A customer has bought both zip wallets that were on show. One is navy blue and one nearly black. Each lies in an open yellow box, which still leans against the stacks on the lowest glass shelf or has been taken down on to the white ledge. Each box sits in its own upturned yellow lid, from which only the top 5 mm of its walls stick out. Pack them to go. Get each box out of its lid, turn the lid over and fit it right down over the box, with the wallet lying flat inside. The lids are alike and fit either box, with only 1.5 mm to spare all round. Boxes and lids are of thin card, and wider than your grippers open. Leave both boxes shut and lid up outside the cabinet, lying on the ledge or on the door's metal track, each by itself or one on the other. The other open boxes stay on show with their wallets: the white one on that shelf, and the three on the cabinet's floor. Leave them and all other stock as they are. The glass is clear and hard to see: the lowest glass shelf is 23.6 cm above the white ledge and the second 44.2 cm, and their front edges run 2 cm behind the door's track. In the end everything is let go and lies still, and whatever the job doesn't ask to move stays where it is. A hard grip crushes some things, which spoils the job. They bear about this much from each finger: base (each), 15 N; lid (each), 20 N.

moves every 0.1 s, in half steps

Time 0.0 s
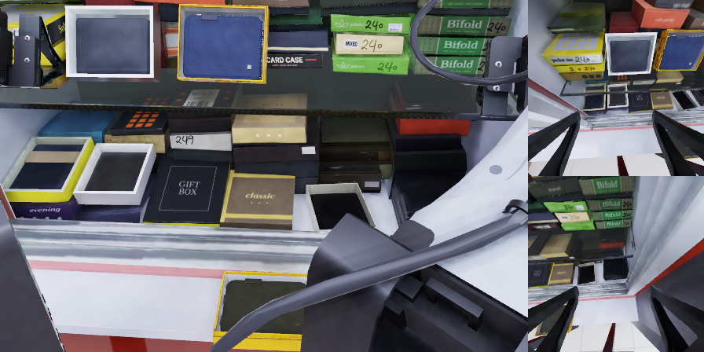C534 R566544353508555583600501490098 L429542368509554584600498491098

R493500501497496500472
R484498503493490498472
R464496505486480496484
R449490503481470493500
R439488495475464487500
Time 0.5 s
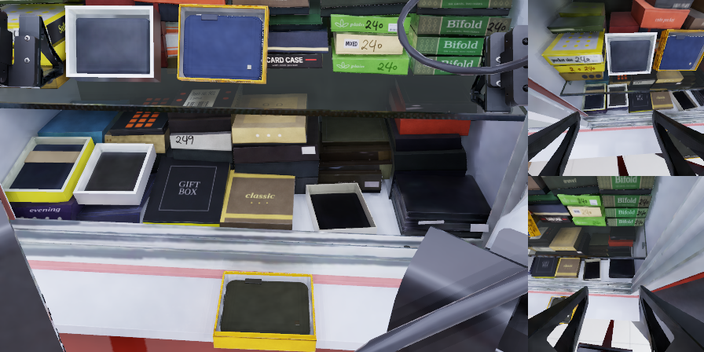C534 R560543356498560580600499504071 L429542368509554584600498491098

R440490489471464486500
R440496481470464481500
R446500476470466478500
R452500470472466477500
R455498468473466473500
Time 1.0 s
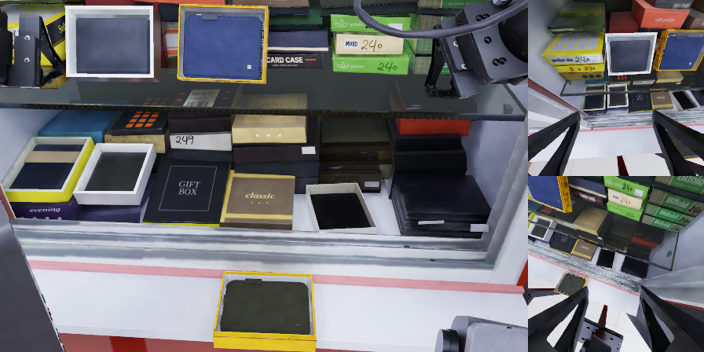C534 R548541356484572567594490533071 L429542368509554584600498491098

R459498466475464472500
R462500467478464469500
R464512478476464470500
R461524492478464472500
R457542509476466476500
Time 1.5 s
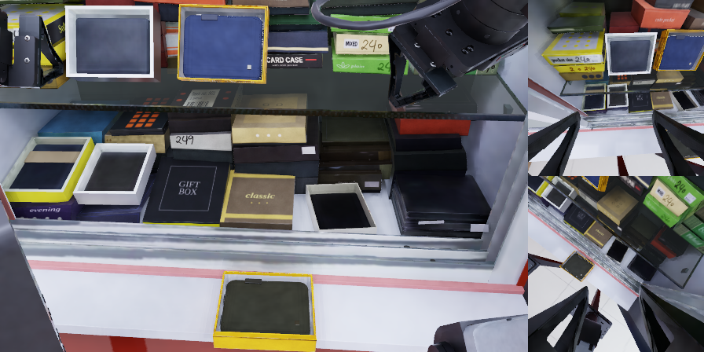C534 R537542355479583551578483560071 L429542368509554584600498491098

R456552520479470479500
R460552522483474483500
R455558521484474485500
R449556518487472488500
R447556518487470488500
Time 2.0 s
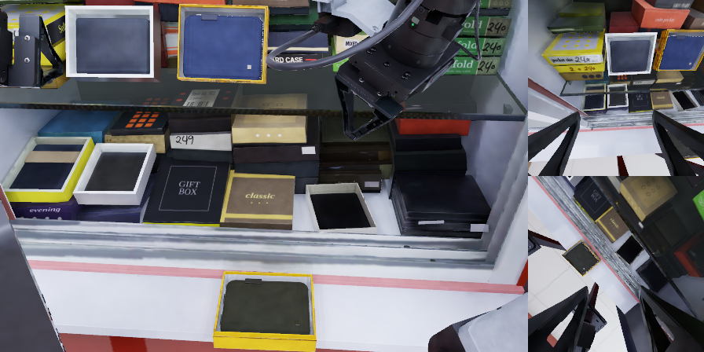C534 R526554360480592534564486576071 L429542368509554584600498491098

R445562514485472486500
R444564509485470486500
R442564504485470486500
R444566497487470485500
R444568491488470487500
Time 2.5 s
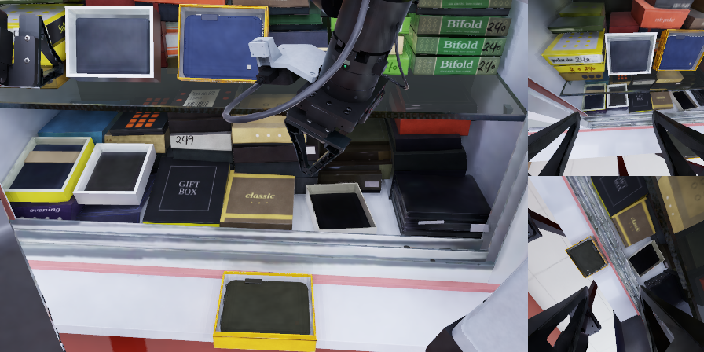C534 R514567362482596520547490588071 L429542368509554584600498491098

R447570486487470485500
R467546490491480490500
R468548485491480490500
R467554478491476487500
R458568468487470482500
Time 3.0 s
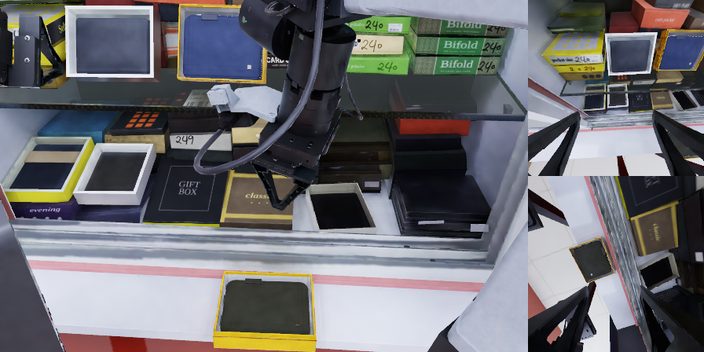C534 R505578360486598512532493594071 L429542368509554584600498491098

R470554476490478485500
R475554472490478485500
R476554467491478487500
R470568457487472482500
R479556465488478484500
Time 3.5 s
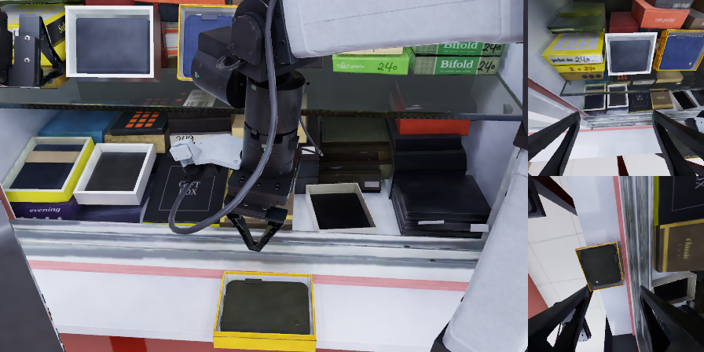C534 R497590355492600504517497598071 L429542368509554584600498491098

R488550471491482487500
R494544476494486490500
R497546473494486490500
R499544474492486488500
R500536479494488490500
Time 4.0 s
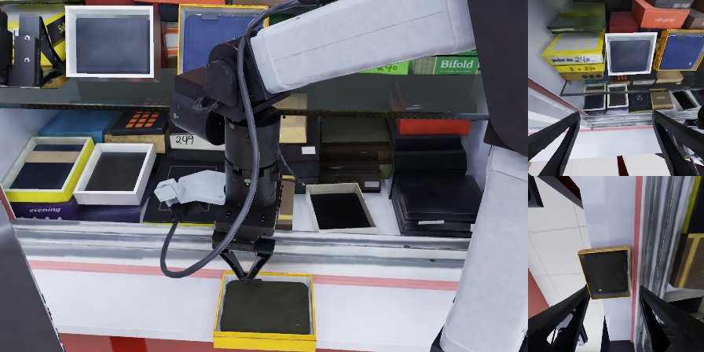C534 R494598352496600501510499600071 L429542368509554584600498491098

R501526480495490491500
R505524482495492491500
R509522484495492491500
R511524485495494491500
R512524484495494491500
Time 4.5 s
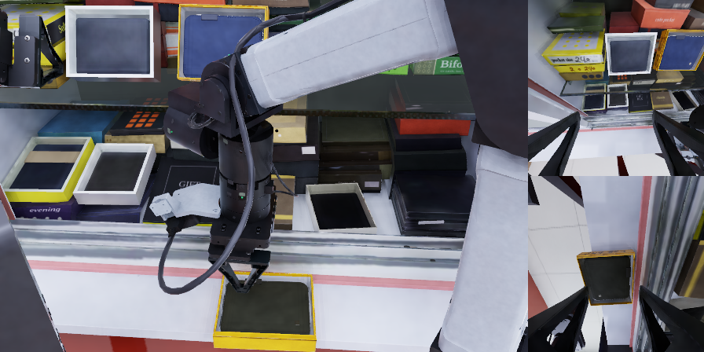C534 R493602351497600501507500600071 L429542368509554584600498491098

R511524482495494491500
R511518482495494491500
R511512485496494493500
R512508487496496493500
R514508485495496491500
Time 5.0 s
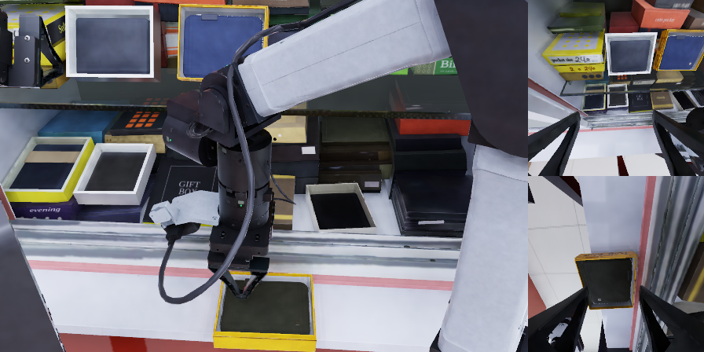C534 R492604351497600501506499600071 L429542368509554584600498491098

R514506485495496491500
R515506484495496491500
R515506484493496493500
R515504487495498494500
R510502491496498496500
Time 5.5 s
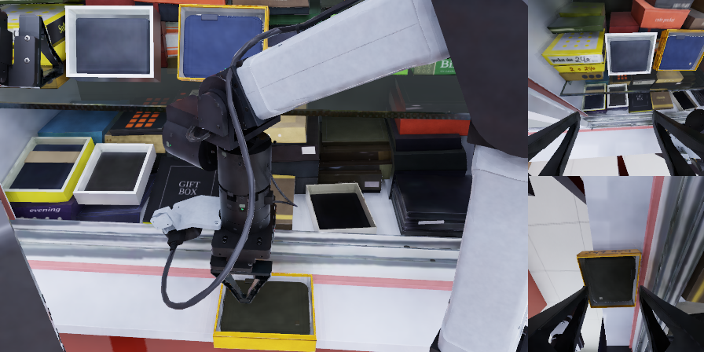C534 R493605350499600499505501600071 L429542368509554584600498491098

R506500495
hold
hold
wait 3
R503502500
R509506498
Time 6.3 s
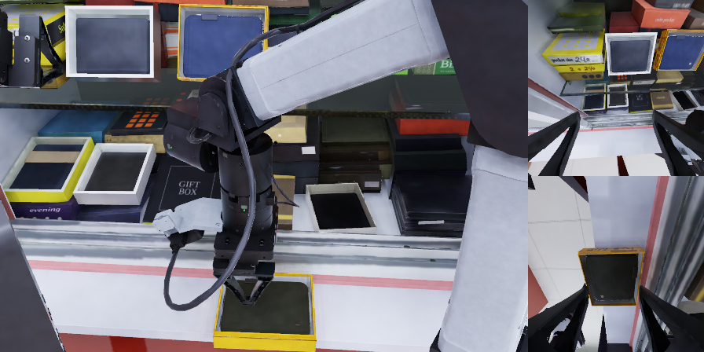C534 R494605349501600498504502600071 L429542368509554584600498491098

R519516497
R524520497501498501500
R520522501504498504500
R511520509507498507500
R499518514509500510500
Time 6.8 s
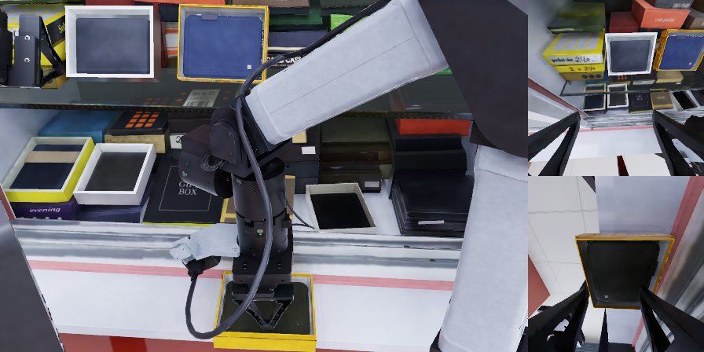C534 R500612345505600495502505600071 L429542368509554584600498491098

R492520518509502510500
R488520519509502510500
R488520519509502510500
R488522519506502510500
R490522519508502509500
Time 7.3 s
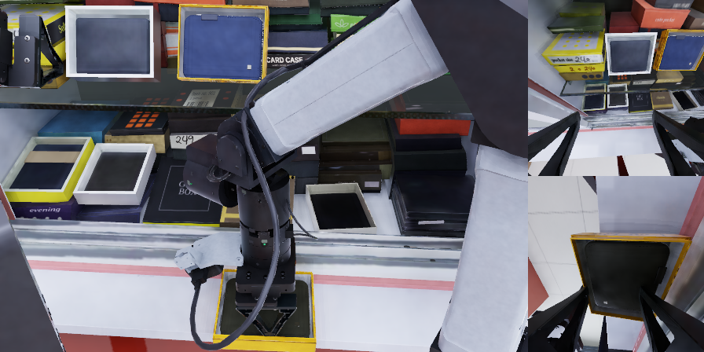C534 R500614345504600494501505600071 L429542368509554584600498491098

R490520519507502507500
R490520519508504506500
R490520519508504506511
R490520519508504506511
R490520519507504505507
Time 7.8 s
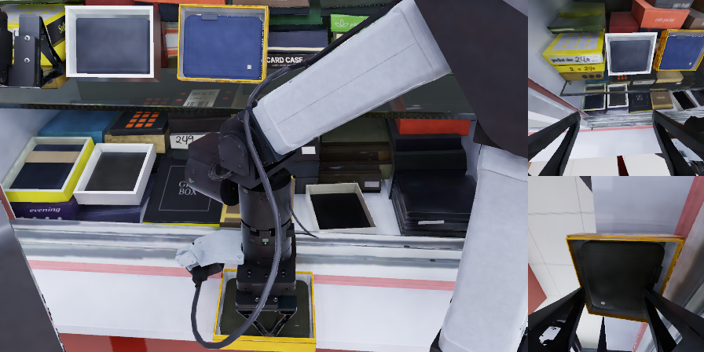C534 R500614346503600496501504600080 L429542368509554584600498491098

R492522515504504504500
R492520515504504504500
R491520514504504504500
R491520514504502504507
R491520514504504504507
R492520512504504504505
R492520509504504504500
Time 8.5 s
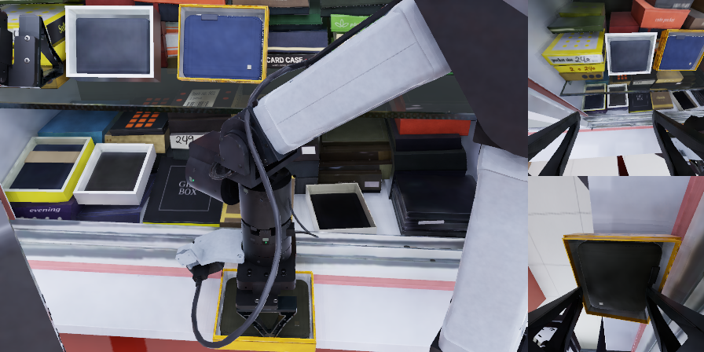C534 R501614346503600497501503600087 L429542368509554584600498491098

R492520509504504504500
R492520509504504504500
R492520509504504504500
R492520509504504504500
R492516509504504504500
R492512509502504506500
R492498509502504506500
R492486509504504504500
R491470511504504504500
R489452512504504504500
R491446511502504506500
R492446509504504507500
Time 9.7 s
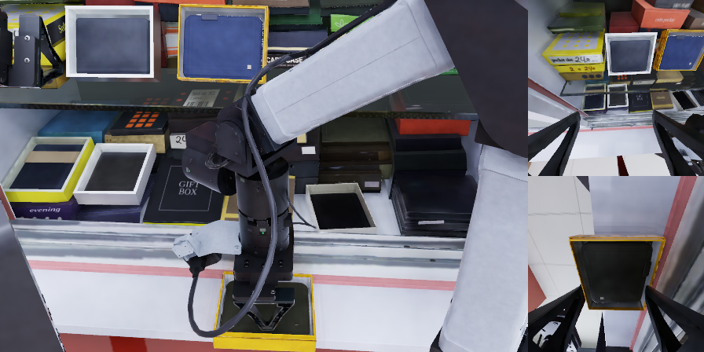C534 R500611347503600497501503600087 L429542368509554584600498491098

R495460507502504506500
R497470505502504506500
R494478508502504506500
R492480509504504507500
R491480511504504507500
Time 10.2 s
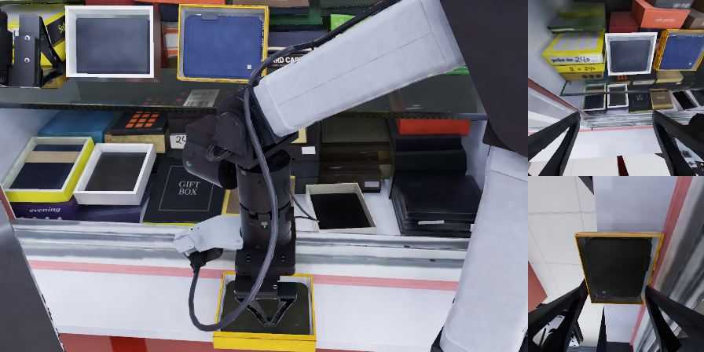C534 R500609347504600497501503600087 L429542368509554584600498491098

R490480509504504507500
R490480509504502507500
R493486507502502506500
R497494503
hold
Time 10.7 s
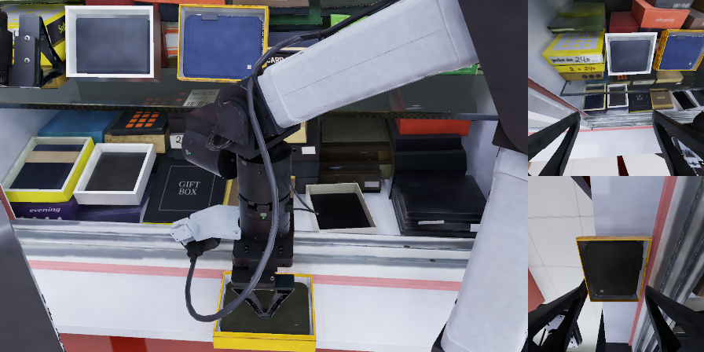C534 R499606348501600499502501600087 L429542368509554584600498491098

hold
hold
R499502499500500500483
R500500500500500500483
R500500500500500500490
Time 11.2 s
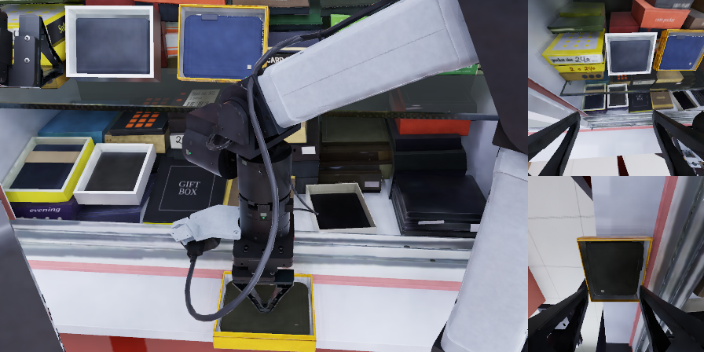C534 R499606348500600498502502600071 L429542368509554584600498491098

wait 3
R500506500
R501512501
R501526501
R503540503
R504552502500502500500
R506558500
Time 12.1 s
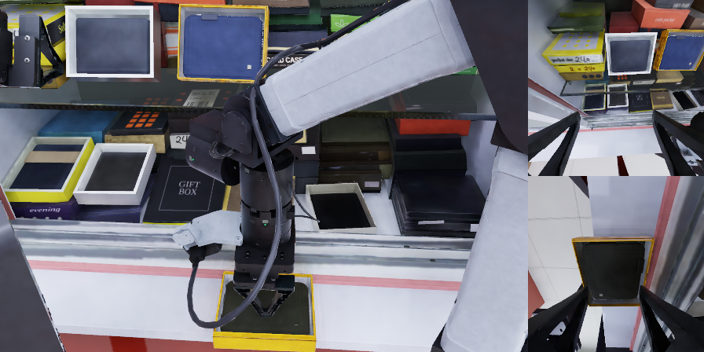C534 R499609348500600499503501600071 L429542368509554584600498491098

R501556501
R499554501
R499546501
R500540500
R501530499
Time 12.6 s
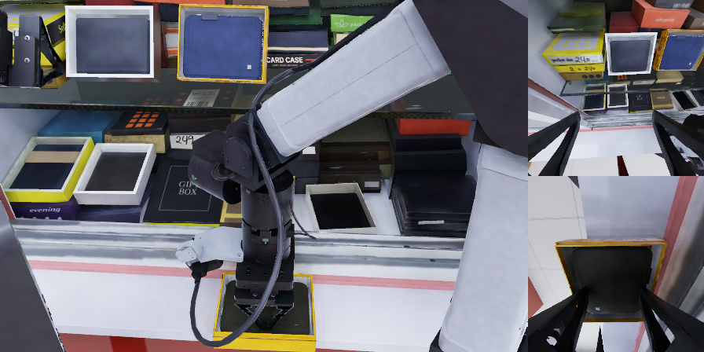C534 R499615348499600499503501600071 L429542368509554584600498491098

R501524499
R503520497499500496510
R504520496499500496510
R506520495499500496506
R507520496
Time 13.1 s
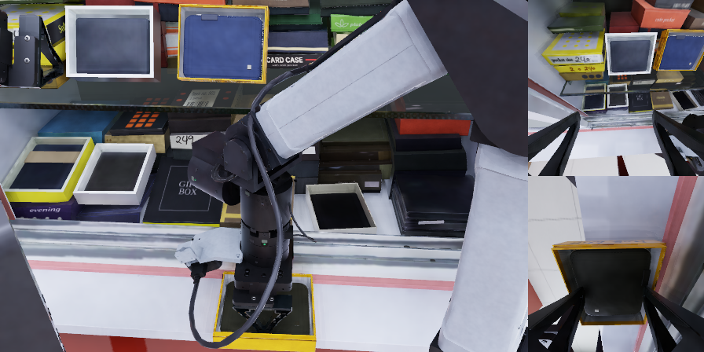C534 R499616349499600500503500600080 L429542368509554584600498491098

R507518496
R506516498
R506514498497500497507
R506514498497500497507
R506514498499498496505
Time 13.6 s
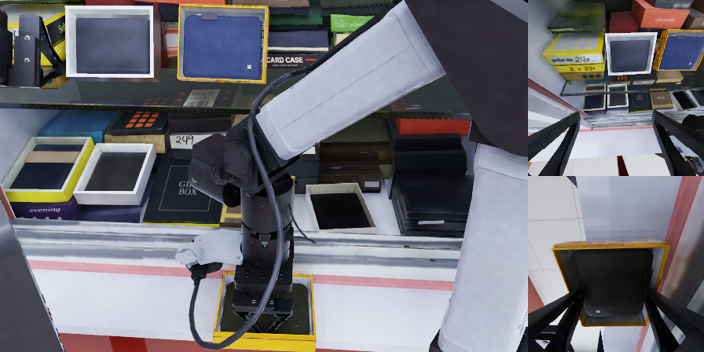C534 R499616348499600499504501600084 L429542368509554584600498491098

R504514499
R504514499
R506514500
R506514500
R506512500
R506508500
R506504500
R506492500
R506478500
R506462500
R506446500
R503442503
R503442503
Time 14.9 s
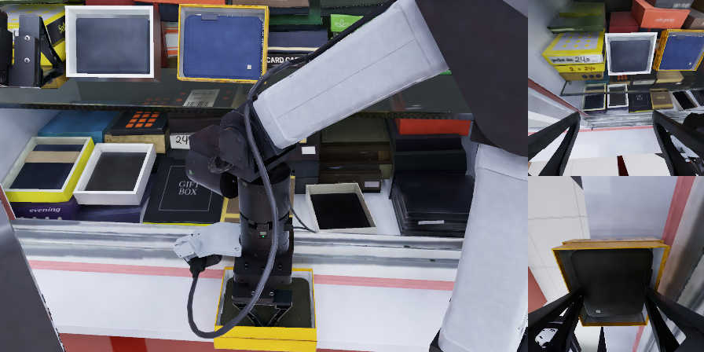C534 R499613348501600497504503600085 L429542368509554584600498491098

R503454503
R504464502
R503472503
R501474504
R498474507505498503500
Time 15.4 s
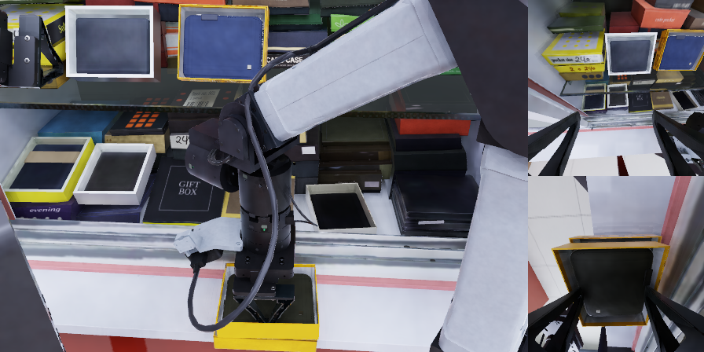C534 R500611347502600496504504600085 L429542368509554584600498491098

R497474505505498503500
R497476505505498503500
R498484504
R500494503
hold
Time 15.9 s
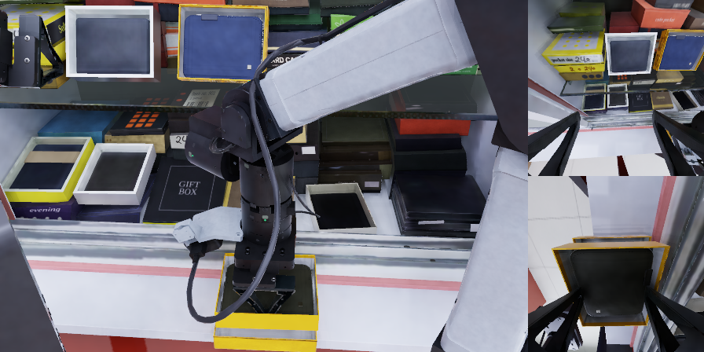C534 R500607348501600499504501600085 L429542368509554584600498491098

hold
hold
hold
R514502501
R528502499
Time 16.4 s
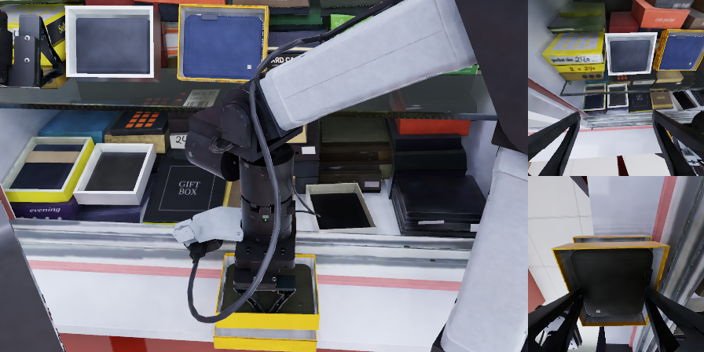C534 R500607349500600499503501600085 L429542368509554584600498491098

R557502498
R581504492
R581508489
R583508488
R586510485496494498500
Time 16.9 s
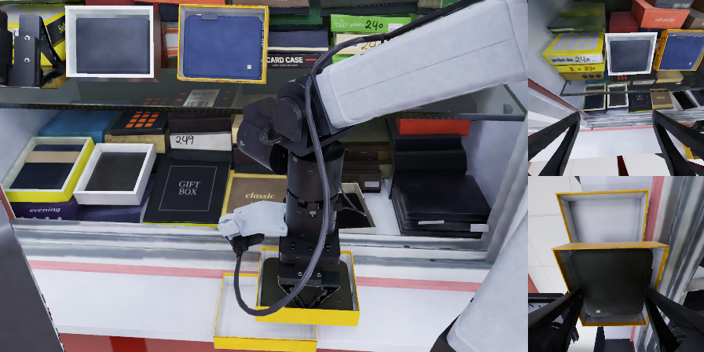C534 R514606349499600501505499600085 L429542368509554584600498491098

R590512484496494498500
R592512480495494497500
R591512478495492497500
R588512478495490497500
R585518478495490497500
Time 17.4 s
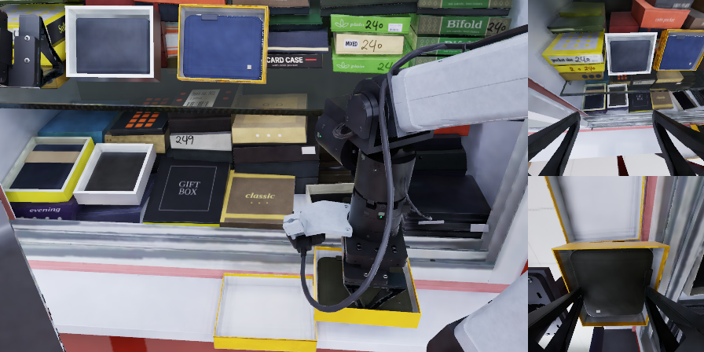C534 R532606349499600502508498600085 L429542368509554584600498491098

R574522477493488498500
R558526478493488498500
R538534482493488498500
R521540487494488500500
R510542494497492500500
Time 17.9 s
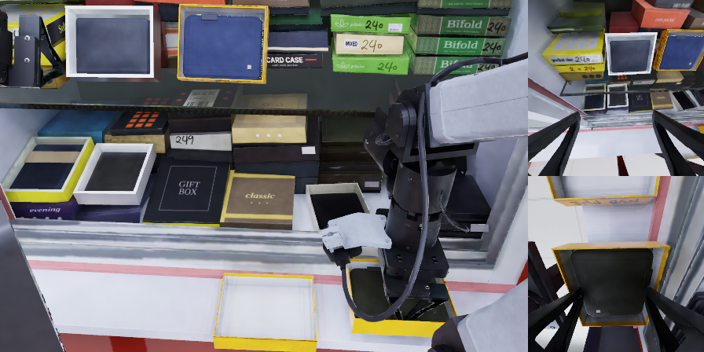C534 R541609347500600500504500600085 L429542368509554584600498491098

R506534498497494500500
R504532499
R501532499
R502534496
R503534495
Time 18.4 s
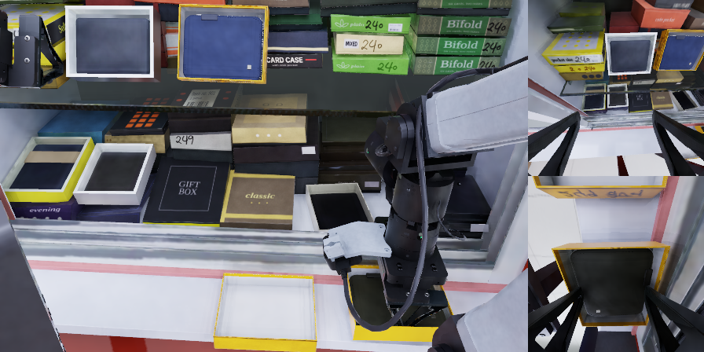C534 R542613348500600500502500600085 L429542368509554584600498491098

R503530495
R503528495
R502528493
R502524490
R502522490
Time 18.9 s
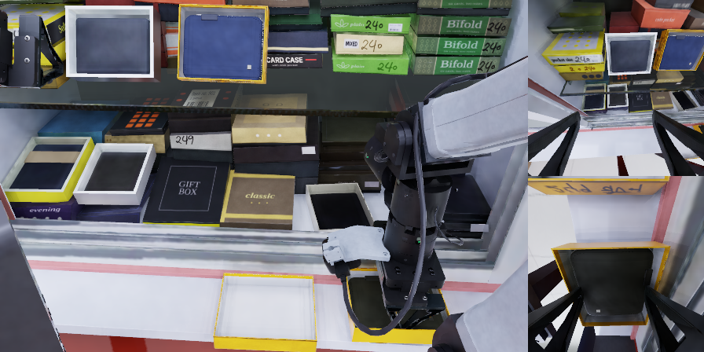C534 R542615349500600500502500600085 L429542368509554584600498491098

R501520489
R501520489
R501520489
R502520490
R503520489
R501518489
R501518489496502501485
R501520489496502501485
R502518487494502500490
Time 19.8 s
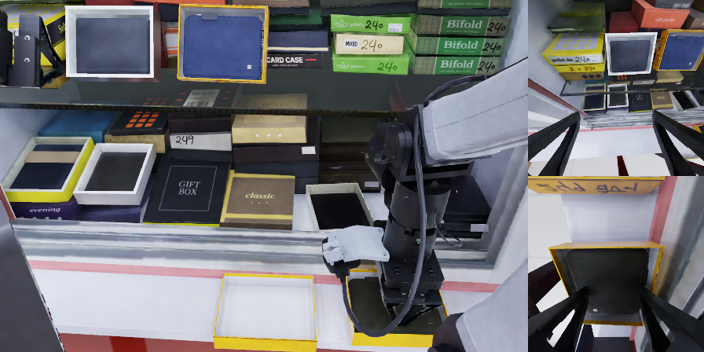C534 R542616350500600502502498600071 L429542368509554584600498491098

R502514482492500500500
R500512482493500501500
R500512482493500501500
R500500482493500501500
R501490483493500501500
R492470485493500501500
R485448489493500501500
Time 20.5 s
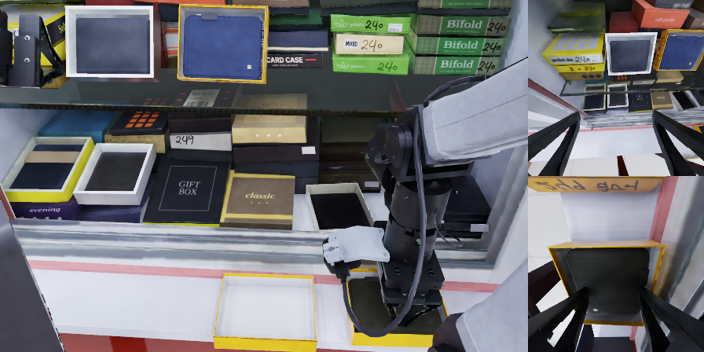C534 R542615350500600501502499600070 L429542368509554584600498491098

R459442499493500501500
R436442512
R444460509496504501500
R440478502494510500500
R431486500494512500500
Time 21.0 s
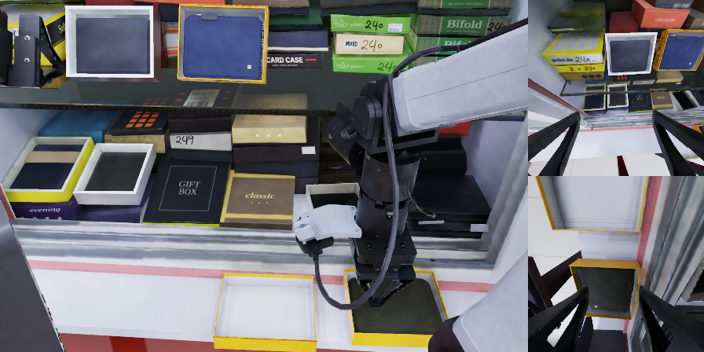C534 R532609352501600499498501600070 L429542368509554584600498491098

R418488504499510501500
R412488506500512503500
R409490503503514503500
R408490502503514503500
R435488505504514504500
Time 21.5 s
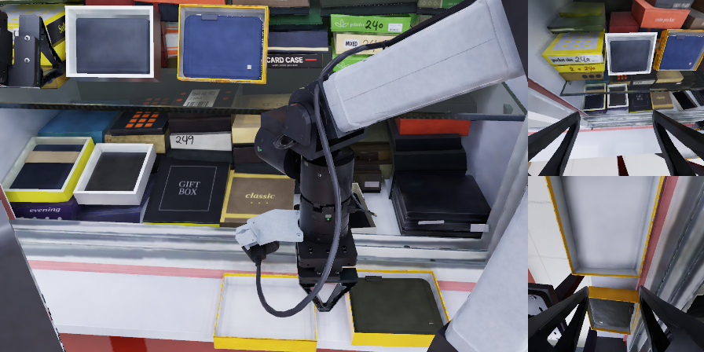C534 R516609351503600497498503600070 L429542368509554584600498491098

R445488504504514504500
R449490500504512504500
R444490497502508506500
R446492500502508506500
R453490502502508506500
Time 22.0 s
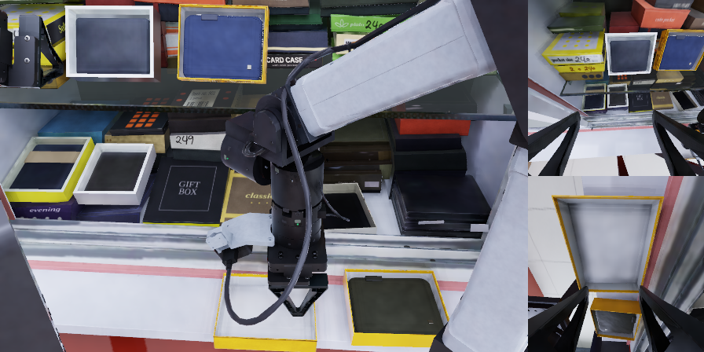C534 R508610349503600497500503600070 L429542368509554584600498491098

R459488502502506506500
R463488501502506506500
R466488501502506506500
R465490499502506506500
R465490499502504506500
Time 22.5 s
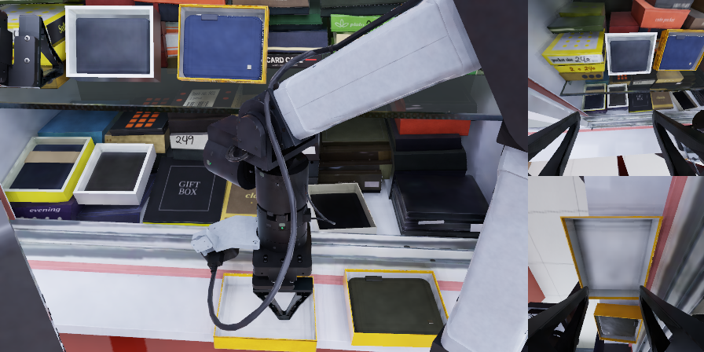C534 R505610348503600498501502600070 L429542368509554584600498491098

R466490501502504506500
R473488503502504506500
R477486504502504506500
R480486504502504506500
R481486506502504506500
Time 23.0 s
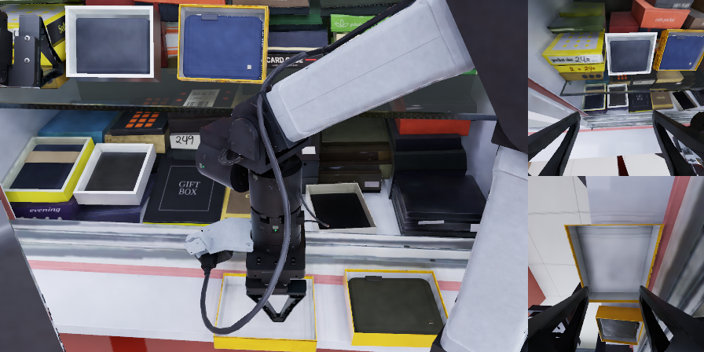C534 R503611348503600498502502600070 L429542368509554584600498491098

R481486506502502506500
R481486506502502506500
R484488503
R492494500
R497498497
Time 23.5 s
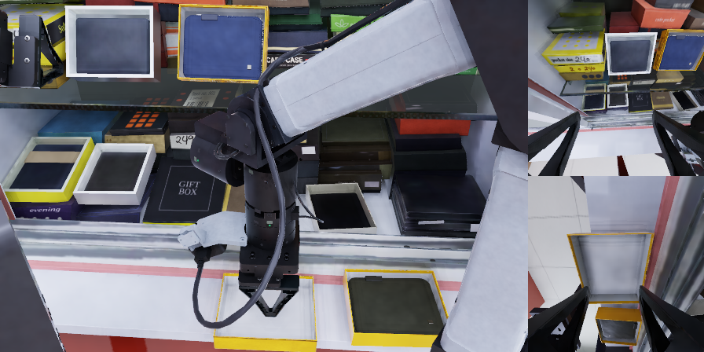C534 R501609348501600499503501600070 L429542368509554584600498491098

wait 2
R513498499
R527498500
R557498500501500499500
R585498499504498499500
R578500497
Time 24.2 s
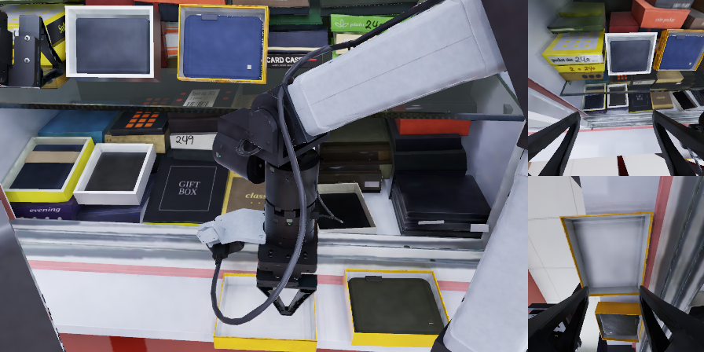C534 R508609349499600500506500600070 L429542368509554584600498491098

R581500498504492499500
R585502499504490496500
R590506495503490495500
R592504495504490496500
R594504494503488495500
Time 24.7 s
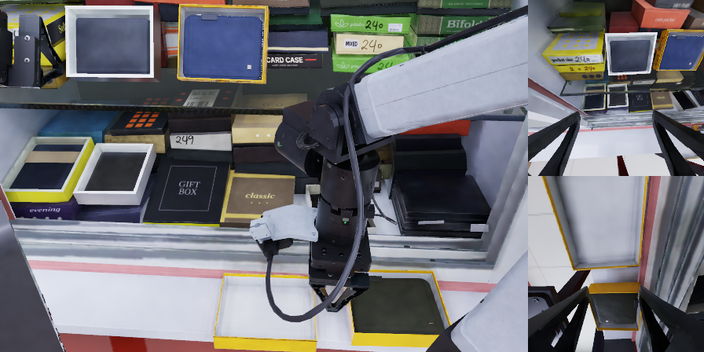C534 R522608350497600503507497600070 L429542368509554584600498491098

R594506491502488493500
R583506488502486493500
R570506486500486492500
R560508484499486493500
R550508485499488493500
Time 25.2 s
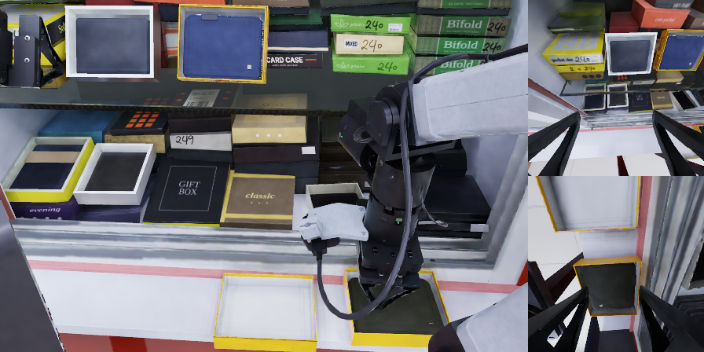C534 R535607350498600506506494600070 L429542368509554584600498491098

R545510484498488494500
R536510484498490494500
R532508482498490494500
R529508482496492496500
R529508482496494496500
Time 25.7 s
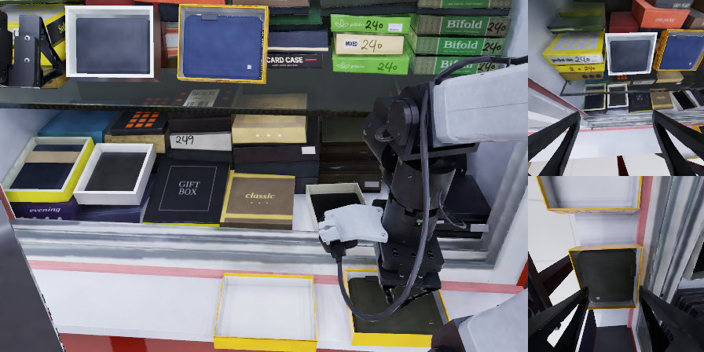C534 R540607350498600507504493600070 L429542368509554584600498491098

R529510482496494496500
R524510482496494496500
R518510481496494496500
R514510482496494496500
R511510482495496497500
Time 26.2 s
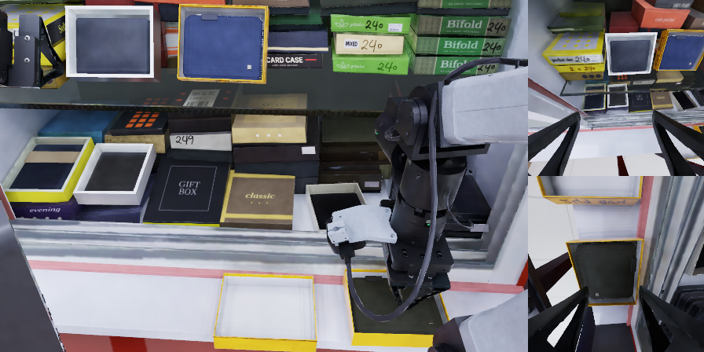C534 R542607350498600508503492600070 L429542368509554584600498491098

R511510482495496497500
R511510482495496497500
R508508485496498496500
R505504490
R504500496
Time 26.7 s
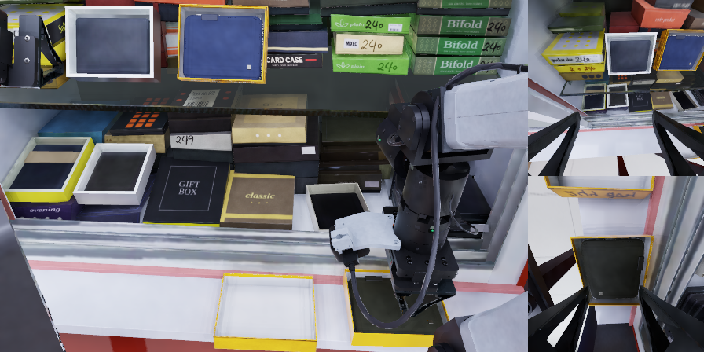C534 R543608348500600506502494600070 L429542368509554584600498491098

hold
hold
hold
hold
hold
R497512500
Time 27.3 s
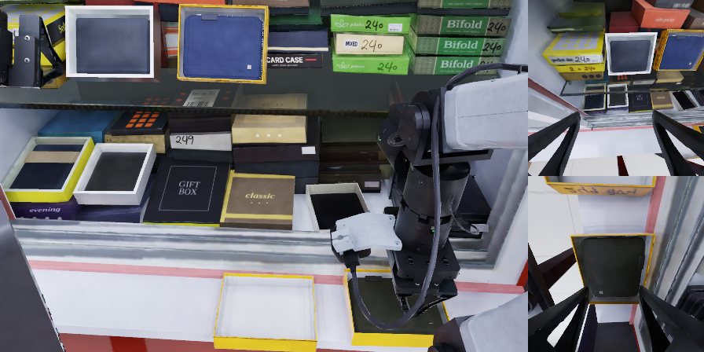C534 R544608348500600505502495600070 L429542368509554584600498491098

R493524498
R491534502
R491538511
R492534518
R493528519505502503500
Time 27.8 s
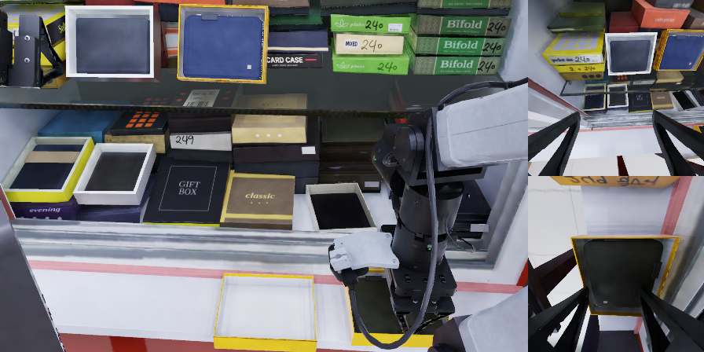C534 R544614346501600502501498600070 L429542368509554584600498491098

R492520515507502502500
R494520508
R493520501
R493520495
R492520491
R492520488
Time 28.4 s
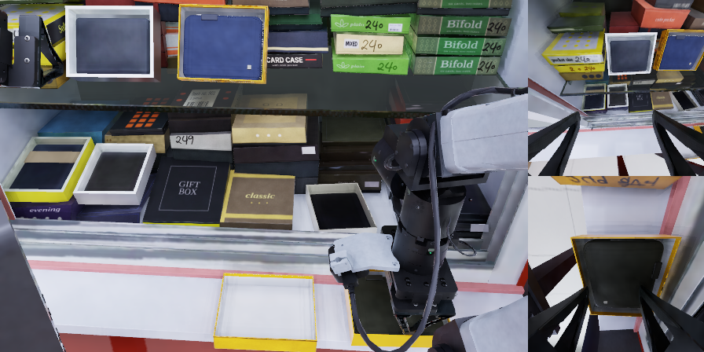C534 R543613345502600506501494600070 L429542368509554584600498491098

R494522490
R492522491
R492516494
R492510497
R489490499496502504500
R484472503496502504500
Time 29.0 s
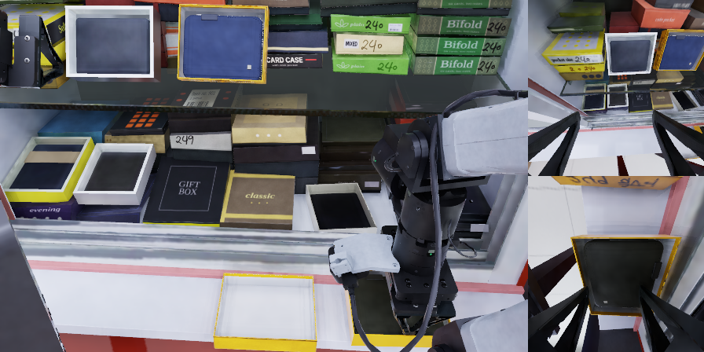C534 R543613345502600507500493600070 L429542368509554584600498491098

R459458515494502505500
R438450526494502505500
R445462525497504505500
R437478519495510507500
R428490513494512505500
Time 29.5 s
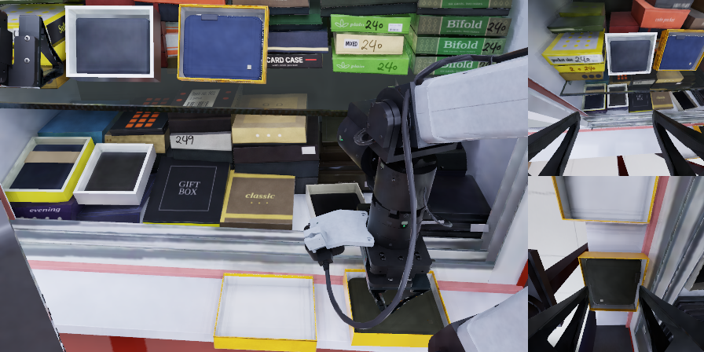C534 R535607348501600504498496600070 L429542368509554584600498491098

R410494519494510505500
R401494521495512507500
R398496518498514507500
R397498517500514508500
R423498515501512507500
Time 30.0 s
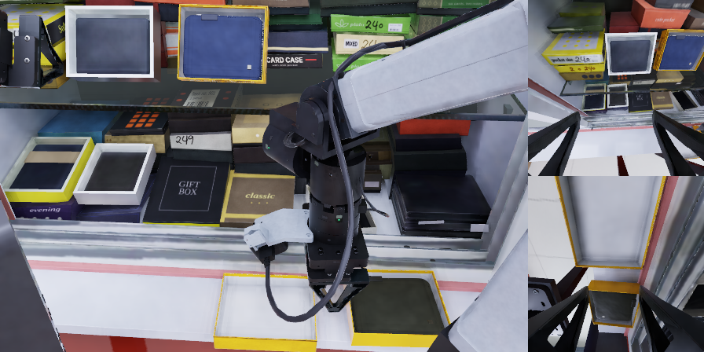C534 R518608349503600499497501600070 L429542368509554584600498491098

R430500511502512509500
R436500506501512507500
R430502503501508507500
R435502505501508507500
R442500506502508509500
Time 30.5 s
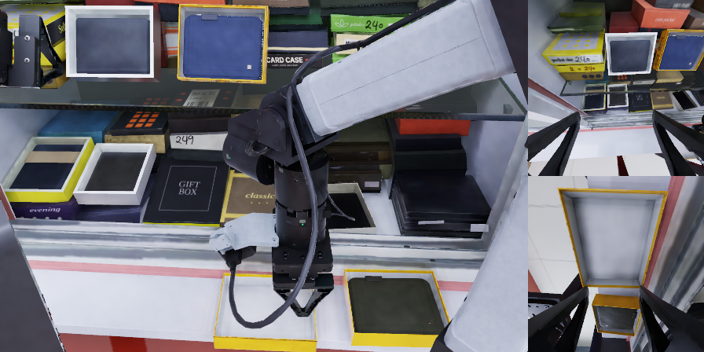C534 R510609348504600498499502600070 L429542368509554584600498491098

R451498508502508509500
R454498509501508507500
R457500506501506507500
R457500506501506507500
R459500505501504507500
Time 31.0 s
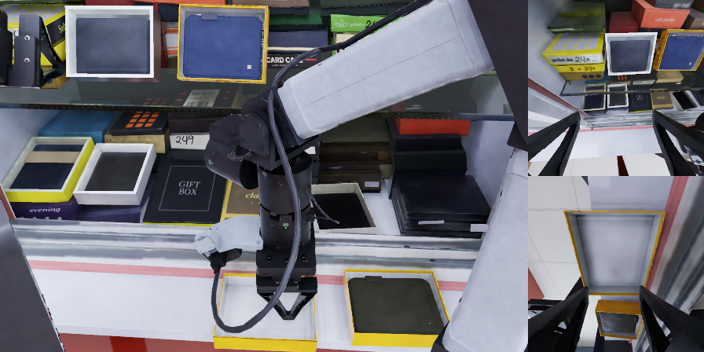C534 R506609347504600498501502600070 L429542368509554584600498491098

R457500506501504507500
R463498506501504507500
R468498507501504507500
R473498508502504509500
R473498508502504509500
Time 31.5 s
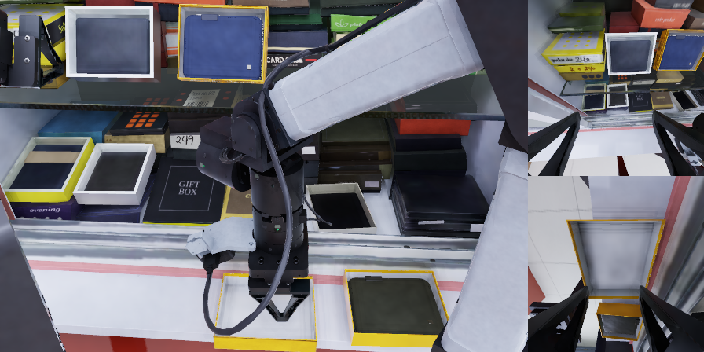C534 R504610347504600498502502600070 L429542368509554584600498491098

R473498508501502507500
R477498507501502507500
R486498505
R493498501
hold
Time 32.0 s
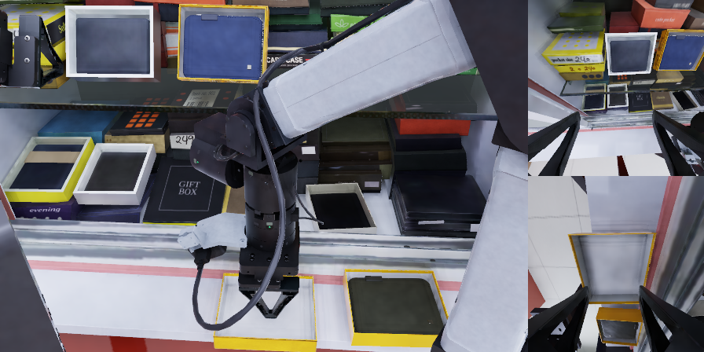C534 R501609348501600499503501600070 L429542368509554584600498491098

hold
hold
hold
R528498502500500500475
R554498500503500500475
R584498498504498499486
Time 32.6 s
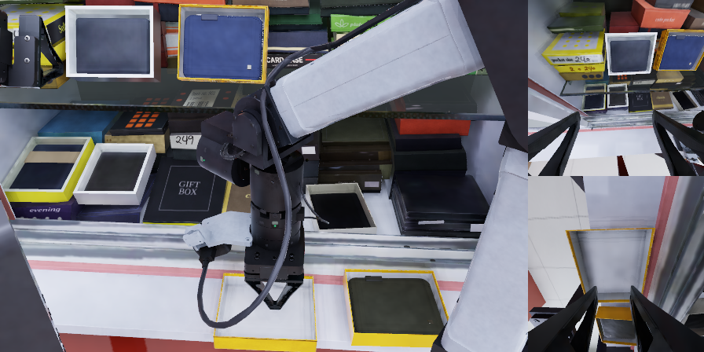C534 R504609348500600499505501600046 L429542368509554584600498491098

R599498495504496499500
R599498495506492498500
R599500495504490496500
R602502492503490495500
R603504489502488493500
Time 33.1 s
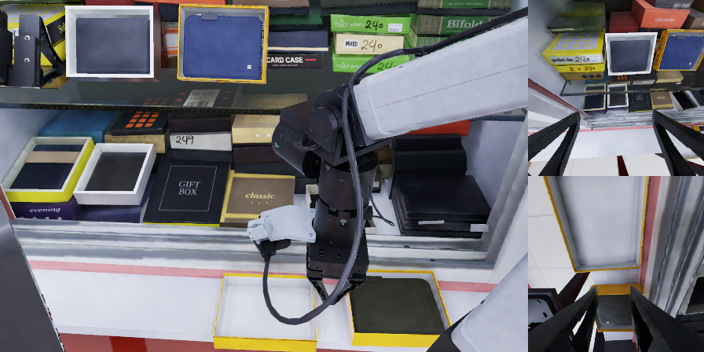C534 R521608349497600504507497600046 L429542368509554584600498491098

R604506485500488492500
R604506482500486492500
R602506482500486492500
R583522479498484491500
R565536477498482491500
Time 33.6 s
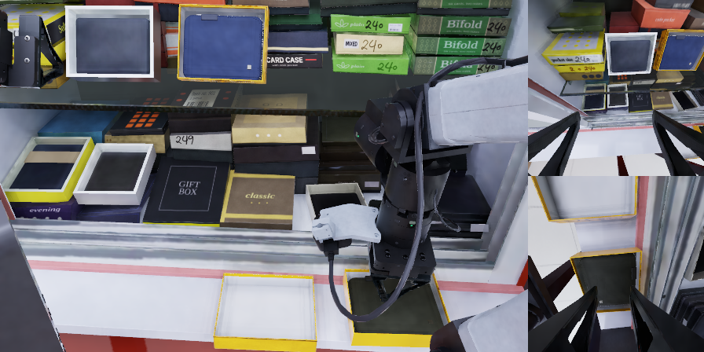C534 R539608349498600507508493599046 L429542368509554584600498491098

R540550478496484493500
R522552486498486494500
R512542495502490496500
R510536499502494496500
R510526496
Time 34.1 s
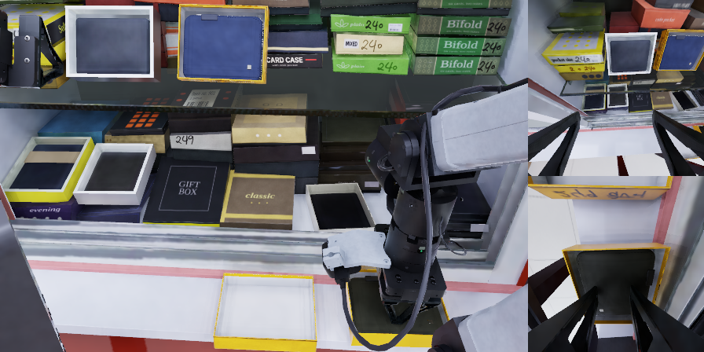C534 R541615348498600506503494600046 L429542368509554584600498491098

R510518496
R510514491
R509512486
R510512478
R510512472
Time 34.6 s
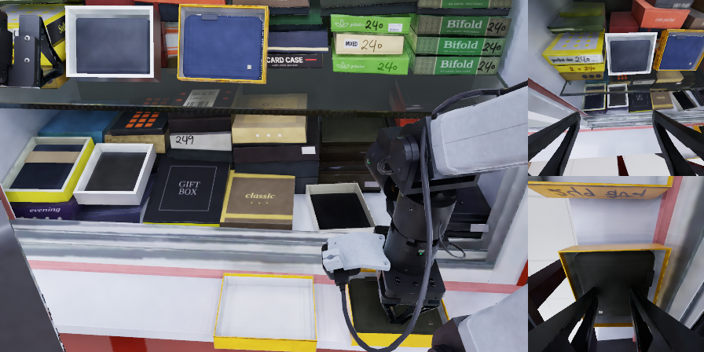C534 R541616348498600507503493600046 L429542368509554584600498491098

R512510471
R510512467495498494500
R511512461493498495500
R511512458492498494500
R511512458490500495500
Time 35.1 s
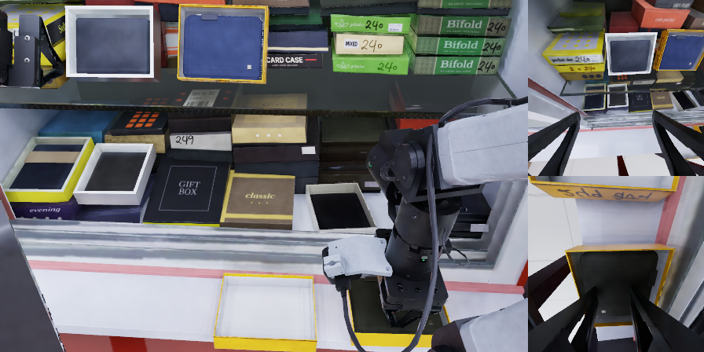C534 R541615346498600510501490600046 L429542368509554584600498491098

R511512458490500495500
R512512465490502495500
R512512468490502495500
R512512471490502495500
R511512474492500494500
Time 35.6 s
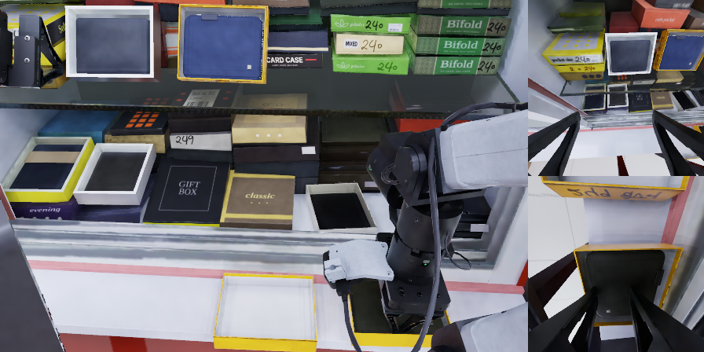C534 R541615345498600509502491600046 L429542368509554584600498491098

R511512474492500494500
R511510477493500495500
R508508479493500495500
R508508482493500495500
R507508483492500497500
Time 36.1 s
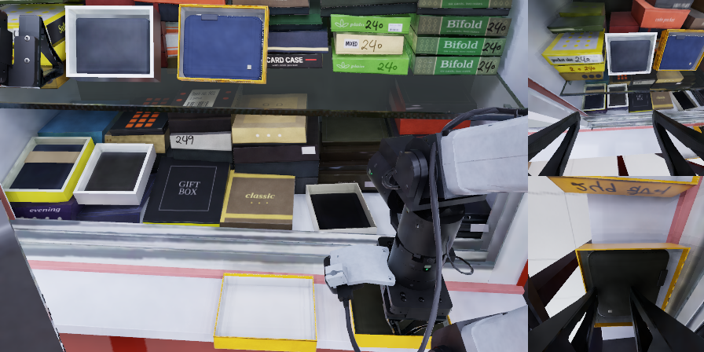C534 R541616343499600509501491600045 L429542368509554584600498491098

R505506485493500498500
R504506486493500498500
R504506486494500500500
R503504489
R502504490
R502504490
R503502492
R503500492
R503498492
R502482493
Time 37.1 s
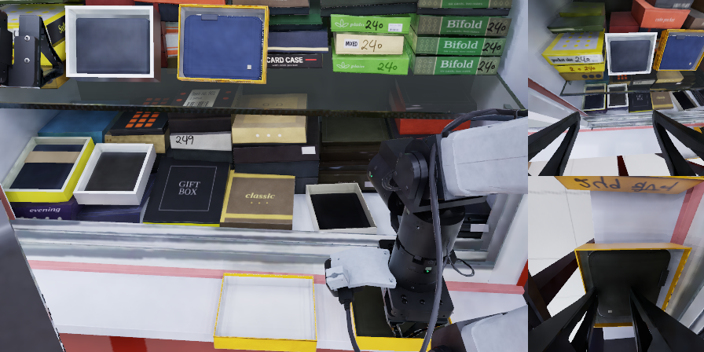C534 R542616343499600507501493600045 L429542368509554584600498491098

R502464496
R482446510496500498525
R461430535501500501525
R432436555507502505514
R417454560507506507500
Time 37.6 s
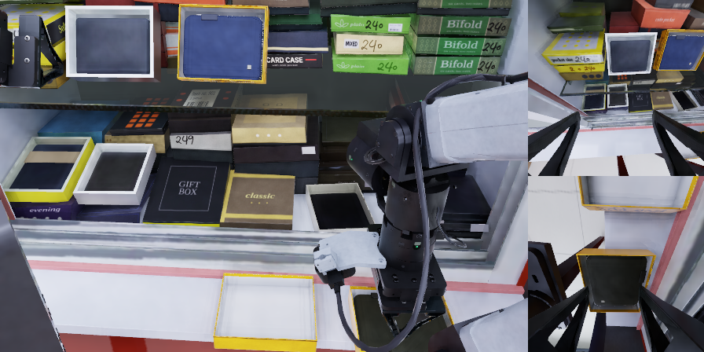C534 R537609342503600499498501600069 L429542368509554584600498491098

R407470558507508507500
R429476552509510508500
R421478549512510511500
R411482547513510512500
R390486547512506513500
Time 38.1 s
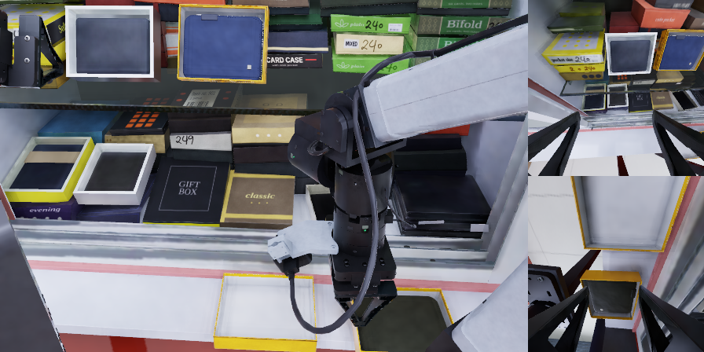C534 R526608344506600495499505600069 L429542368509554584600498491098

R405486547512508513500
R405488544515510516500
R408488539515510516500
R406490536513506518500
R409490536513506518500
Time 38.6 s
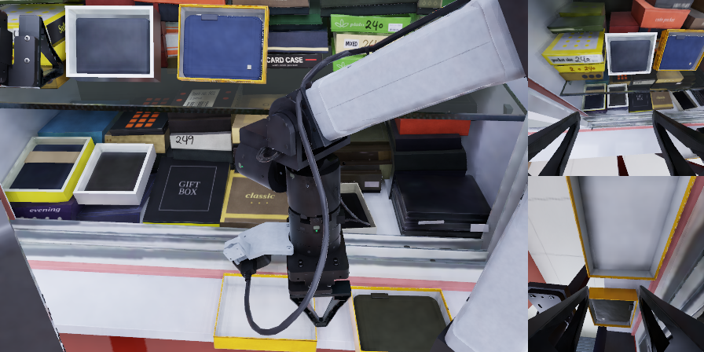C534 R515610345509599494500506600069 L429542368509554584600498491098

R417488536512506519500
R426488534513506521500
R430488533513504521500
R433488530512504519500
R433488530512502519500
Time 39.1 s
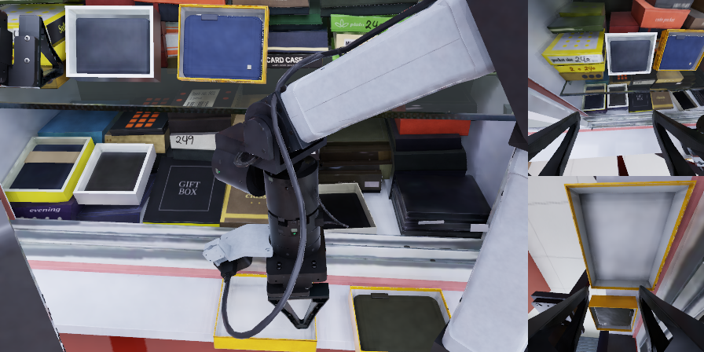C534 R510610345509599494502506600069 L429542368509554584600498491098

R433488530512502519500
R435490529512502519500
R436488530510502520500
R440488532510502520500
R446486532511502522500
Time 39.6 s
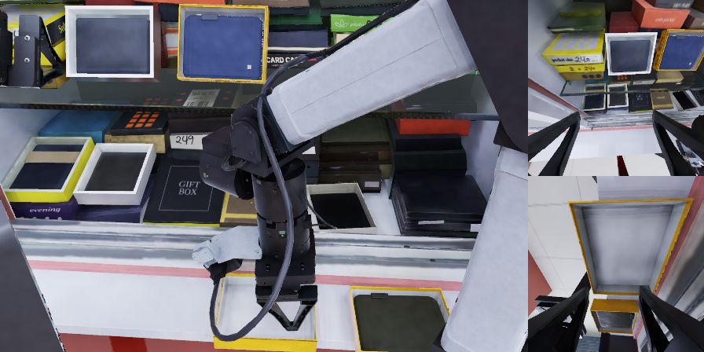C534 R507611344509599494503506600069 L429542368509554584600498491098

R447486531511500522500
R449486530512500519500
R449486530512500519500
R454488527510500518500
R469494519506500513500
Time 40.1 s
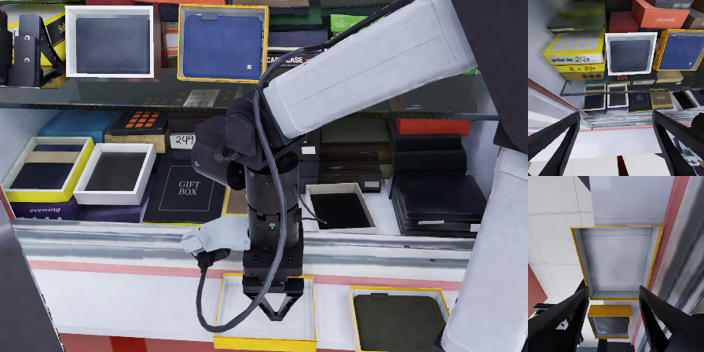C534 R502609347503600498503502600069 L429542368509554584600498491098

R485498510502500506500
R494500505
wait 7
R504500499
R504500499
hold
hold
hold
hold
hold
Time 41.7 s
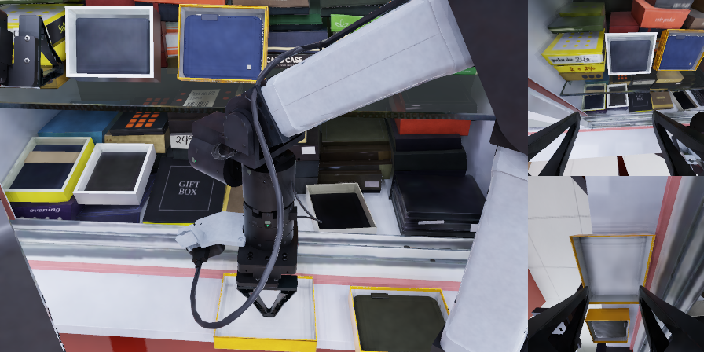C534 R500609348501600499503501600069 L429542368509554584600498491098

R529500496500500500475
R556498493500500500475
R582498486500500500486
R592496483
R589496483501494501500
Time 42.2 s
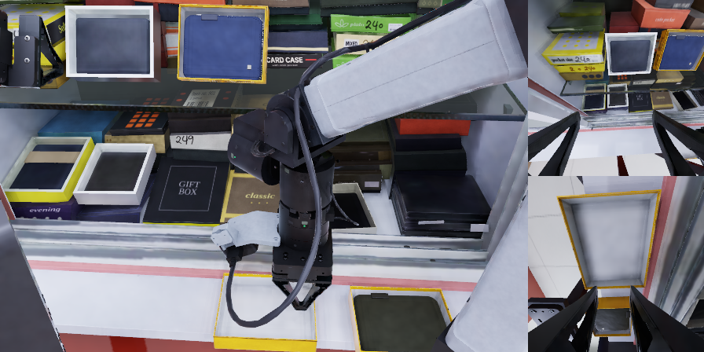C534 R512609347500600499507501600045 L429542368509554584600498491098

R590500481500492500500
R592500480499490499500
R591502478499490499500
R589502477499488499500
R591502476499488499500
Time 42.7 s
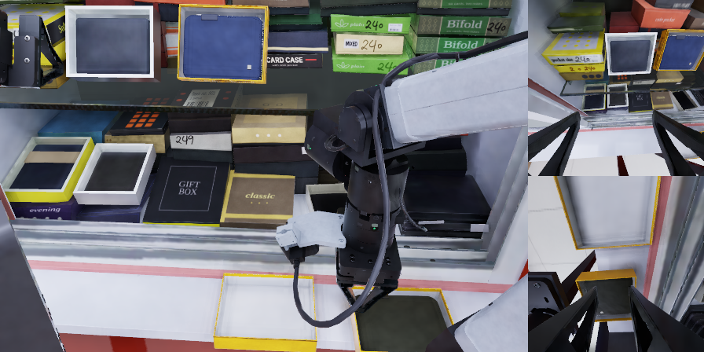C534 R530608346499600500509500600045 L429542368509554584600498491098

R589504474497488497500
R577516475496486498500
R561530475496484498500
R537542481496484498500
R516548491499486499500
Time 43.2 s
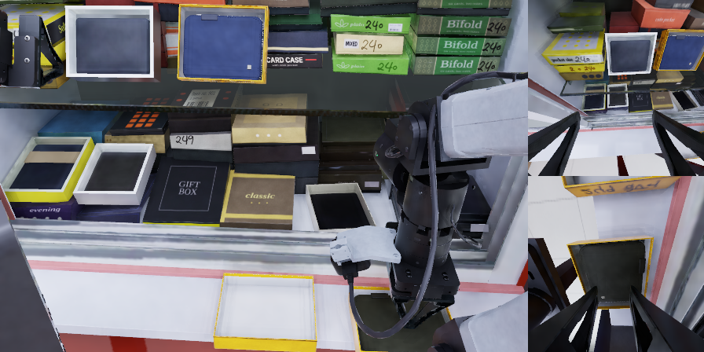C534 R543611342500600497508503600045 L429542368509554584600498491098

R503540503503488500500
R501536507504492502500
R501524507506494500500
R500516506504496502500
R500512506
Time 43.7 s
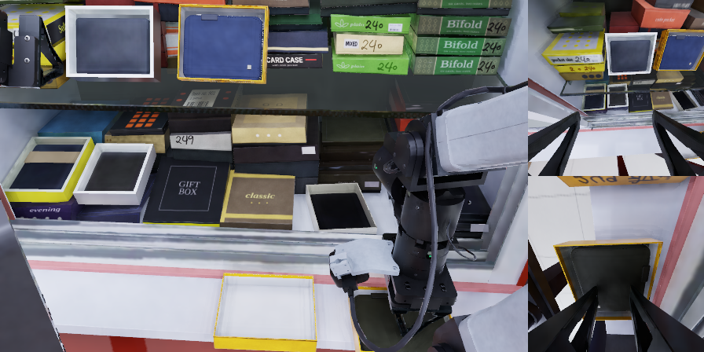C534 R543615343500600498504502600045 L429542368509554584600498491098

R500510506
R501508513
R500506521
R500504530
R501502537506498500500
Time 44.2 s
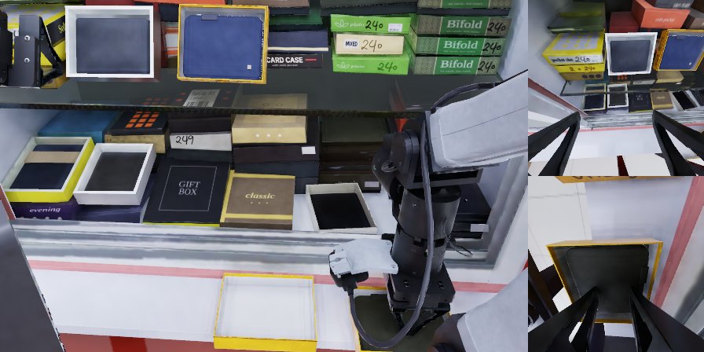C534 R544616344500600495504505600045 L429542368509554584600498491098

R500500533508498500500
R499500535508498500500
R499500535508496500500
R499500535508498500500
R501500534510498499500
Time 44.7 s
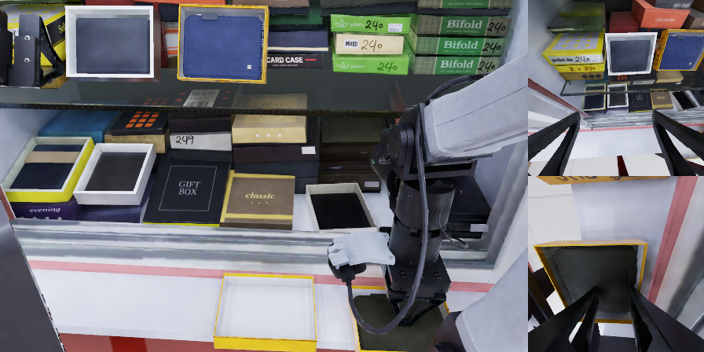C534 R544616347500600494504506600045 L429542368509554584600498491098

R501500534508498500500
R501500534508498500500
R501500534511498501500
R500502530511498501500
R500502527511498501500
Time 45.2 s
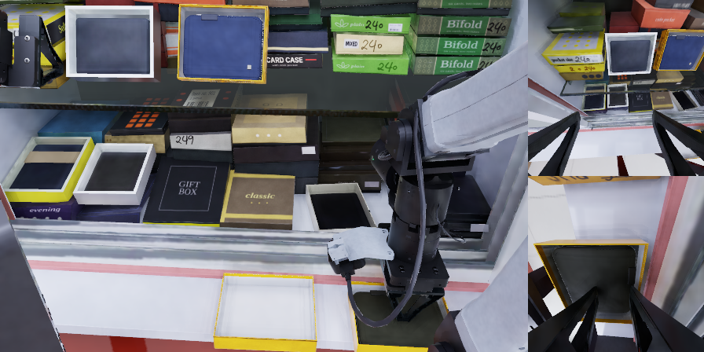C534 R544616349500600494504506600045 L429542368509554584600498491098

R500502524510498499500
R500500524510498499500
R500500524508498500500
R500500521508498500500
R500500518508498500500
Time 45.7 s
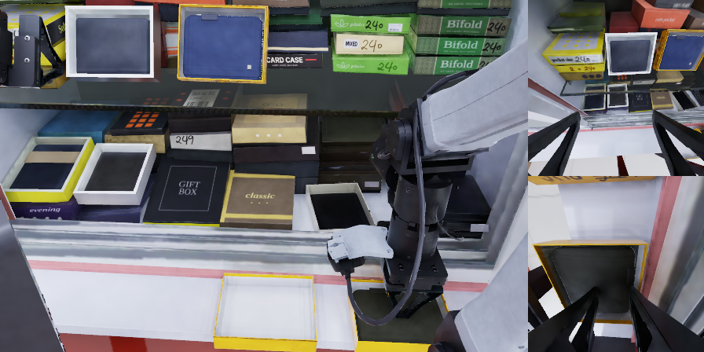C534 R544616350500600496503504600045 L429542368509554584600498491098

R501500513506500500500
R501500507
hold
hold
hold
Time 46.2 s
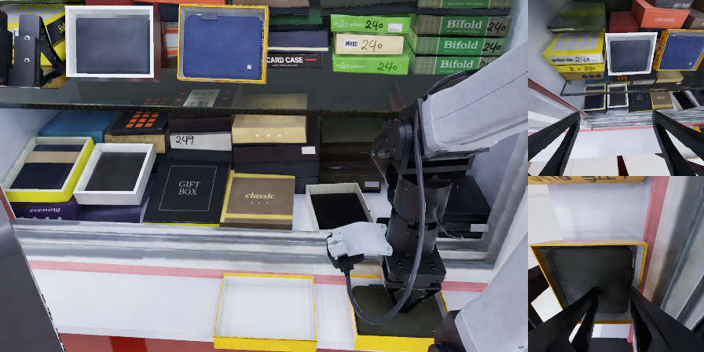C534 R544616352499600499503501600045 L429542368509554584600498491098

hold
R500500494
R500500494
R500500494
R502500493
R500500494
R500500494
R500500494
R500500494
R500500494
R500500494
R500500494
R500500494
R500500494
R500496492
R501490489
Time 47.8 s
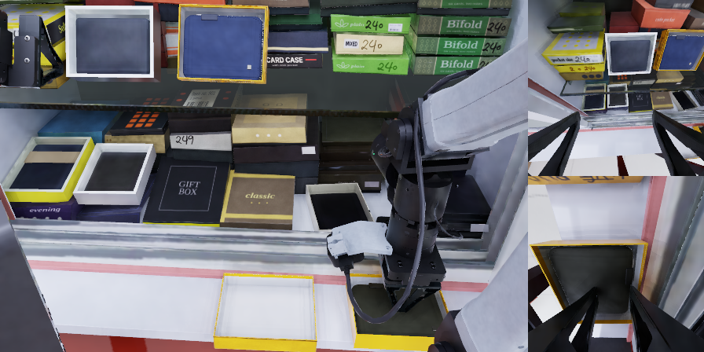C534 R544616353499600499503501600045 L429542368509554584600498491098

R498472483
R496454480
R471444483
R450446483
R426468483
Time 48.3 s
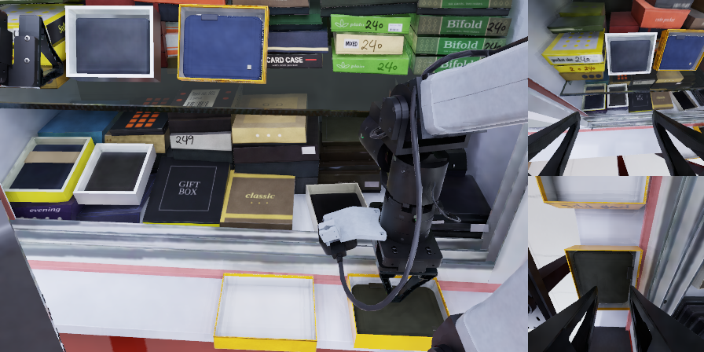C534 R539608351500600500500500600045 L429542368509554584600498491098

R419484484497506500500
R418496490497510500500
R417502497499512499525
R413502502500514500525
R409502506504512502514
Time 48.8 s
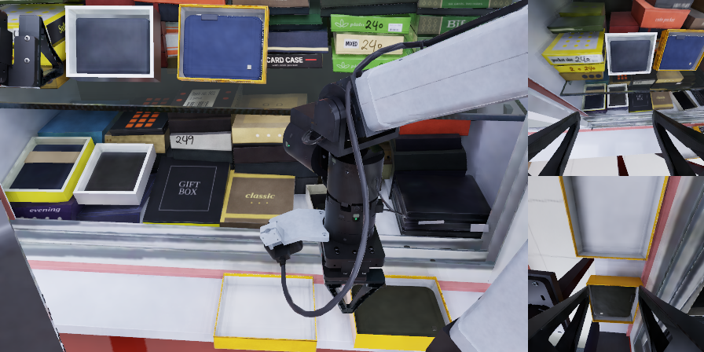C534 R522608348502600496498504600069 L429542368509554584600498491098

R433500512505512503500
R437502510505512503500
R440502508505510503500
R435504505504506504500
R440502505505506506500
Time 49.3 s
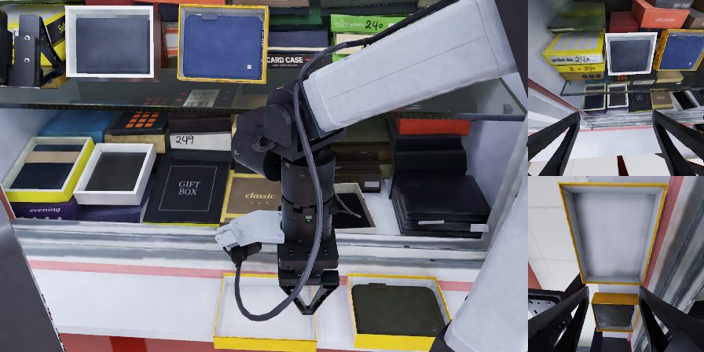C534 R511608348503600496500504600069 L429542368509554584600498491098

R450502507505508506500
R459502505505506506500
R463502503504506504500
R466502504504504504500
R466502504504502504500
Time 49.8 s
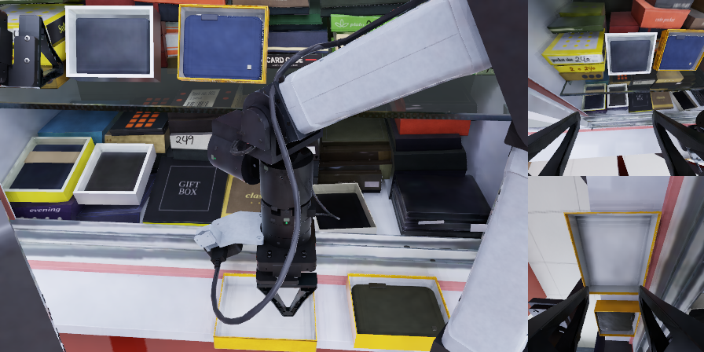C534 R506609348503600497502503600069 L429542368509554584600498491098

R467502502504502504500
R467502502504502504500
R470502502505502506500
R476502506505502506500
R481500506505502506500
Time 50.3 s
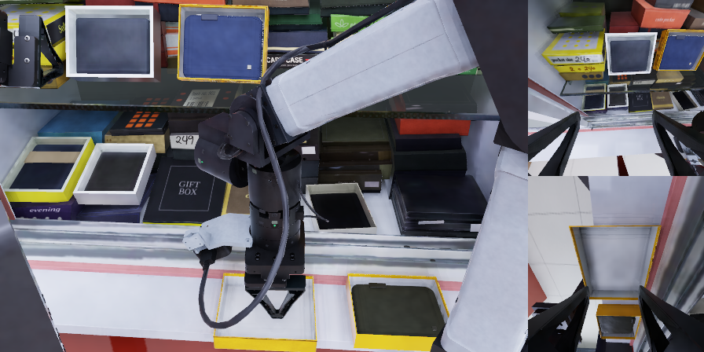C534 R503609347503600497502503600069 L429542368509554584600498491098

R484500506504502504500
R484500506
R484500506
R487500503
R491500502
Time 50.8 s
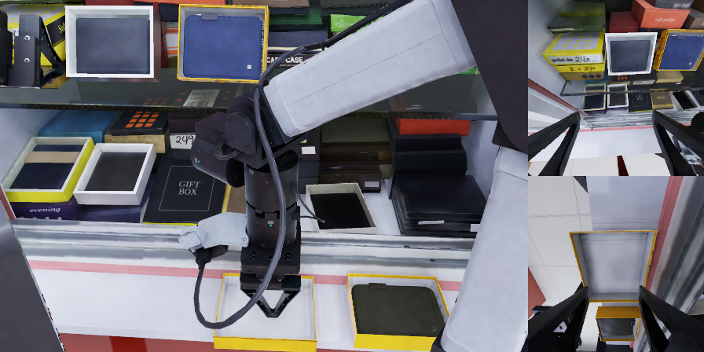C534 R501609348501600498503502600069 L429542368509554584600498491098

R494500502
hold
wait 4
R500504500
R497510500
R496520498
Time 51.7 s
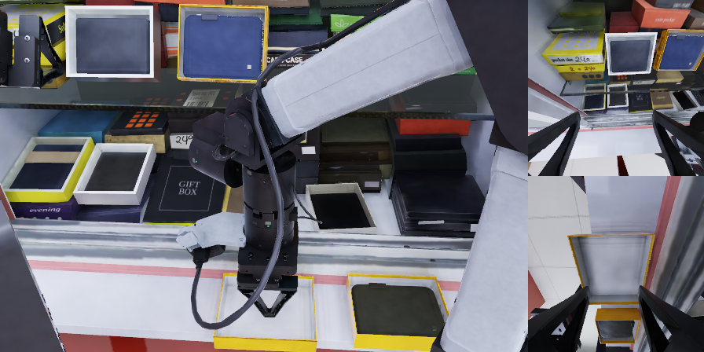C534 R500610348501600499503501600069 L429542368509554584600498491098

R494528500
R497536497
R502542496
R507544493
R507542493
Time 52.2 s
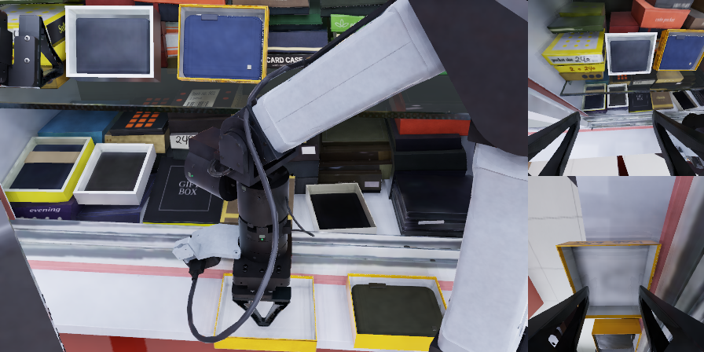C534 R499615349500600499503501600069 L429542368509554584600498491098

R507532493
R507526493
R507518493
R509514492
R512512492497500497517
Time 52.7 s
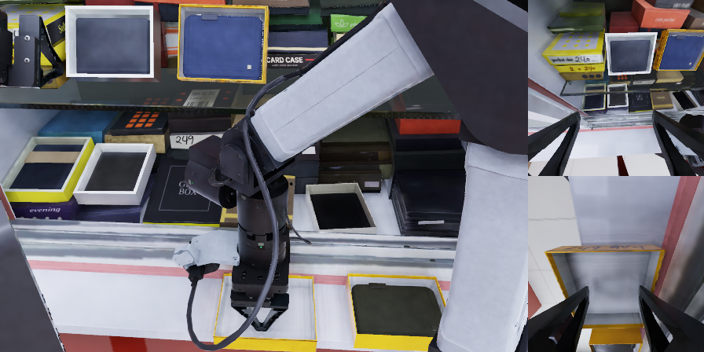C534 R498618349499600500503500600073 L429542368509554584600498491098

R513512491497500497517
R513510491497500497510
R507506493
hold
hold
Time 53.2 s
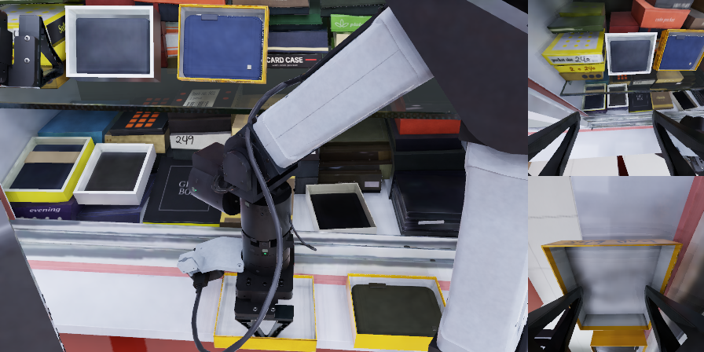C534 R500619348501600499503501600086 L429542368509554584600498491098

R500500500500500500507
R500500500500500500507
R500500500500500500505
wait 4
R500490500
R500480500
R500456500
R499434501
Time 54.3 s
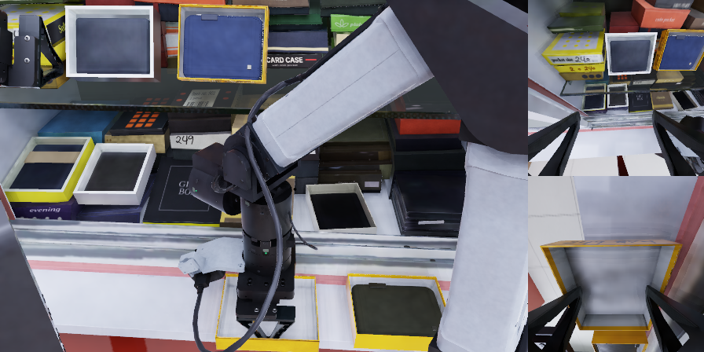C534 R500618348502600498503502600088 L429542368509554584600498491098

R496426504
R496432504
R501456499
R504472496
R501478499
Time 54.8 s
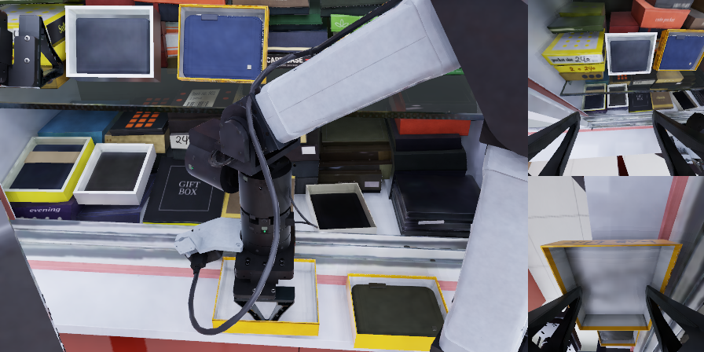C534 R500611348502600498503502600088 L429542368509554584600498491098

R499478501
R496478504
R494478505
R494482505
R497488503
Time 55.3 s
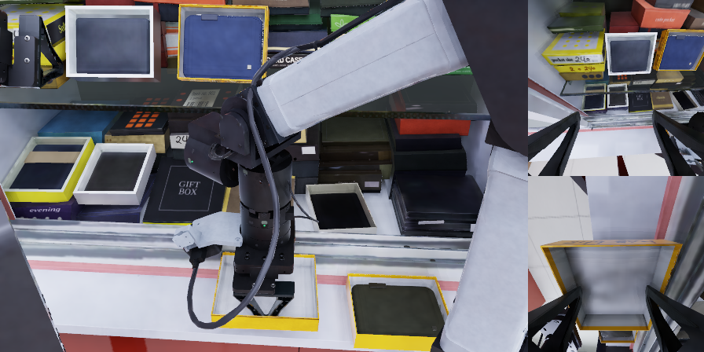C534 R500609348501600499503501600088 L429542368509554584600498491098

R500496500
hold
hold
hold
hold
R501492501499504501500 L506504500500504503460
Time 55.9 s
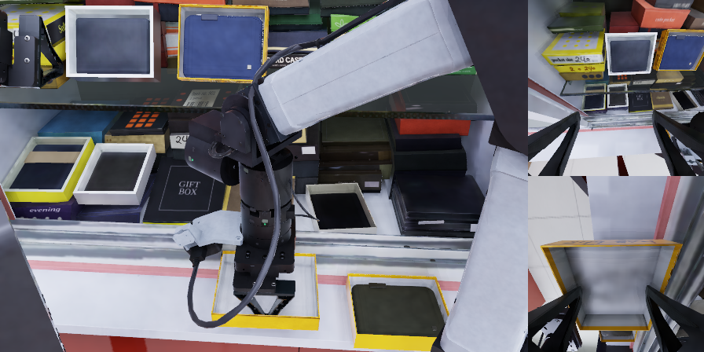C534 R500608348501600499503501600088 L429542368509554584600498491089

R501484501499506501500 L510508502500510506460
R507474502497520503500 L521518505501520516475
R511470501494530505500 L531526507500528524500
R518472500491544505500 L541532509501536531500
R521476497488552505500 L538530509505536536500
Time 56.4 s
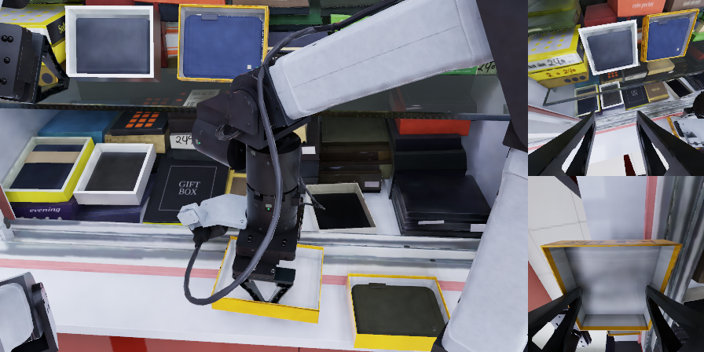C534 R501604349499600498517502599088 L437546369520556581596506473056

R520480493487556506500 L533530510506534537500
R519482491485556508500 L533528510510534539500
R519480491485558508500 L533526510513534539500
R518482490485558508500 L535526509515534538500
R516482491484558506500 L534524508516534536500
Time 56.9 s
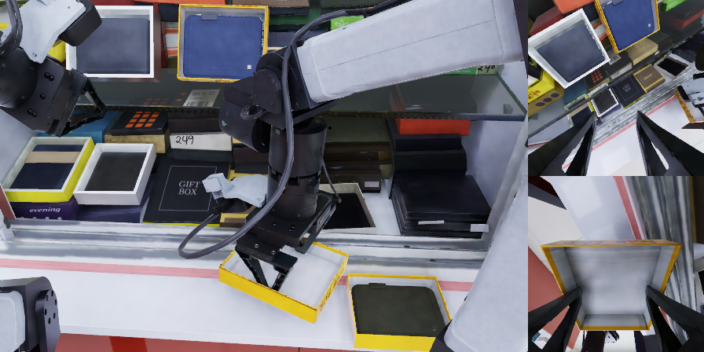C534 R506600349494600494549508587088 L446553369530558576581525448056

R515482490484558506500 L536522508518536538500
R515482490484560506500 L538522504521536535500
R515480490485560508500 L541522504522536534500
R513478491484560509500 L540520499524534533500
R515480490483558507500 L543518500525534531500
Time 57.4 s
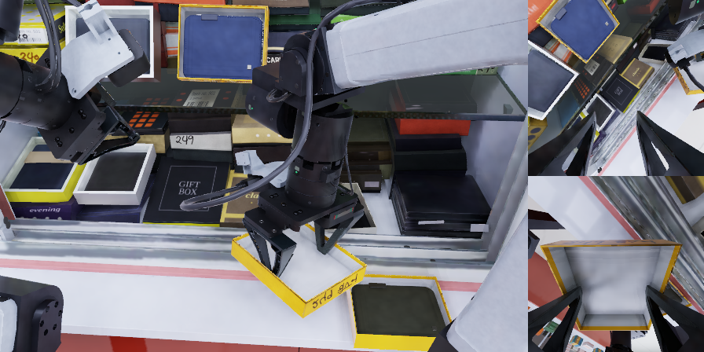C534 R510596348488599490576516563088 L457559368541558570557544431056

R513482488481558506500 L543518497528534531500
R512482487481558506500 L543518497528534529500
R511480488483558507500 L542518493530534527500
R512480489483558507500 L543516491531534526500
R511480488481558506500 L546514486533534525500
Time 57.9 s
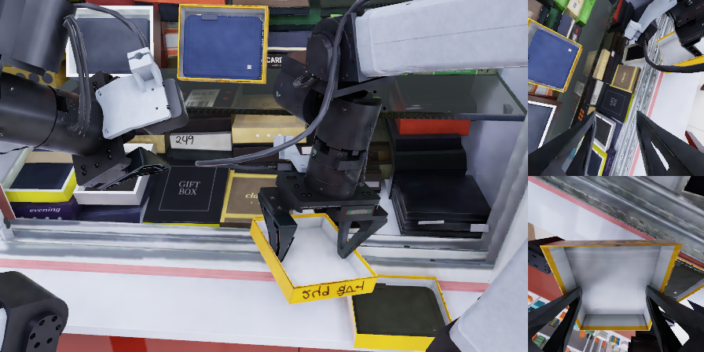C534 R513592346481597488592522532088 L468564363551557565526561426056

R511482488480558507500 L546514483533534522500
R509482486478558506500 L545512481536534519500
R511480488480558507500 L544512480536532516500
R509480486478556506500 L543512476536532516500
R508480488478556506500 L543510473536534513500
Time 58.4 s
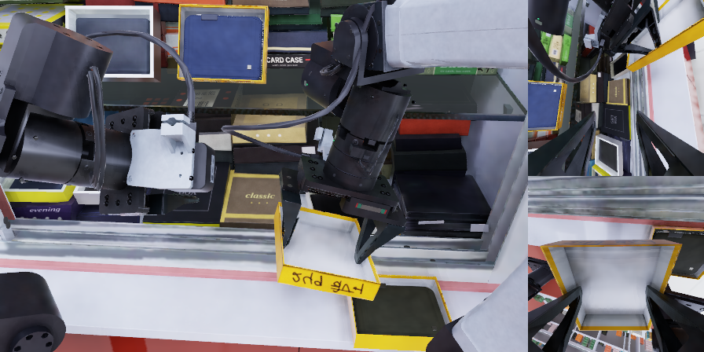C534 R516588345474595486596526496088 L479569356562553557496575434056

R506482486478554506500 L542510468538532512500
R505482488480554507500 L539510465538532509500
R503484492484544506500 L539508460539534508500
R500488492486534505500 L536508460539532505500
R499494493487522503500 L532506458538530504500
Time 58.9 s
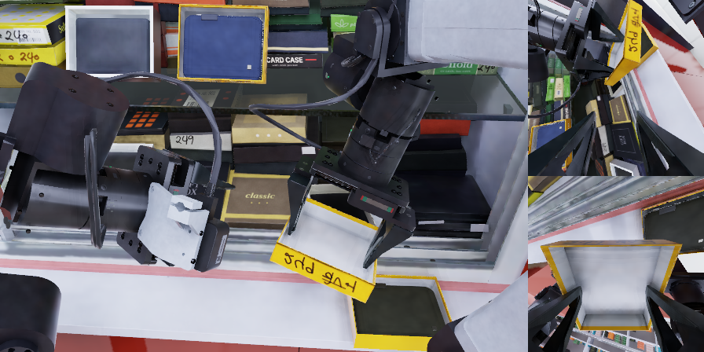C534 R517585343468594486591526468088 L488574344574548547473585455056

R499498496491514502500 L529504461535526501500
R499498499494508502500 L520498474528518499500
R497498500497504503500 L514496482523512496500
L511496485520510496500
L511498485519510494500
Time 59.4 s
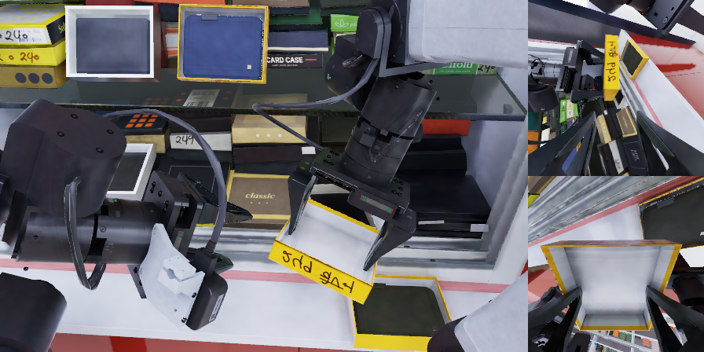C534 R517585342467593485590526464088 L492576337581543540465590473056

L509498486516508497500
L508496491514506495500
L506494495512502495500
L504498496509502495500
L505498493509502495500
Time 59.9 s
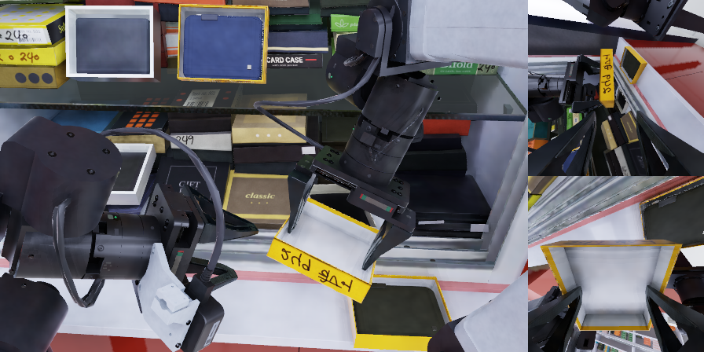C534 R517585342466593485589527463088 L493577333583541537464591481056

L506498492509504495500
L503498495507502496500
L503496503506500495500
L501494504504496496500
L501496504503496495500
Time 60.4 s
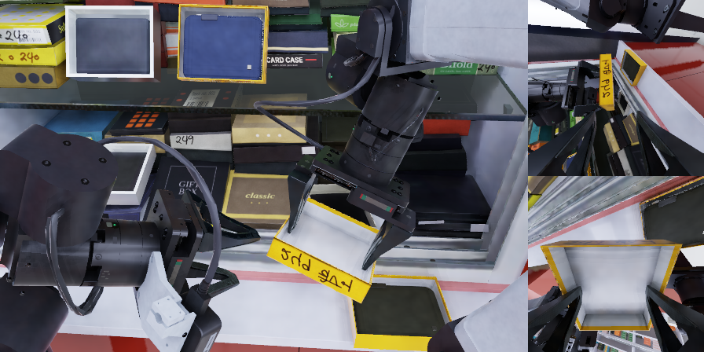C534 R517585342466593485589527463088 L493577332585539536464592485056

L501496504
L501496507
L500496506
L501496504
hold
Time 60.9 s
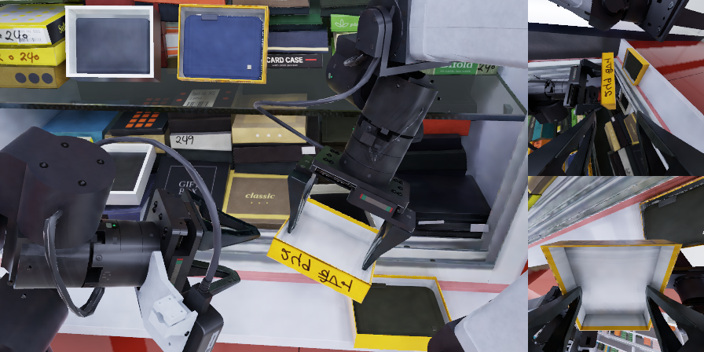C534 R517585342466593485589526463088 L493576332585537537466593485056

hold
hold
hold
L507500502
L514498504
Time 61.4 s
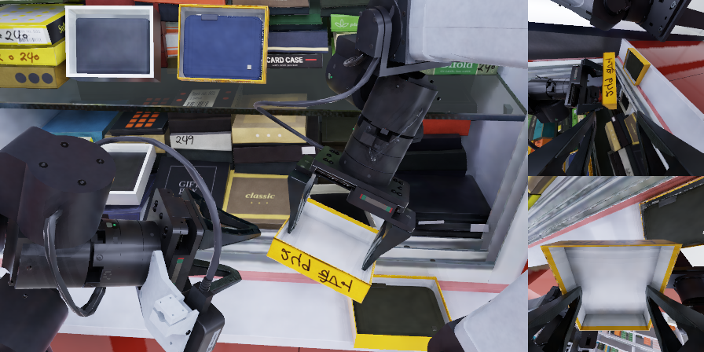C534 R517585342466593485589526463088 L494576333585537538466593485055

L525498507500502503485
L532498506500504503485
L535494501497506500491
L527488495497508497500
L525484492498508494500
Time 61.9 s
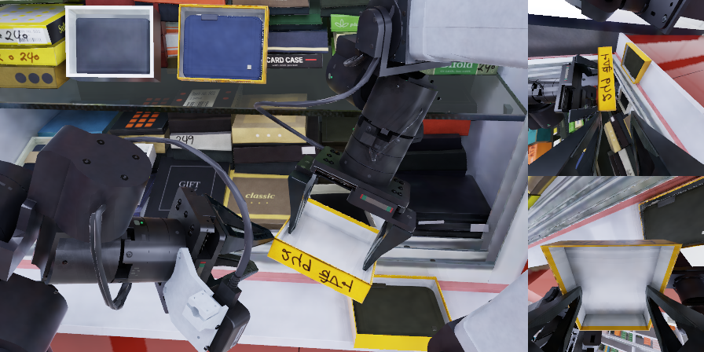C534 R517585342467593485589526463088 L498578336582540540463592485040

L523484493498508494500
L526488496498508494500
R496500501 L529488496498508494500
R493498501 L527490495496508493500
R496500501 L523492493498508494500
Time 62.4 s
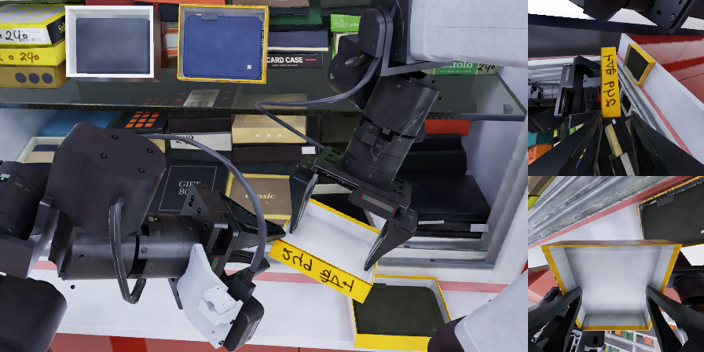C534 R517585342466593484589526462088 L501578337583539540464592485040

L516494494499506496500
L512496492497506497500
L507500493497504500490
L505502493497504500490
L503502495499504501494
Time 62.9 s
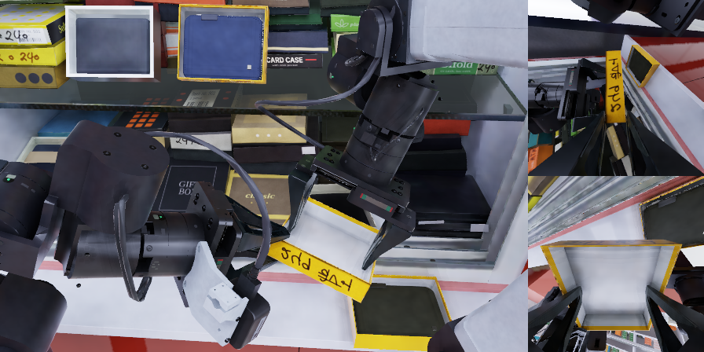C534 R517585343466593485589527463088 L502577336584537539466593485031

L503502495
L503502495
L503502497
L501500499500502500491
L501498499500500500491
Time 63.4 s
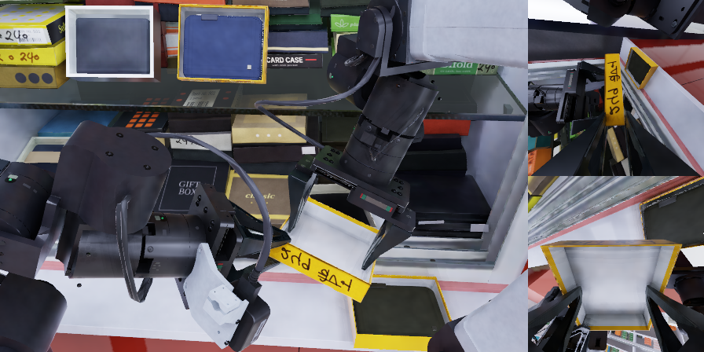C534 R517585343466593485589527463089 L503577336585538538465593485025

L500498500500500500495
hold
hold
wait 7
R501500499500500500481
R500500500500500500481
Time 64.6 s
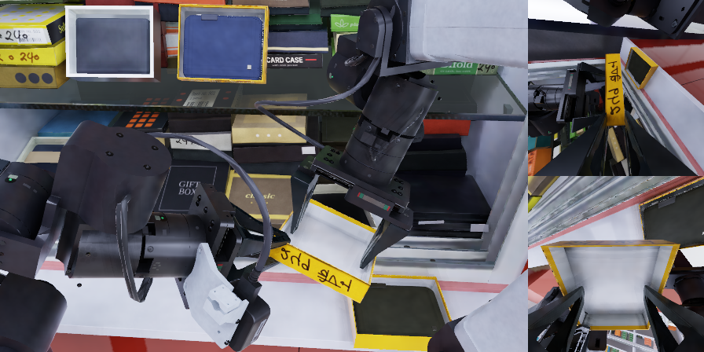C534 R517585343466593485589526463077 L502578336584538538465592485024

R500500500500500500488
L501496499
L501494499
L503494500
R504492502 L501494501
R508482503 L501494501
R530472513506496498500 L501494501
R548464521513492494500 L501494501
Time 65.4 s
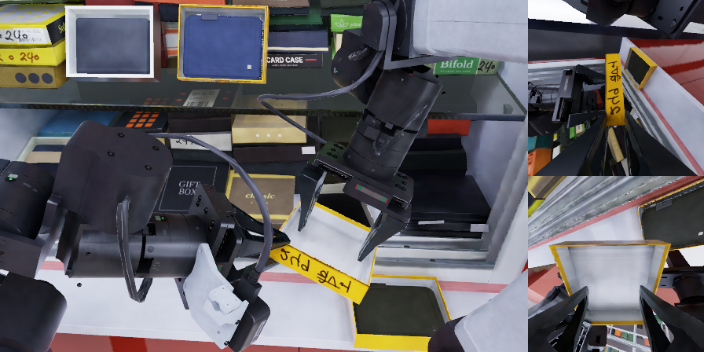C534 R519583344466593487589527463071 L502578336584539538464592485024

R572476527521484487500
R585490523525476480500
R577498514522474480500
R580498512523470477500
R586500509523468474500
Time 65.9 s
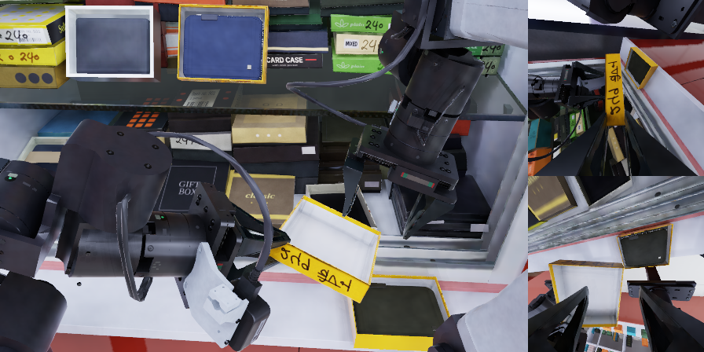C534 R533581349476597497594522474071 L502577336584538538464592485024

R583502506520470474500
R588502499517470471500 L500500500467486484500
R590504495515468468500 L500500500435472469500
R578504495510472472500 L500500500428468467500
R567504494507474475500 L500500500407460459500
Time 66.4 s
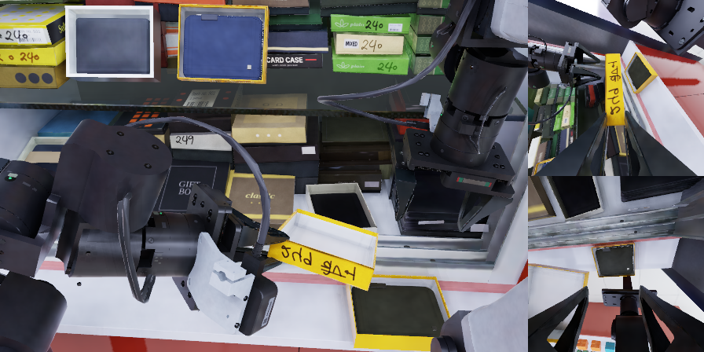C534 R548581350492600505599509488071 L502577336584538538477589460024

R554504495504476478500 L500502500391452453500
R537504497502482485500 L500500500374444443500
R523502499502488490500 L500500500366442440500
R513500499503492495500 L500500500362440438500
R507500499503496497500 L501502499359438438500
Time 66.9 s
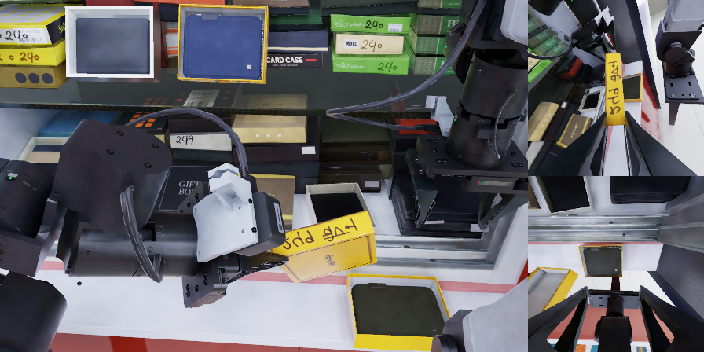C534 R553582350499600505600502496071 L502578336584539538522539411024

R506500500 L500504500358438439500
R506502500 L500502500359438438500
R504502499 L500500500359438438500
L500500500359438438500
L500502500359438438500
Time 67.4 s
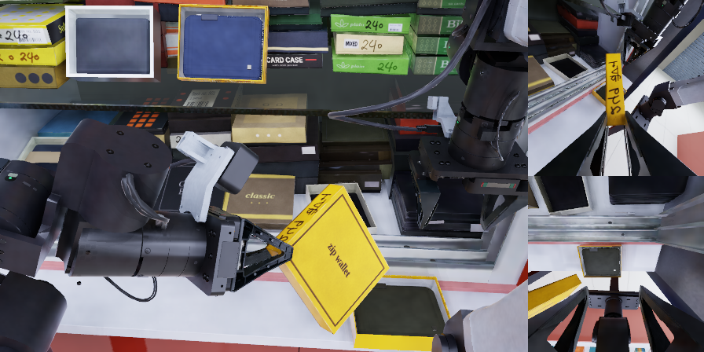C534 R554582349499600506600501497071 L502578335585539537553452430024

L500500500359436438500
L500502500359436438500
L499502501359436438500
L510504505399450453500
L524508506439462471500
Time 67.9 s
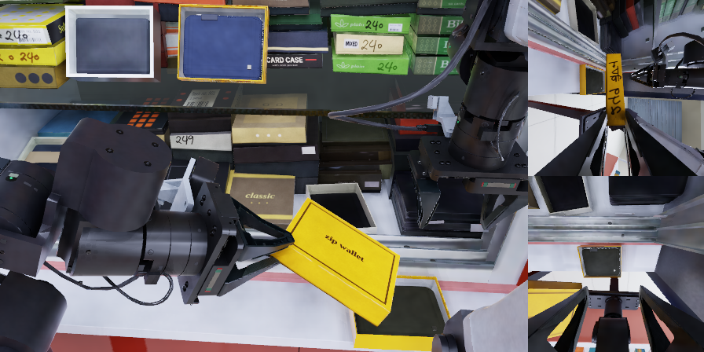C534 R554582349499600507600501497071 L504578334585538537540408504024

L548520506473466481500
L566528505491466487500
L555512510499470484500
L550508511504466478500
L549502507507464469500
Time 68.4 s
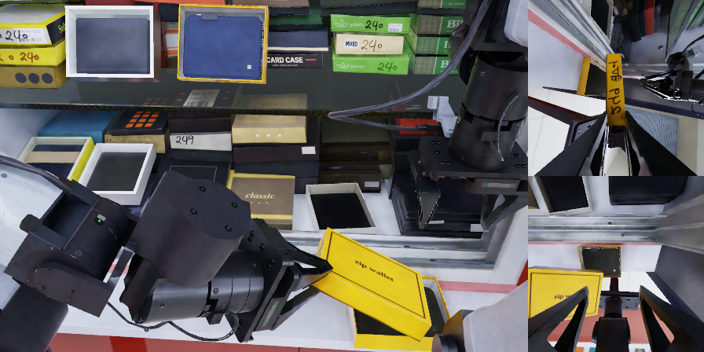C534 R554582349499600507600501497071 L515587333579540546537408516024

L541508504507468475500
L531516505507468475500
L518504508507468472500
L517510504507472475500
L508510506505476482500
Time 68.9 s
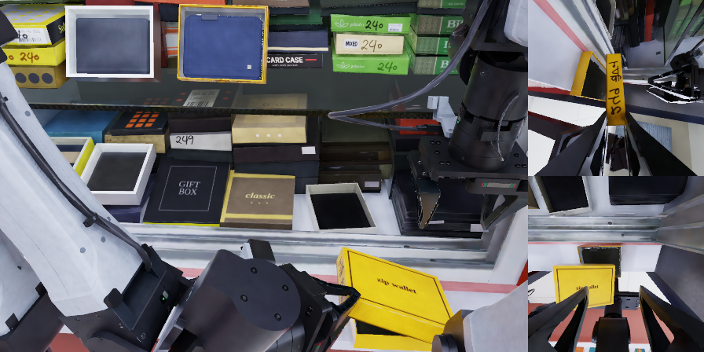C534 R554582349499600507600501497071 L522595330575532558528405516024

L506504513504480483500
L505500517504484486500
L502508517503486492500
L501514516504488496500
L499512514504490499500
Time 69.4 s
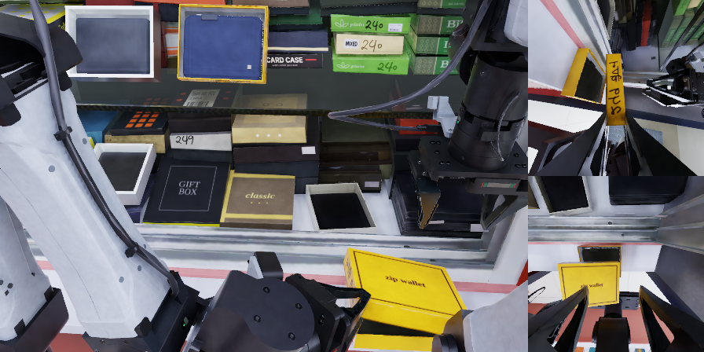C534 R554582349499600507600501497071 L526596331574525562519403517024

L500514518504492502500
L499512523504492502500
L497514521504494504500
L494516514505496506500
L493514507505498509500
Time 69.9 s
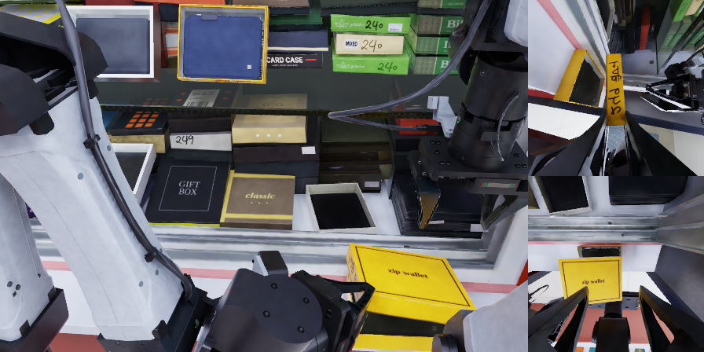C534 R554582349499600507600501497071 L527596333573523564515403518024

L491514505505500509500
L491516505505500509500
L488518505506500510500
L488518505505500509500
L490516504504500507500
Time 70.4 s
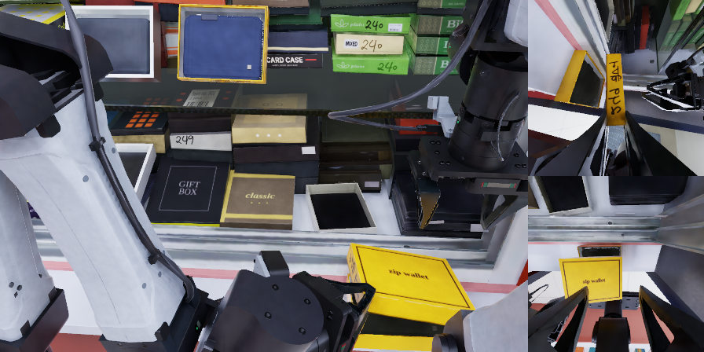C534 R554582349499600507600501497071 L527596333573524564517403516024

L490512504502498506500
L493508504
L494504502
L494504502
L496502501
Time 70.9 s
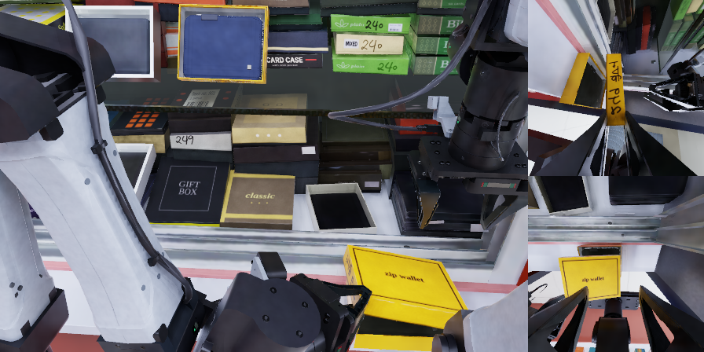C534 R554582349499600507600501497071 L526597334573524564519403516024

hold
hold
hold
hold
hold
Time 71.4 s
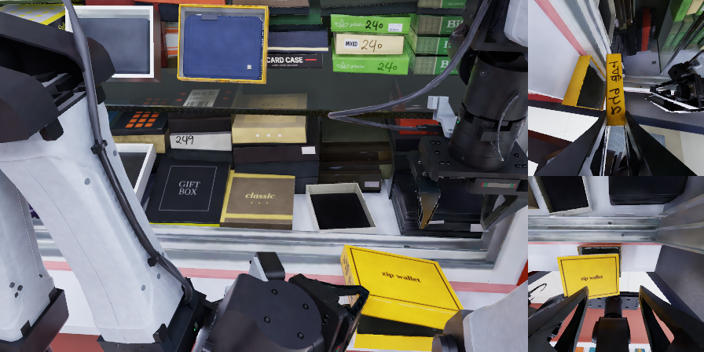C534 R554582349499600507600501497071 L526598334572525565520403515024

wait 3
L509496508
L518498514500502497500
L531498523500502494500
L544496525502504493500
L546498515500506492500
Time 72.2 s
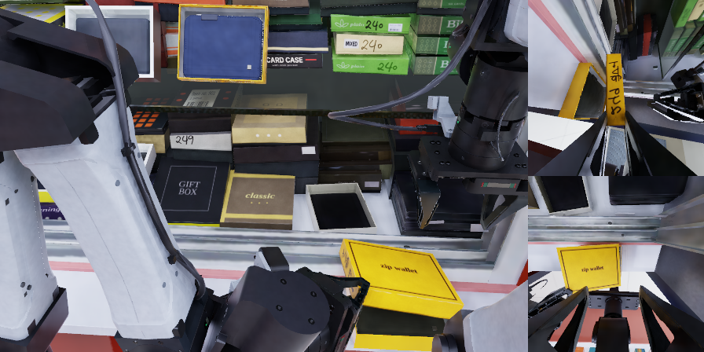C534 R554582349499600507600501497071 L528599339569525568519403516024

L541500504500510492500
L530506498502510493500
L521512497500508494500
L517514495500506494500
L516516494500506494500
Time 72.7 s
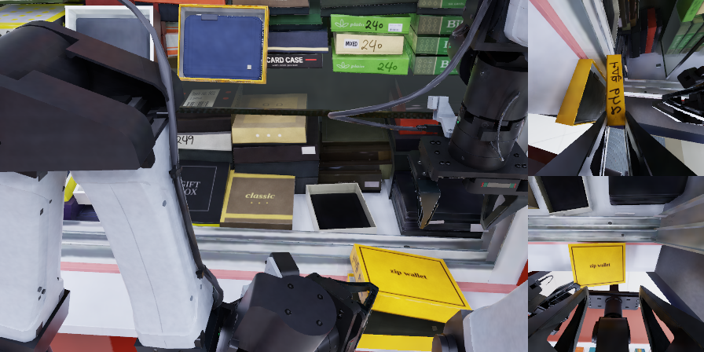C534 R554582349499600507600501497071 L530603340571524566518403515024

L514514495500506494500
L513512497500504494500
L509502492500504494500
L506498489500504494500
L499494484500504494500
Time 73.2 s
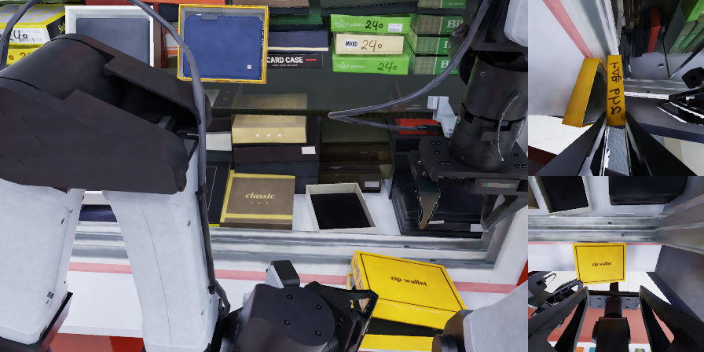C534 R554582349499600507600501497071 L531606339571523566517403515024

L494498484
L490500482
L487500485
L491502490
L495502491
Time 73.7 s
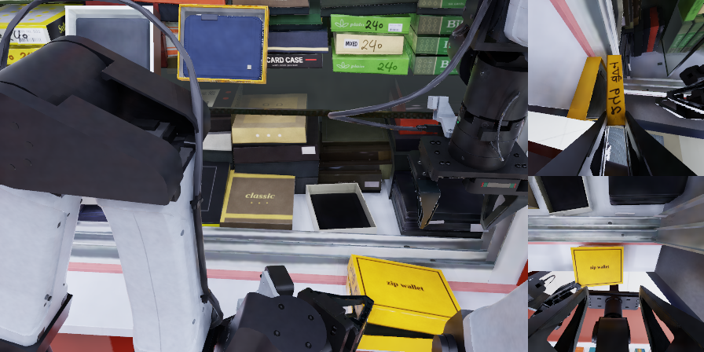C534 R554582349499600507600501497071 L529606337572522566517403514024

L499504493502502496500
L498508491
L496514493503502495500
L495514491503502495500
L496512493504504496500
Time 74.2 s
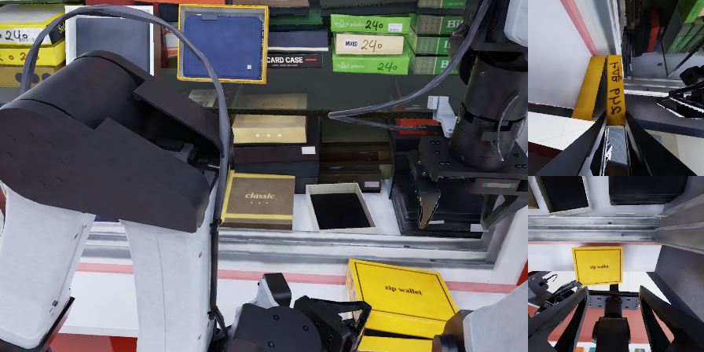C534 R554582349499600507600501497071 L528608337572520566515402514024

L496508493504504496500
L498506491504504496500
L498504491
L499502493
L499502493
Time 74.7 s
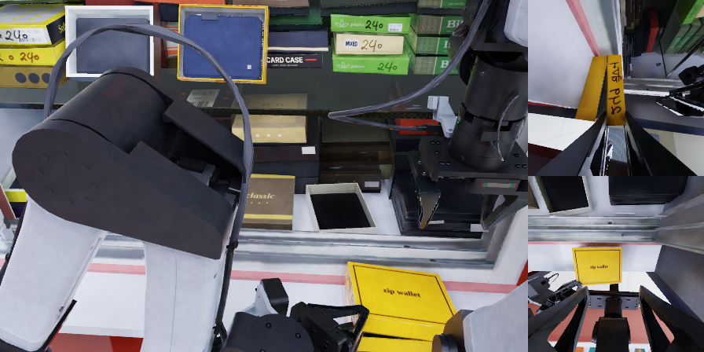C534 R554582349499600507600501497071 L528609336572518567513402513024

L500502494
L500504494
L500502494
L500502494
L500502497
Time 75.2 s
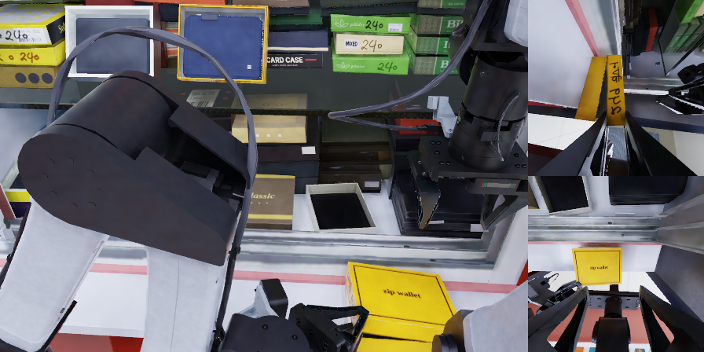C534 R554582349499600507600501497071 L528609336573517566513402512024

hold
hold
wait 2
L500504497
L500508497
L499508499
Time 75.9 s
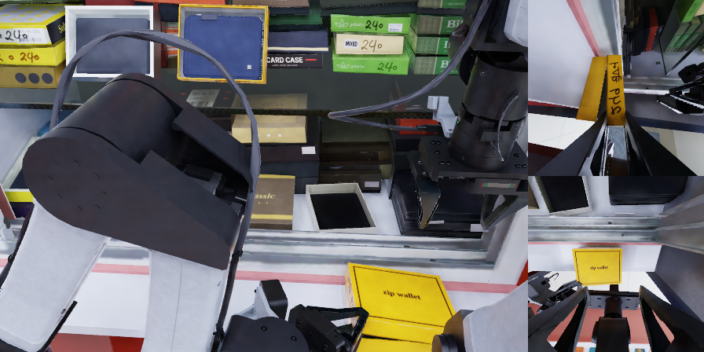C534 R554582349499600507600501497071 L528610336573518566513402511024

L500504497
L500500497499500499505
L501498499499500499505
hold
hold
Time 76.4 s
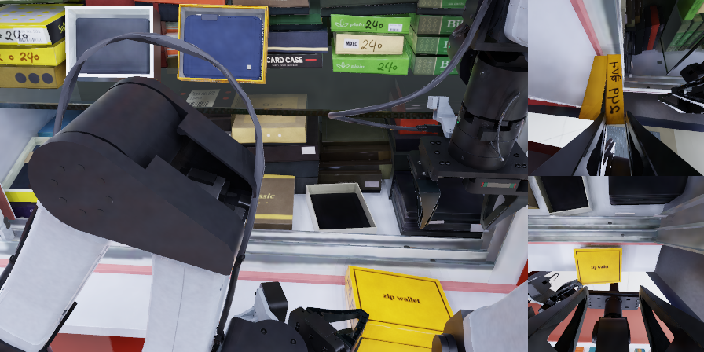C534 R554582349499600507600501497071 L528610336573518565514402511028

hold
hold
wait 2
L499498499
L495498497
L489496491
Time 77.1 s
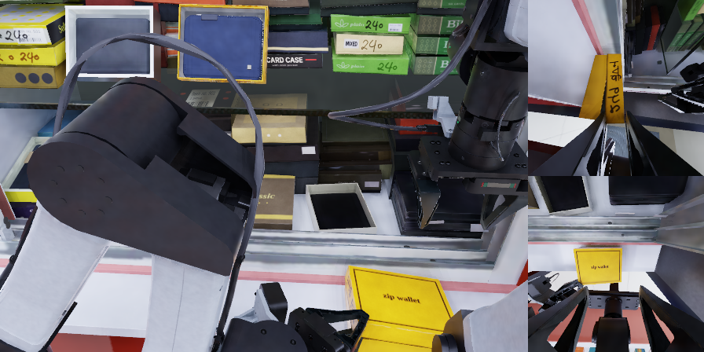C534 R554582349499600507600501497071 L528610335574518565513402512028

L482494486
L474486483
L469476480
L466454480501494499500
L464438481501492499500
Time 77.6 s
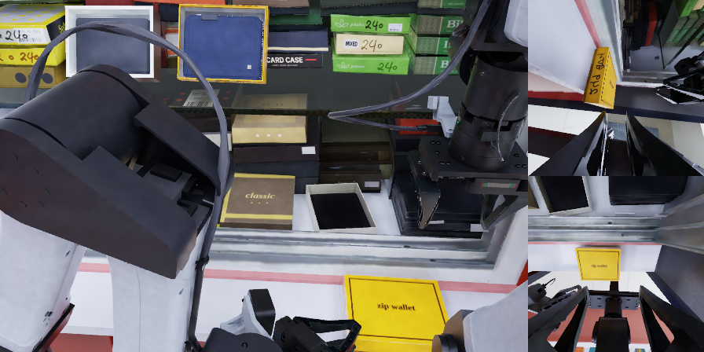C534 R554582349499600507600501497071 L524606329576518563513402512028

L472428496507490505488
L480430510513488512488
L497442532524484527493
L511450546532482539500
L524448557538482546500
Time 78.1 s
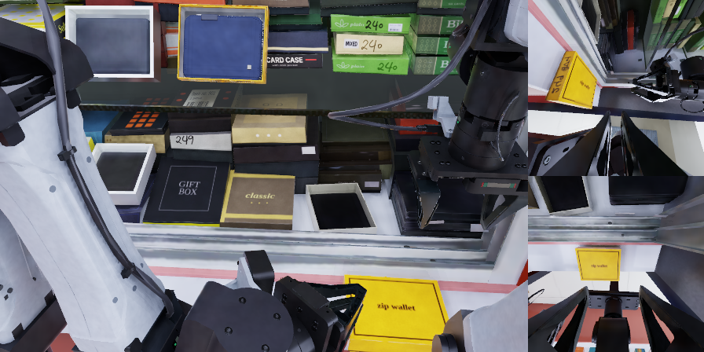C534 R554582349499600507600501497071 L524589331572515567514401507017

L522446566542482553500
L513440569544484555500
L510432569542486556500
L502424571541486558500
L497418572539488559500
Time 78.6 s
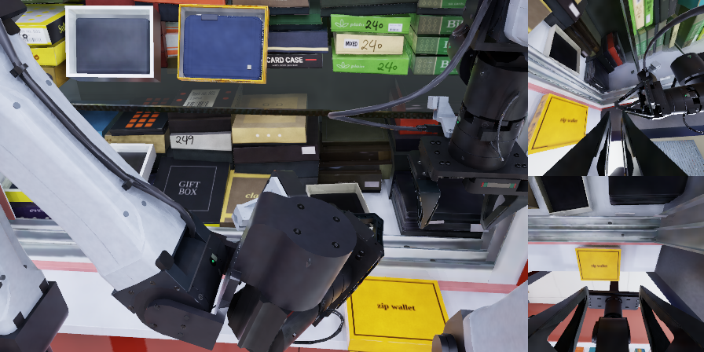C534 R554582349499600507600501497071 L528575344560516578539409489017

L487414573538488560500
L479412572536488562500
L469412570532490563500
L462412571529490563500
L456430571526490562500
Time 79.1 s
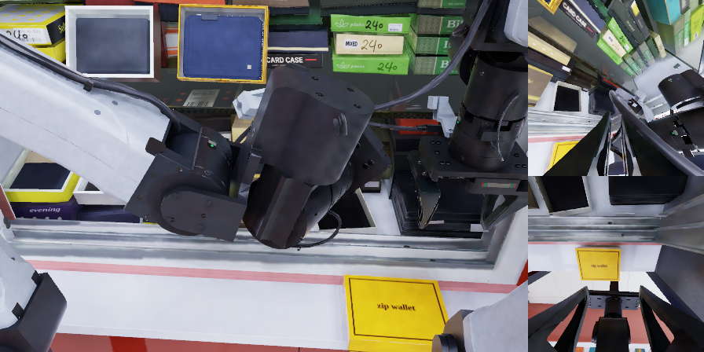C534 R554582349499600507600501497071 L524557359547517587565427479017

L455446572523490562500
L467472550515494550500
L466482555513494550500
L462484560510492550500
L469482549508494539500
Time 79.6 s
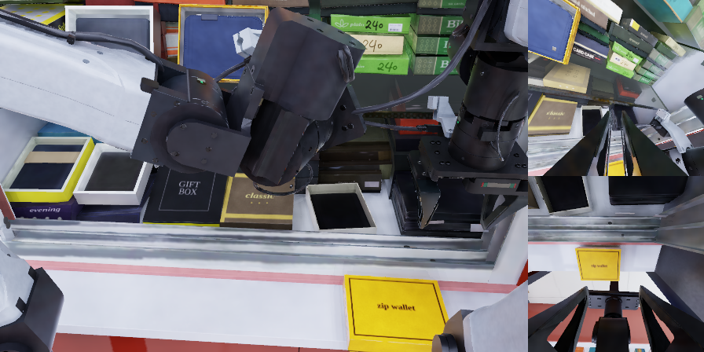C534 R554582349499600507600501497071 L516554372534522591585452480017

L463478554506492537500
L460480557506492543500
L468478545504494534500
L460478551503494537500
L459482547502496538500
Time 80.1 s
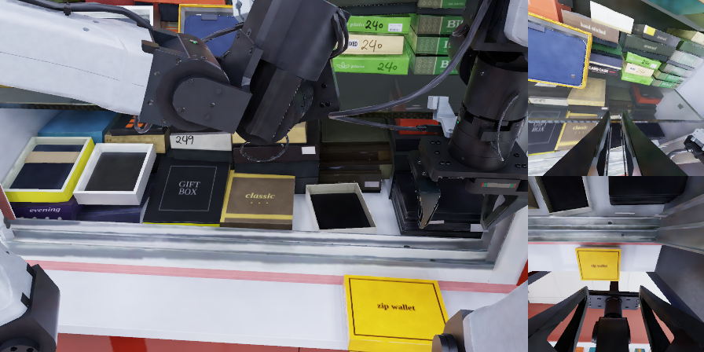C534 R554582349499600507600501497071 L509552382523526594595472484017

L462484545501496537500
L459482542500494533500
L468482531500498530500
L471486528500498527500
L474486525500498521500
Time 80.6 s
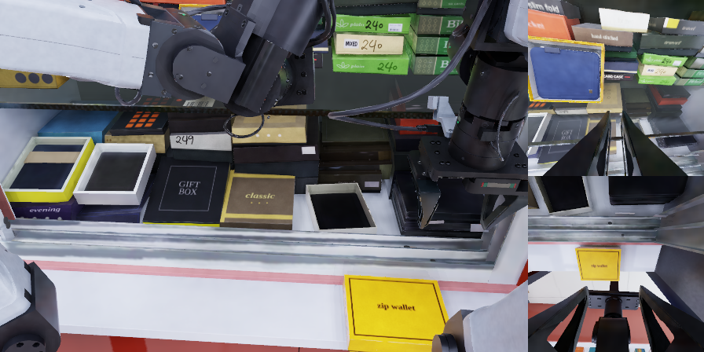C534 R554582349499600507600501497071 L502552389514531594599490488017

L479484521500498518500
L485482516501498513500
L486482515501498510500
L486484515501498510500
L483484517499498511500
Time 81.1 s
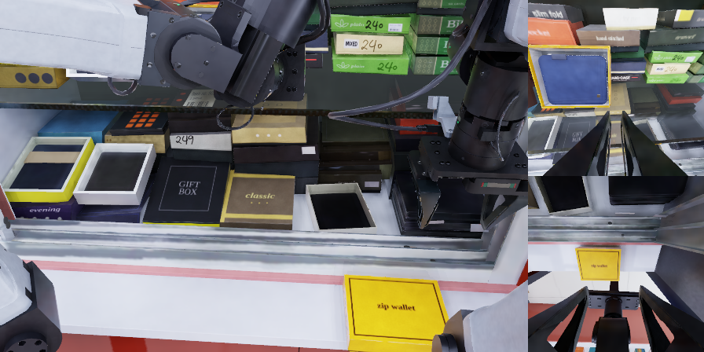C534 R554582349499600507600501497071 L499551391510533594599497490017

L483482517501498510500
L491482514501498507500
L497486508
L500484506
L500484506
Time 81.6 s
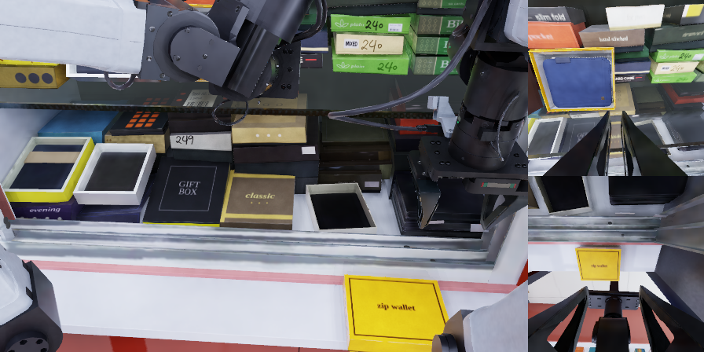C534 R554582349499600507600501497071 L497551392509534594600501490017

L500484506
L500484506
L498486504
L497494503
L497498503
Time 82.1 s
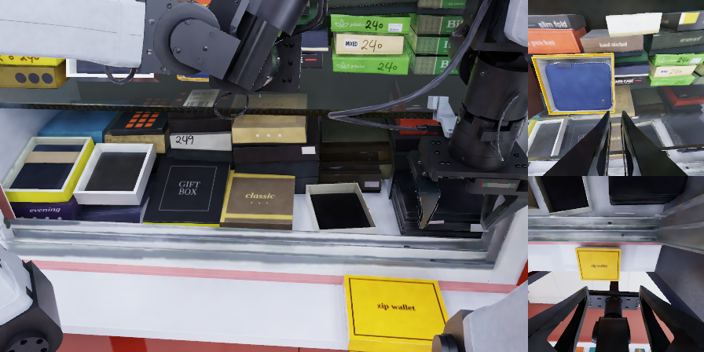C534 R554582349499600507600501497071 L497549393509533594600501490017

hold
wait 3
L500498506
L499498511
L501498516
L503498519
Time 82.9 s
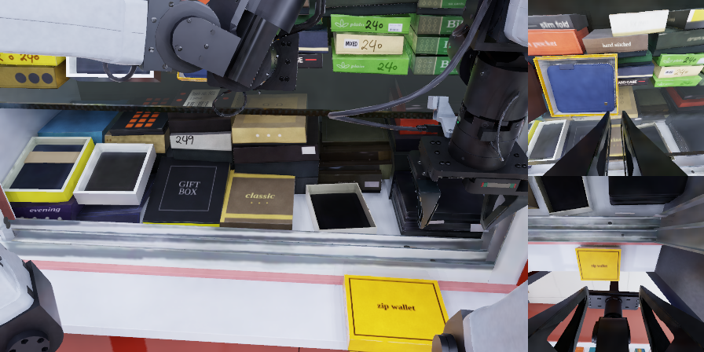C534 R554582349499600507600501497071 L496550395507533594600503492017

L506496516502504496500
L508494515502504493500
L509492516502504493500
L509494513502504493500
L509494516500504494500
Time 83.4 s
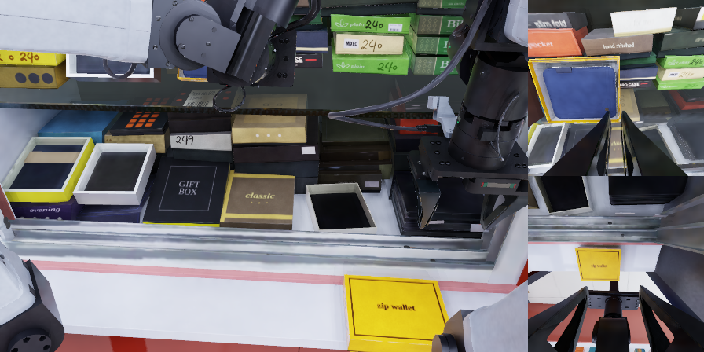C534 R554582349499600507600501497071 L496550398507534594600502492017

L509492516502504493500
L509492516502504493500
L510496515503504495500
L513498515503504495500
L512498513503502495500
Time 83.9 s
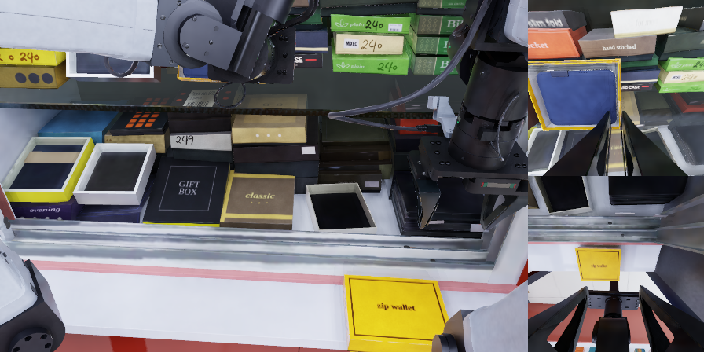C534 R554582349499600507600501497071 L496550401508534594600502491017

L510500515
L510500515
L509498513503502495500
L509500513503504495500
L510500515503504495500
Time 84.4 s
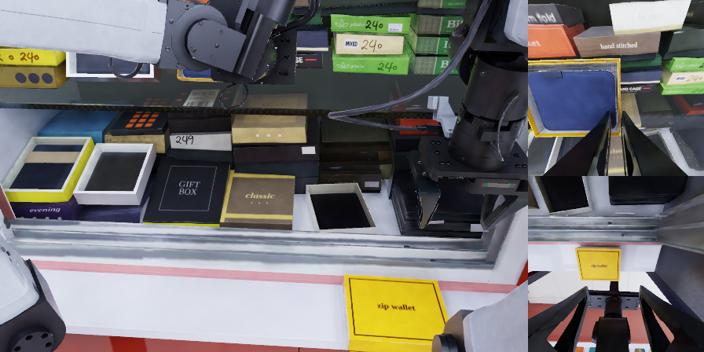C534 R554582349499600507600501497071 L496551403507533594600501492017

L509502513502504496500
L509506513
L509506513
L509502510
L508500506
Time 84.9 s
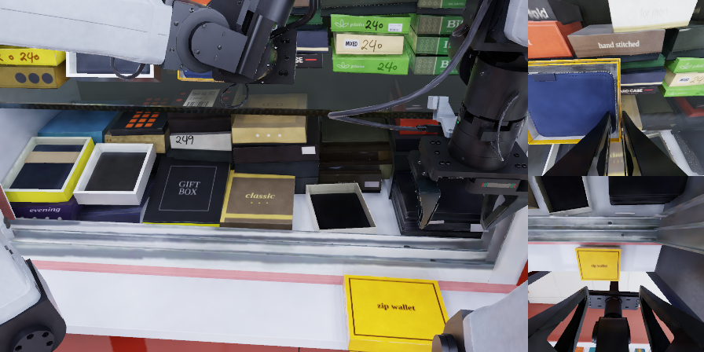C534 R554582349499600507600501497071 L497552405508534594600502491017

L508498503502502496489
L508498503502502496489
L505500503502502496495
L505500503
L504500502
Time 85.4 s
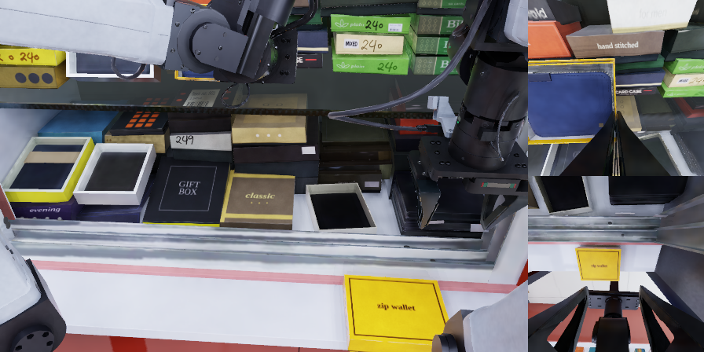C534 R554582349499600507600501497071 L497552406508533594600501491003

L504500502
hold
hold
L502496496
L500492492
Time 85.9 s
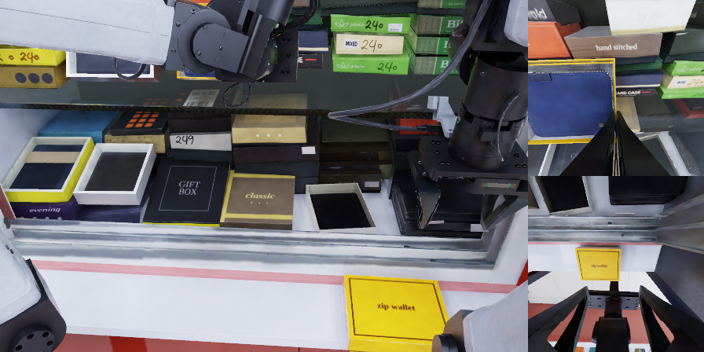C534 R554582349499600507600501497071 L498552406509533594600500490003

L499488487
L499486484
L495484486
L494482481
L494478478
L493478480
L491478481
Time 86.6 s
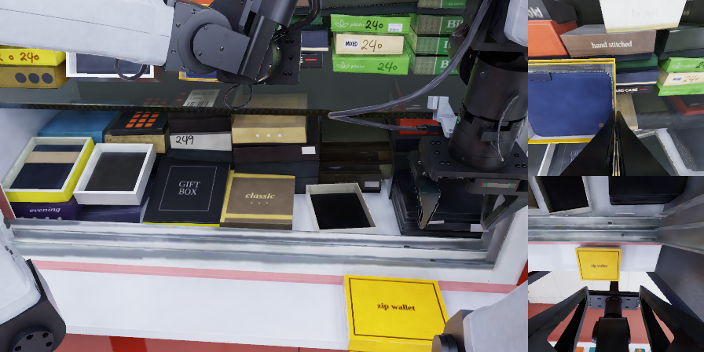C534 R554582349499600507600501497071 L499552405510534594599500489003

L488478487
L488478489
L488478489
L488478489
L489478491
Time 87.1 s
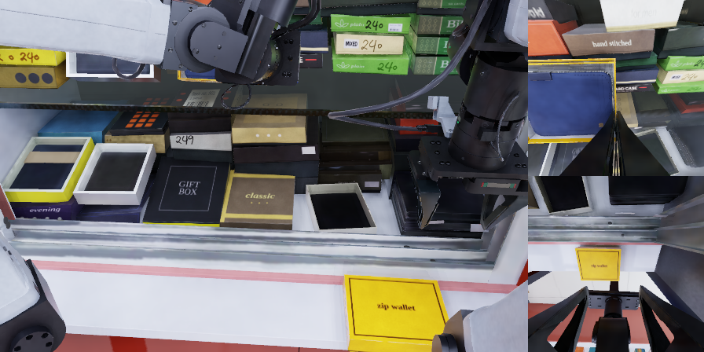C534 R554582349499600507600501497071 L498552403510534593599501489003

L490478495503496497500
L493482501503496497500
L496492501
hold
hold
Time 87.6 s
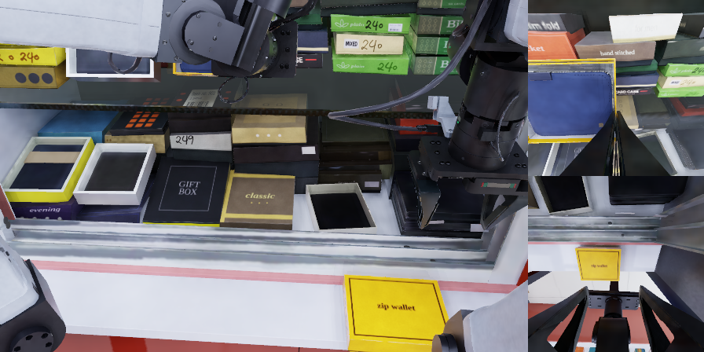C534 R554582349499600507600501497071 L497549403509533594600499491003

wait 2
L501502486
L502502472
L499502445
L493506423
L486514430498496504500
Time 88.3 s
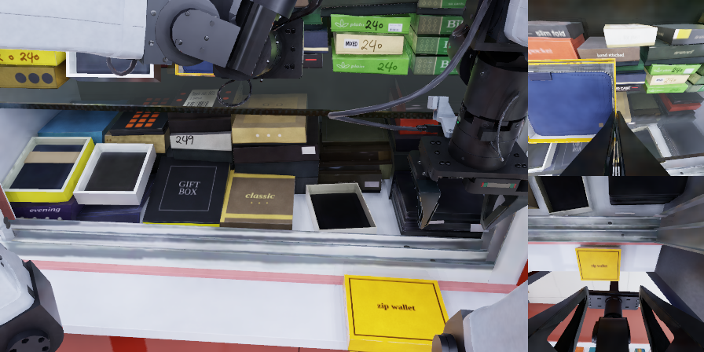C534 R554582349499600507600501497071 L499546394513531594599496488003

L482522428495494507500
L480528427494492508500
L482532425494494511500
L489524421492500509500
L495516425494502508500
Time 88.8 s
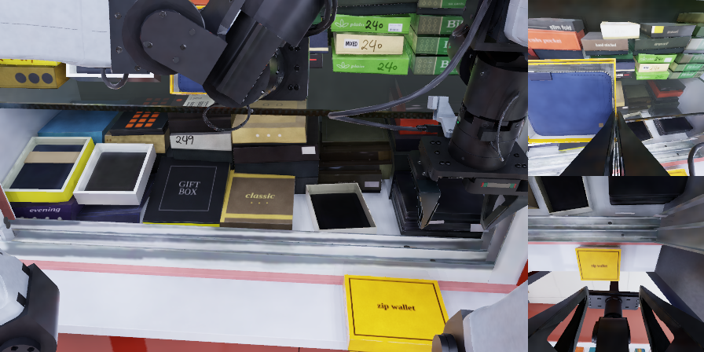C534 R554582349499600507600501497071 L500546378515533593599496485003

L500510431494504508500
L511498431493510507500
L517492432490514506500
L525492429488520508500
L516504451491514511500
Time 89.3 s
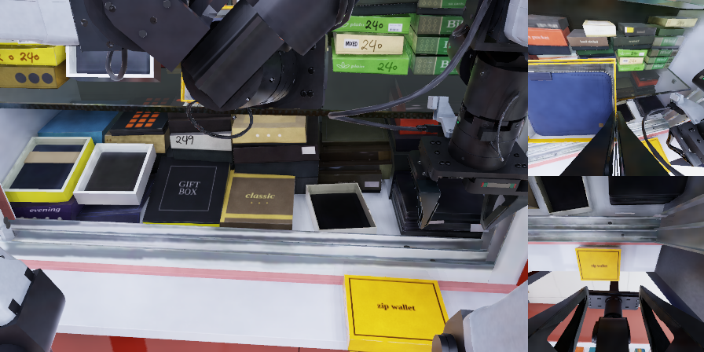C534 R554582349499600507600501497071 L505541363528536589596491473003

L516514449488516513500
L518518439485520516500
L527510419484526515500
L521514436486522515500
L511518437486520518500
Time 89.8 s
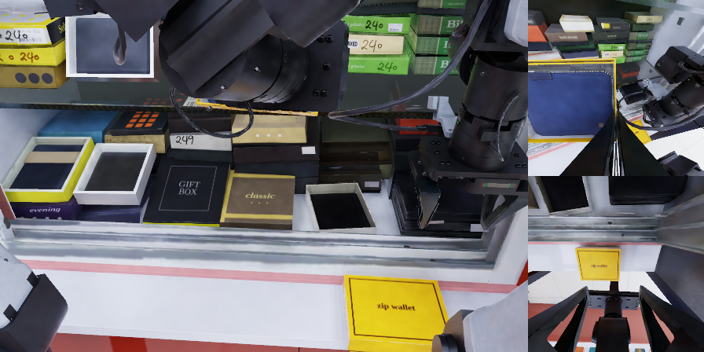C534 R554582349499600507600501497071 L510538350540541582591489461003

L507520432485522519500
L509514417482526519500
L505518437486520518500
L503544446482514524500
L506570449477512531500
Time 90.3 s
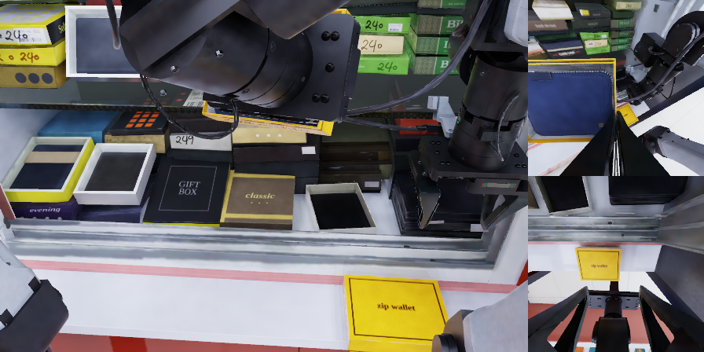C534 R554582349499600507600501497071 L512537338549550571586487450003

L511594464473506532500
L512610481470500532500
L509618498470492532500
L504628507468488534500
L502632509468488534500
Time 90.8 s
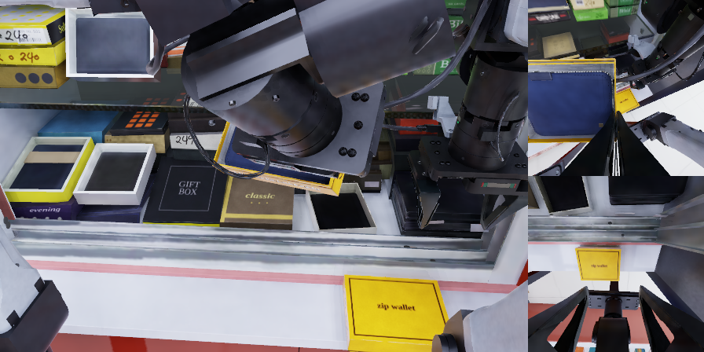C534 R554582349499600507600501497071 L515552336541567562588489454003

L501630507468488531500
L498626507466486528500
L494626508464484526500
L491620508466484525500
L484620506464482526500
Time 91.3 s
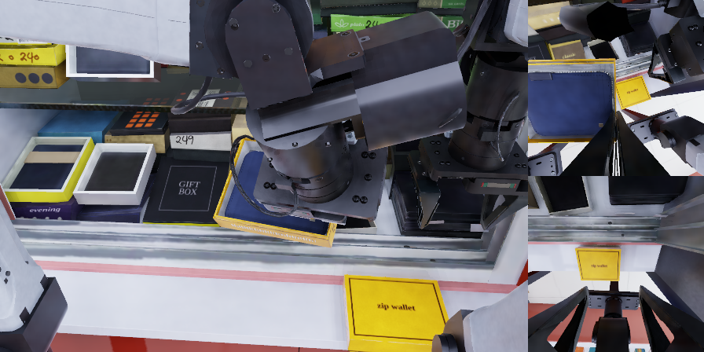C534 R554582349499600507600501497071 L516570339526581552593492465003

L481620503463482525500
L479610500465484523500
L470614500463482525500
L466614498462478523500
L465602497466480522500
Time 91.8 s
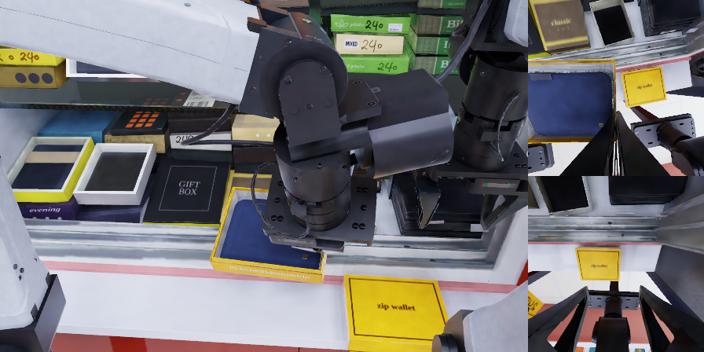C534 R554582349499600507600501497071 L514585342514591538597493479003

L461606495462478523500
L458606492460478522500
L459592491466482522500
L460590488470484521500
L467582487475488517500
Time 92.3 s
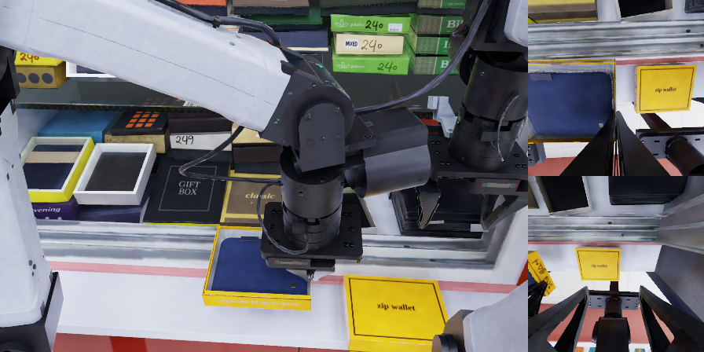C534 R554582349499600507600501497071 L512598343507597524599495491003

L465580488478490517500
L466576492482492516500
L468568491485494516500
L469560490488496516500
L469556490489498515500
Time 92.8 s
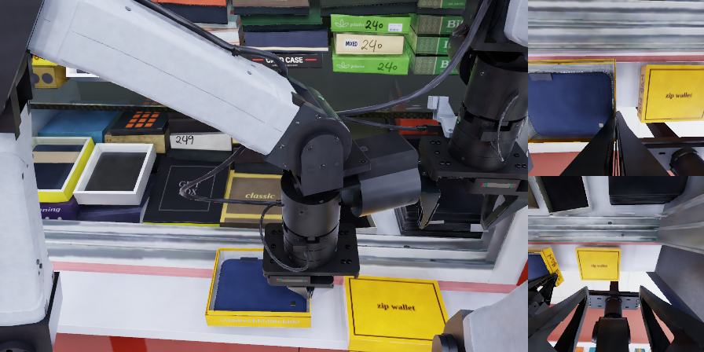C534 R554582349499600507600501497071 L512606344506598520600495494003

L468554491489498515500
L465548491491498516500
L465548491489498518500
L464548489489498518500
L461550489489498518500
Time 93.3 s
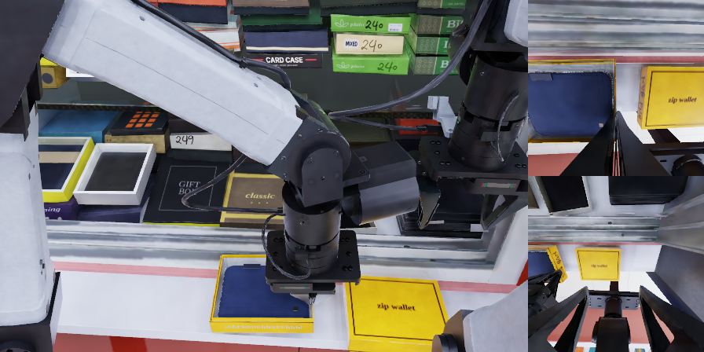C534 R554582349499600507600501497071 L513609345507598520600494495003

L458546489490498519500
L460540488490500519500
L460536488490500519500
L460534488490500519500
L460534488490500519500
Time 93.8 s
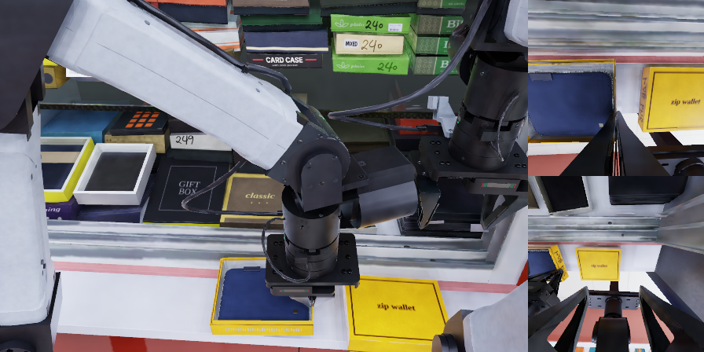C534 R554582349499600507600501497071 L513611345507598520600494495003

L458534486490500519500
L462530488491500516500
L472518490492500512500
L485506495495500507500
L495500497
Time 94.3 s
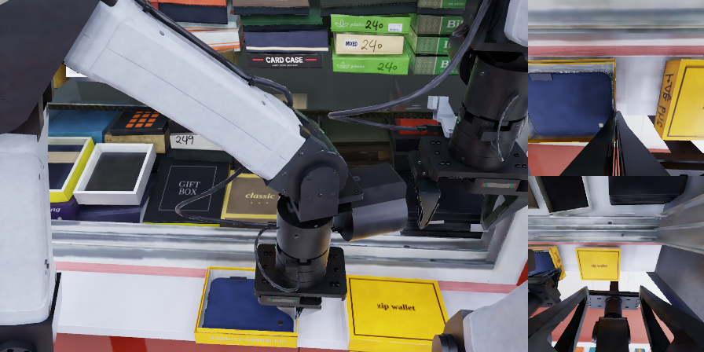C534 R554582349499600507600501497071 L508614343499599516600501495003

hold
hold
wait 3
L503504500
L501508501
L501512501
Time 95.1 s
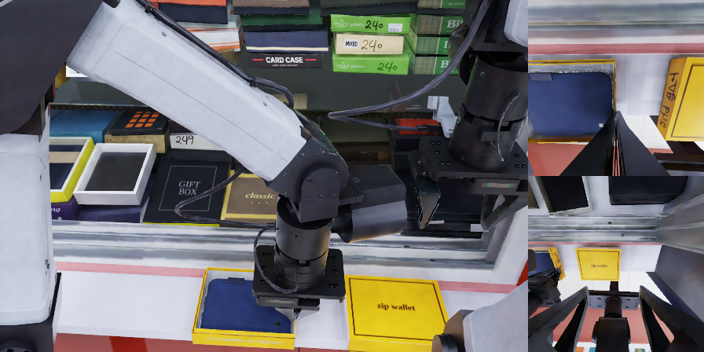C534 R554582349499600507600501497071 L508615343498599515600502495003

L504514502
L501512501
L501510501
L501508501501500499510
L501508501501500499510
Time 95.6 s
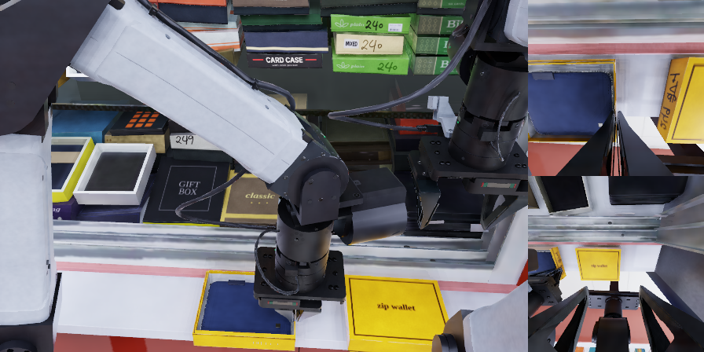C534 R554582349499600507600501497071 L508616343499599515600502495009

L501508501501500499506
L497508500
L499506501
L499504501
L499494501
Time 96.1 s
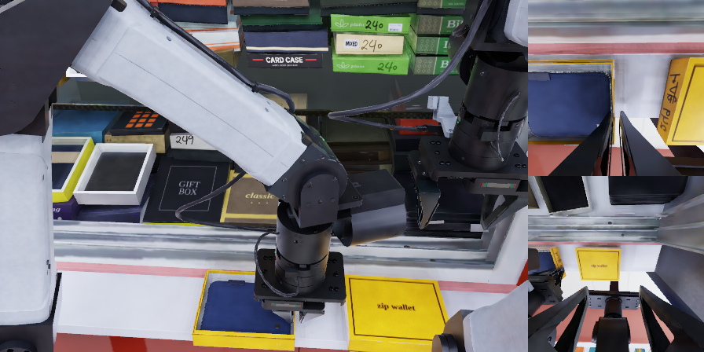C534 R554582349499600507600501497071 L508616343499599516600501495012

L499482501
L499462501
L499440501499504501500
L496434504499514501540
L495432507499524501540
L490446506497538500539
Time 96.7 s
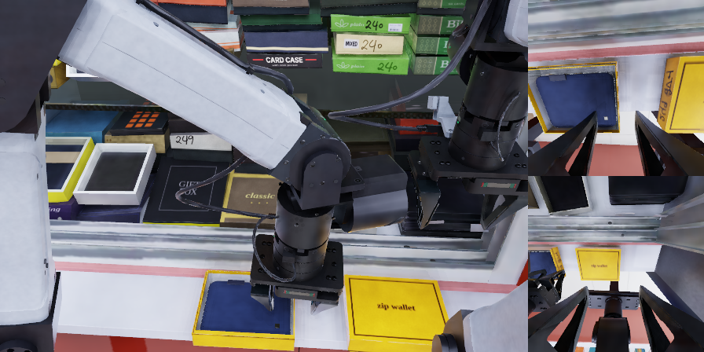C534 R554582349499600507600501497071 L506611344496599515599506488056

L488460508494546502518
L487470506494554502510
L486474505493556504500
L486476502491560502500
L484478501491560502500
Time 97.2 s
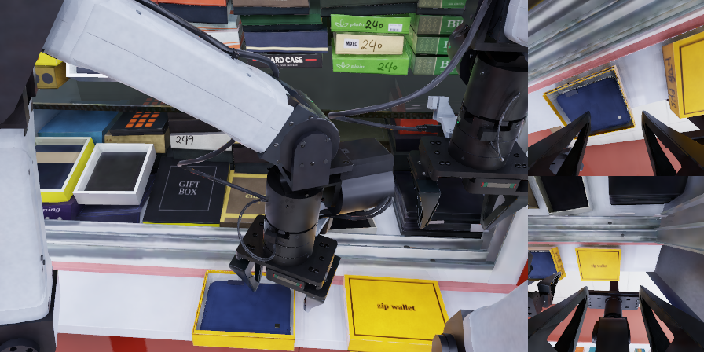C534 R554582349499600507600501497071 L503609346495599512591510459069

L483480502490560501500
L484482501492560500500
L484480501492560500500
L486480499490562498500
L489480499490562498500
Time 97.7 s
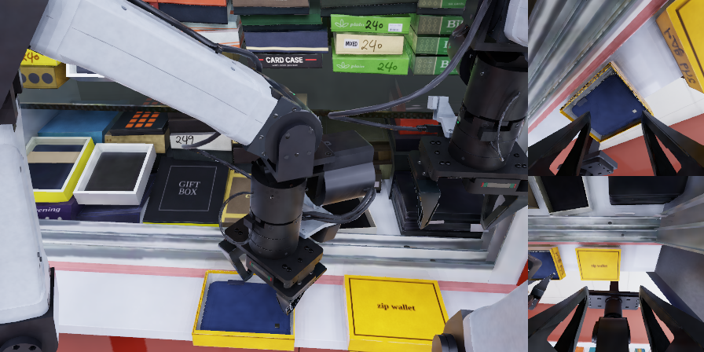C534 R554582349499600507600501497071 L499609348495599509571510430069

L487482498492562497500
L487482498492562497500
L487482498490560495500
L489480499490560495500
L490480498492560494500
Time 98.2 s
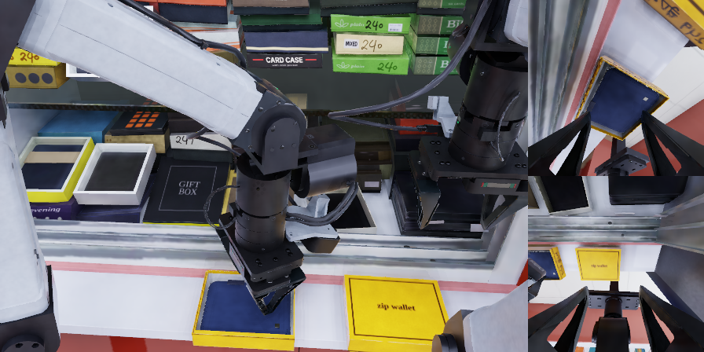C534 R554582349499600507600501497071 L495609349494600506542508409069

L489482497492562494500
L489482497491562492500
L490482495491560492500
L492482497491558492500
L496482493492548491500
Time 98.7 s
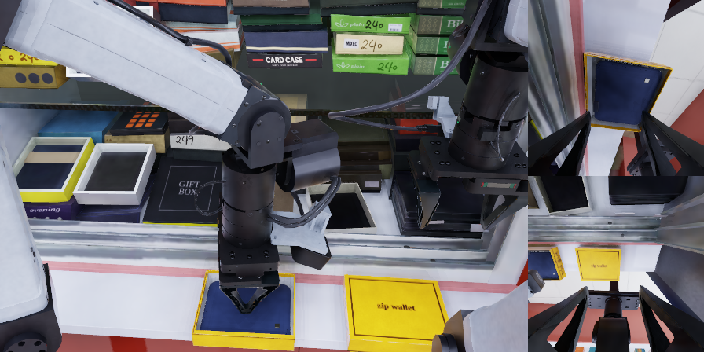C534 R554582349499600507600501497071 L491609350495600503508503400069

L499482493494538490500
L503482492495524491500
L507482493496514490500
L509482495496506490500
L509482495498504491500
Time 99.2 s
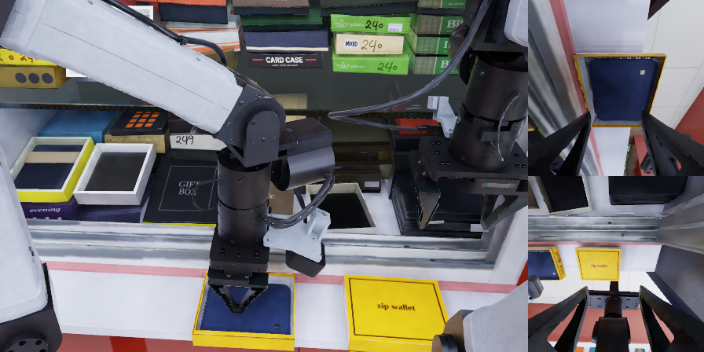C534 R554582349499600507600501497071 L490609350495600501496501400069

L509482495498502491500
L507484493498500491500
L506490495
L504494499
hold
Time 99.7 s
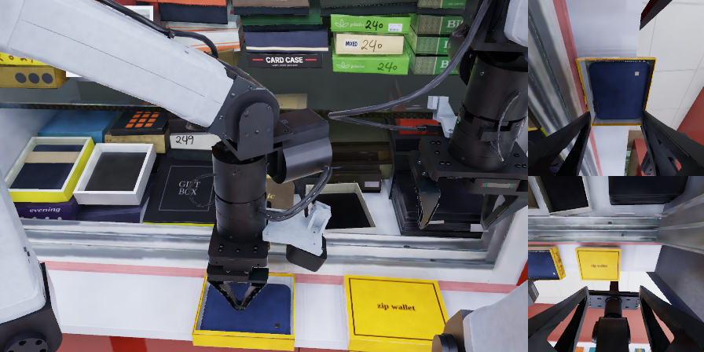C534 R554582349499600507600501497071 L491607349499600500495500400069

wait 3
L504504502
L506510500
L510520499
L513532499
L510542499
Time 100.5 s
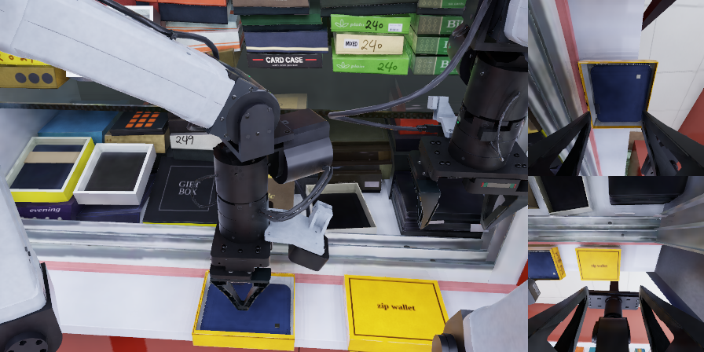C534 R554582349499600507600501497071 L492608350500600501495501400069

L506550498
L504548496
L506546498
L506538498
L506532498
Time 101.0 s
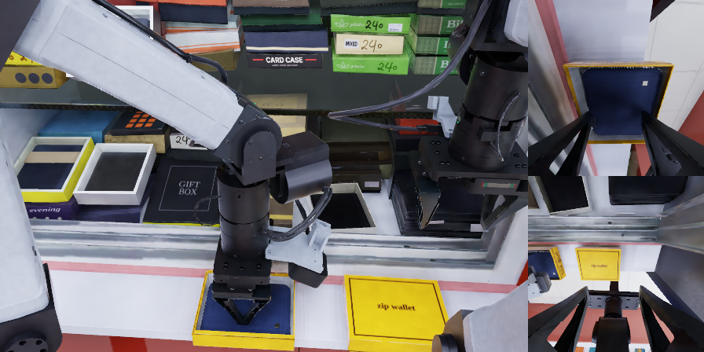C534 R554582349499600507600501497071 L492614350500600500495500400069

L506522498
L503518497
L500516494500500503512
L498516494498500504512
L498516494498500504506
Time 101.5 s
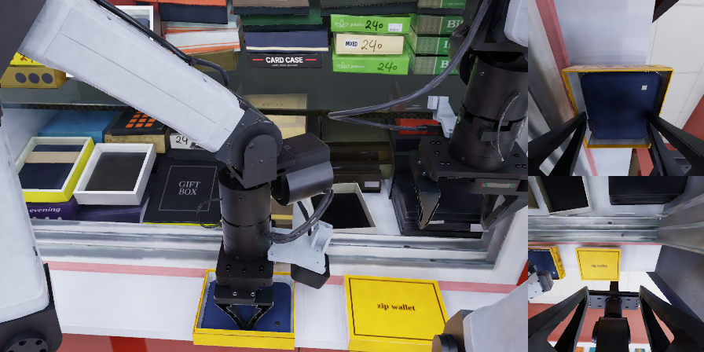C534 R554582349499600507600501497071 L493615350501600501495501400081

L498516494
L498512494
L497508497
L497506497500500503506
L497504500500500503506
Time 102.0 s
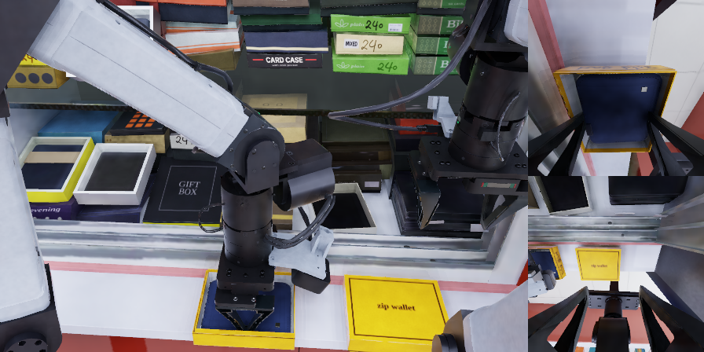C534 R554582349499600507600501497071 L493616349500600500495500400084

L497502500
L497502500
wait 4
L497498500
L497494500
L497480500
L497466500
L499450501
L501434504
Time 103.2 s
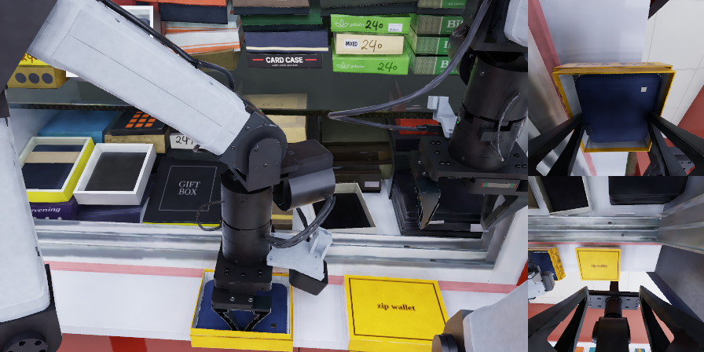C534 R554582349499600507600501497071 L492615349496600498495498400084

L507430507
L507434507505500493500
L504448504505500493500
L504458504505500493500
L507466507505500493500
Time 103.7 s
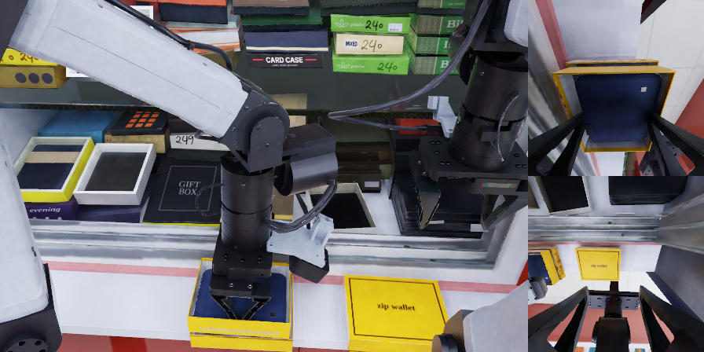C534 R554582349499600507600501497071 L491610348495600498495498400084

L511466509505502493500
L512466511506502492500
L514466509505502490500
L512472508505500490500
L507482505503500495500
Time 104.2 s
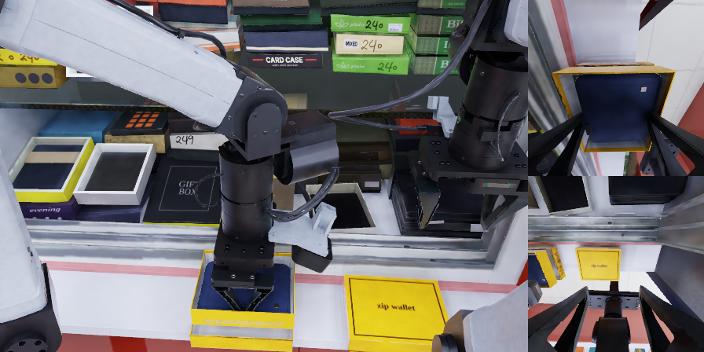C534 R554582349499600507600501497071 L493606349499600500495500400084

L501494504
hold
hold
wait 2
L484502501
L469502498
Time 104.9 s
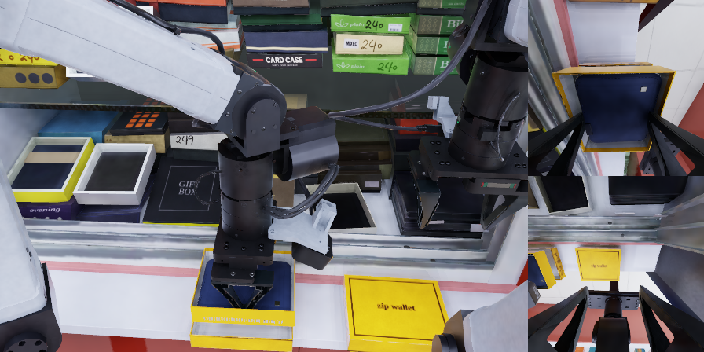C534 R554582349499600507600501497071 L492606349499600500495500400084

L439504498
L415506495
L411508493
L410510492
L407512492
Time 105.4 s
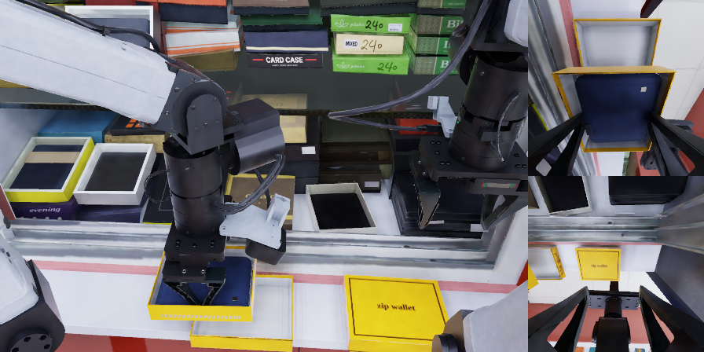C534 R554582349499600507600501497071 L478605350501600502497502400084

L402514489497504505500
L428512489497504505500
L429512486496506504500
L421514487496506504500
L406516485496504504500
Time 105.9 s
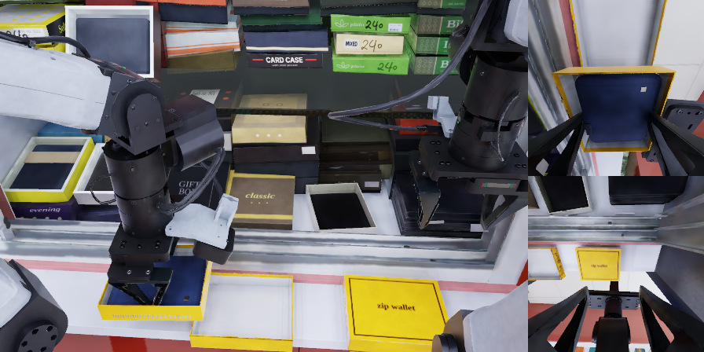C534 R554582349499600507600501497071 L463605350501600503499503400085

L409522482494506505500
L420528480494508505500
L443528481491510505500
L465536485493512504500
L482540492494510502500
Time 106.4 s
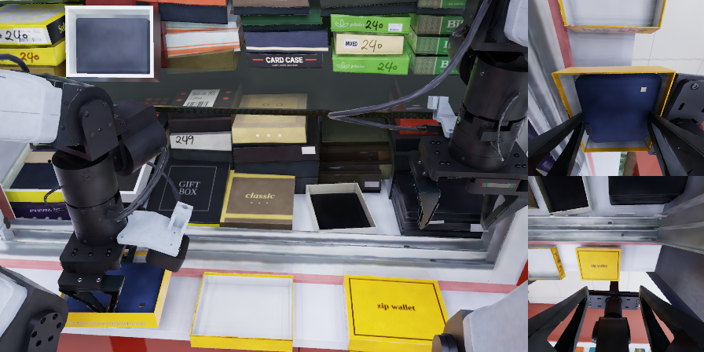C534 R554582349499600507600501497071 L451608349500600502498502400085

L489540494496508501500
L494538500
L500534503
L500534503
L499528501
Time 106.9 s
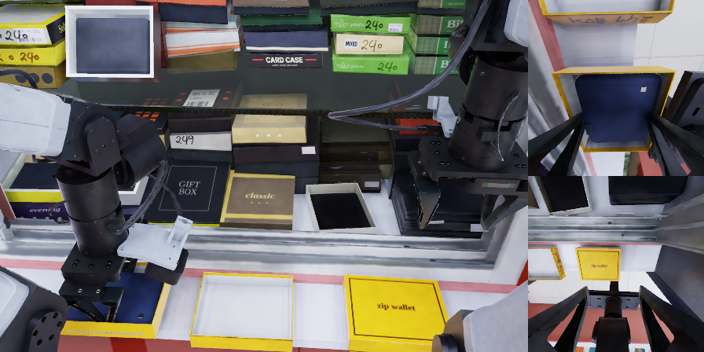C534 R554582349499600507600501497071 L450613350500600501495501400085

L500526503
L498526504
L499524501
L497524497
L497520497
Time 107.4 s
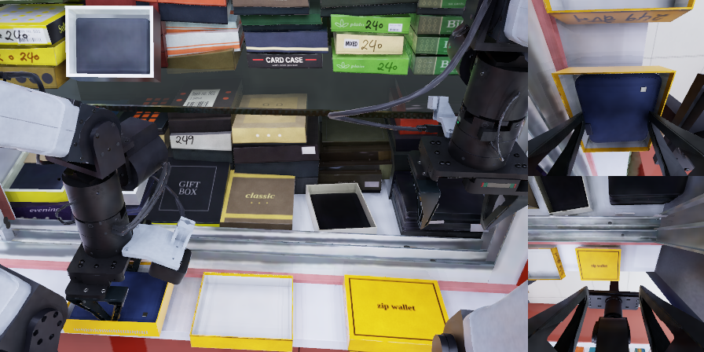C534 R554582349499600507600501497071 L450615352500600502495502400085

L496518493
L495516491
L495516488
L495516488494498502500
L495516488494498502500
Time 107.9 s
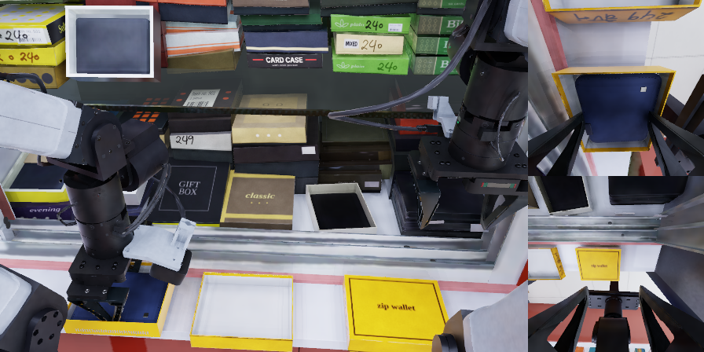C534 R554582349499600507600501497071 L450616352500600502495502400085

L496512490
L498506494
hold
hold
hold
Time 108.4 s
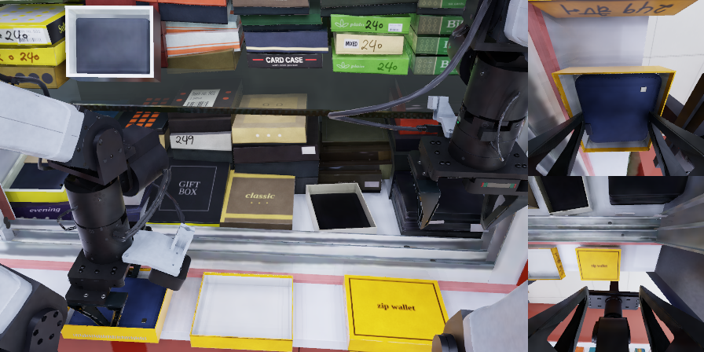C534 R554582349499600507600501497071 L450617351499600500495500400085

L499500499500500500485
L499500499500500500485
L500500500500500500490
L500502494
L499502493
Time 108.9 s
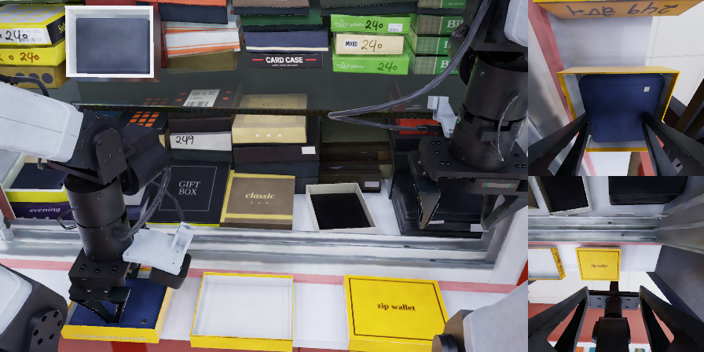C534 R554582349499600507600501497071 L450617352499600502495502400071

L499502493
L499492493
L499482493
L506460498
L514438504
L543432515
L565440522
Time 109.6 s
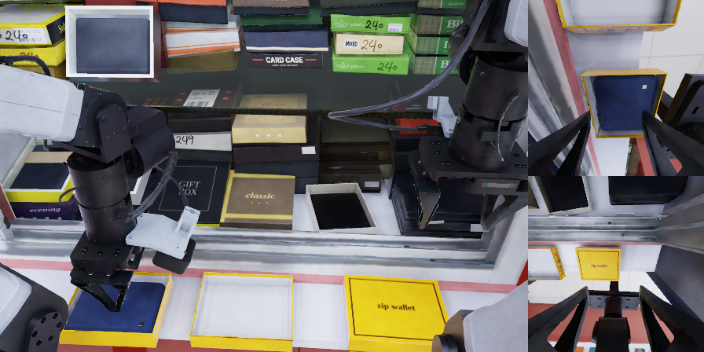C534 R554582349499600507600501497071 L453610352499600500494500400070

L557460516
L563478514499494499500
L573484510500494497500
L589486512502496496500
L598488511505494493500
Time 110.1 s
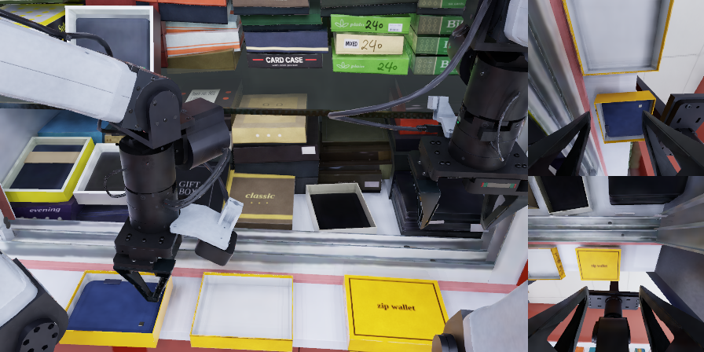C534 R554582349499600507600501497071 L466607353496600497492497400070

L601490509506492492500
L602492506506492492500
L575492509506492492500
L566492505506492492500
L561494502506492492500
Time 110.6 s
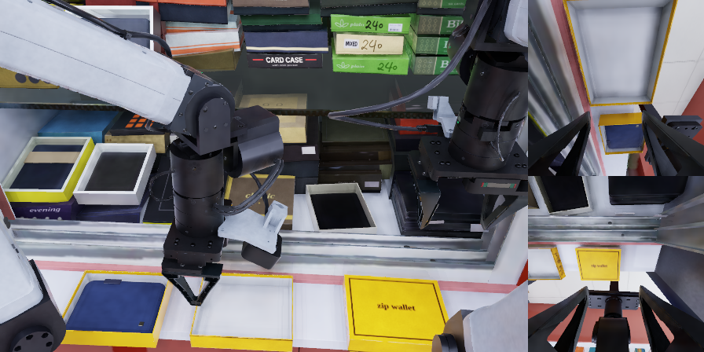C534 R554582349499600507600501497071 L478608352495600498493498400070

L565494498505496493500
L562494501503496492500
L554492503505496490500
L547492504505496490500
L542492502503498492500
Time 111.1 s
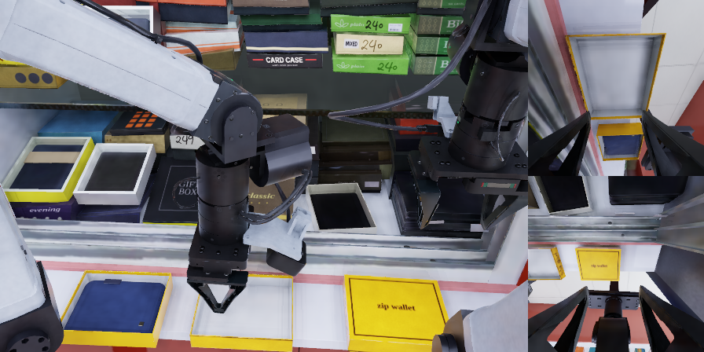C534 R554582349499600507600501497071 L485609350496600499495498400070

L541492504503498492500
L541492504503500492500
L541492501503500492500
L540492502503500492500
L535492503503500492500
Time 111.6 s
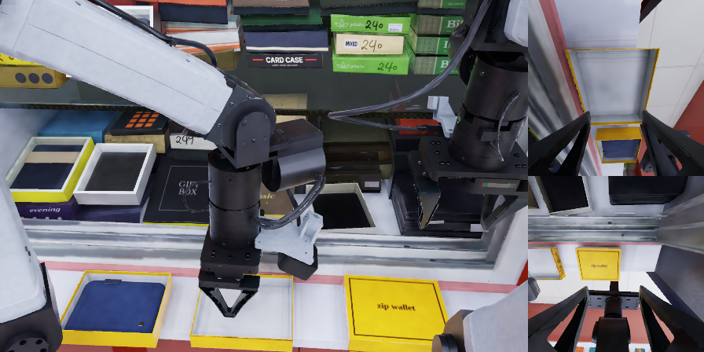C534 R554582349499600507600501497071 L488609349496600499495499400070

L529492506503500492500
L525490507503500492500
L525490507503500492500
L525490507503500492500
L525490507503500492500
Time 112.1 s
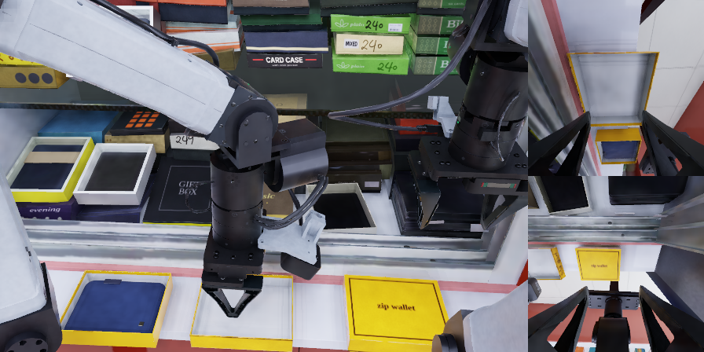C534 R554582349499600507600501497071 L490609349497600499495499400070

L522492507503502495500
L512496505
L504500502
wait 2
L500504500
L500510497
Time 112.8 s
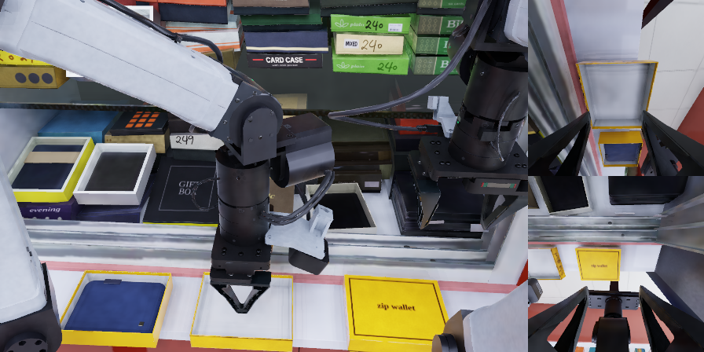C534 R554582349499600507600501497071 L492608349499600500495500400070

L500520497
L500530497500498500500
L496538496
L492544494
L493542495
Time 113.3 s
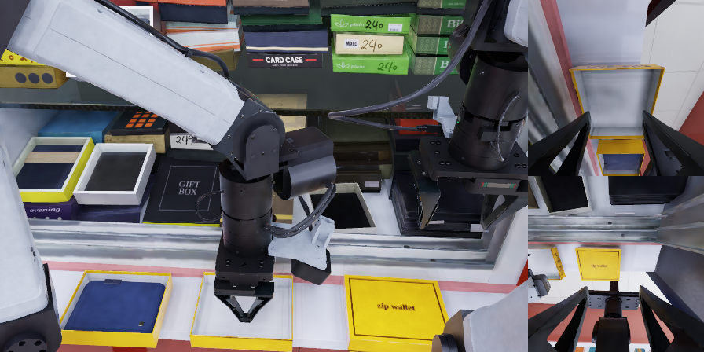C534 R554582349499600507600501497071 L493613349499600501495501400070

L495538497
L495532497
L493526495
L492518497
L490512495
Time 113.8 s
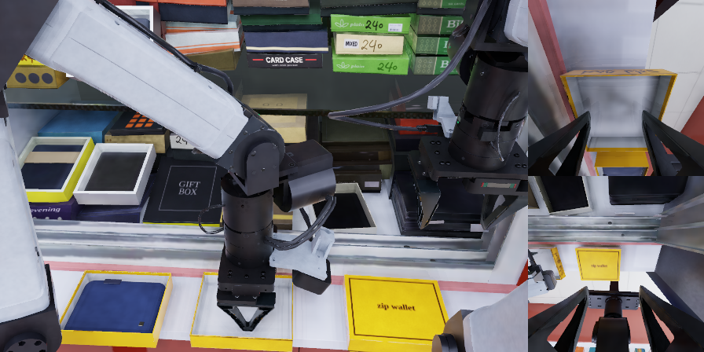C534 R554582349499600507600501497071 L494617350500600501495501400070

L490510495497500503514
L488510495498500504514
L486510494498500504509
L488508495
L492504497
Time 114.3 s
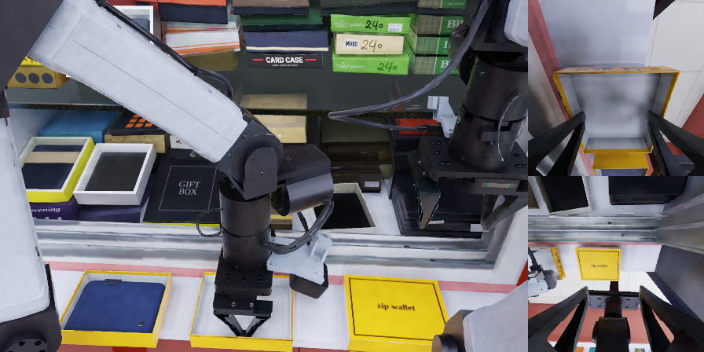C534 R554582349499600507600501497071 L492618349499600501495500400084

hold
L497500500500500500507
L497500500500500500507
hold
hold
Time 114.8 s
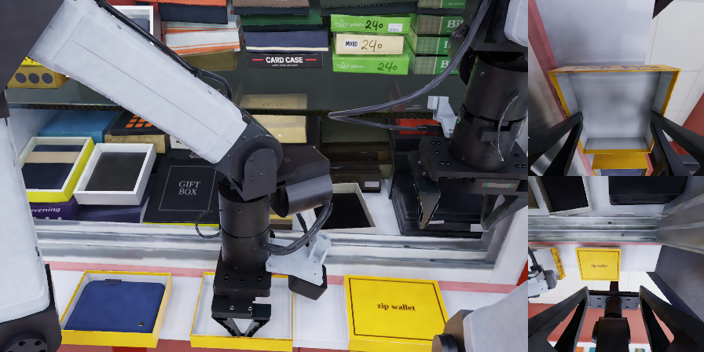C534 R554582349499600507600501497071 L492618349499600500495500400091

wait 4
L501488501
L501478501
L501456501
L503434500
L508430503
L507436502
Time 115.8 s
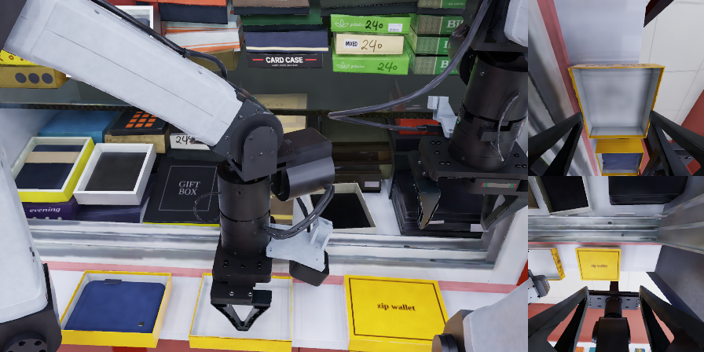C534 R554582349499600507600501497071 L492611349499600501495501400091

L500460500
L497476500
L501482501
L505482503
L508482503
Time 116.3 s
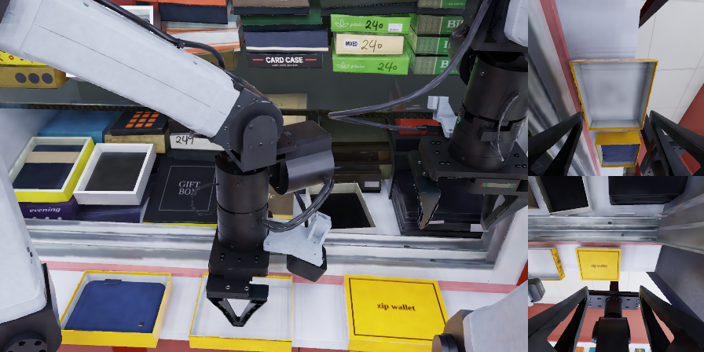C534 R554582349499600507600501497071 L491609348497600499495499400091

L510482505
L510484505
L507490505
L503496500
hold
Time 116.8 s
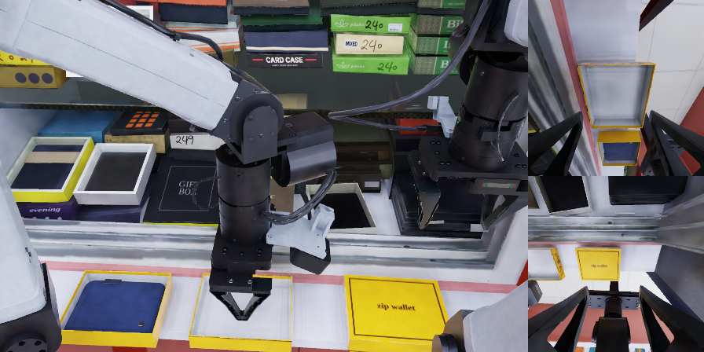C534 R554582349499600507600501497071 L492607349499600500495500400091

hold
L501500501500500500479
L501500501500500500479
L500500500500500500488
hold
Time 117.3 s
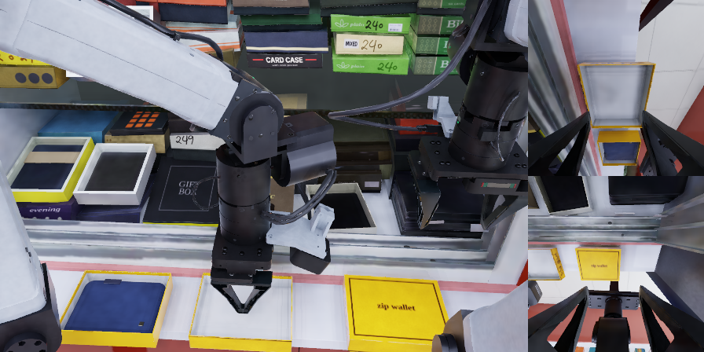C534 R554582349499600507600501497071 L492607349499600500495500400071

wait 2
L500506500
L500512500
L499524499
L497536500
L495548497
L492554497
L495556497
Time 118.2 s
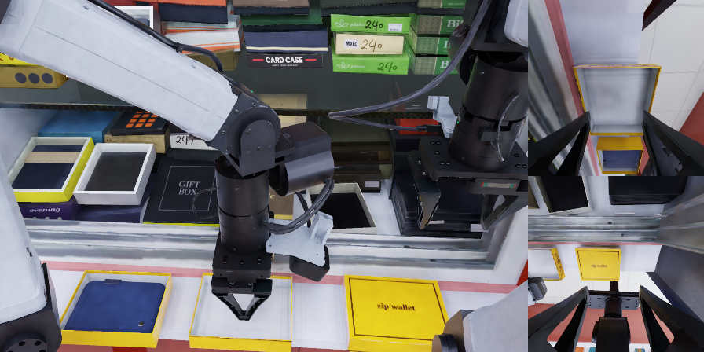C534 R554582349499600507600501497071 L492611349500600501495501400071

L496554498
L496546498
L496540498
L495530497
L493526495
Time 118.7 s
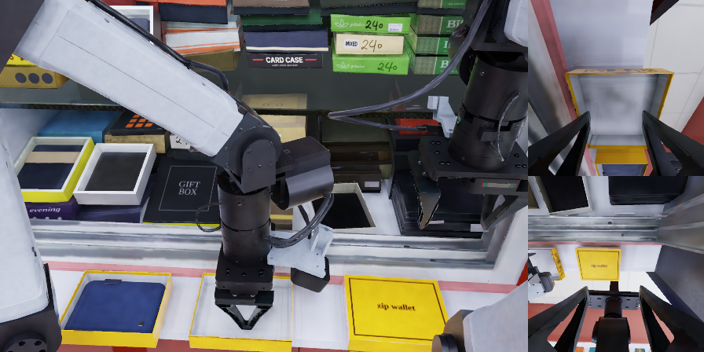C534 R554582349499600507600501497071 L493615349501600502495502400071

L490522495497500505514
L488522495497500505514
L486522494497500505508
L488522492497500505500
L489518494497500505500
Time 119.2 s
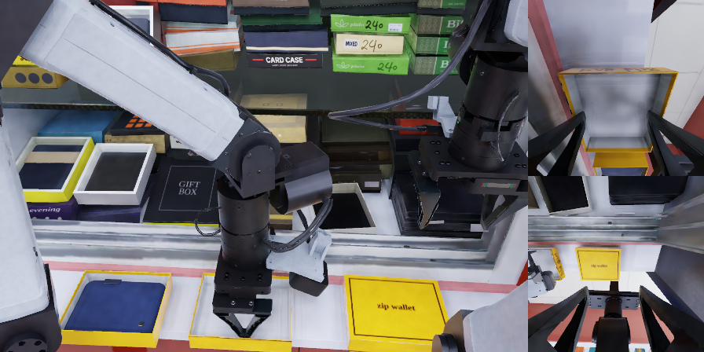C534 R554582349499600507600501497071 L492617349500600501495501400084

L495512497
L499504499499500501507
L499502499500500500507
hold
hold
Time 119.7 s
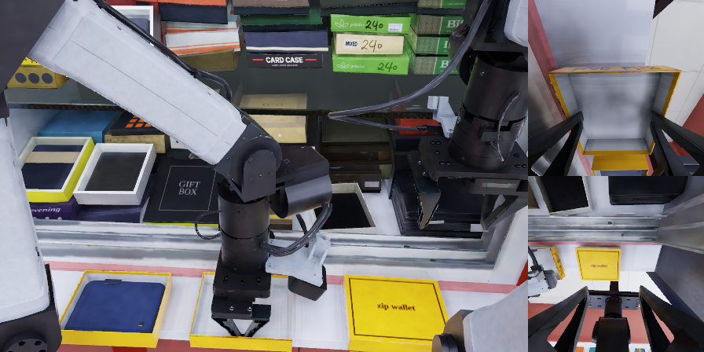C534 R554582349499600507600501497071 L492618349499600500495500400090

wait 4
L499490499
L500480500
L500458500
L500436500
L503428503
L507430505
L504450502
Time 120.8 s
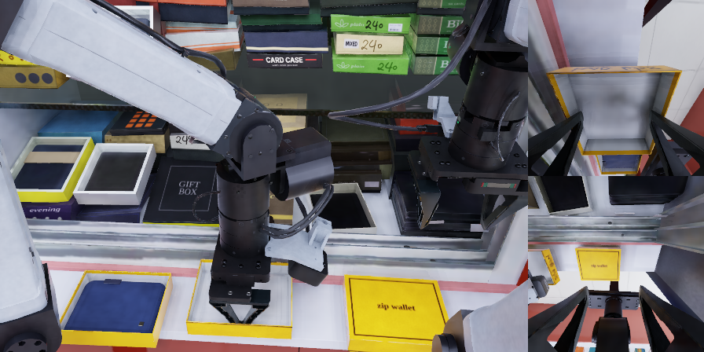C534 R554582349499600507600501497071 L492611348498600500495500400090

L501468499
L504476502
L510476505
L511476506
L511476506
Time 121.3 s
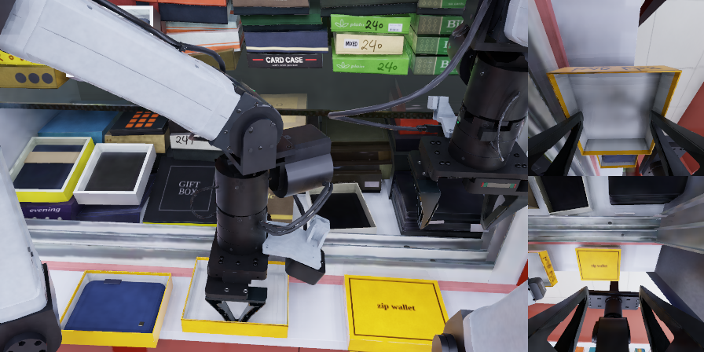C534 R554582349499600507600501497071 L491610348497600499495499400090

L511480506
L507486505
L503494503
L500498500
hold
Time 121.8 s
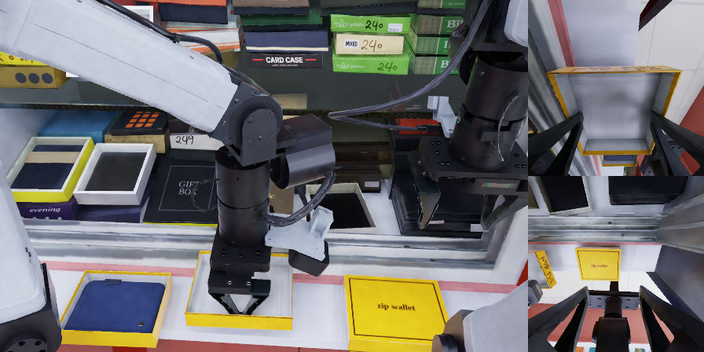C534 R554582349499600507600501497071 L492608349499600500495500400090

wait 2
L501508501
L501516501
L501536501
L500554500
L495564497
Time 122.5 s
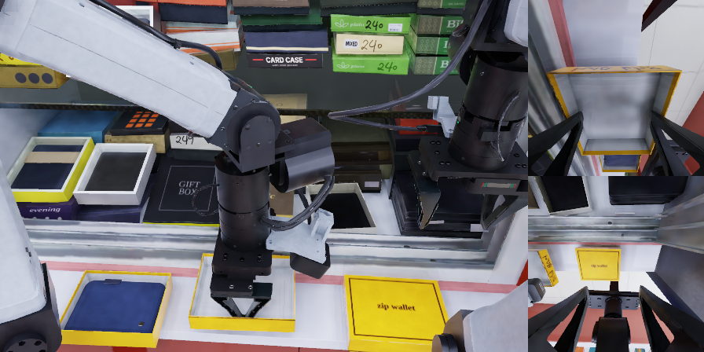C534 R554582349499600507600501497071 L492610349501600501495501400090

L495564497
L499550499
L499538499
L496530498
L492526497
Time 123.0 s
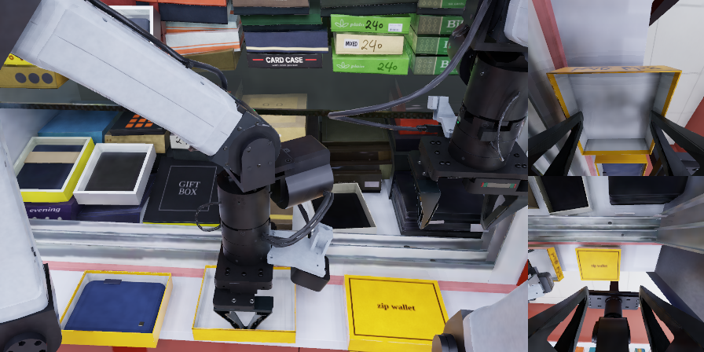C534 R554582349499600507600501497071 L493615349502600502495502400090

L490524495497500505496
L489524494497500505500
L489524494495500507500
L488524492495500507500
L489520494497500505500
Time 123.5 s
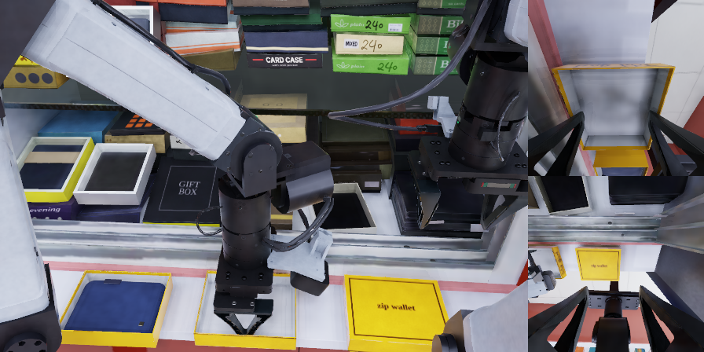C534 R554582349499600507600501497071 L492617349500600501495501400087

L492512494
L499504499500500500506
L500500500500500500506
hold
hold
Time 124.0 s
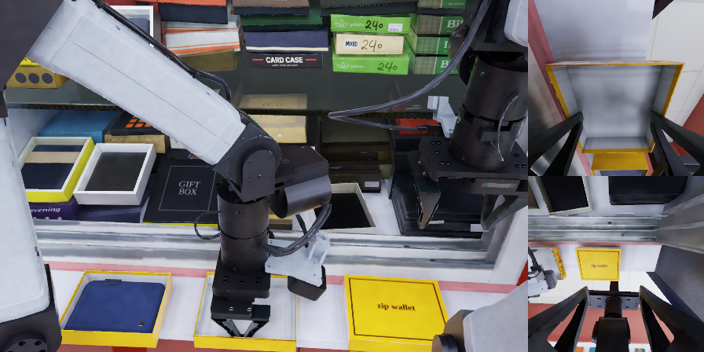C534 R554582349499600507600501497071 L492618349499600500495500400091

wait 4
L500490500
L500480500
L500458500
L504436502
L508430503
L507434505
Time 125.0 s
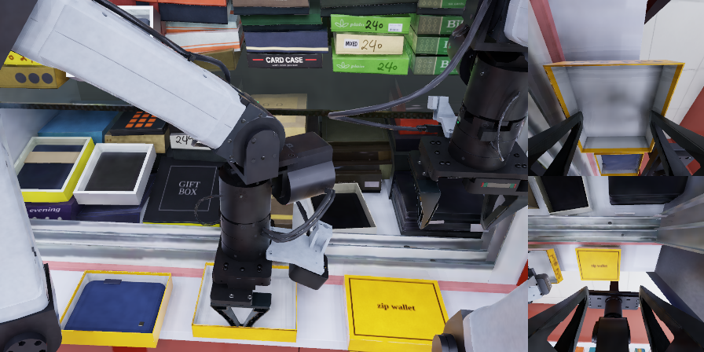C534 R554582349499600507600501497071 L492612349498600500495500400091

L500454500
L497470500
L500478500
L505480503
L510480505503500495500
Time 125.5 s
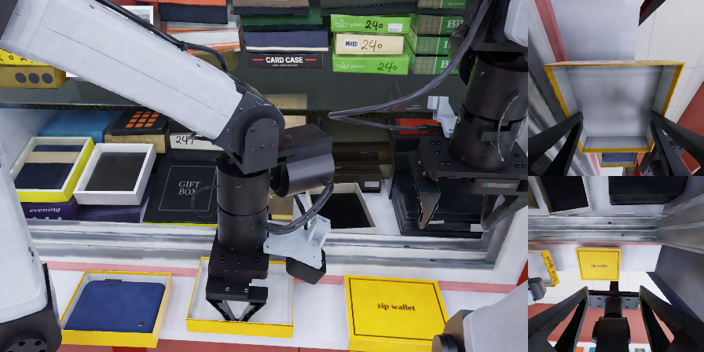C534 R554582349499600507600501497071 L491610348496600499495499400091

L511480506503500495500
L511482506503500495500
L507488505
L501494501
hold
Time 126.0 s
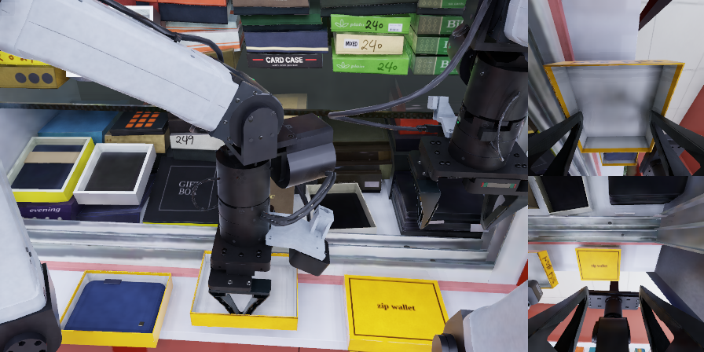C534 R554582349499600507600501497071 L492608349498600500495500400091

hold
hold
hold
R497500503501494499484 L500492500500498500500
R493502504503488497484 L499484501499494499500
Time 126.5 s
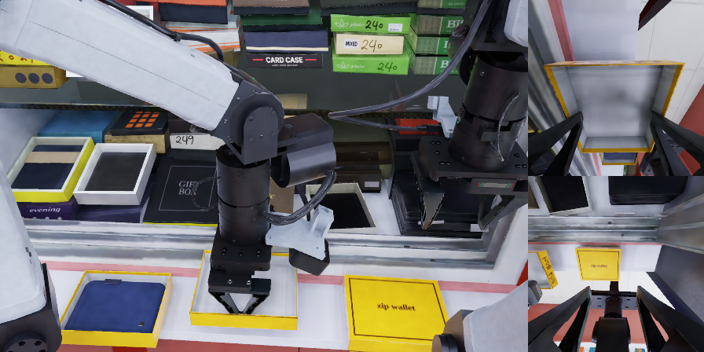C534 R554582349499600507600501497060 L492607349498600500495500400091

R487504506507476493491 L494476502497480497500
R480506510513464491500 L489470502495468497500
R477506513516456488500 L480474502492456497500
R475506514519452486500 L477478501487448498500
R475506517521450484500 L475482499485444498500
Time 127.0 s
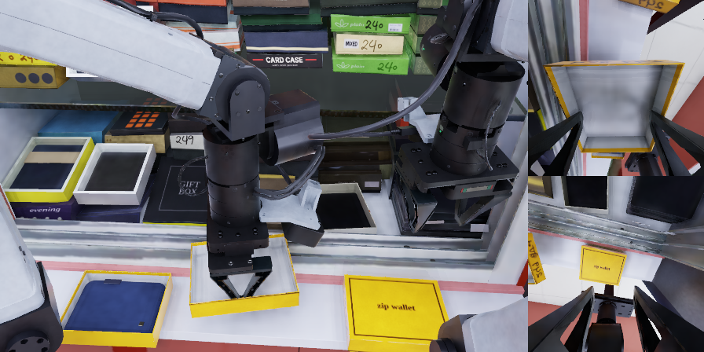C534 R549583350501599514598496520055 L489602350502600497516497401091

R475506517521448484500 L476482497485442498500
R475504520524448484500 L479482495485442498500
R473504521524448484500 L481480493485442498500
R471502518524448484500 L481482493485442498500
R469502519525450486500 L482482495483440499500
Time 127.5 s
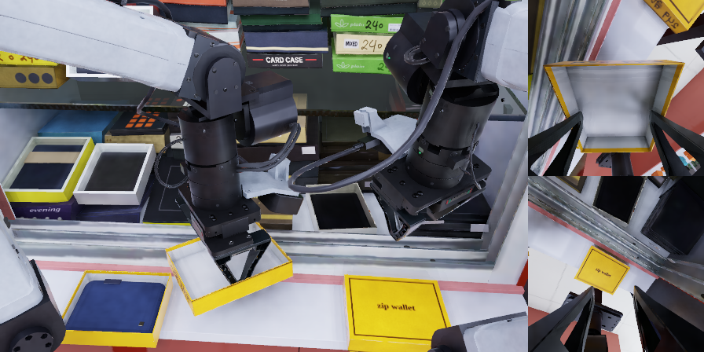C534 R543584351502597525586485550055 L485598350506599491549489413091

R466500519526450485500 L482482495483440499500
R466500519528450486500 L481482493483440499500
R463498519528450486500 L482480492483442499500
R463496519528450486500 L482480492483442499500
R461494516529450488500 L482482492482442500500
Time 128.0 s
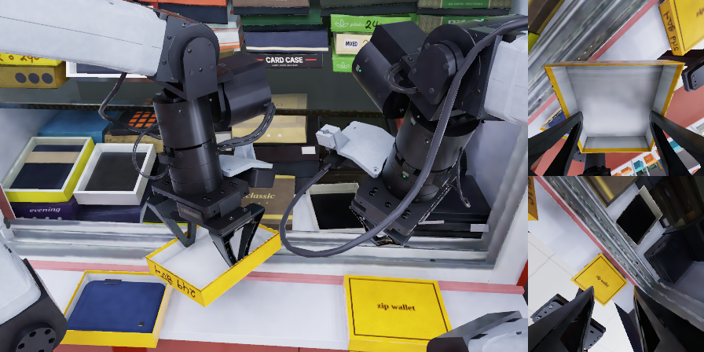C534 R535584352498592539564471571055 L482594350512598486575481437091

R459494515529452488500 L482482492482442500500
R458494513530452489500 L484482491480442499500
R457492512530452489500 L484480491480442499500
R455492510532452491500 L485482489479442500500
R453488510535452491500 L484482488477442501500
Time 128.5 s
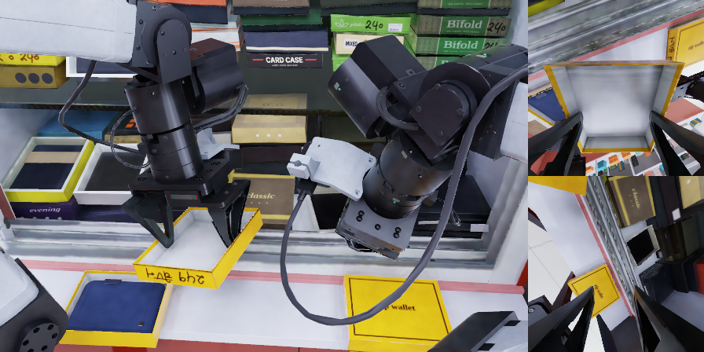C534 R527584351489586550536457582055 L478590349520596482592476469091

R450488507536454492500 L485484486477442501500
R450486504536454492500 L487482488477442501500
R449484503534454494500 L487482488477444501500
R450482501536456495500 L487484488476446500500
R448482498537456497500 L491486490480456502500
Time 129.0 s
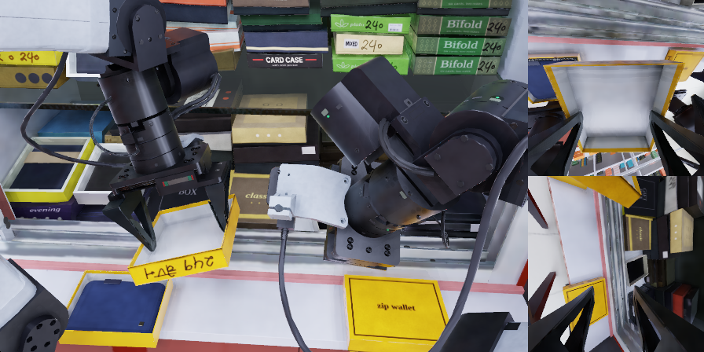C534 R518584349475577558507441581055 L476586348527594480596474504091

R447482494538456498500 L494490490483464502500
R447480491537456499500 L496496490487478501500
R447476488538458501500 L498498494492486500500
R447476486540458502500 L499500496494492500500
R446476481540458502500 L499502496496496501500
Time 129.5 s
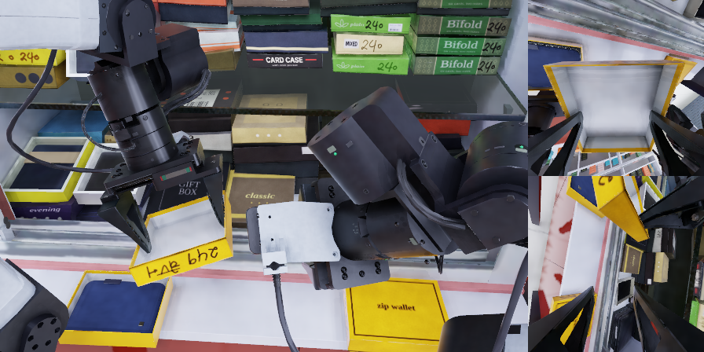C534 R509582344457566562483427566055 L475584347529593479595474516091

R449472479539458505500 L499504496496496501500
R449470476541460507500 L497504497
R451470472539460511500 L499504499
R455470473536464511500 L497504497
R464472481531474510500 L497504497
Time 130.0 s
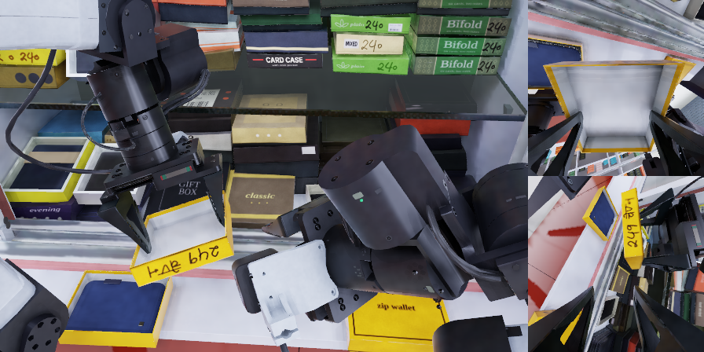C534 R501581336439554558467416543055 L475584347530593478595474518091

R468470485526480511500 L497504497
R474474486523484511500 L499504499
R477474486519486512500 L499504499
R479476489518488511500 L499504499
R481478490516490512500 L499504499
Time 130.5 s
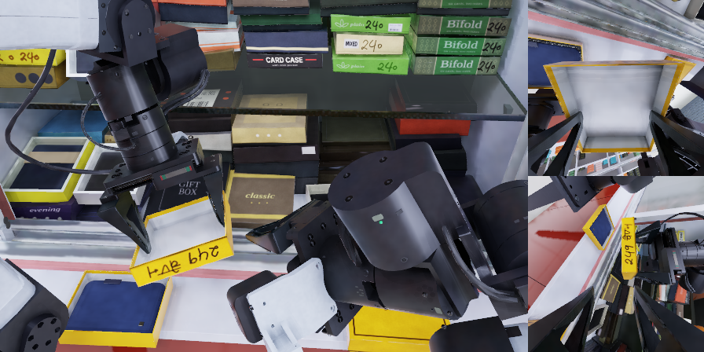C534 R498579333431547555464412530055 L475584347530593478595474518091

R481480490515490511500 L499504499
R482480489513490512500
R485478492511492512500
R488480495508496512500
R490482501506498510500
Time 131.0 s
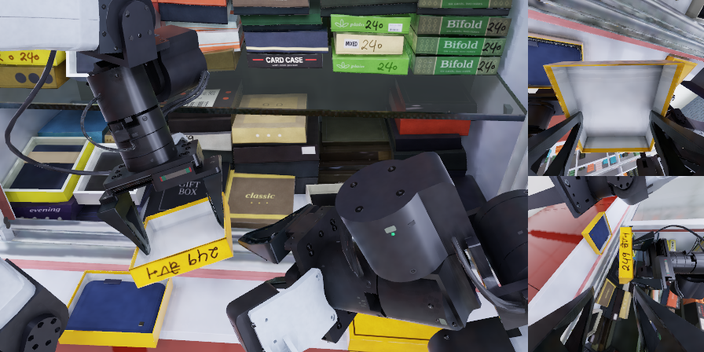C534 R496579330427543553463410523055 L475585346530593478595474518091

R491484502506500510500
R491486502504500510500
R493486501504502510500
R493486501502502509500
R496488501502500506500
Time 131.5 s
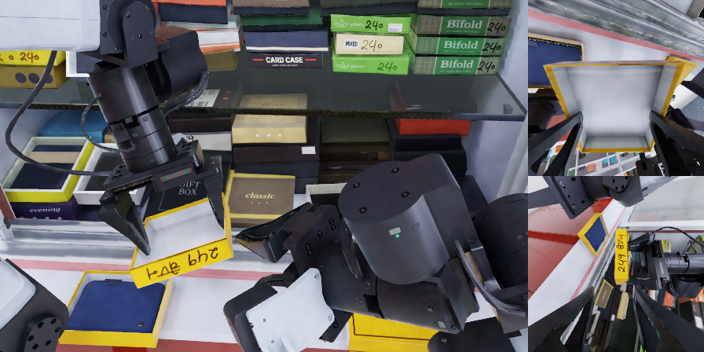C534 R495577330426540554466408521055 L475585346529593477595474518091

R499494501
hold
hold
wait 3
R496502504
R491502508
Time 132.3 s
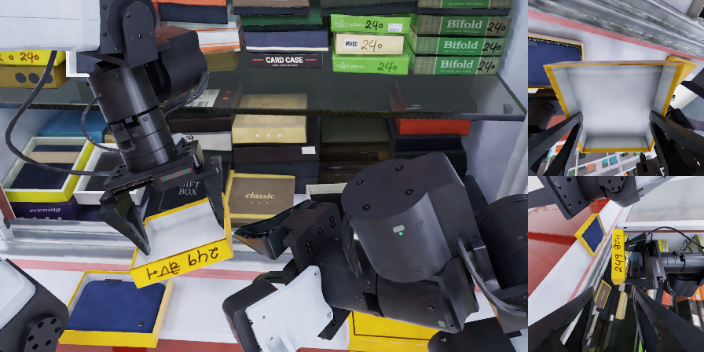C534 R495576331425538555468408521055 L475585346529593477595474518091

R481504514
R469506517
R470504508
R469498504498492504485
R470494502498492507485
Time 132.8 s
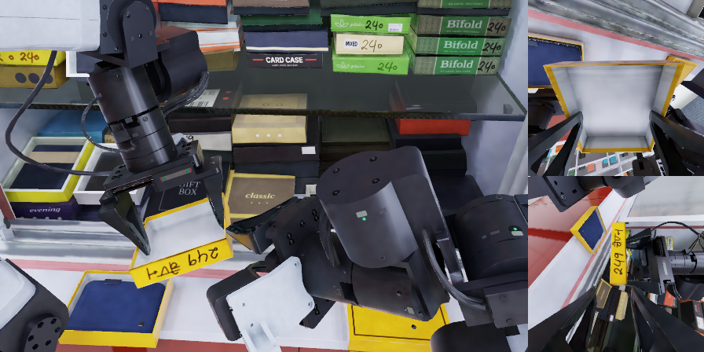C534 R492578335427540556466408521045 L475585346529593477595474518091

R470498505498494504491
R476500503499494501500
R477500501499494501500
R480498502498494504500
R478500506498494504500
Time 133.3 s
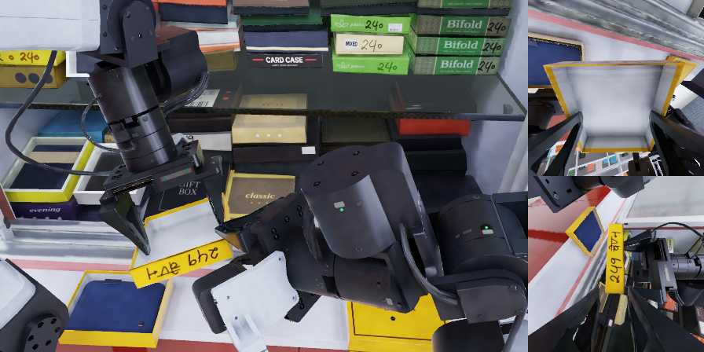C534 R489578337427540556467408521040 L475585346529593477595474518091

R483502502498494504500
R483502499500494503500
R485500498500494503500
R487498498
R492500497
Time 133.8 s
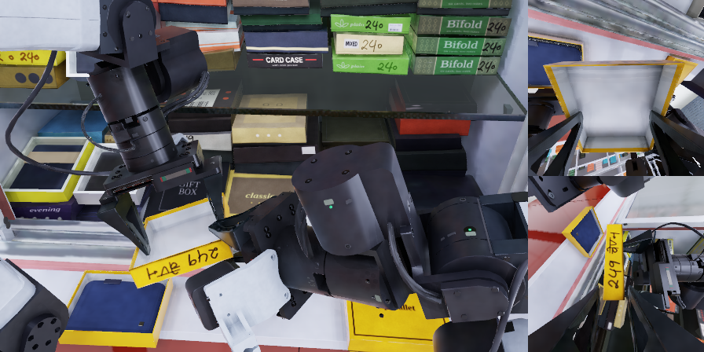C534 R487579338427539556467408521040 L475585346529593477595474518091

R493500495499496501490
R493500495499496501490
R493500495497496500494
R496502496
R497502497
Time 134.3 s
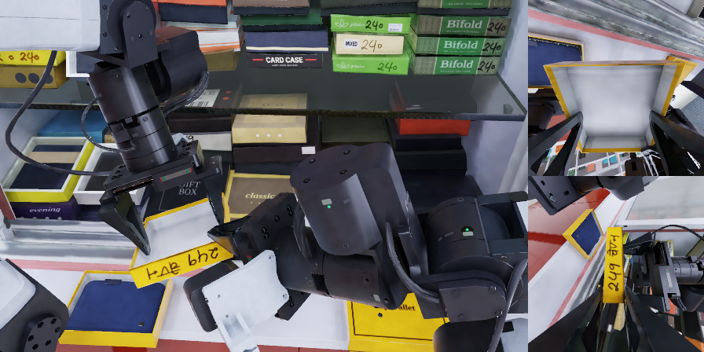C534 R486579337426539554467408521030 L475585346529593477595474518091

hold
R500498500499500501491
R500498500500500500491
R500498500500502500495
hold
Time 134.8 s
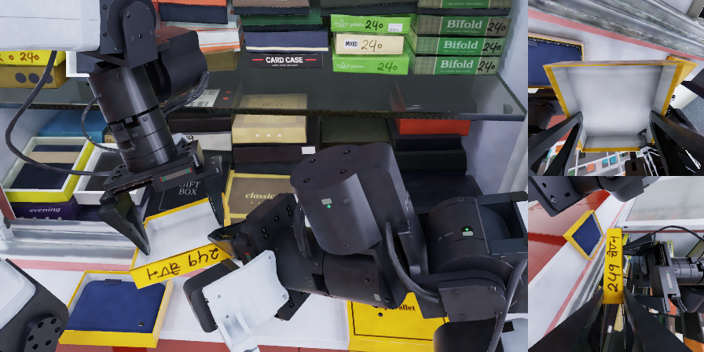C534 R486579337425539554467408521024 L475585346529593477595474518091

hold
hold
hold
hold
hold
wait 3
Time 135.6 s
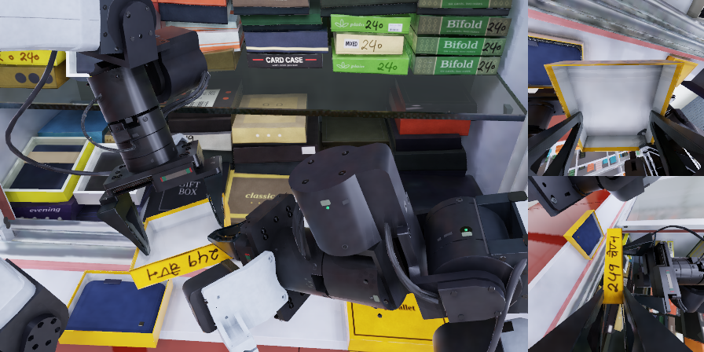C534 R486579337426539554467408521024 L475585346529593477595474518091

hold
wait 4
L500500500500500500479
L500500500500500500479
L500500500500500500487
hold
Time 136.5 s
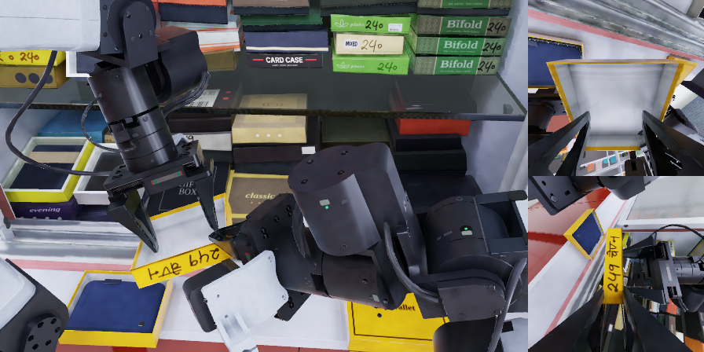C534 R486579337426540555467408522024 L475585346529593477595474518071

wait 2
L497492503
L494482505
L475472514505502503500
L459464523512506505500
L436470527522512510500
L418482528530518516500
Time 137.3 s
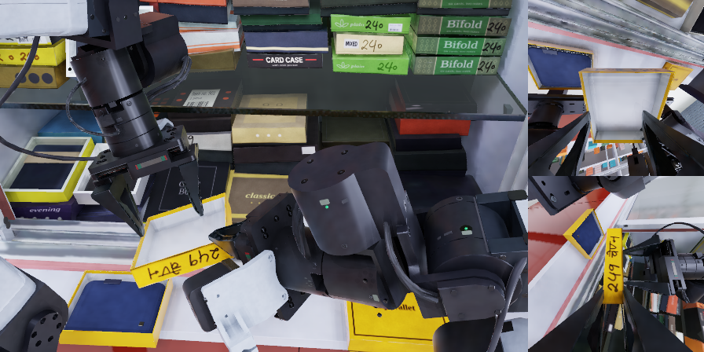C534 R486579337426540555467408522024 L469582350528594482595475518070

L424488520530520516500
L418492516530522522500
L411498512528524526500
L414502509523520525500
R499498501470514524500 L409504503522522531500
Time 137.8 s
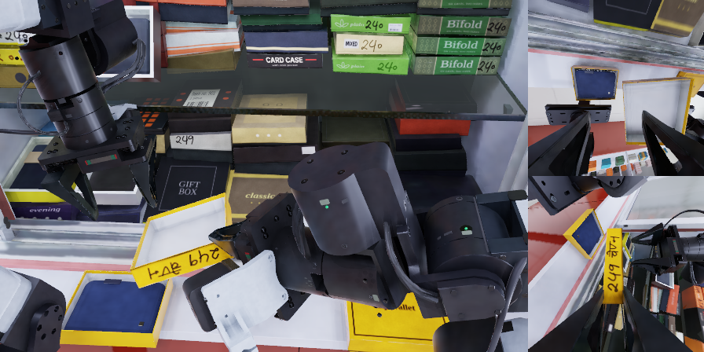C534 R486579337426540555467408523024 L455580354518598497598482508070

R499498501439530546500 L404502500522524534500
R499498501438530547500 L421502498517522531500
R500498500421540559500 L432500496513518526500
R501498501408548571500 L448500496507518523500
R500500503392556580500 L462500496505514517500
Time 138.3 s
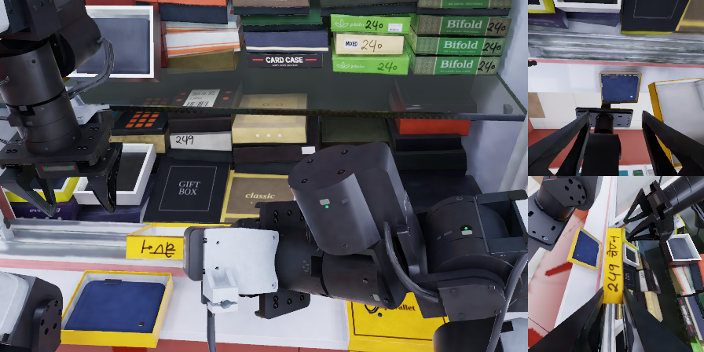C534 R486579337425539554504422563024 L443581354505600505600495499070

R501500504384560587500 L473500497503510513500
R501500504379562589500 L485500498502508509500
R500498503378562592500 L489500497501504507500
R500500503377564591500 L490498498502504506500
R501500504376564592500 L490498498502502506500
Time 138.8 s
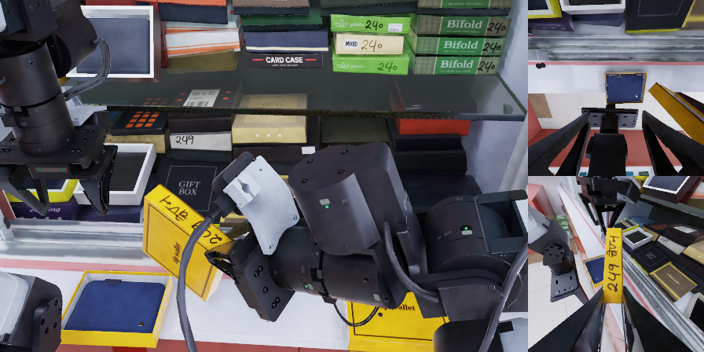C534 R486580337425539553556494583024 L441581354502600506600499496070

R501500504376564592500 L493498498
R501498504377564593500 L495500497
R501500504377564591500
R502500506376566592500
R502502506377564591500
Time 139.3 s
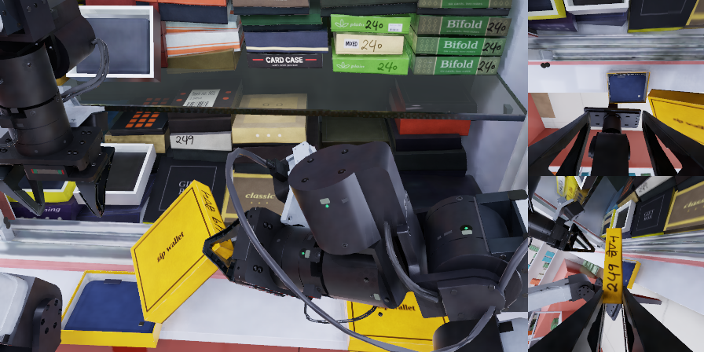C534 R486580336425539553560574531024 L440581353500600506600501495070

R504500504377564591500
R491504505412550567500
R480510507447536542500
R457522509479528527500
R441534509496528517500
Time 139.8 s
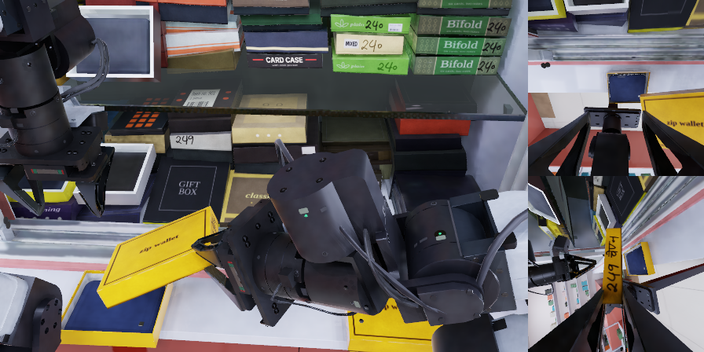C534 R481583335426539554535592482024 L440581353500600506600501495070

R438542502506530519500
R450542501513532521500
R474524507511530522500
R489508512513530526500
R497508511511528525500
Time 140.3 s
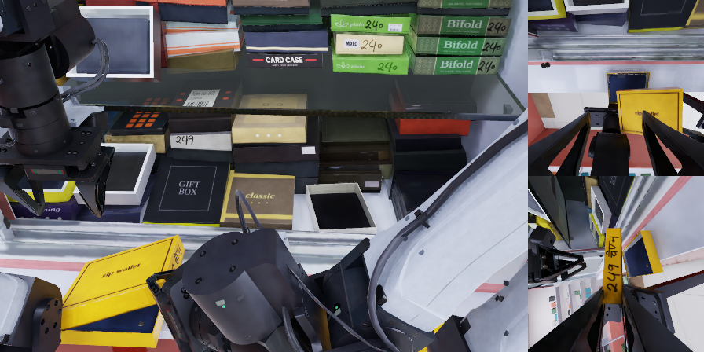C534 R469592332430532563527594482024 L440581353500600506600501495070

R502526506510524518500
R511524506508520509500
R513514515508518509500
R512510519505514506500
R510522520506512500500
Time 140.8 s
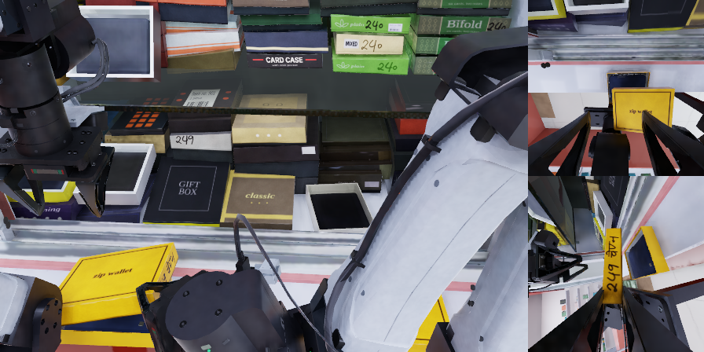C534 R466595331432525568519597483024 L440581353500600506600501495070

R510524520504510499500
R512520519506510498500
R511516522504508496500
R508514525504508496500
R509514522505508493500
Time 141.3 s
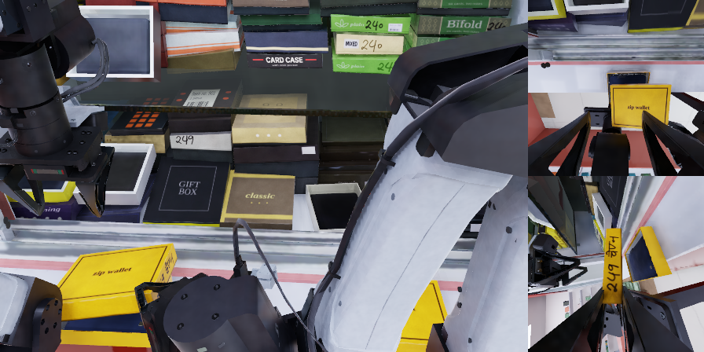C534 R465596333433523570515597482024 L440581353500600506600501495070

R508516515505504490500
R509514510505502490500
R512516511505502490500
R514516509505502490500
R512518508505502488500
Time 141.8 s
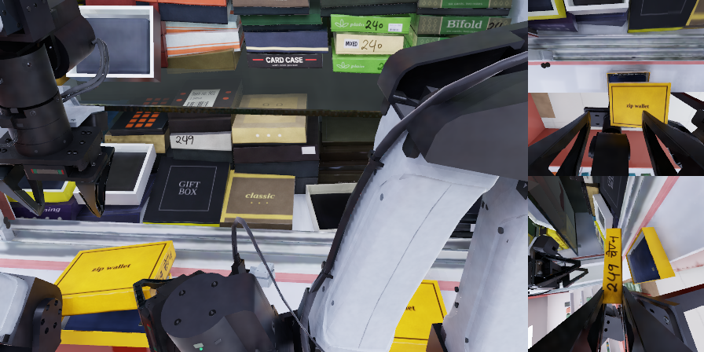C534 R464596334433523571515597483024 L440581353500600506600501495070

R514518506503502489500
R512516505505502490500
R511516503503502492500
R510512502502502493500
R507502502
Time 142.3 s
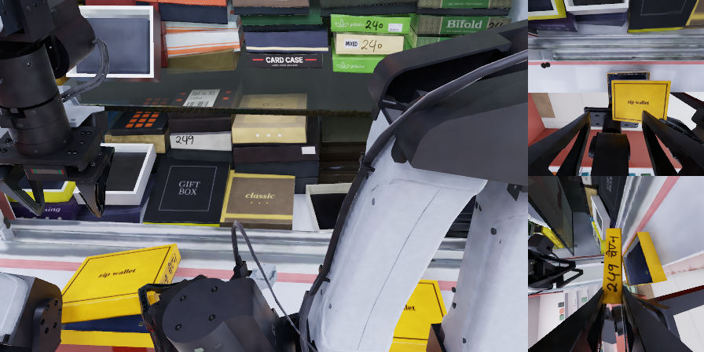C534 R465599335434525571519597484024 L440581353500600506600501495070

R505498503
R504498502
R504496502
R501496501
R500496500
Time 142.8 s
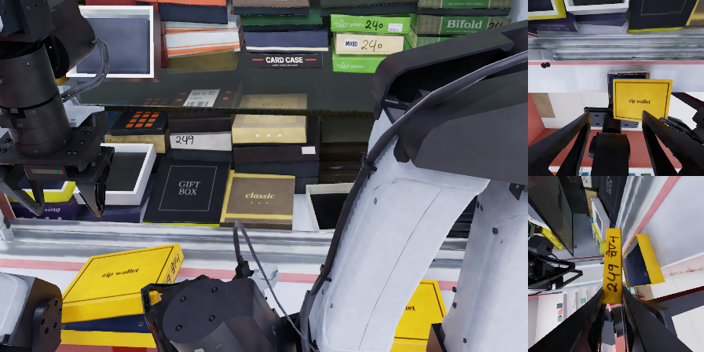C534 R466599335435525572520597484024 L440581353500600506600501495070

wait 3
R493498504
R484498509501500504500
R472498517500502506500
R458496519501502507500
R451496517502500509500
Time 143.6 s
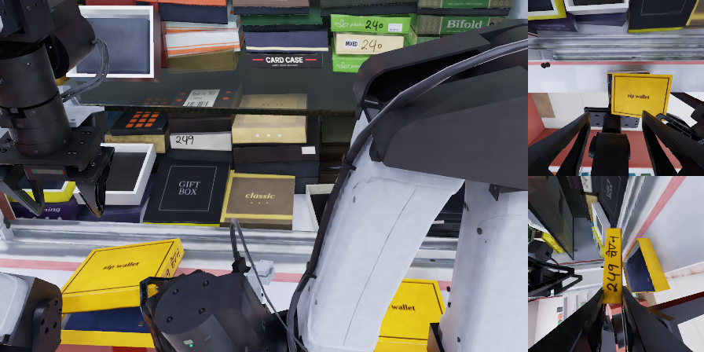C534 R464599338438524574518597484024 L440581353500600506600501495070

R451496514502498509500
R466506506501496507500
R474512501501494507500
R479516497500494506500
R482518498501494504500
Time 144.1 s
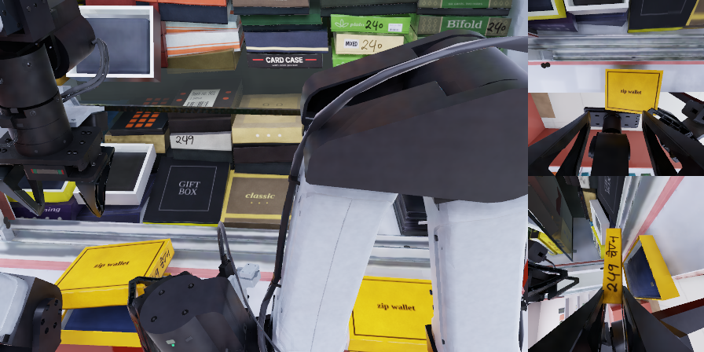C534 R461602340438523575517597485024 L440581353500600506600501495070

R483518496501494504500
R483518496501494504500
R485516495500494506500
R486514496500494503500
R491512492500494503500
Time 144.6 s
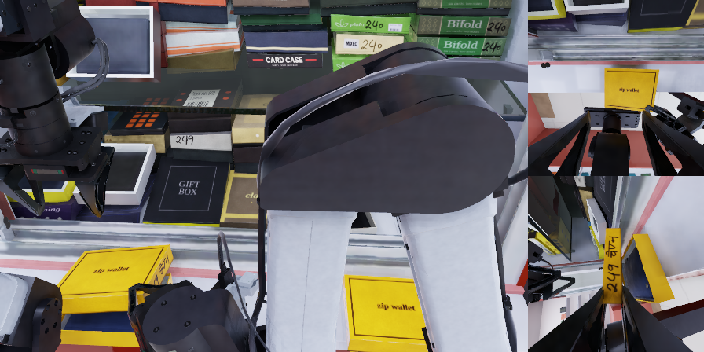C534 R460604340437521575515598485024 L440581353500600506600501495070

R494510490
R498510483
R504510480
R508512479
R507510481
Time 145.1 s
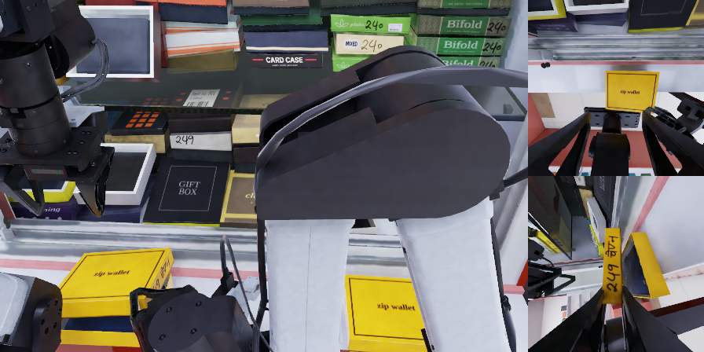C534 R461605338436521574515598485024 L440581353500600506600501495070

R505512485
R501512489
R502518490
R502522490501498501500
R503526489
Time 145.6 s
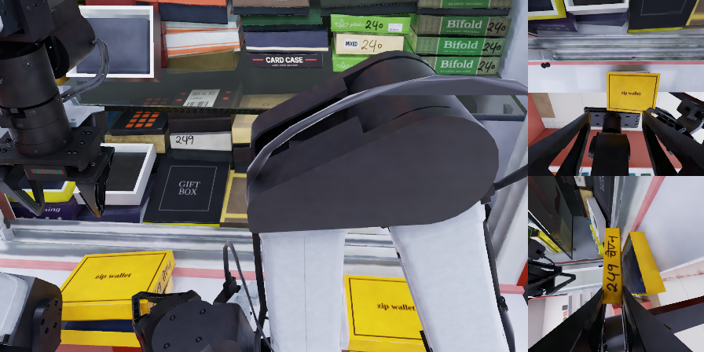C534 R462605337436519575513598486024 L440581353500600506600501495070

R503528489501498501500
R503526489
R503526489
R503524492500496494500
R503522492502496493500
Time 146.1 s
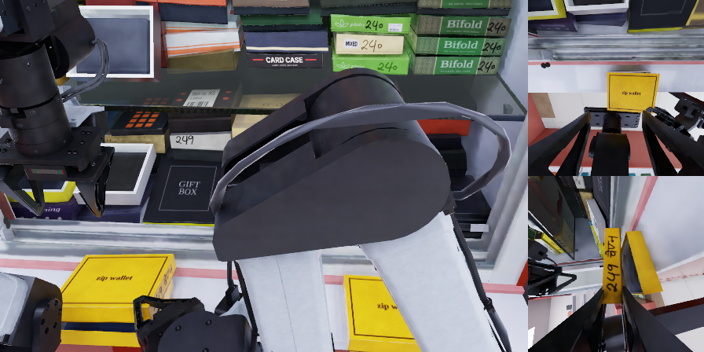C534 R462606337436517575510599486024 L440581353500600506600501495070

R503522492502496493500
R502522490500496492500
R502522490500496492500
R502520493500496492500
R500518494500496492500
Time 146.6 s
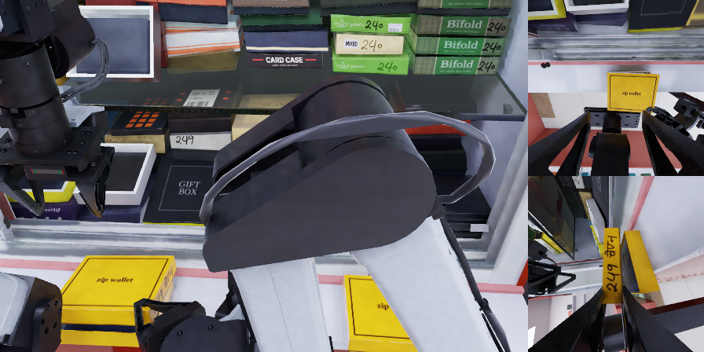C534 R462607337436516575510599487024 L440581353500600506600501495070

R502516496500496492500
R502514496500496492500
R502512496499496493500
R500510497500498494500
R500508497
R499506499
R500506500
R500504500
R500504500
R500504500
R500504500
hold
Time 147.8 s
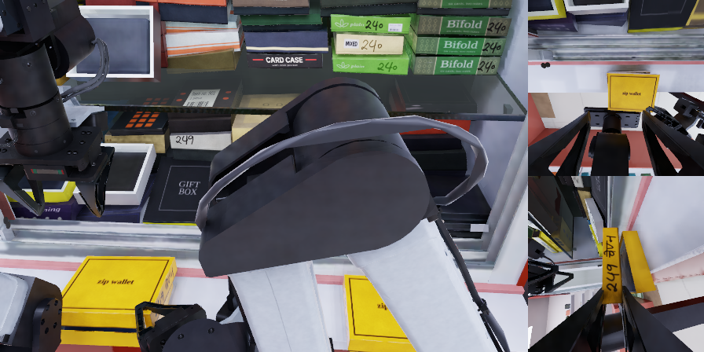C534 R462608336436517575512599487024 L440581353500600506600501495070

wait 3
R500496500 L499500496
R500490500 L498500491
R500474497 L498500486
R500460494497498500500 L498500483
R510446481494498500500 L498502486
R516440473493498501500 L498502489
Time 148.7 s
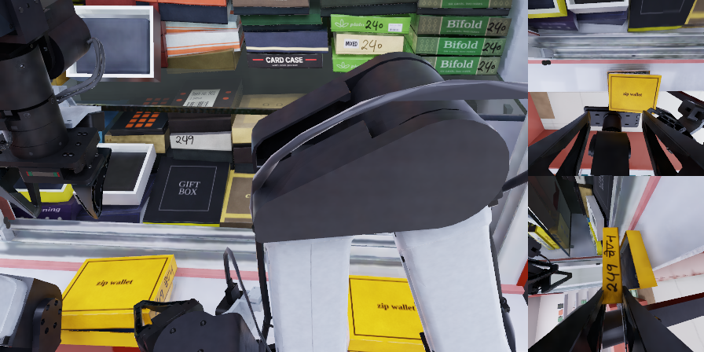C534 R463606334435522573519597488024 L440580352500600508600500495070

R513450475491498505500 L499504493
R516452485490504509500 L499504496
R520456493489506512500 L499502496
R519450491491508516500 L499502496
R514448495492508521500 L499502496
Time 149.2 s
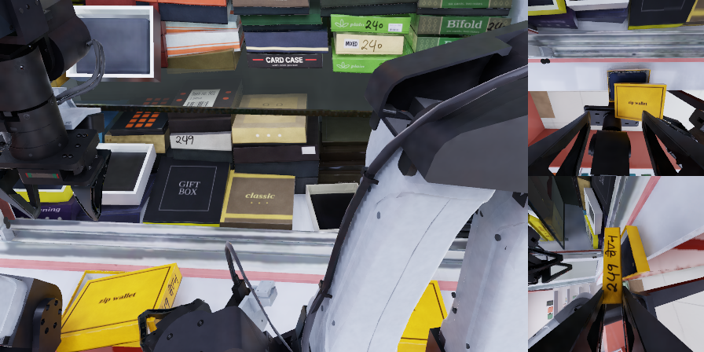C534 R467603329434530569528595485024 L440580351500600507600500495070

R510454502495510521500
R502456514493512522500
R495458521494510524500
R492458521494510524500
R486460520496508525500
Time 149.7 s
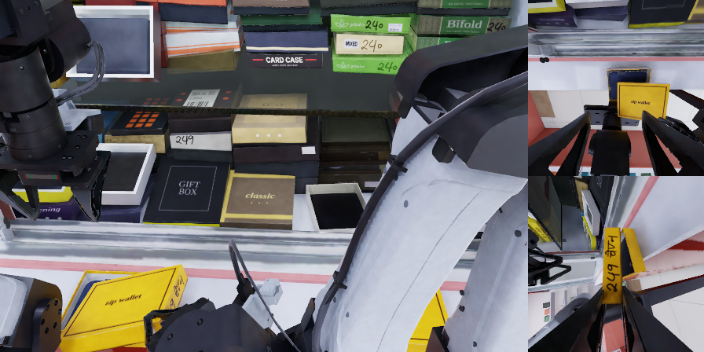C534 R468603329435533569530594483024 L440581351500600506600501495070

R482460522496508525500
R479460521496508525500
R481458517499506525500
R479456513499506525500
R482454510499506525500
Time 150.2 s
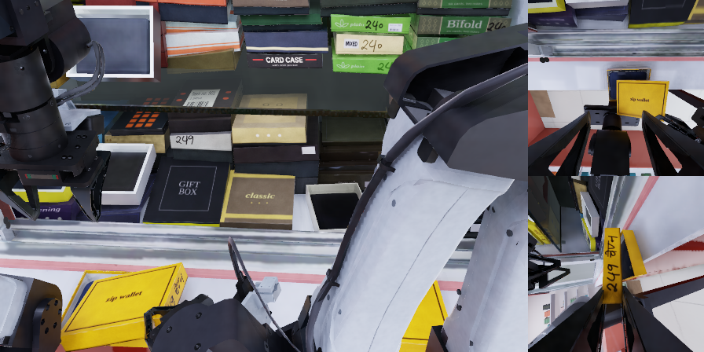C534 R468603330436533569529594482024 L440581351500600506600501495070

R482454510499506525500
R482454510499506525500
R482454510499506525500
R484456509499506525500
R484458506499504523500
R487464503499504520500
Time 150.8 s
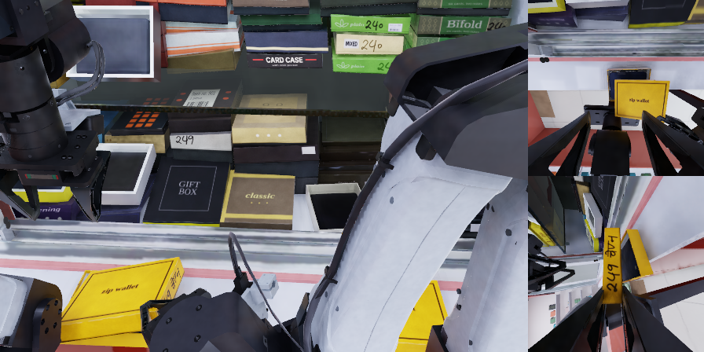C534 R466601331435530570525595482024 L440581351500600506600501495070

R491472502498502515500
R497478503499502511500
R500486503500502508500
R501494501
hold
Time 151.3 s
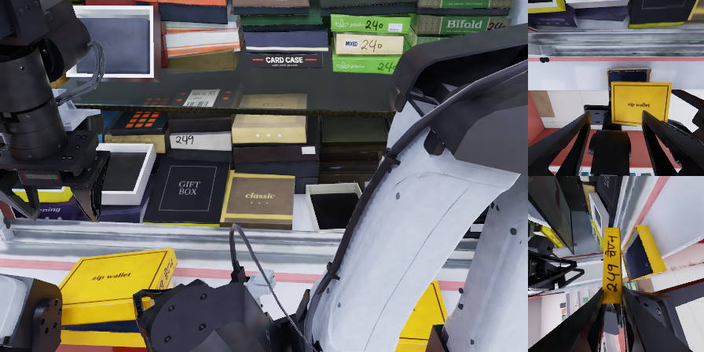C534 R465597331434526570518597481024 L440581351500600506600501495070

R504506502
R503506500
R503506500
R503506500
R503506500
R503506500
R503506500
R503506500
R503506500
R503506500
R503506500
R503506500
R501504499
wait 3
R494502508
R486502515
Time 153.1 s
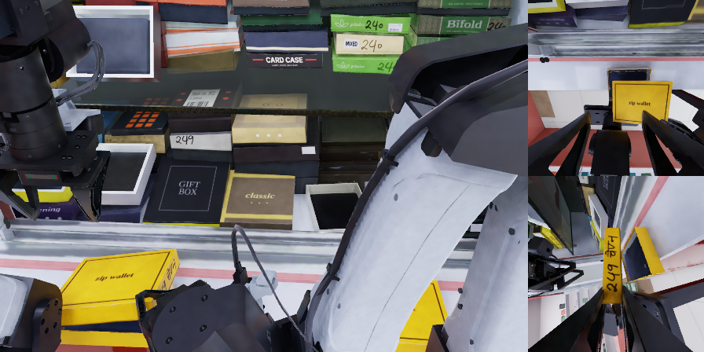C534 R466598332435527571519596481024 L440581351500600506600501495070

R477500526504500502500
R463492528505498506500
R452484527505494509500
R448476525506492513500
R455482513503492513500
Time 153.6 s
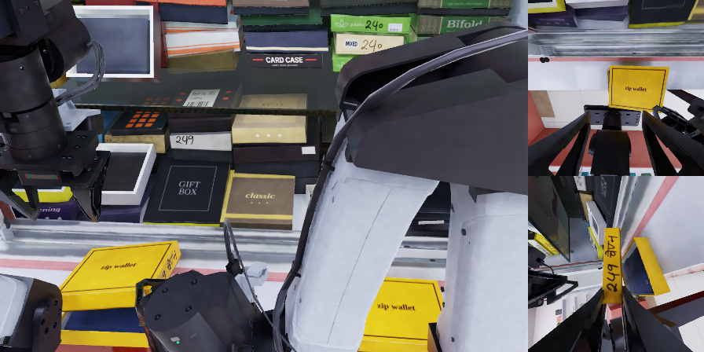C534 R463602339438526574519596481024 L440581351500600506600501495070

R464492502504490510500
R472498496502490509500
R475500496502492509500
R478502496502494509500
R479506495504494507500
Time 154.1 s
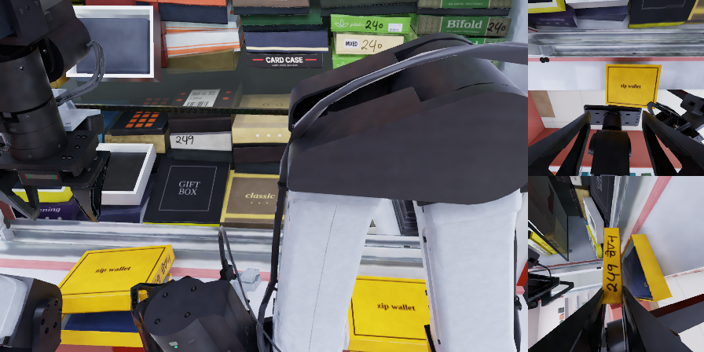C534 R461604340436525573517597482024 L440581351500600506600501495070

R482506495502494506500
R485508495503494503500
R489504491503494500500
R492502488501494499500
R497494484501494501500
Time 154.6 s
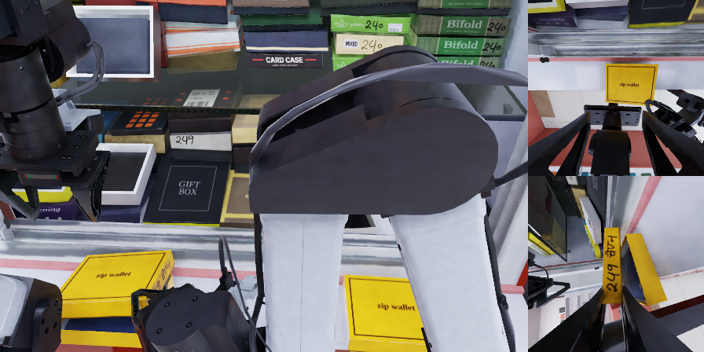C534 R461607340436524573516597482024 L440581351500600506600501495070

R501492480501494501500
R504492478501494501500
R504490480
R501488486502498506500
R499488490502498506500
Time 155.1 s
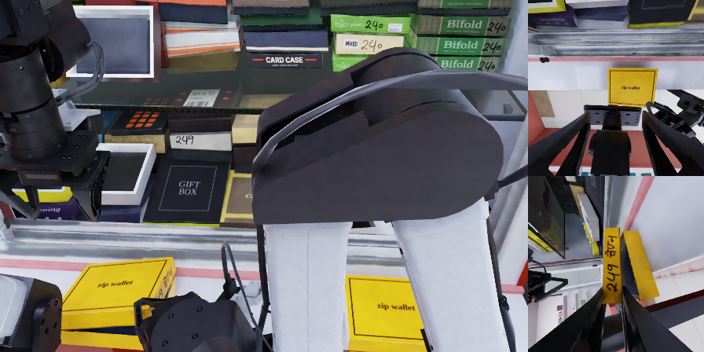C534 R462608337435525572518597483024 L440581351500600506600501495070

R498492491504498507500
R499500493504498507500
R499506490504498507500
R499504490505498506500
R498498491505498506500
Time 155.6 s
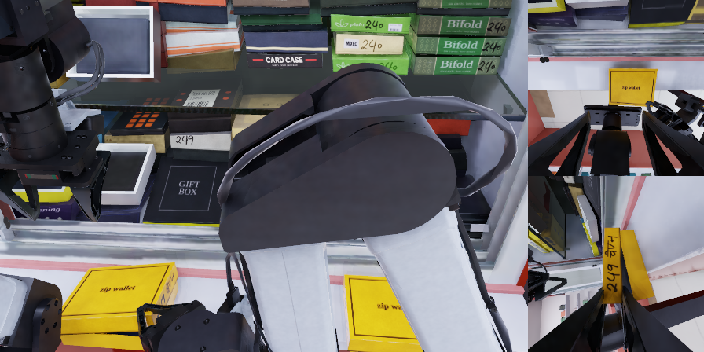C534 R463610337435523573516597483024 L440581351500600506600501495070

R498496491504498504500
R496494493
R496492493
R496492493
R496494493
R496494493
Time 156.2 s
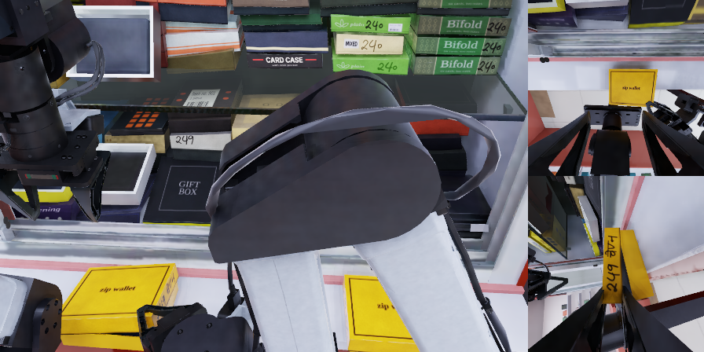C534 R463610337435521573514598484024 L440581351500600506600501495070

R498494494
R497496497
hold
hold
hold
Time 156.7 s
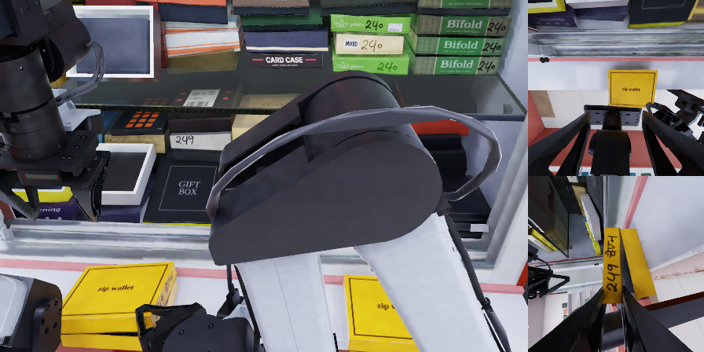C534 R462609336434520573514598485024 L440581351500600506600501495070

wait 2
R499506499
R500510497
R500510497
R500506497
R499502499501500501506
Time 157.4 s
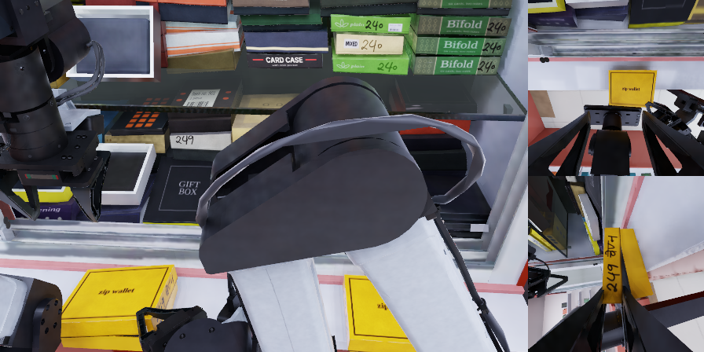C534 R462610336434520572514598485024 L440581351500600506600501495070

R499502499500500500506
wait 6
R501498499
R503496497
R509496492
R514494485
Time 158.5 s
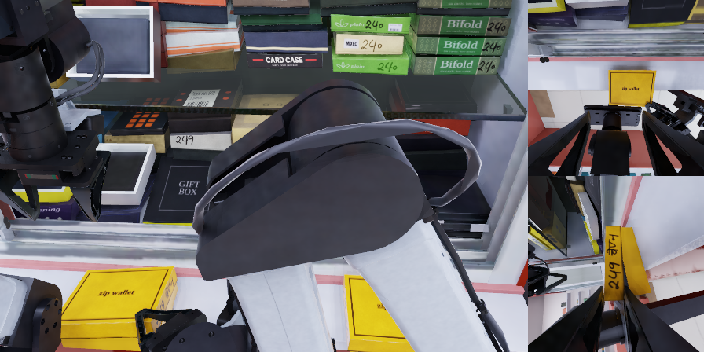C534 R463611335434521572515598486029 L440581351500600506600501495070

R522488480
R527482479
R531466478
R534456475498504504500
R532444479
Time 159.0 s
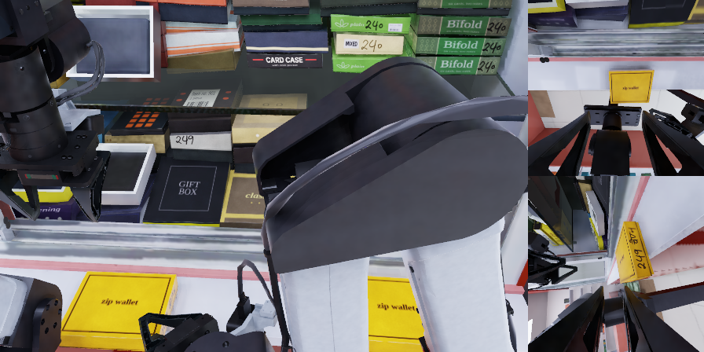C534 R466604329432519571513598487029 L440581351500600506600501495070

R531444486499506499500
R526460499500506494500
R522480504501506489500
R518508505501504486531
R512514505499504487531
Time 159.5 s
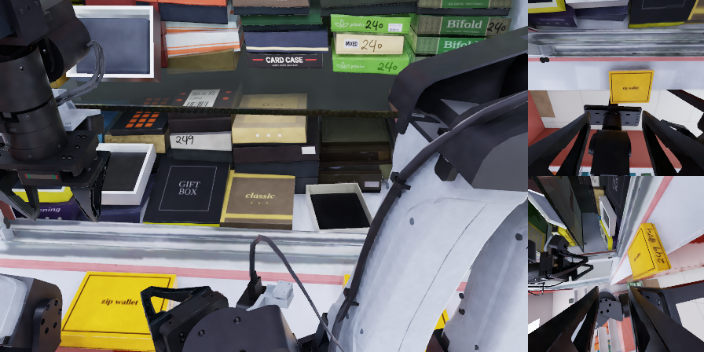C534 R469595327433518572512598486051 L440581351500600506600501495070

R508512503499502493517
R505506503
hold
hold
hold
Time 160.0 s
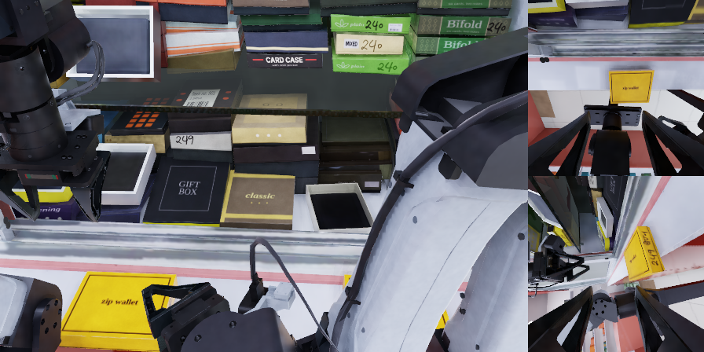C534 R469596328433520572515598486059 L440581351500600506600501495070

hold
hold
hold
hold
hold
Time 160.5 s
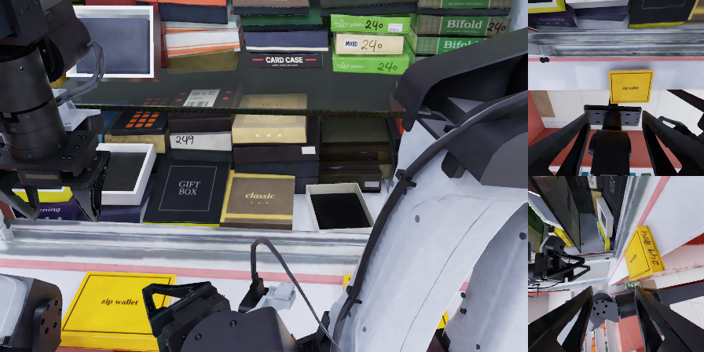C534 R469596328433520572514598486059 L440581351500600506600501495070

hold
hold
hold
hold
hold
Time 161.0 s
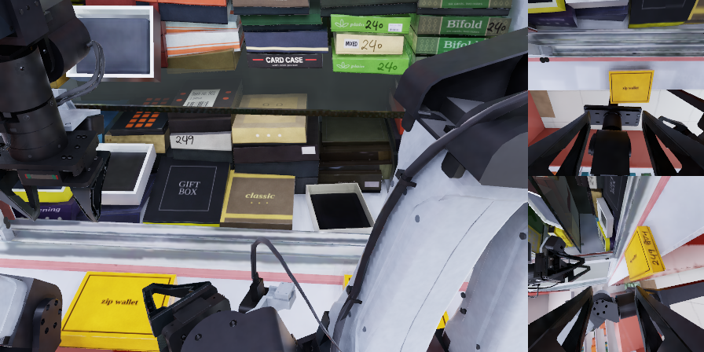C534 R470596328433520572514598486059 L440581351500600506600501495070

hold
hold
hold
hold
hold
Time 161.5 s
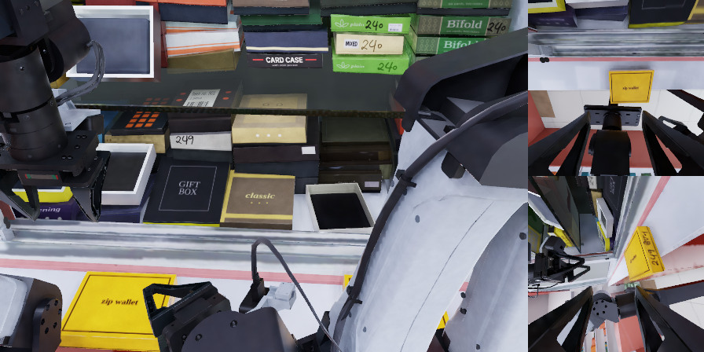C534 R470596328434520572514598486059 L440581351500600506600501495070

done
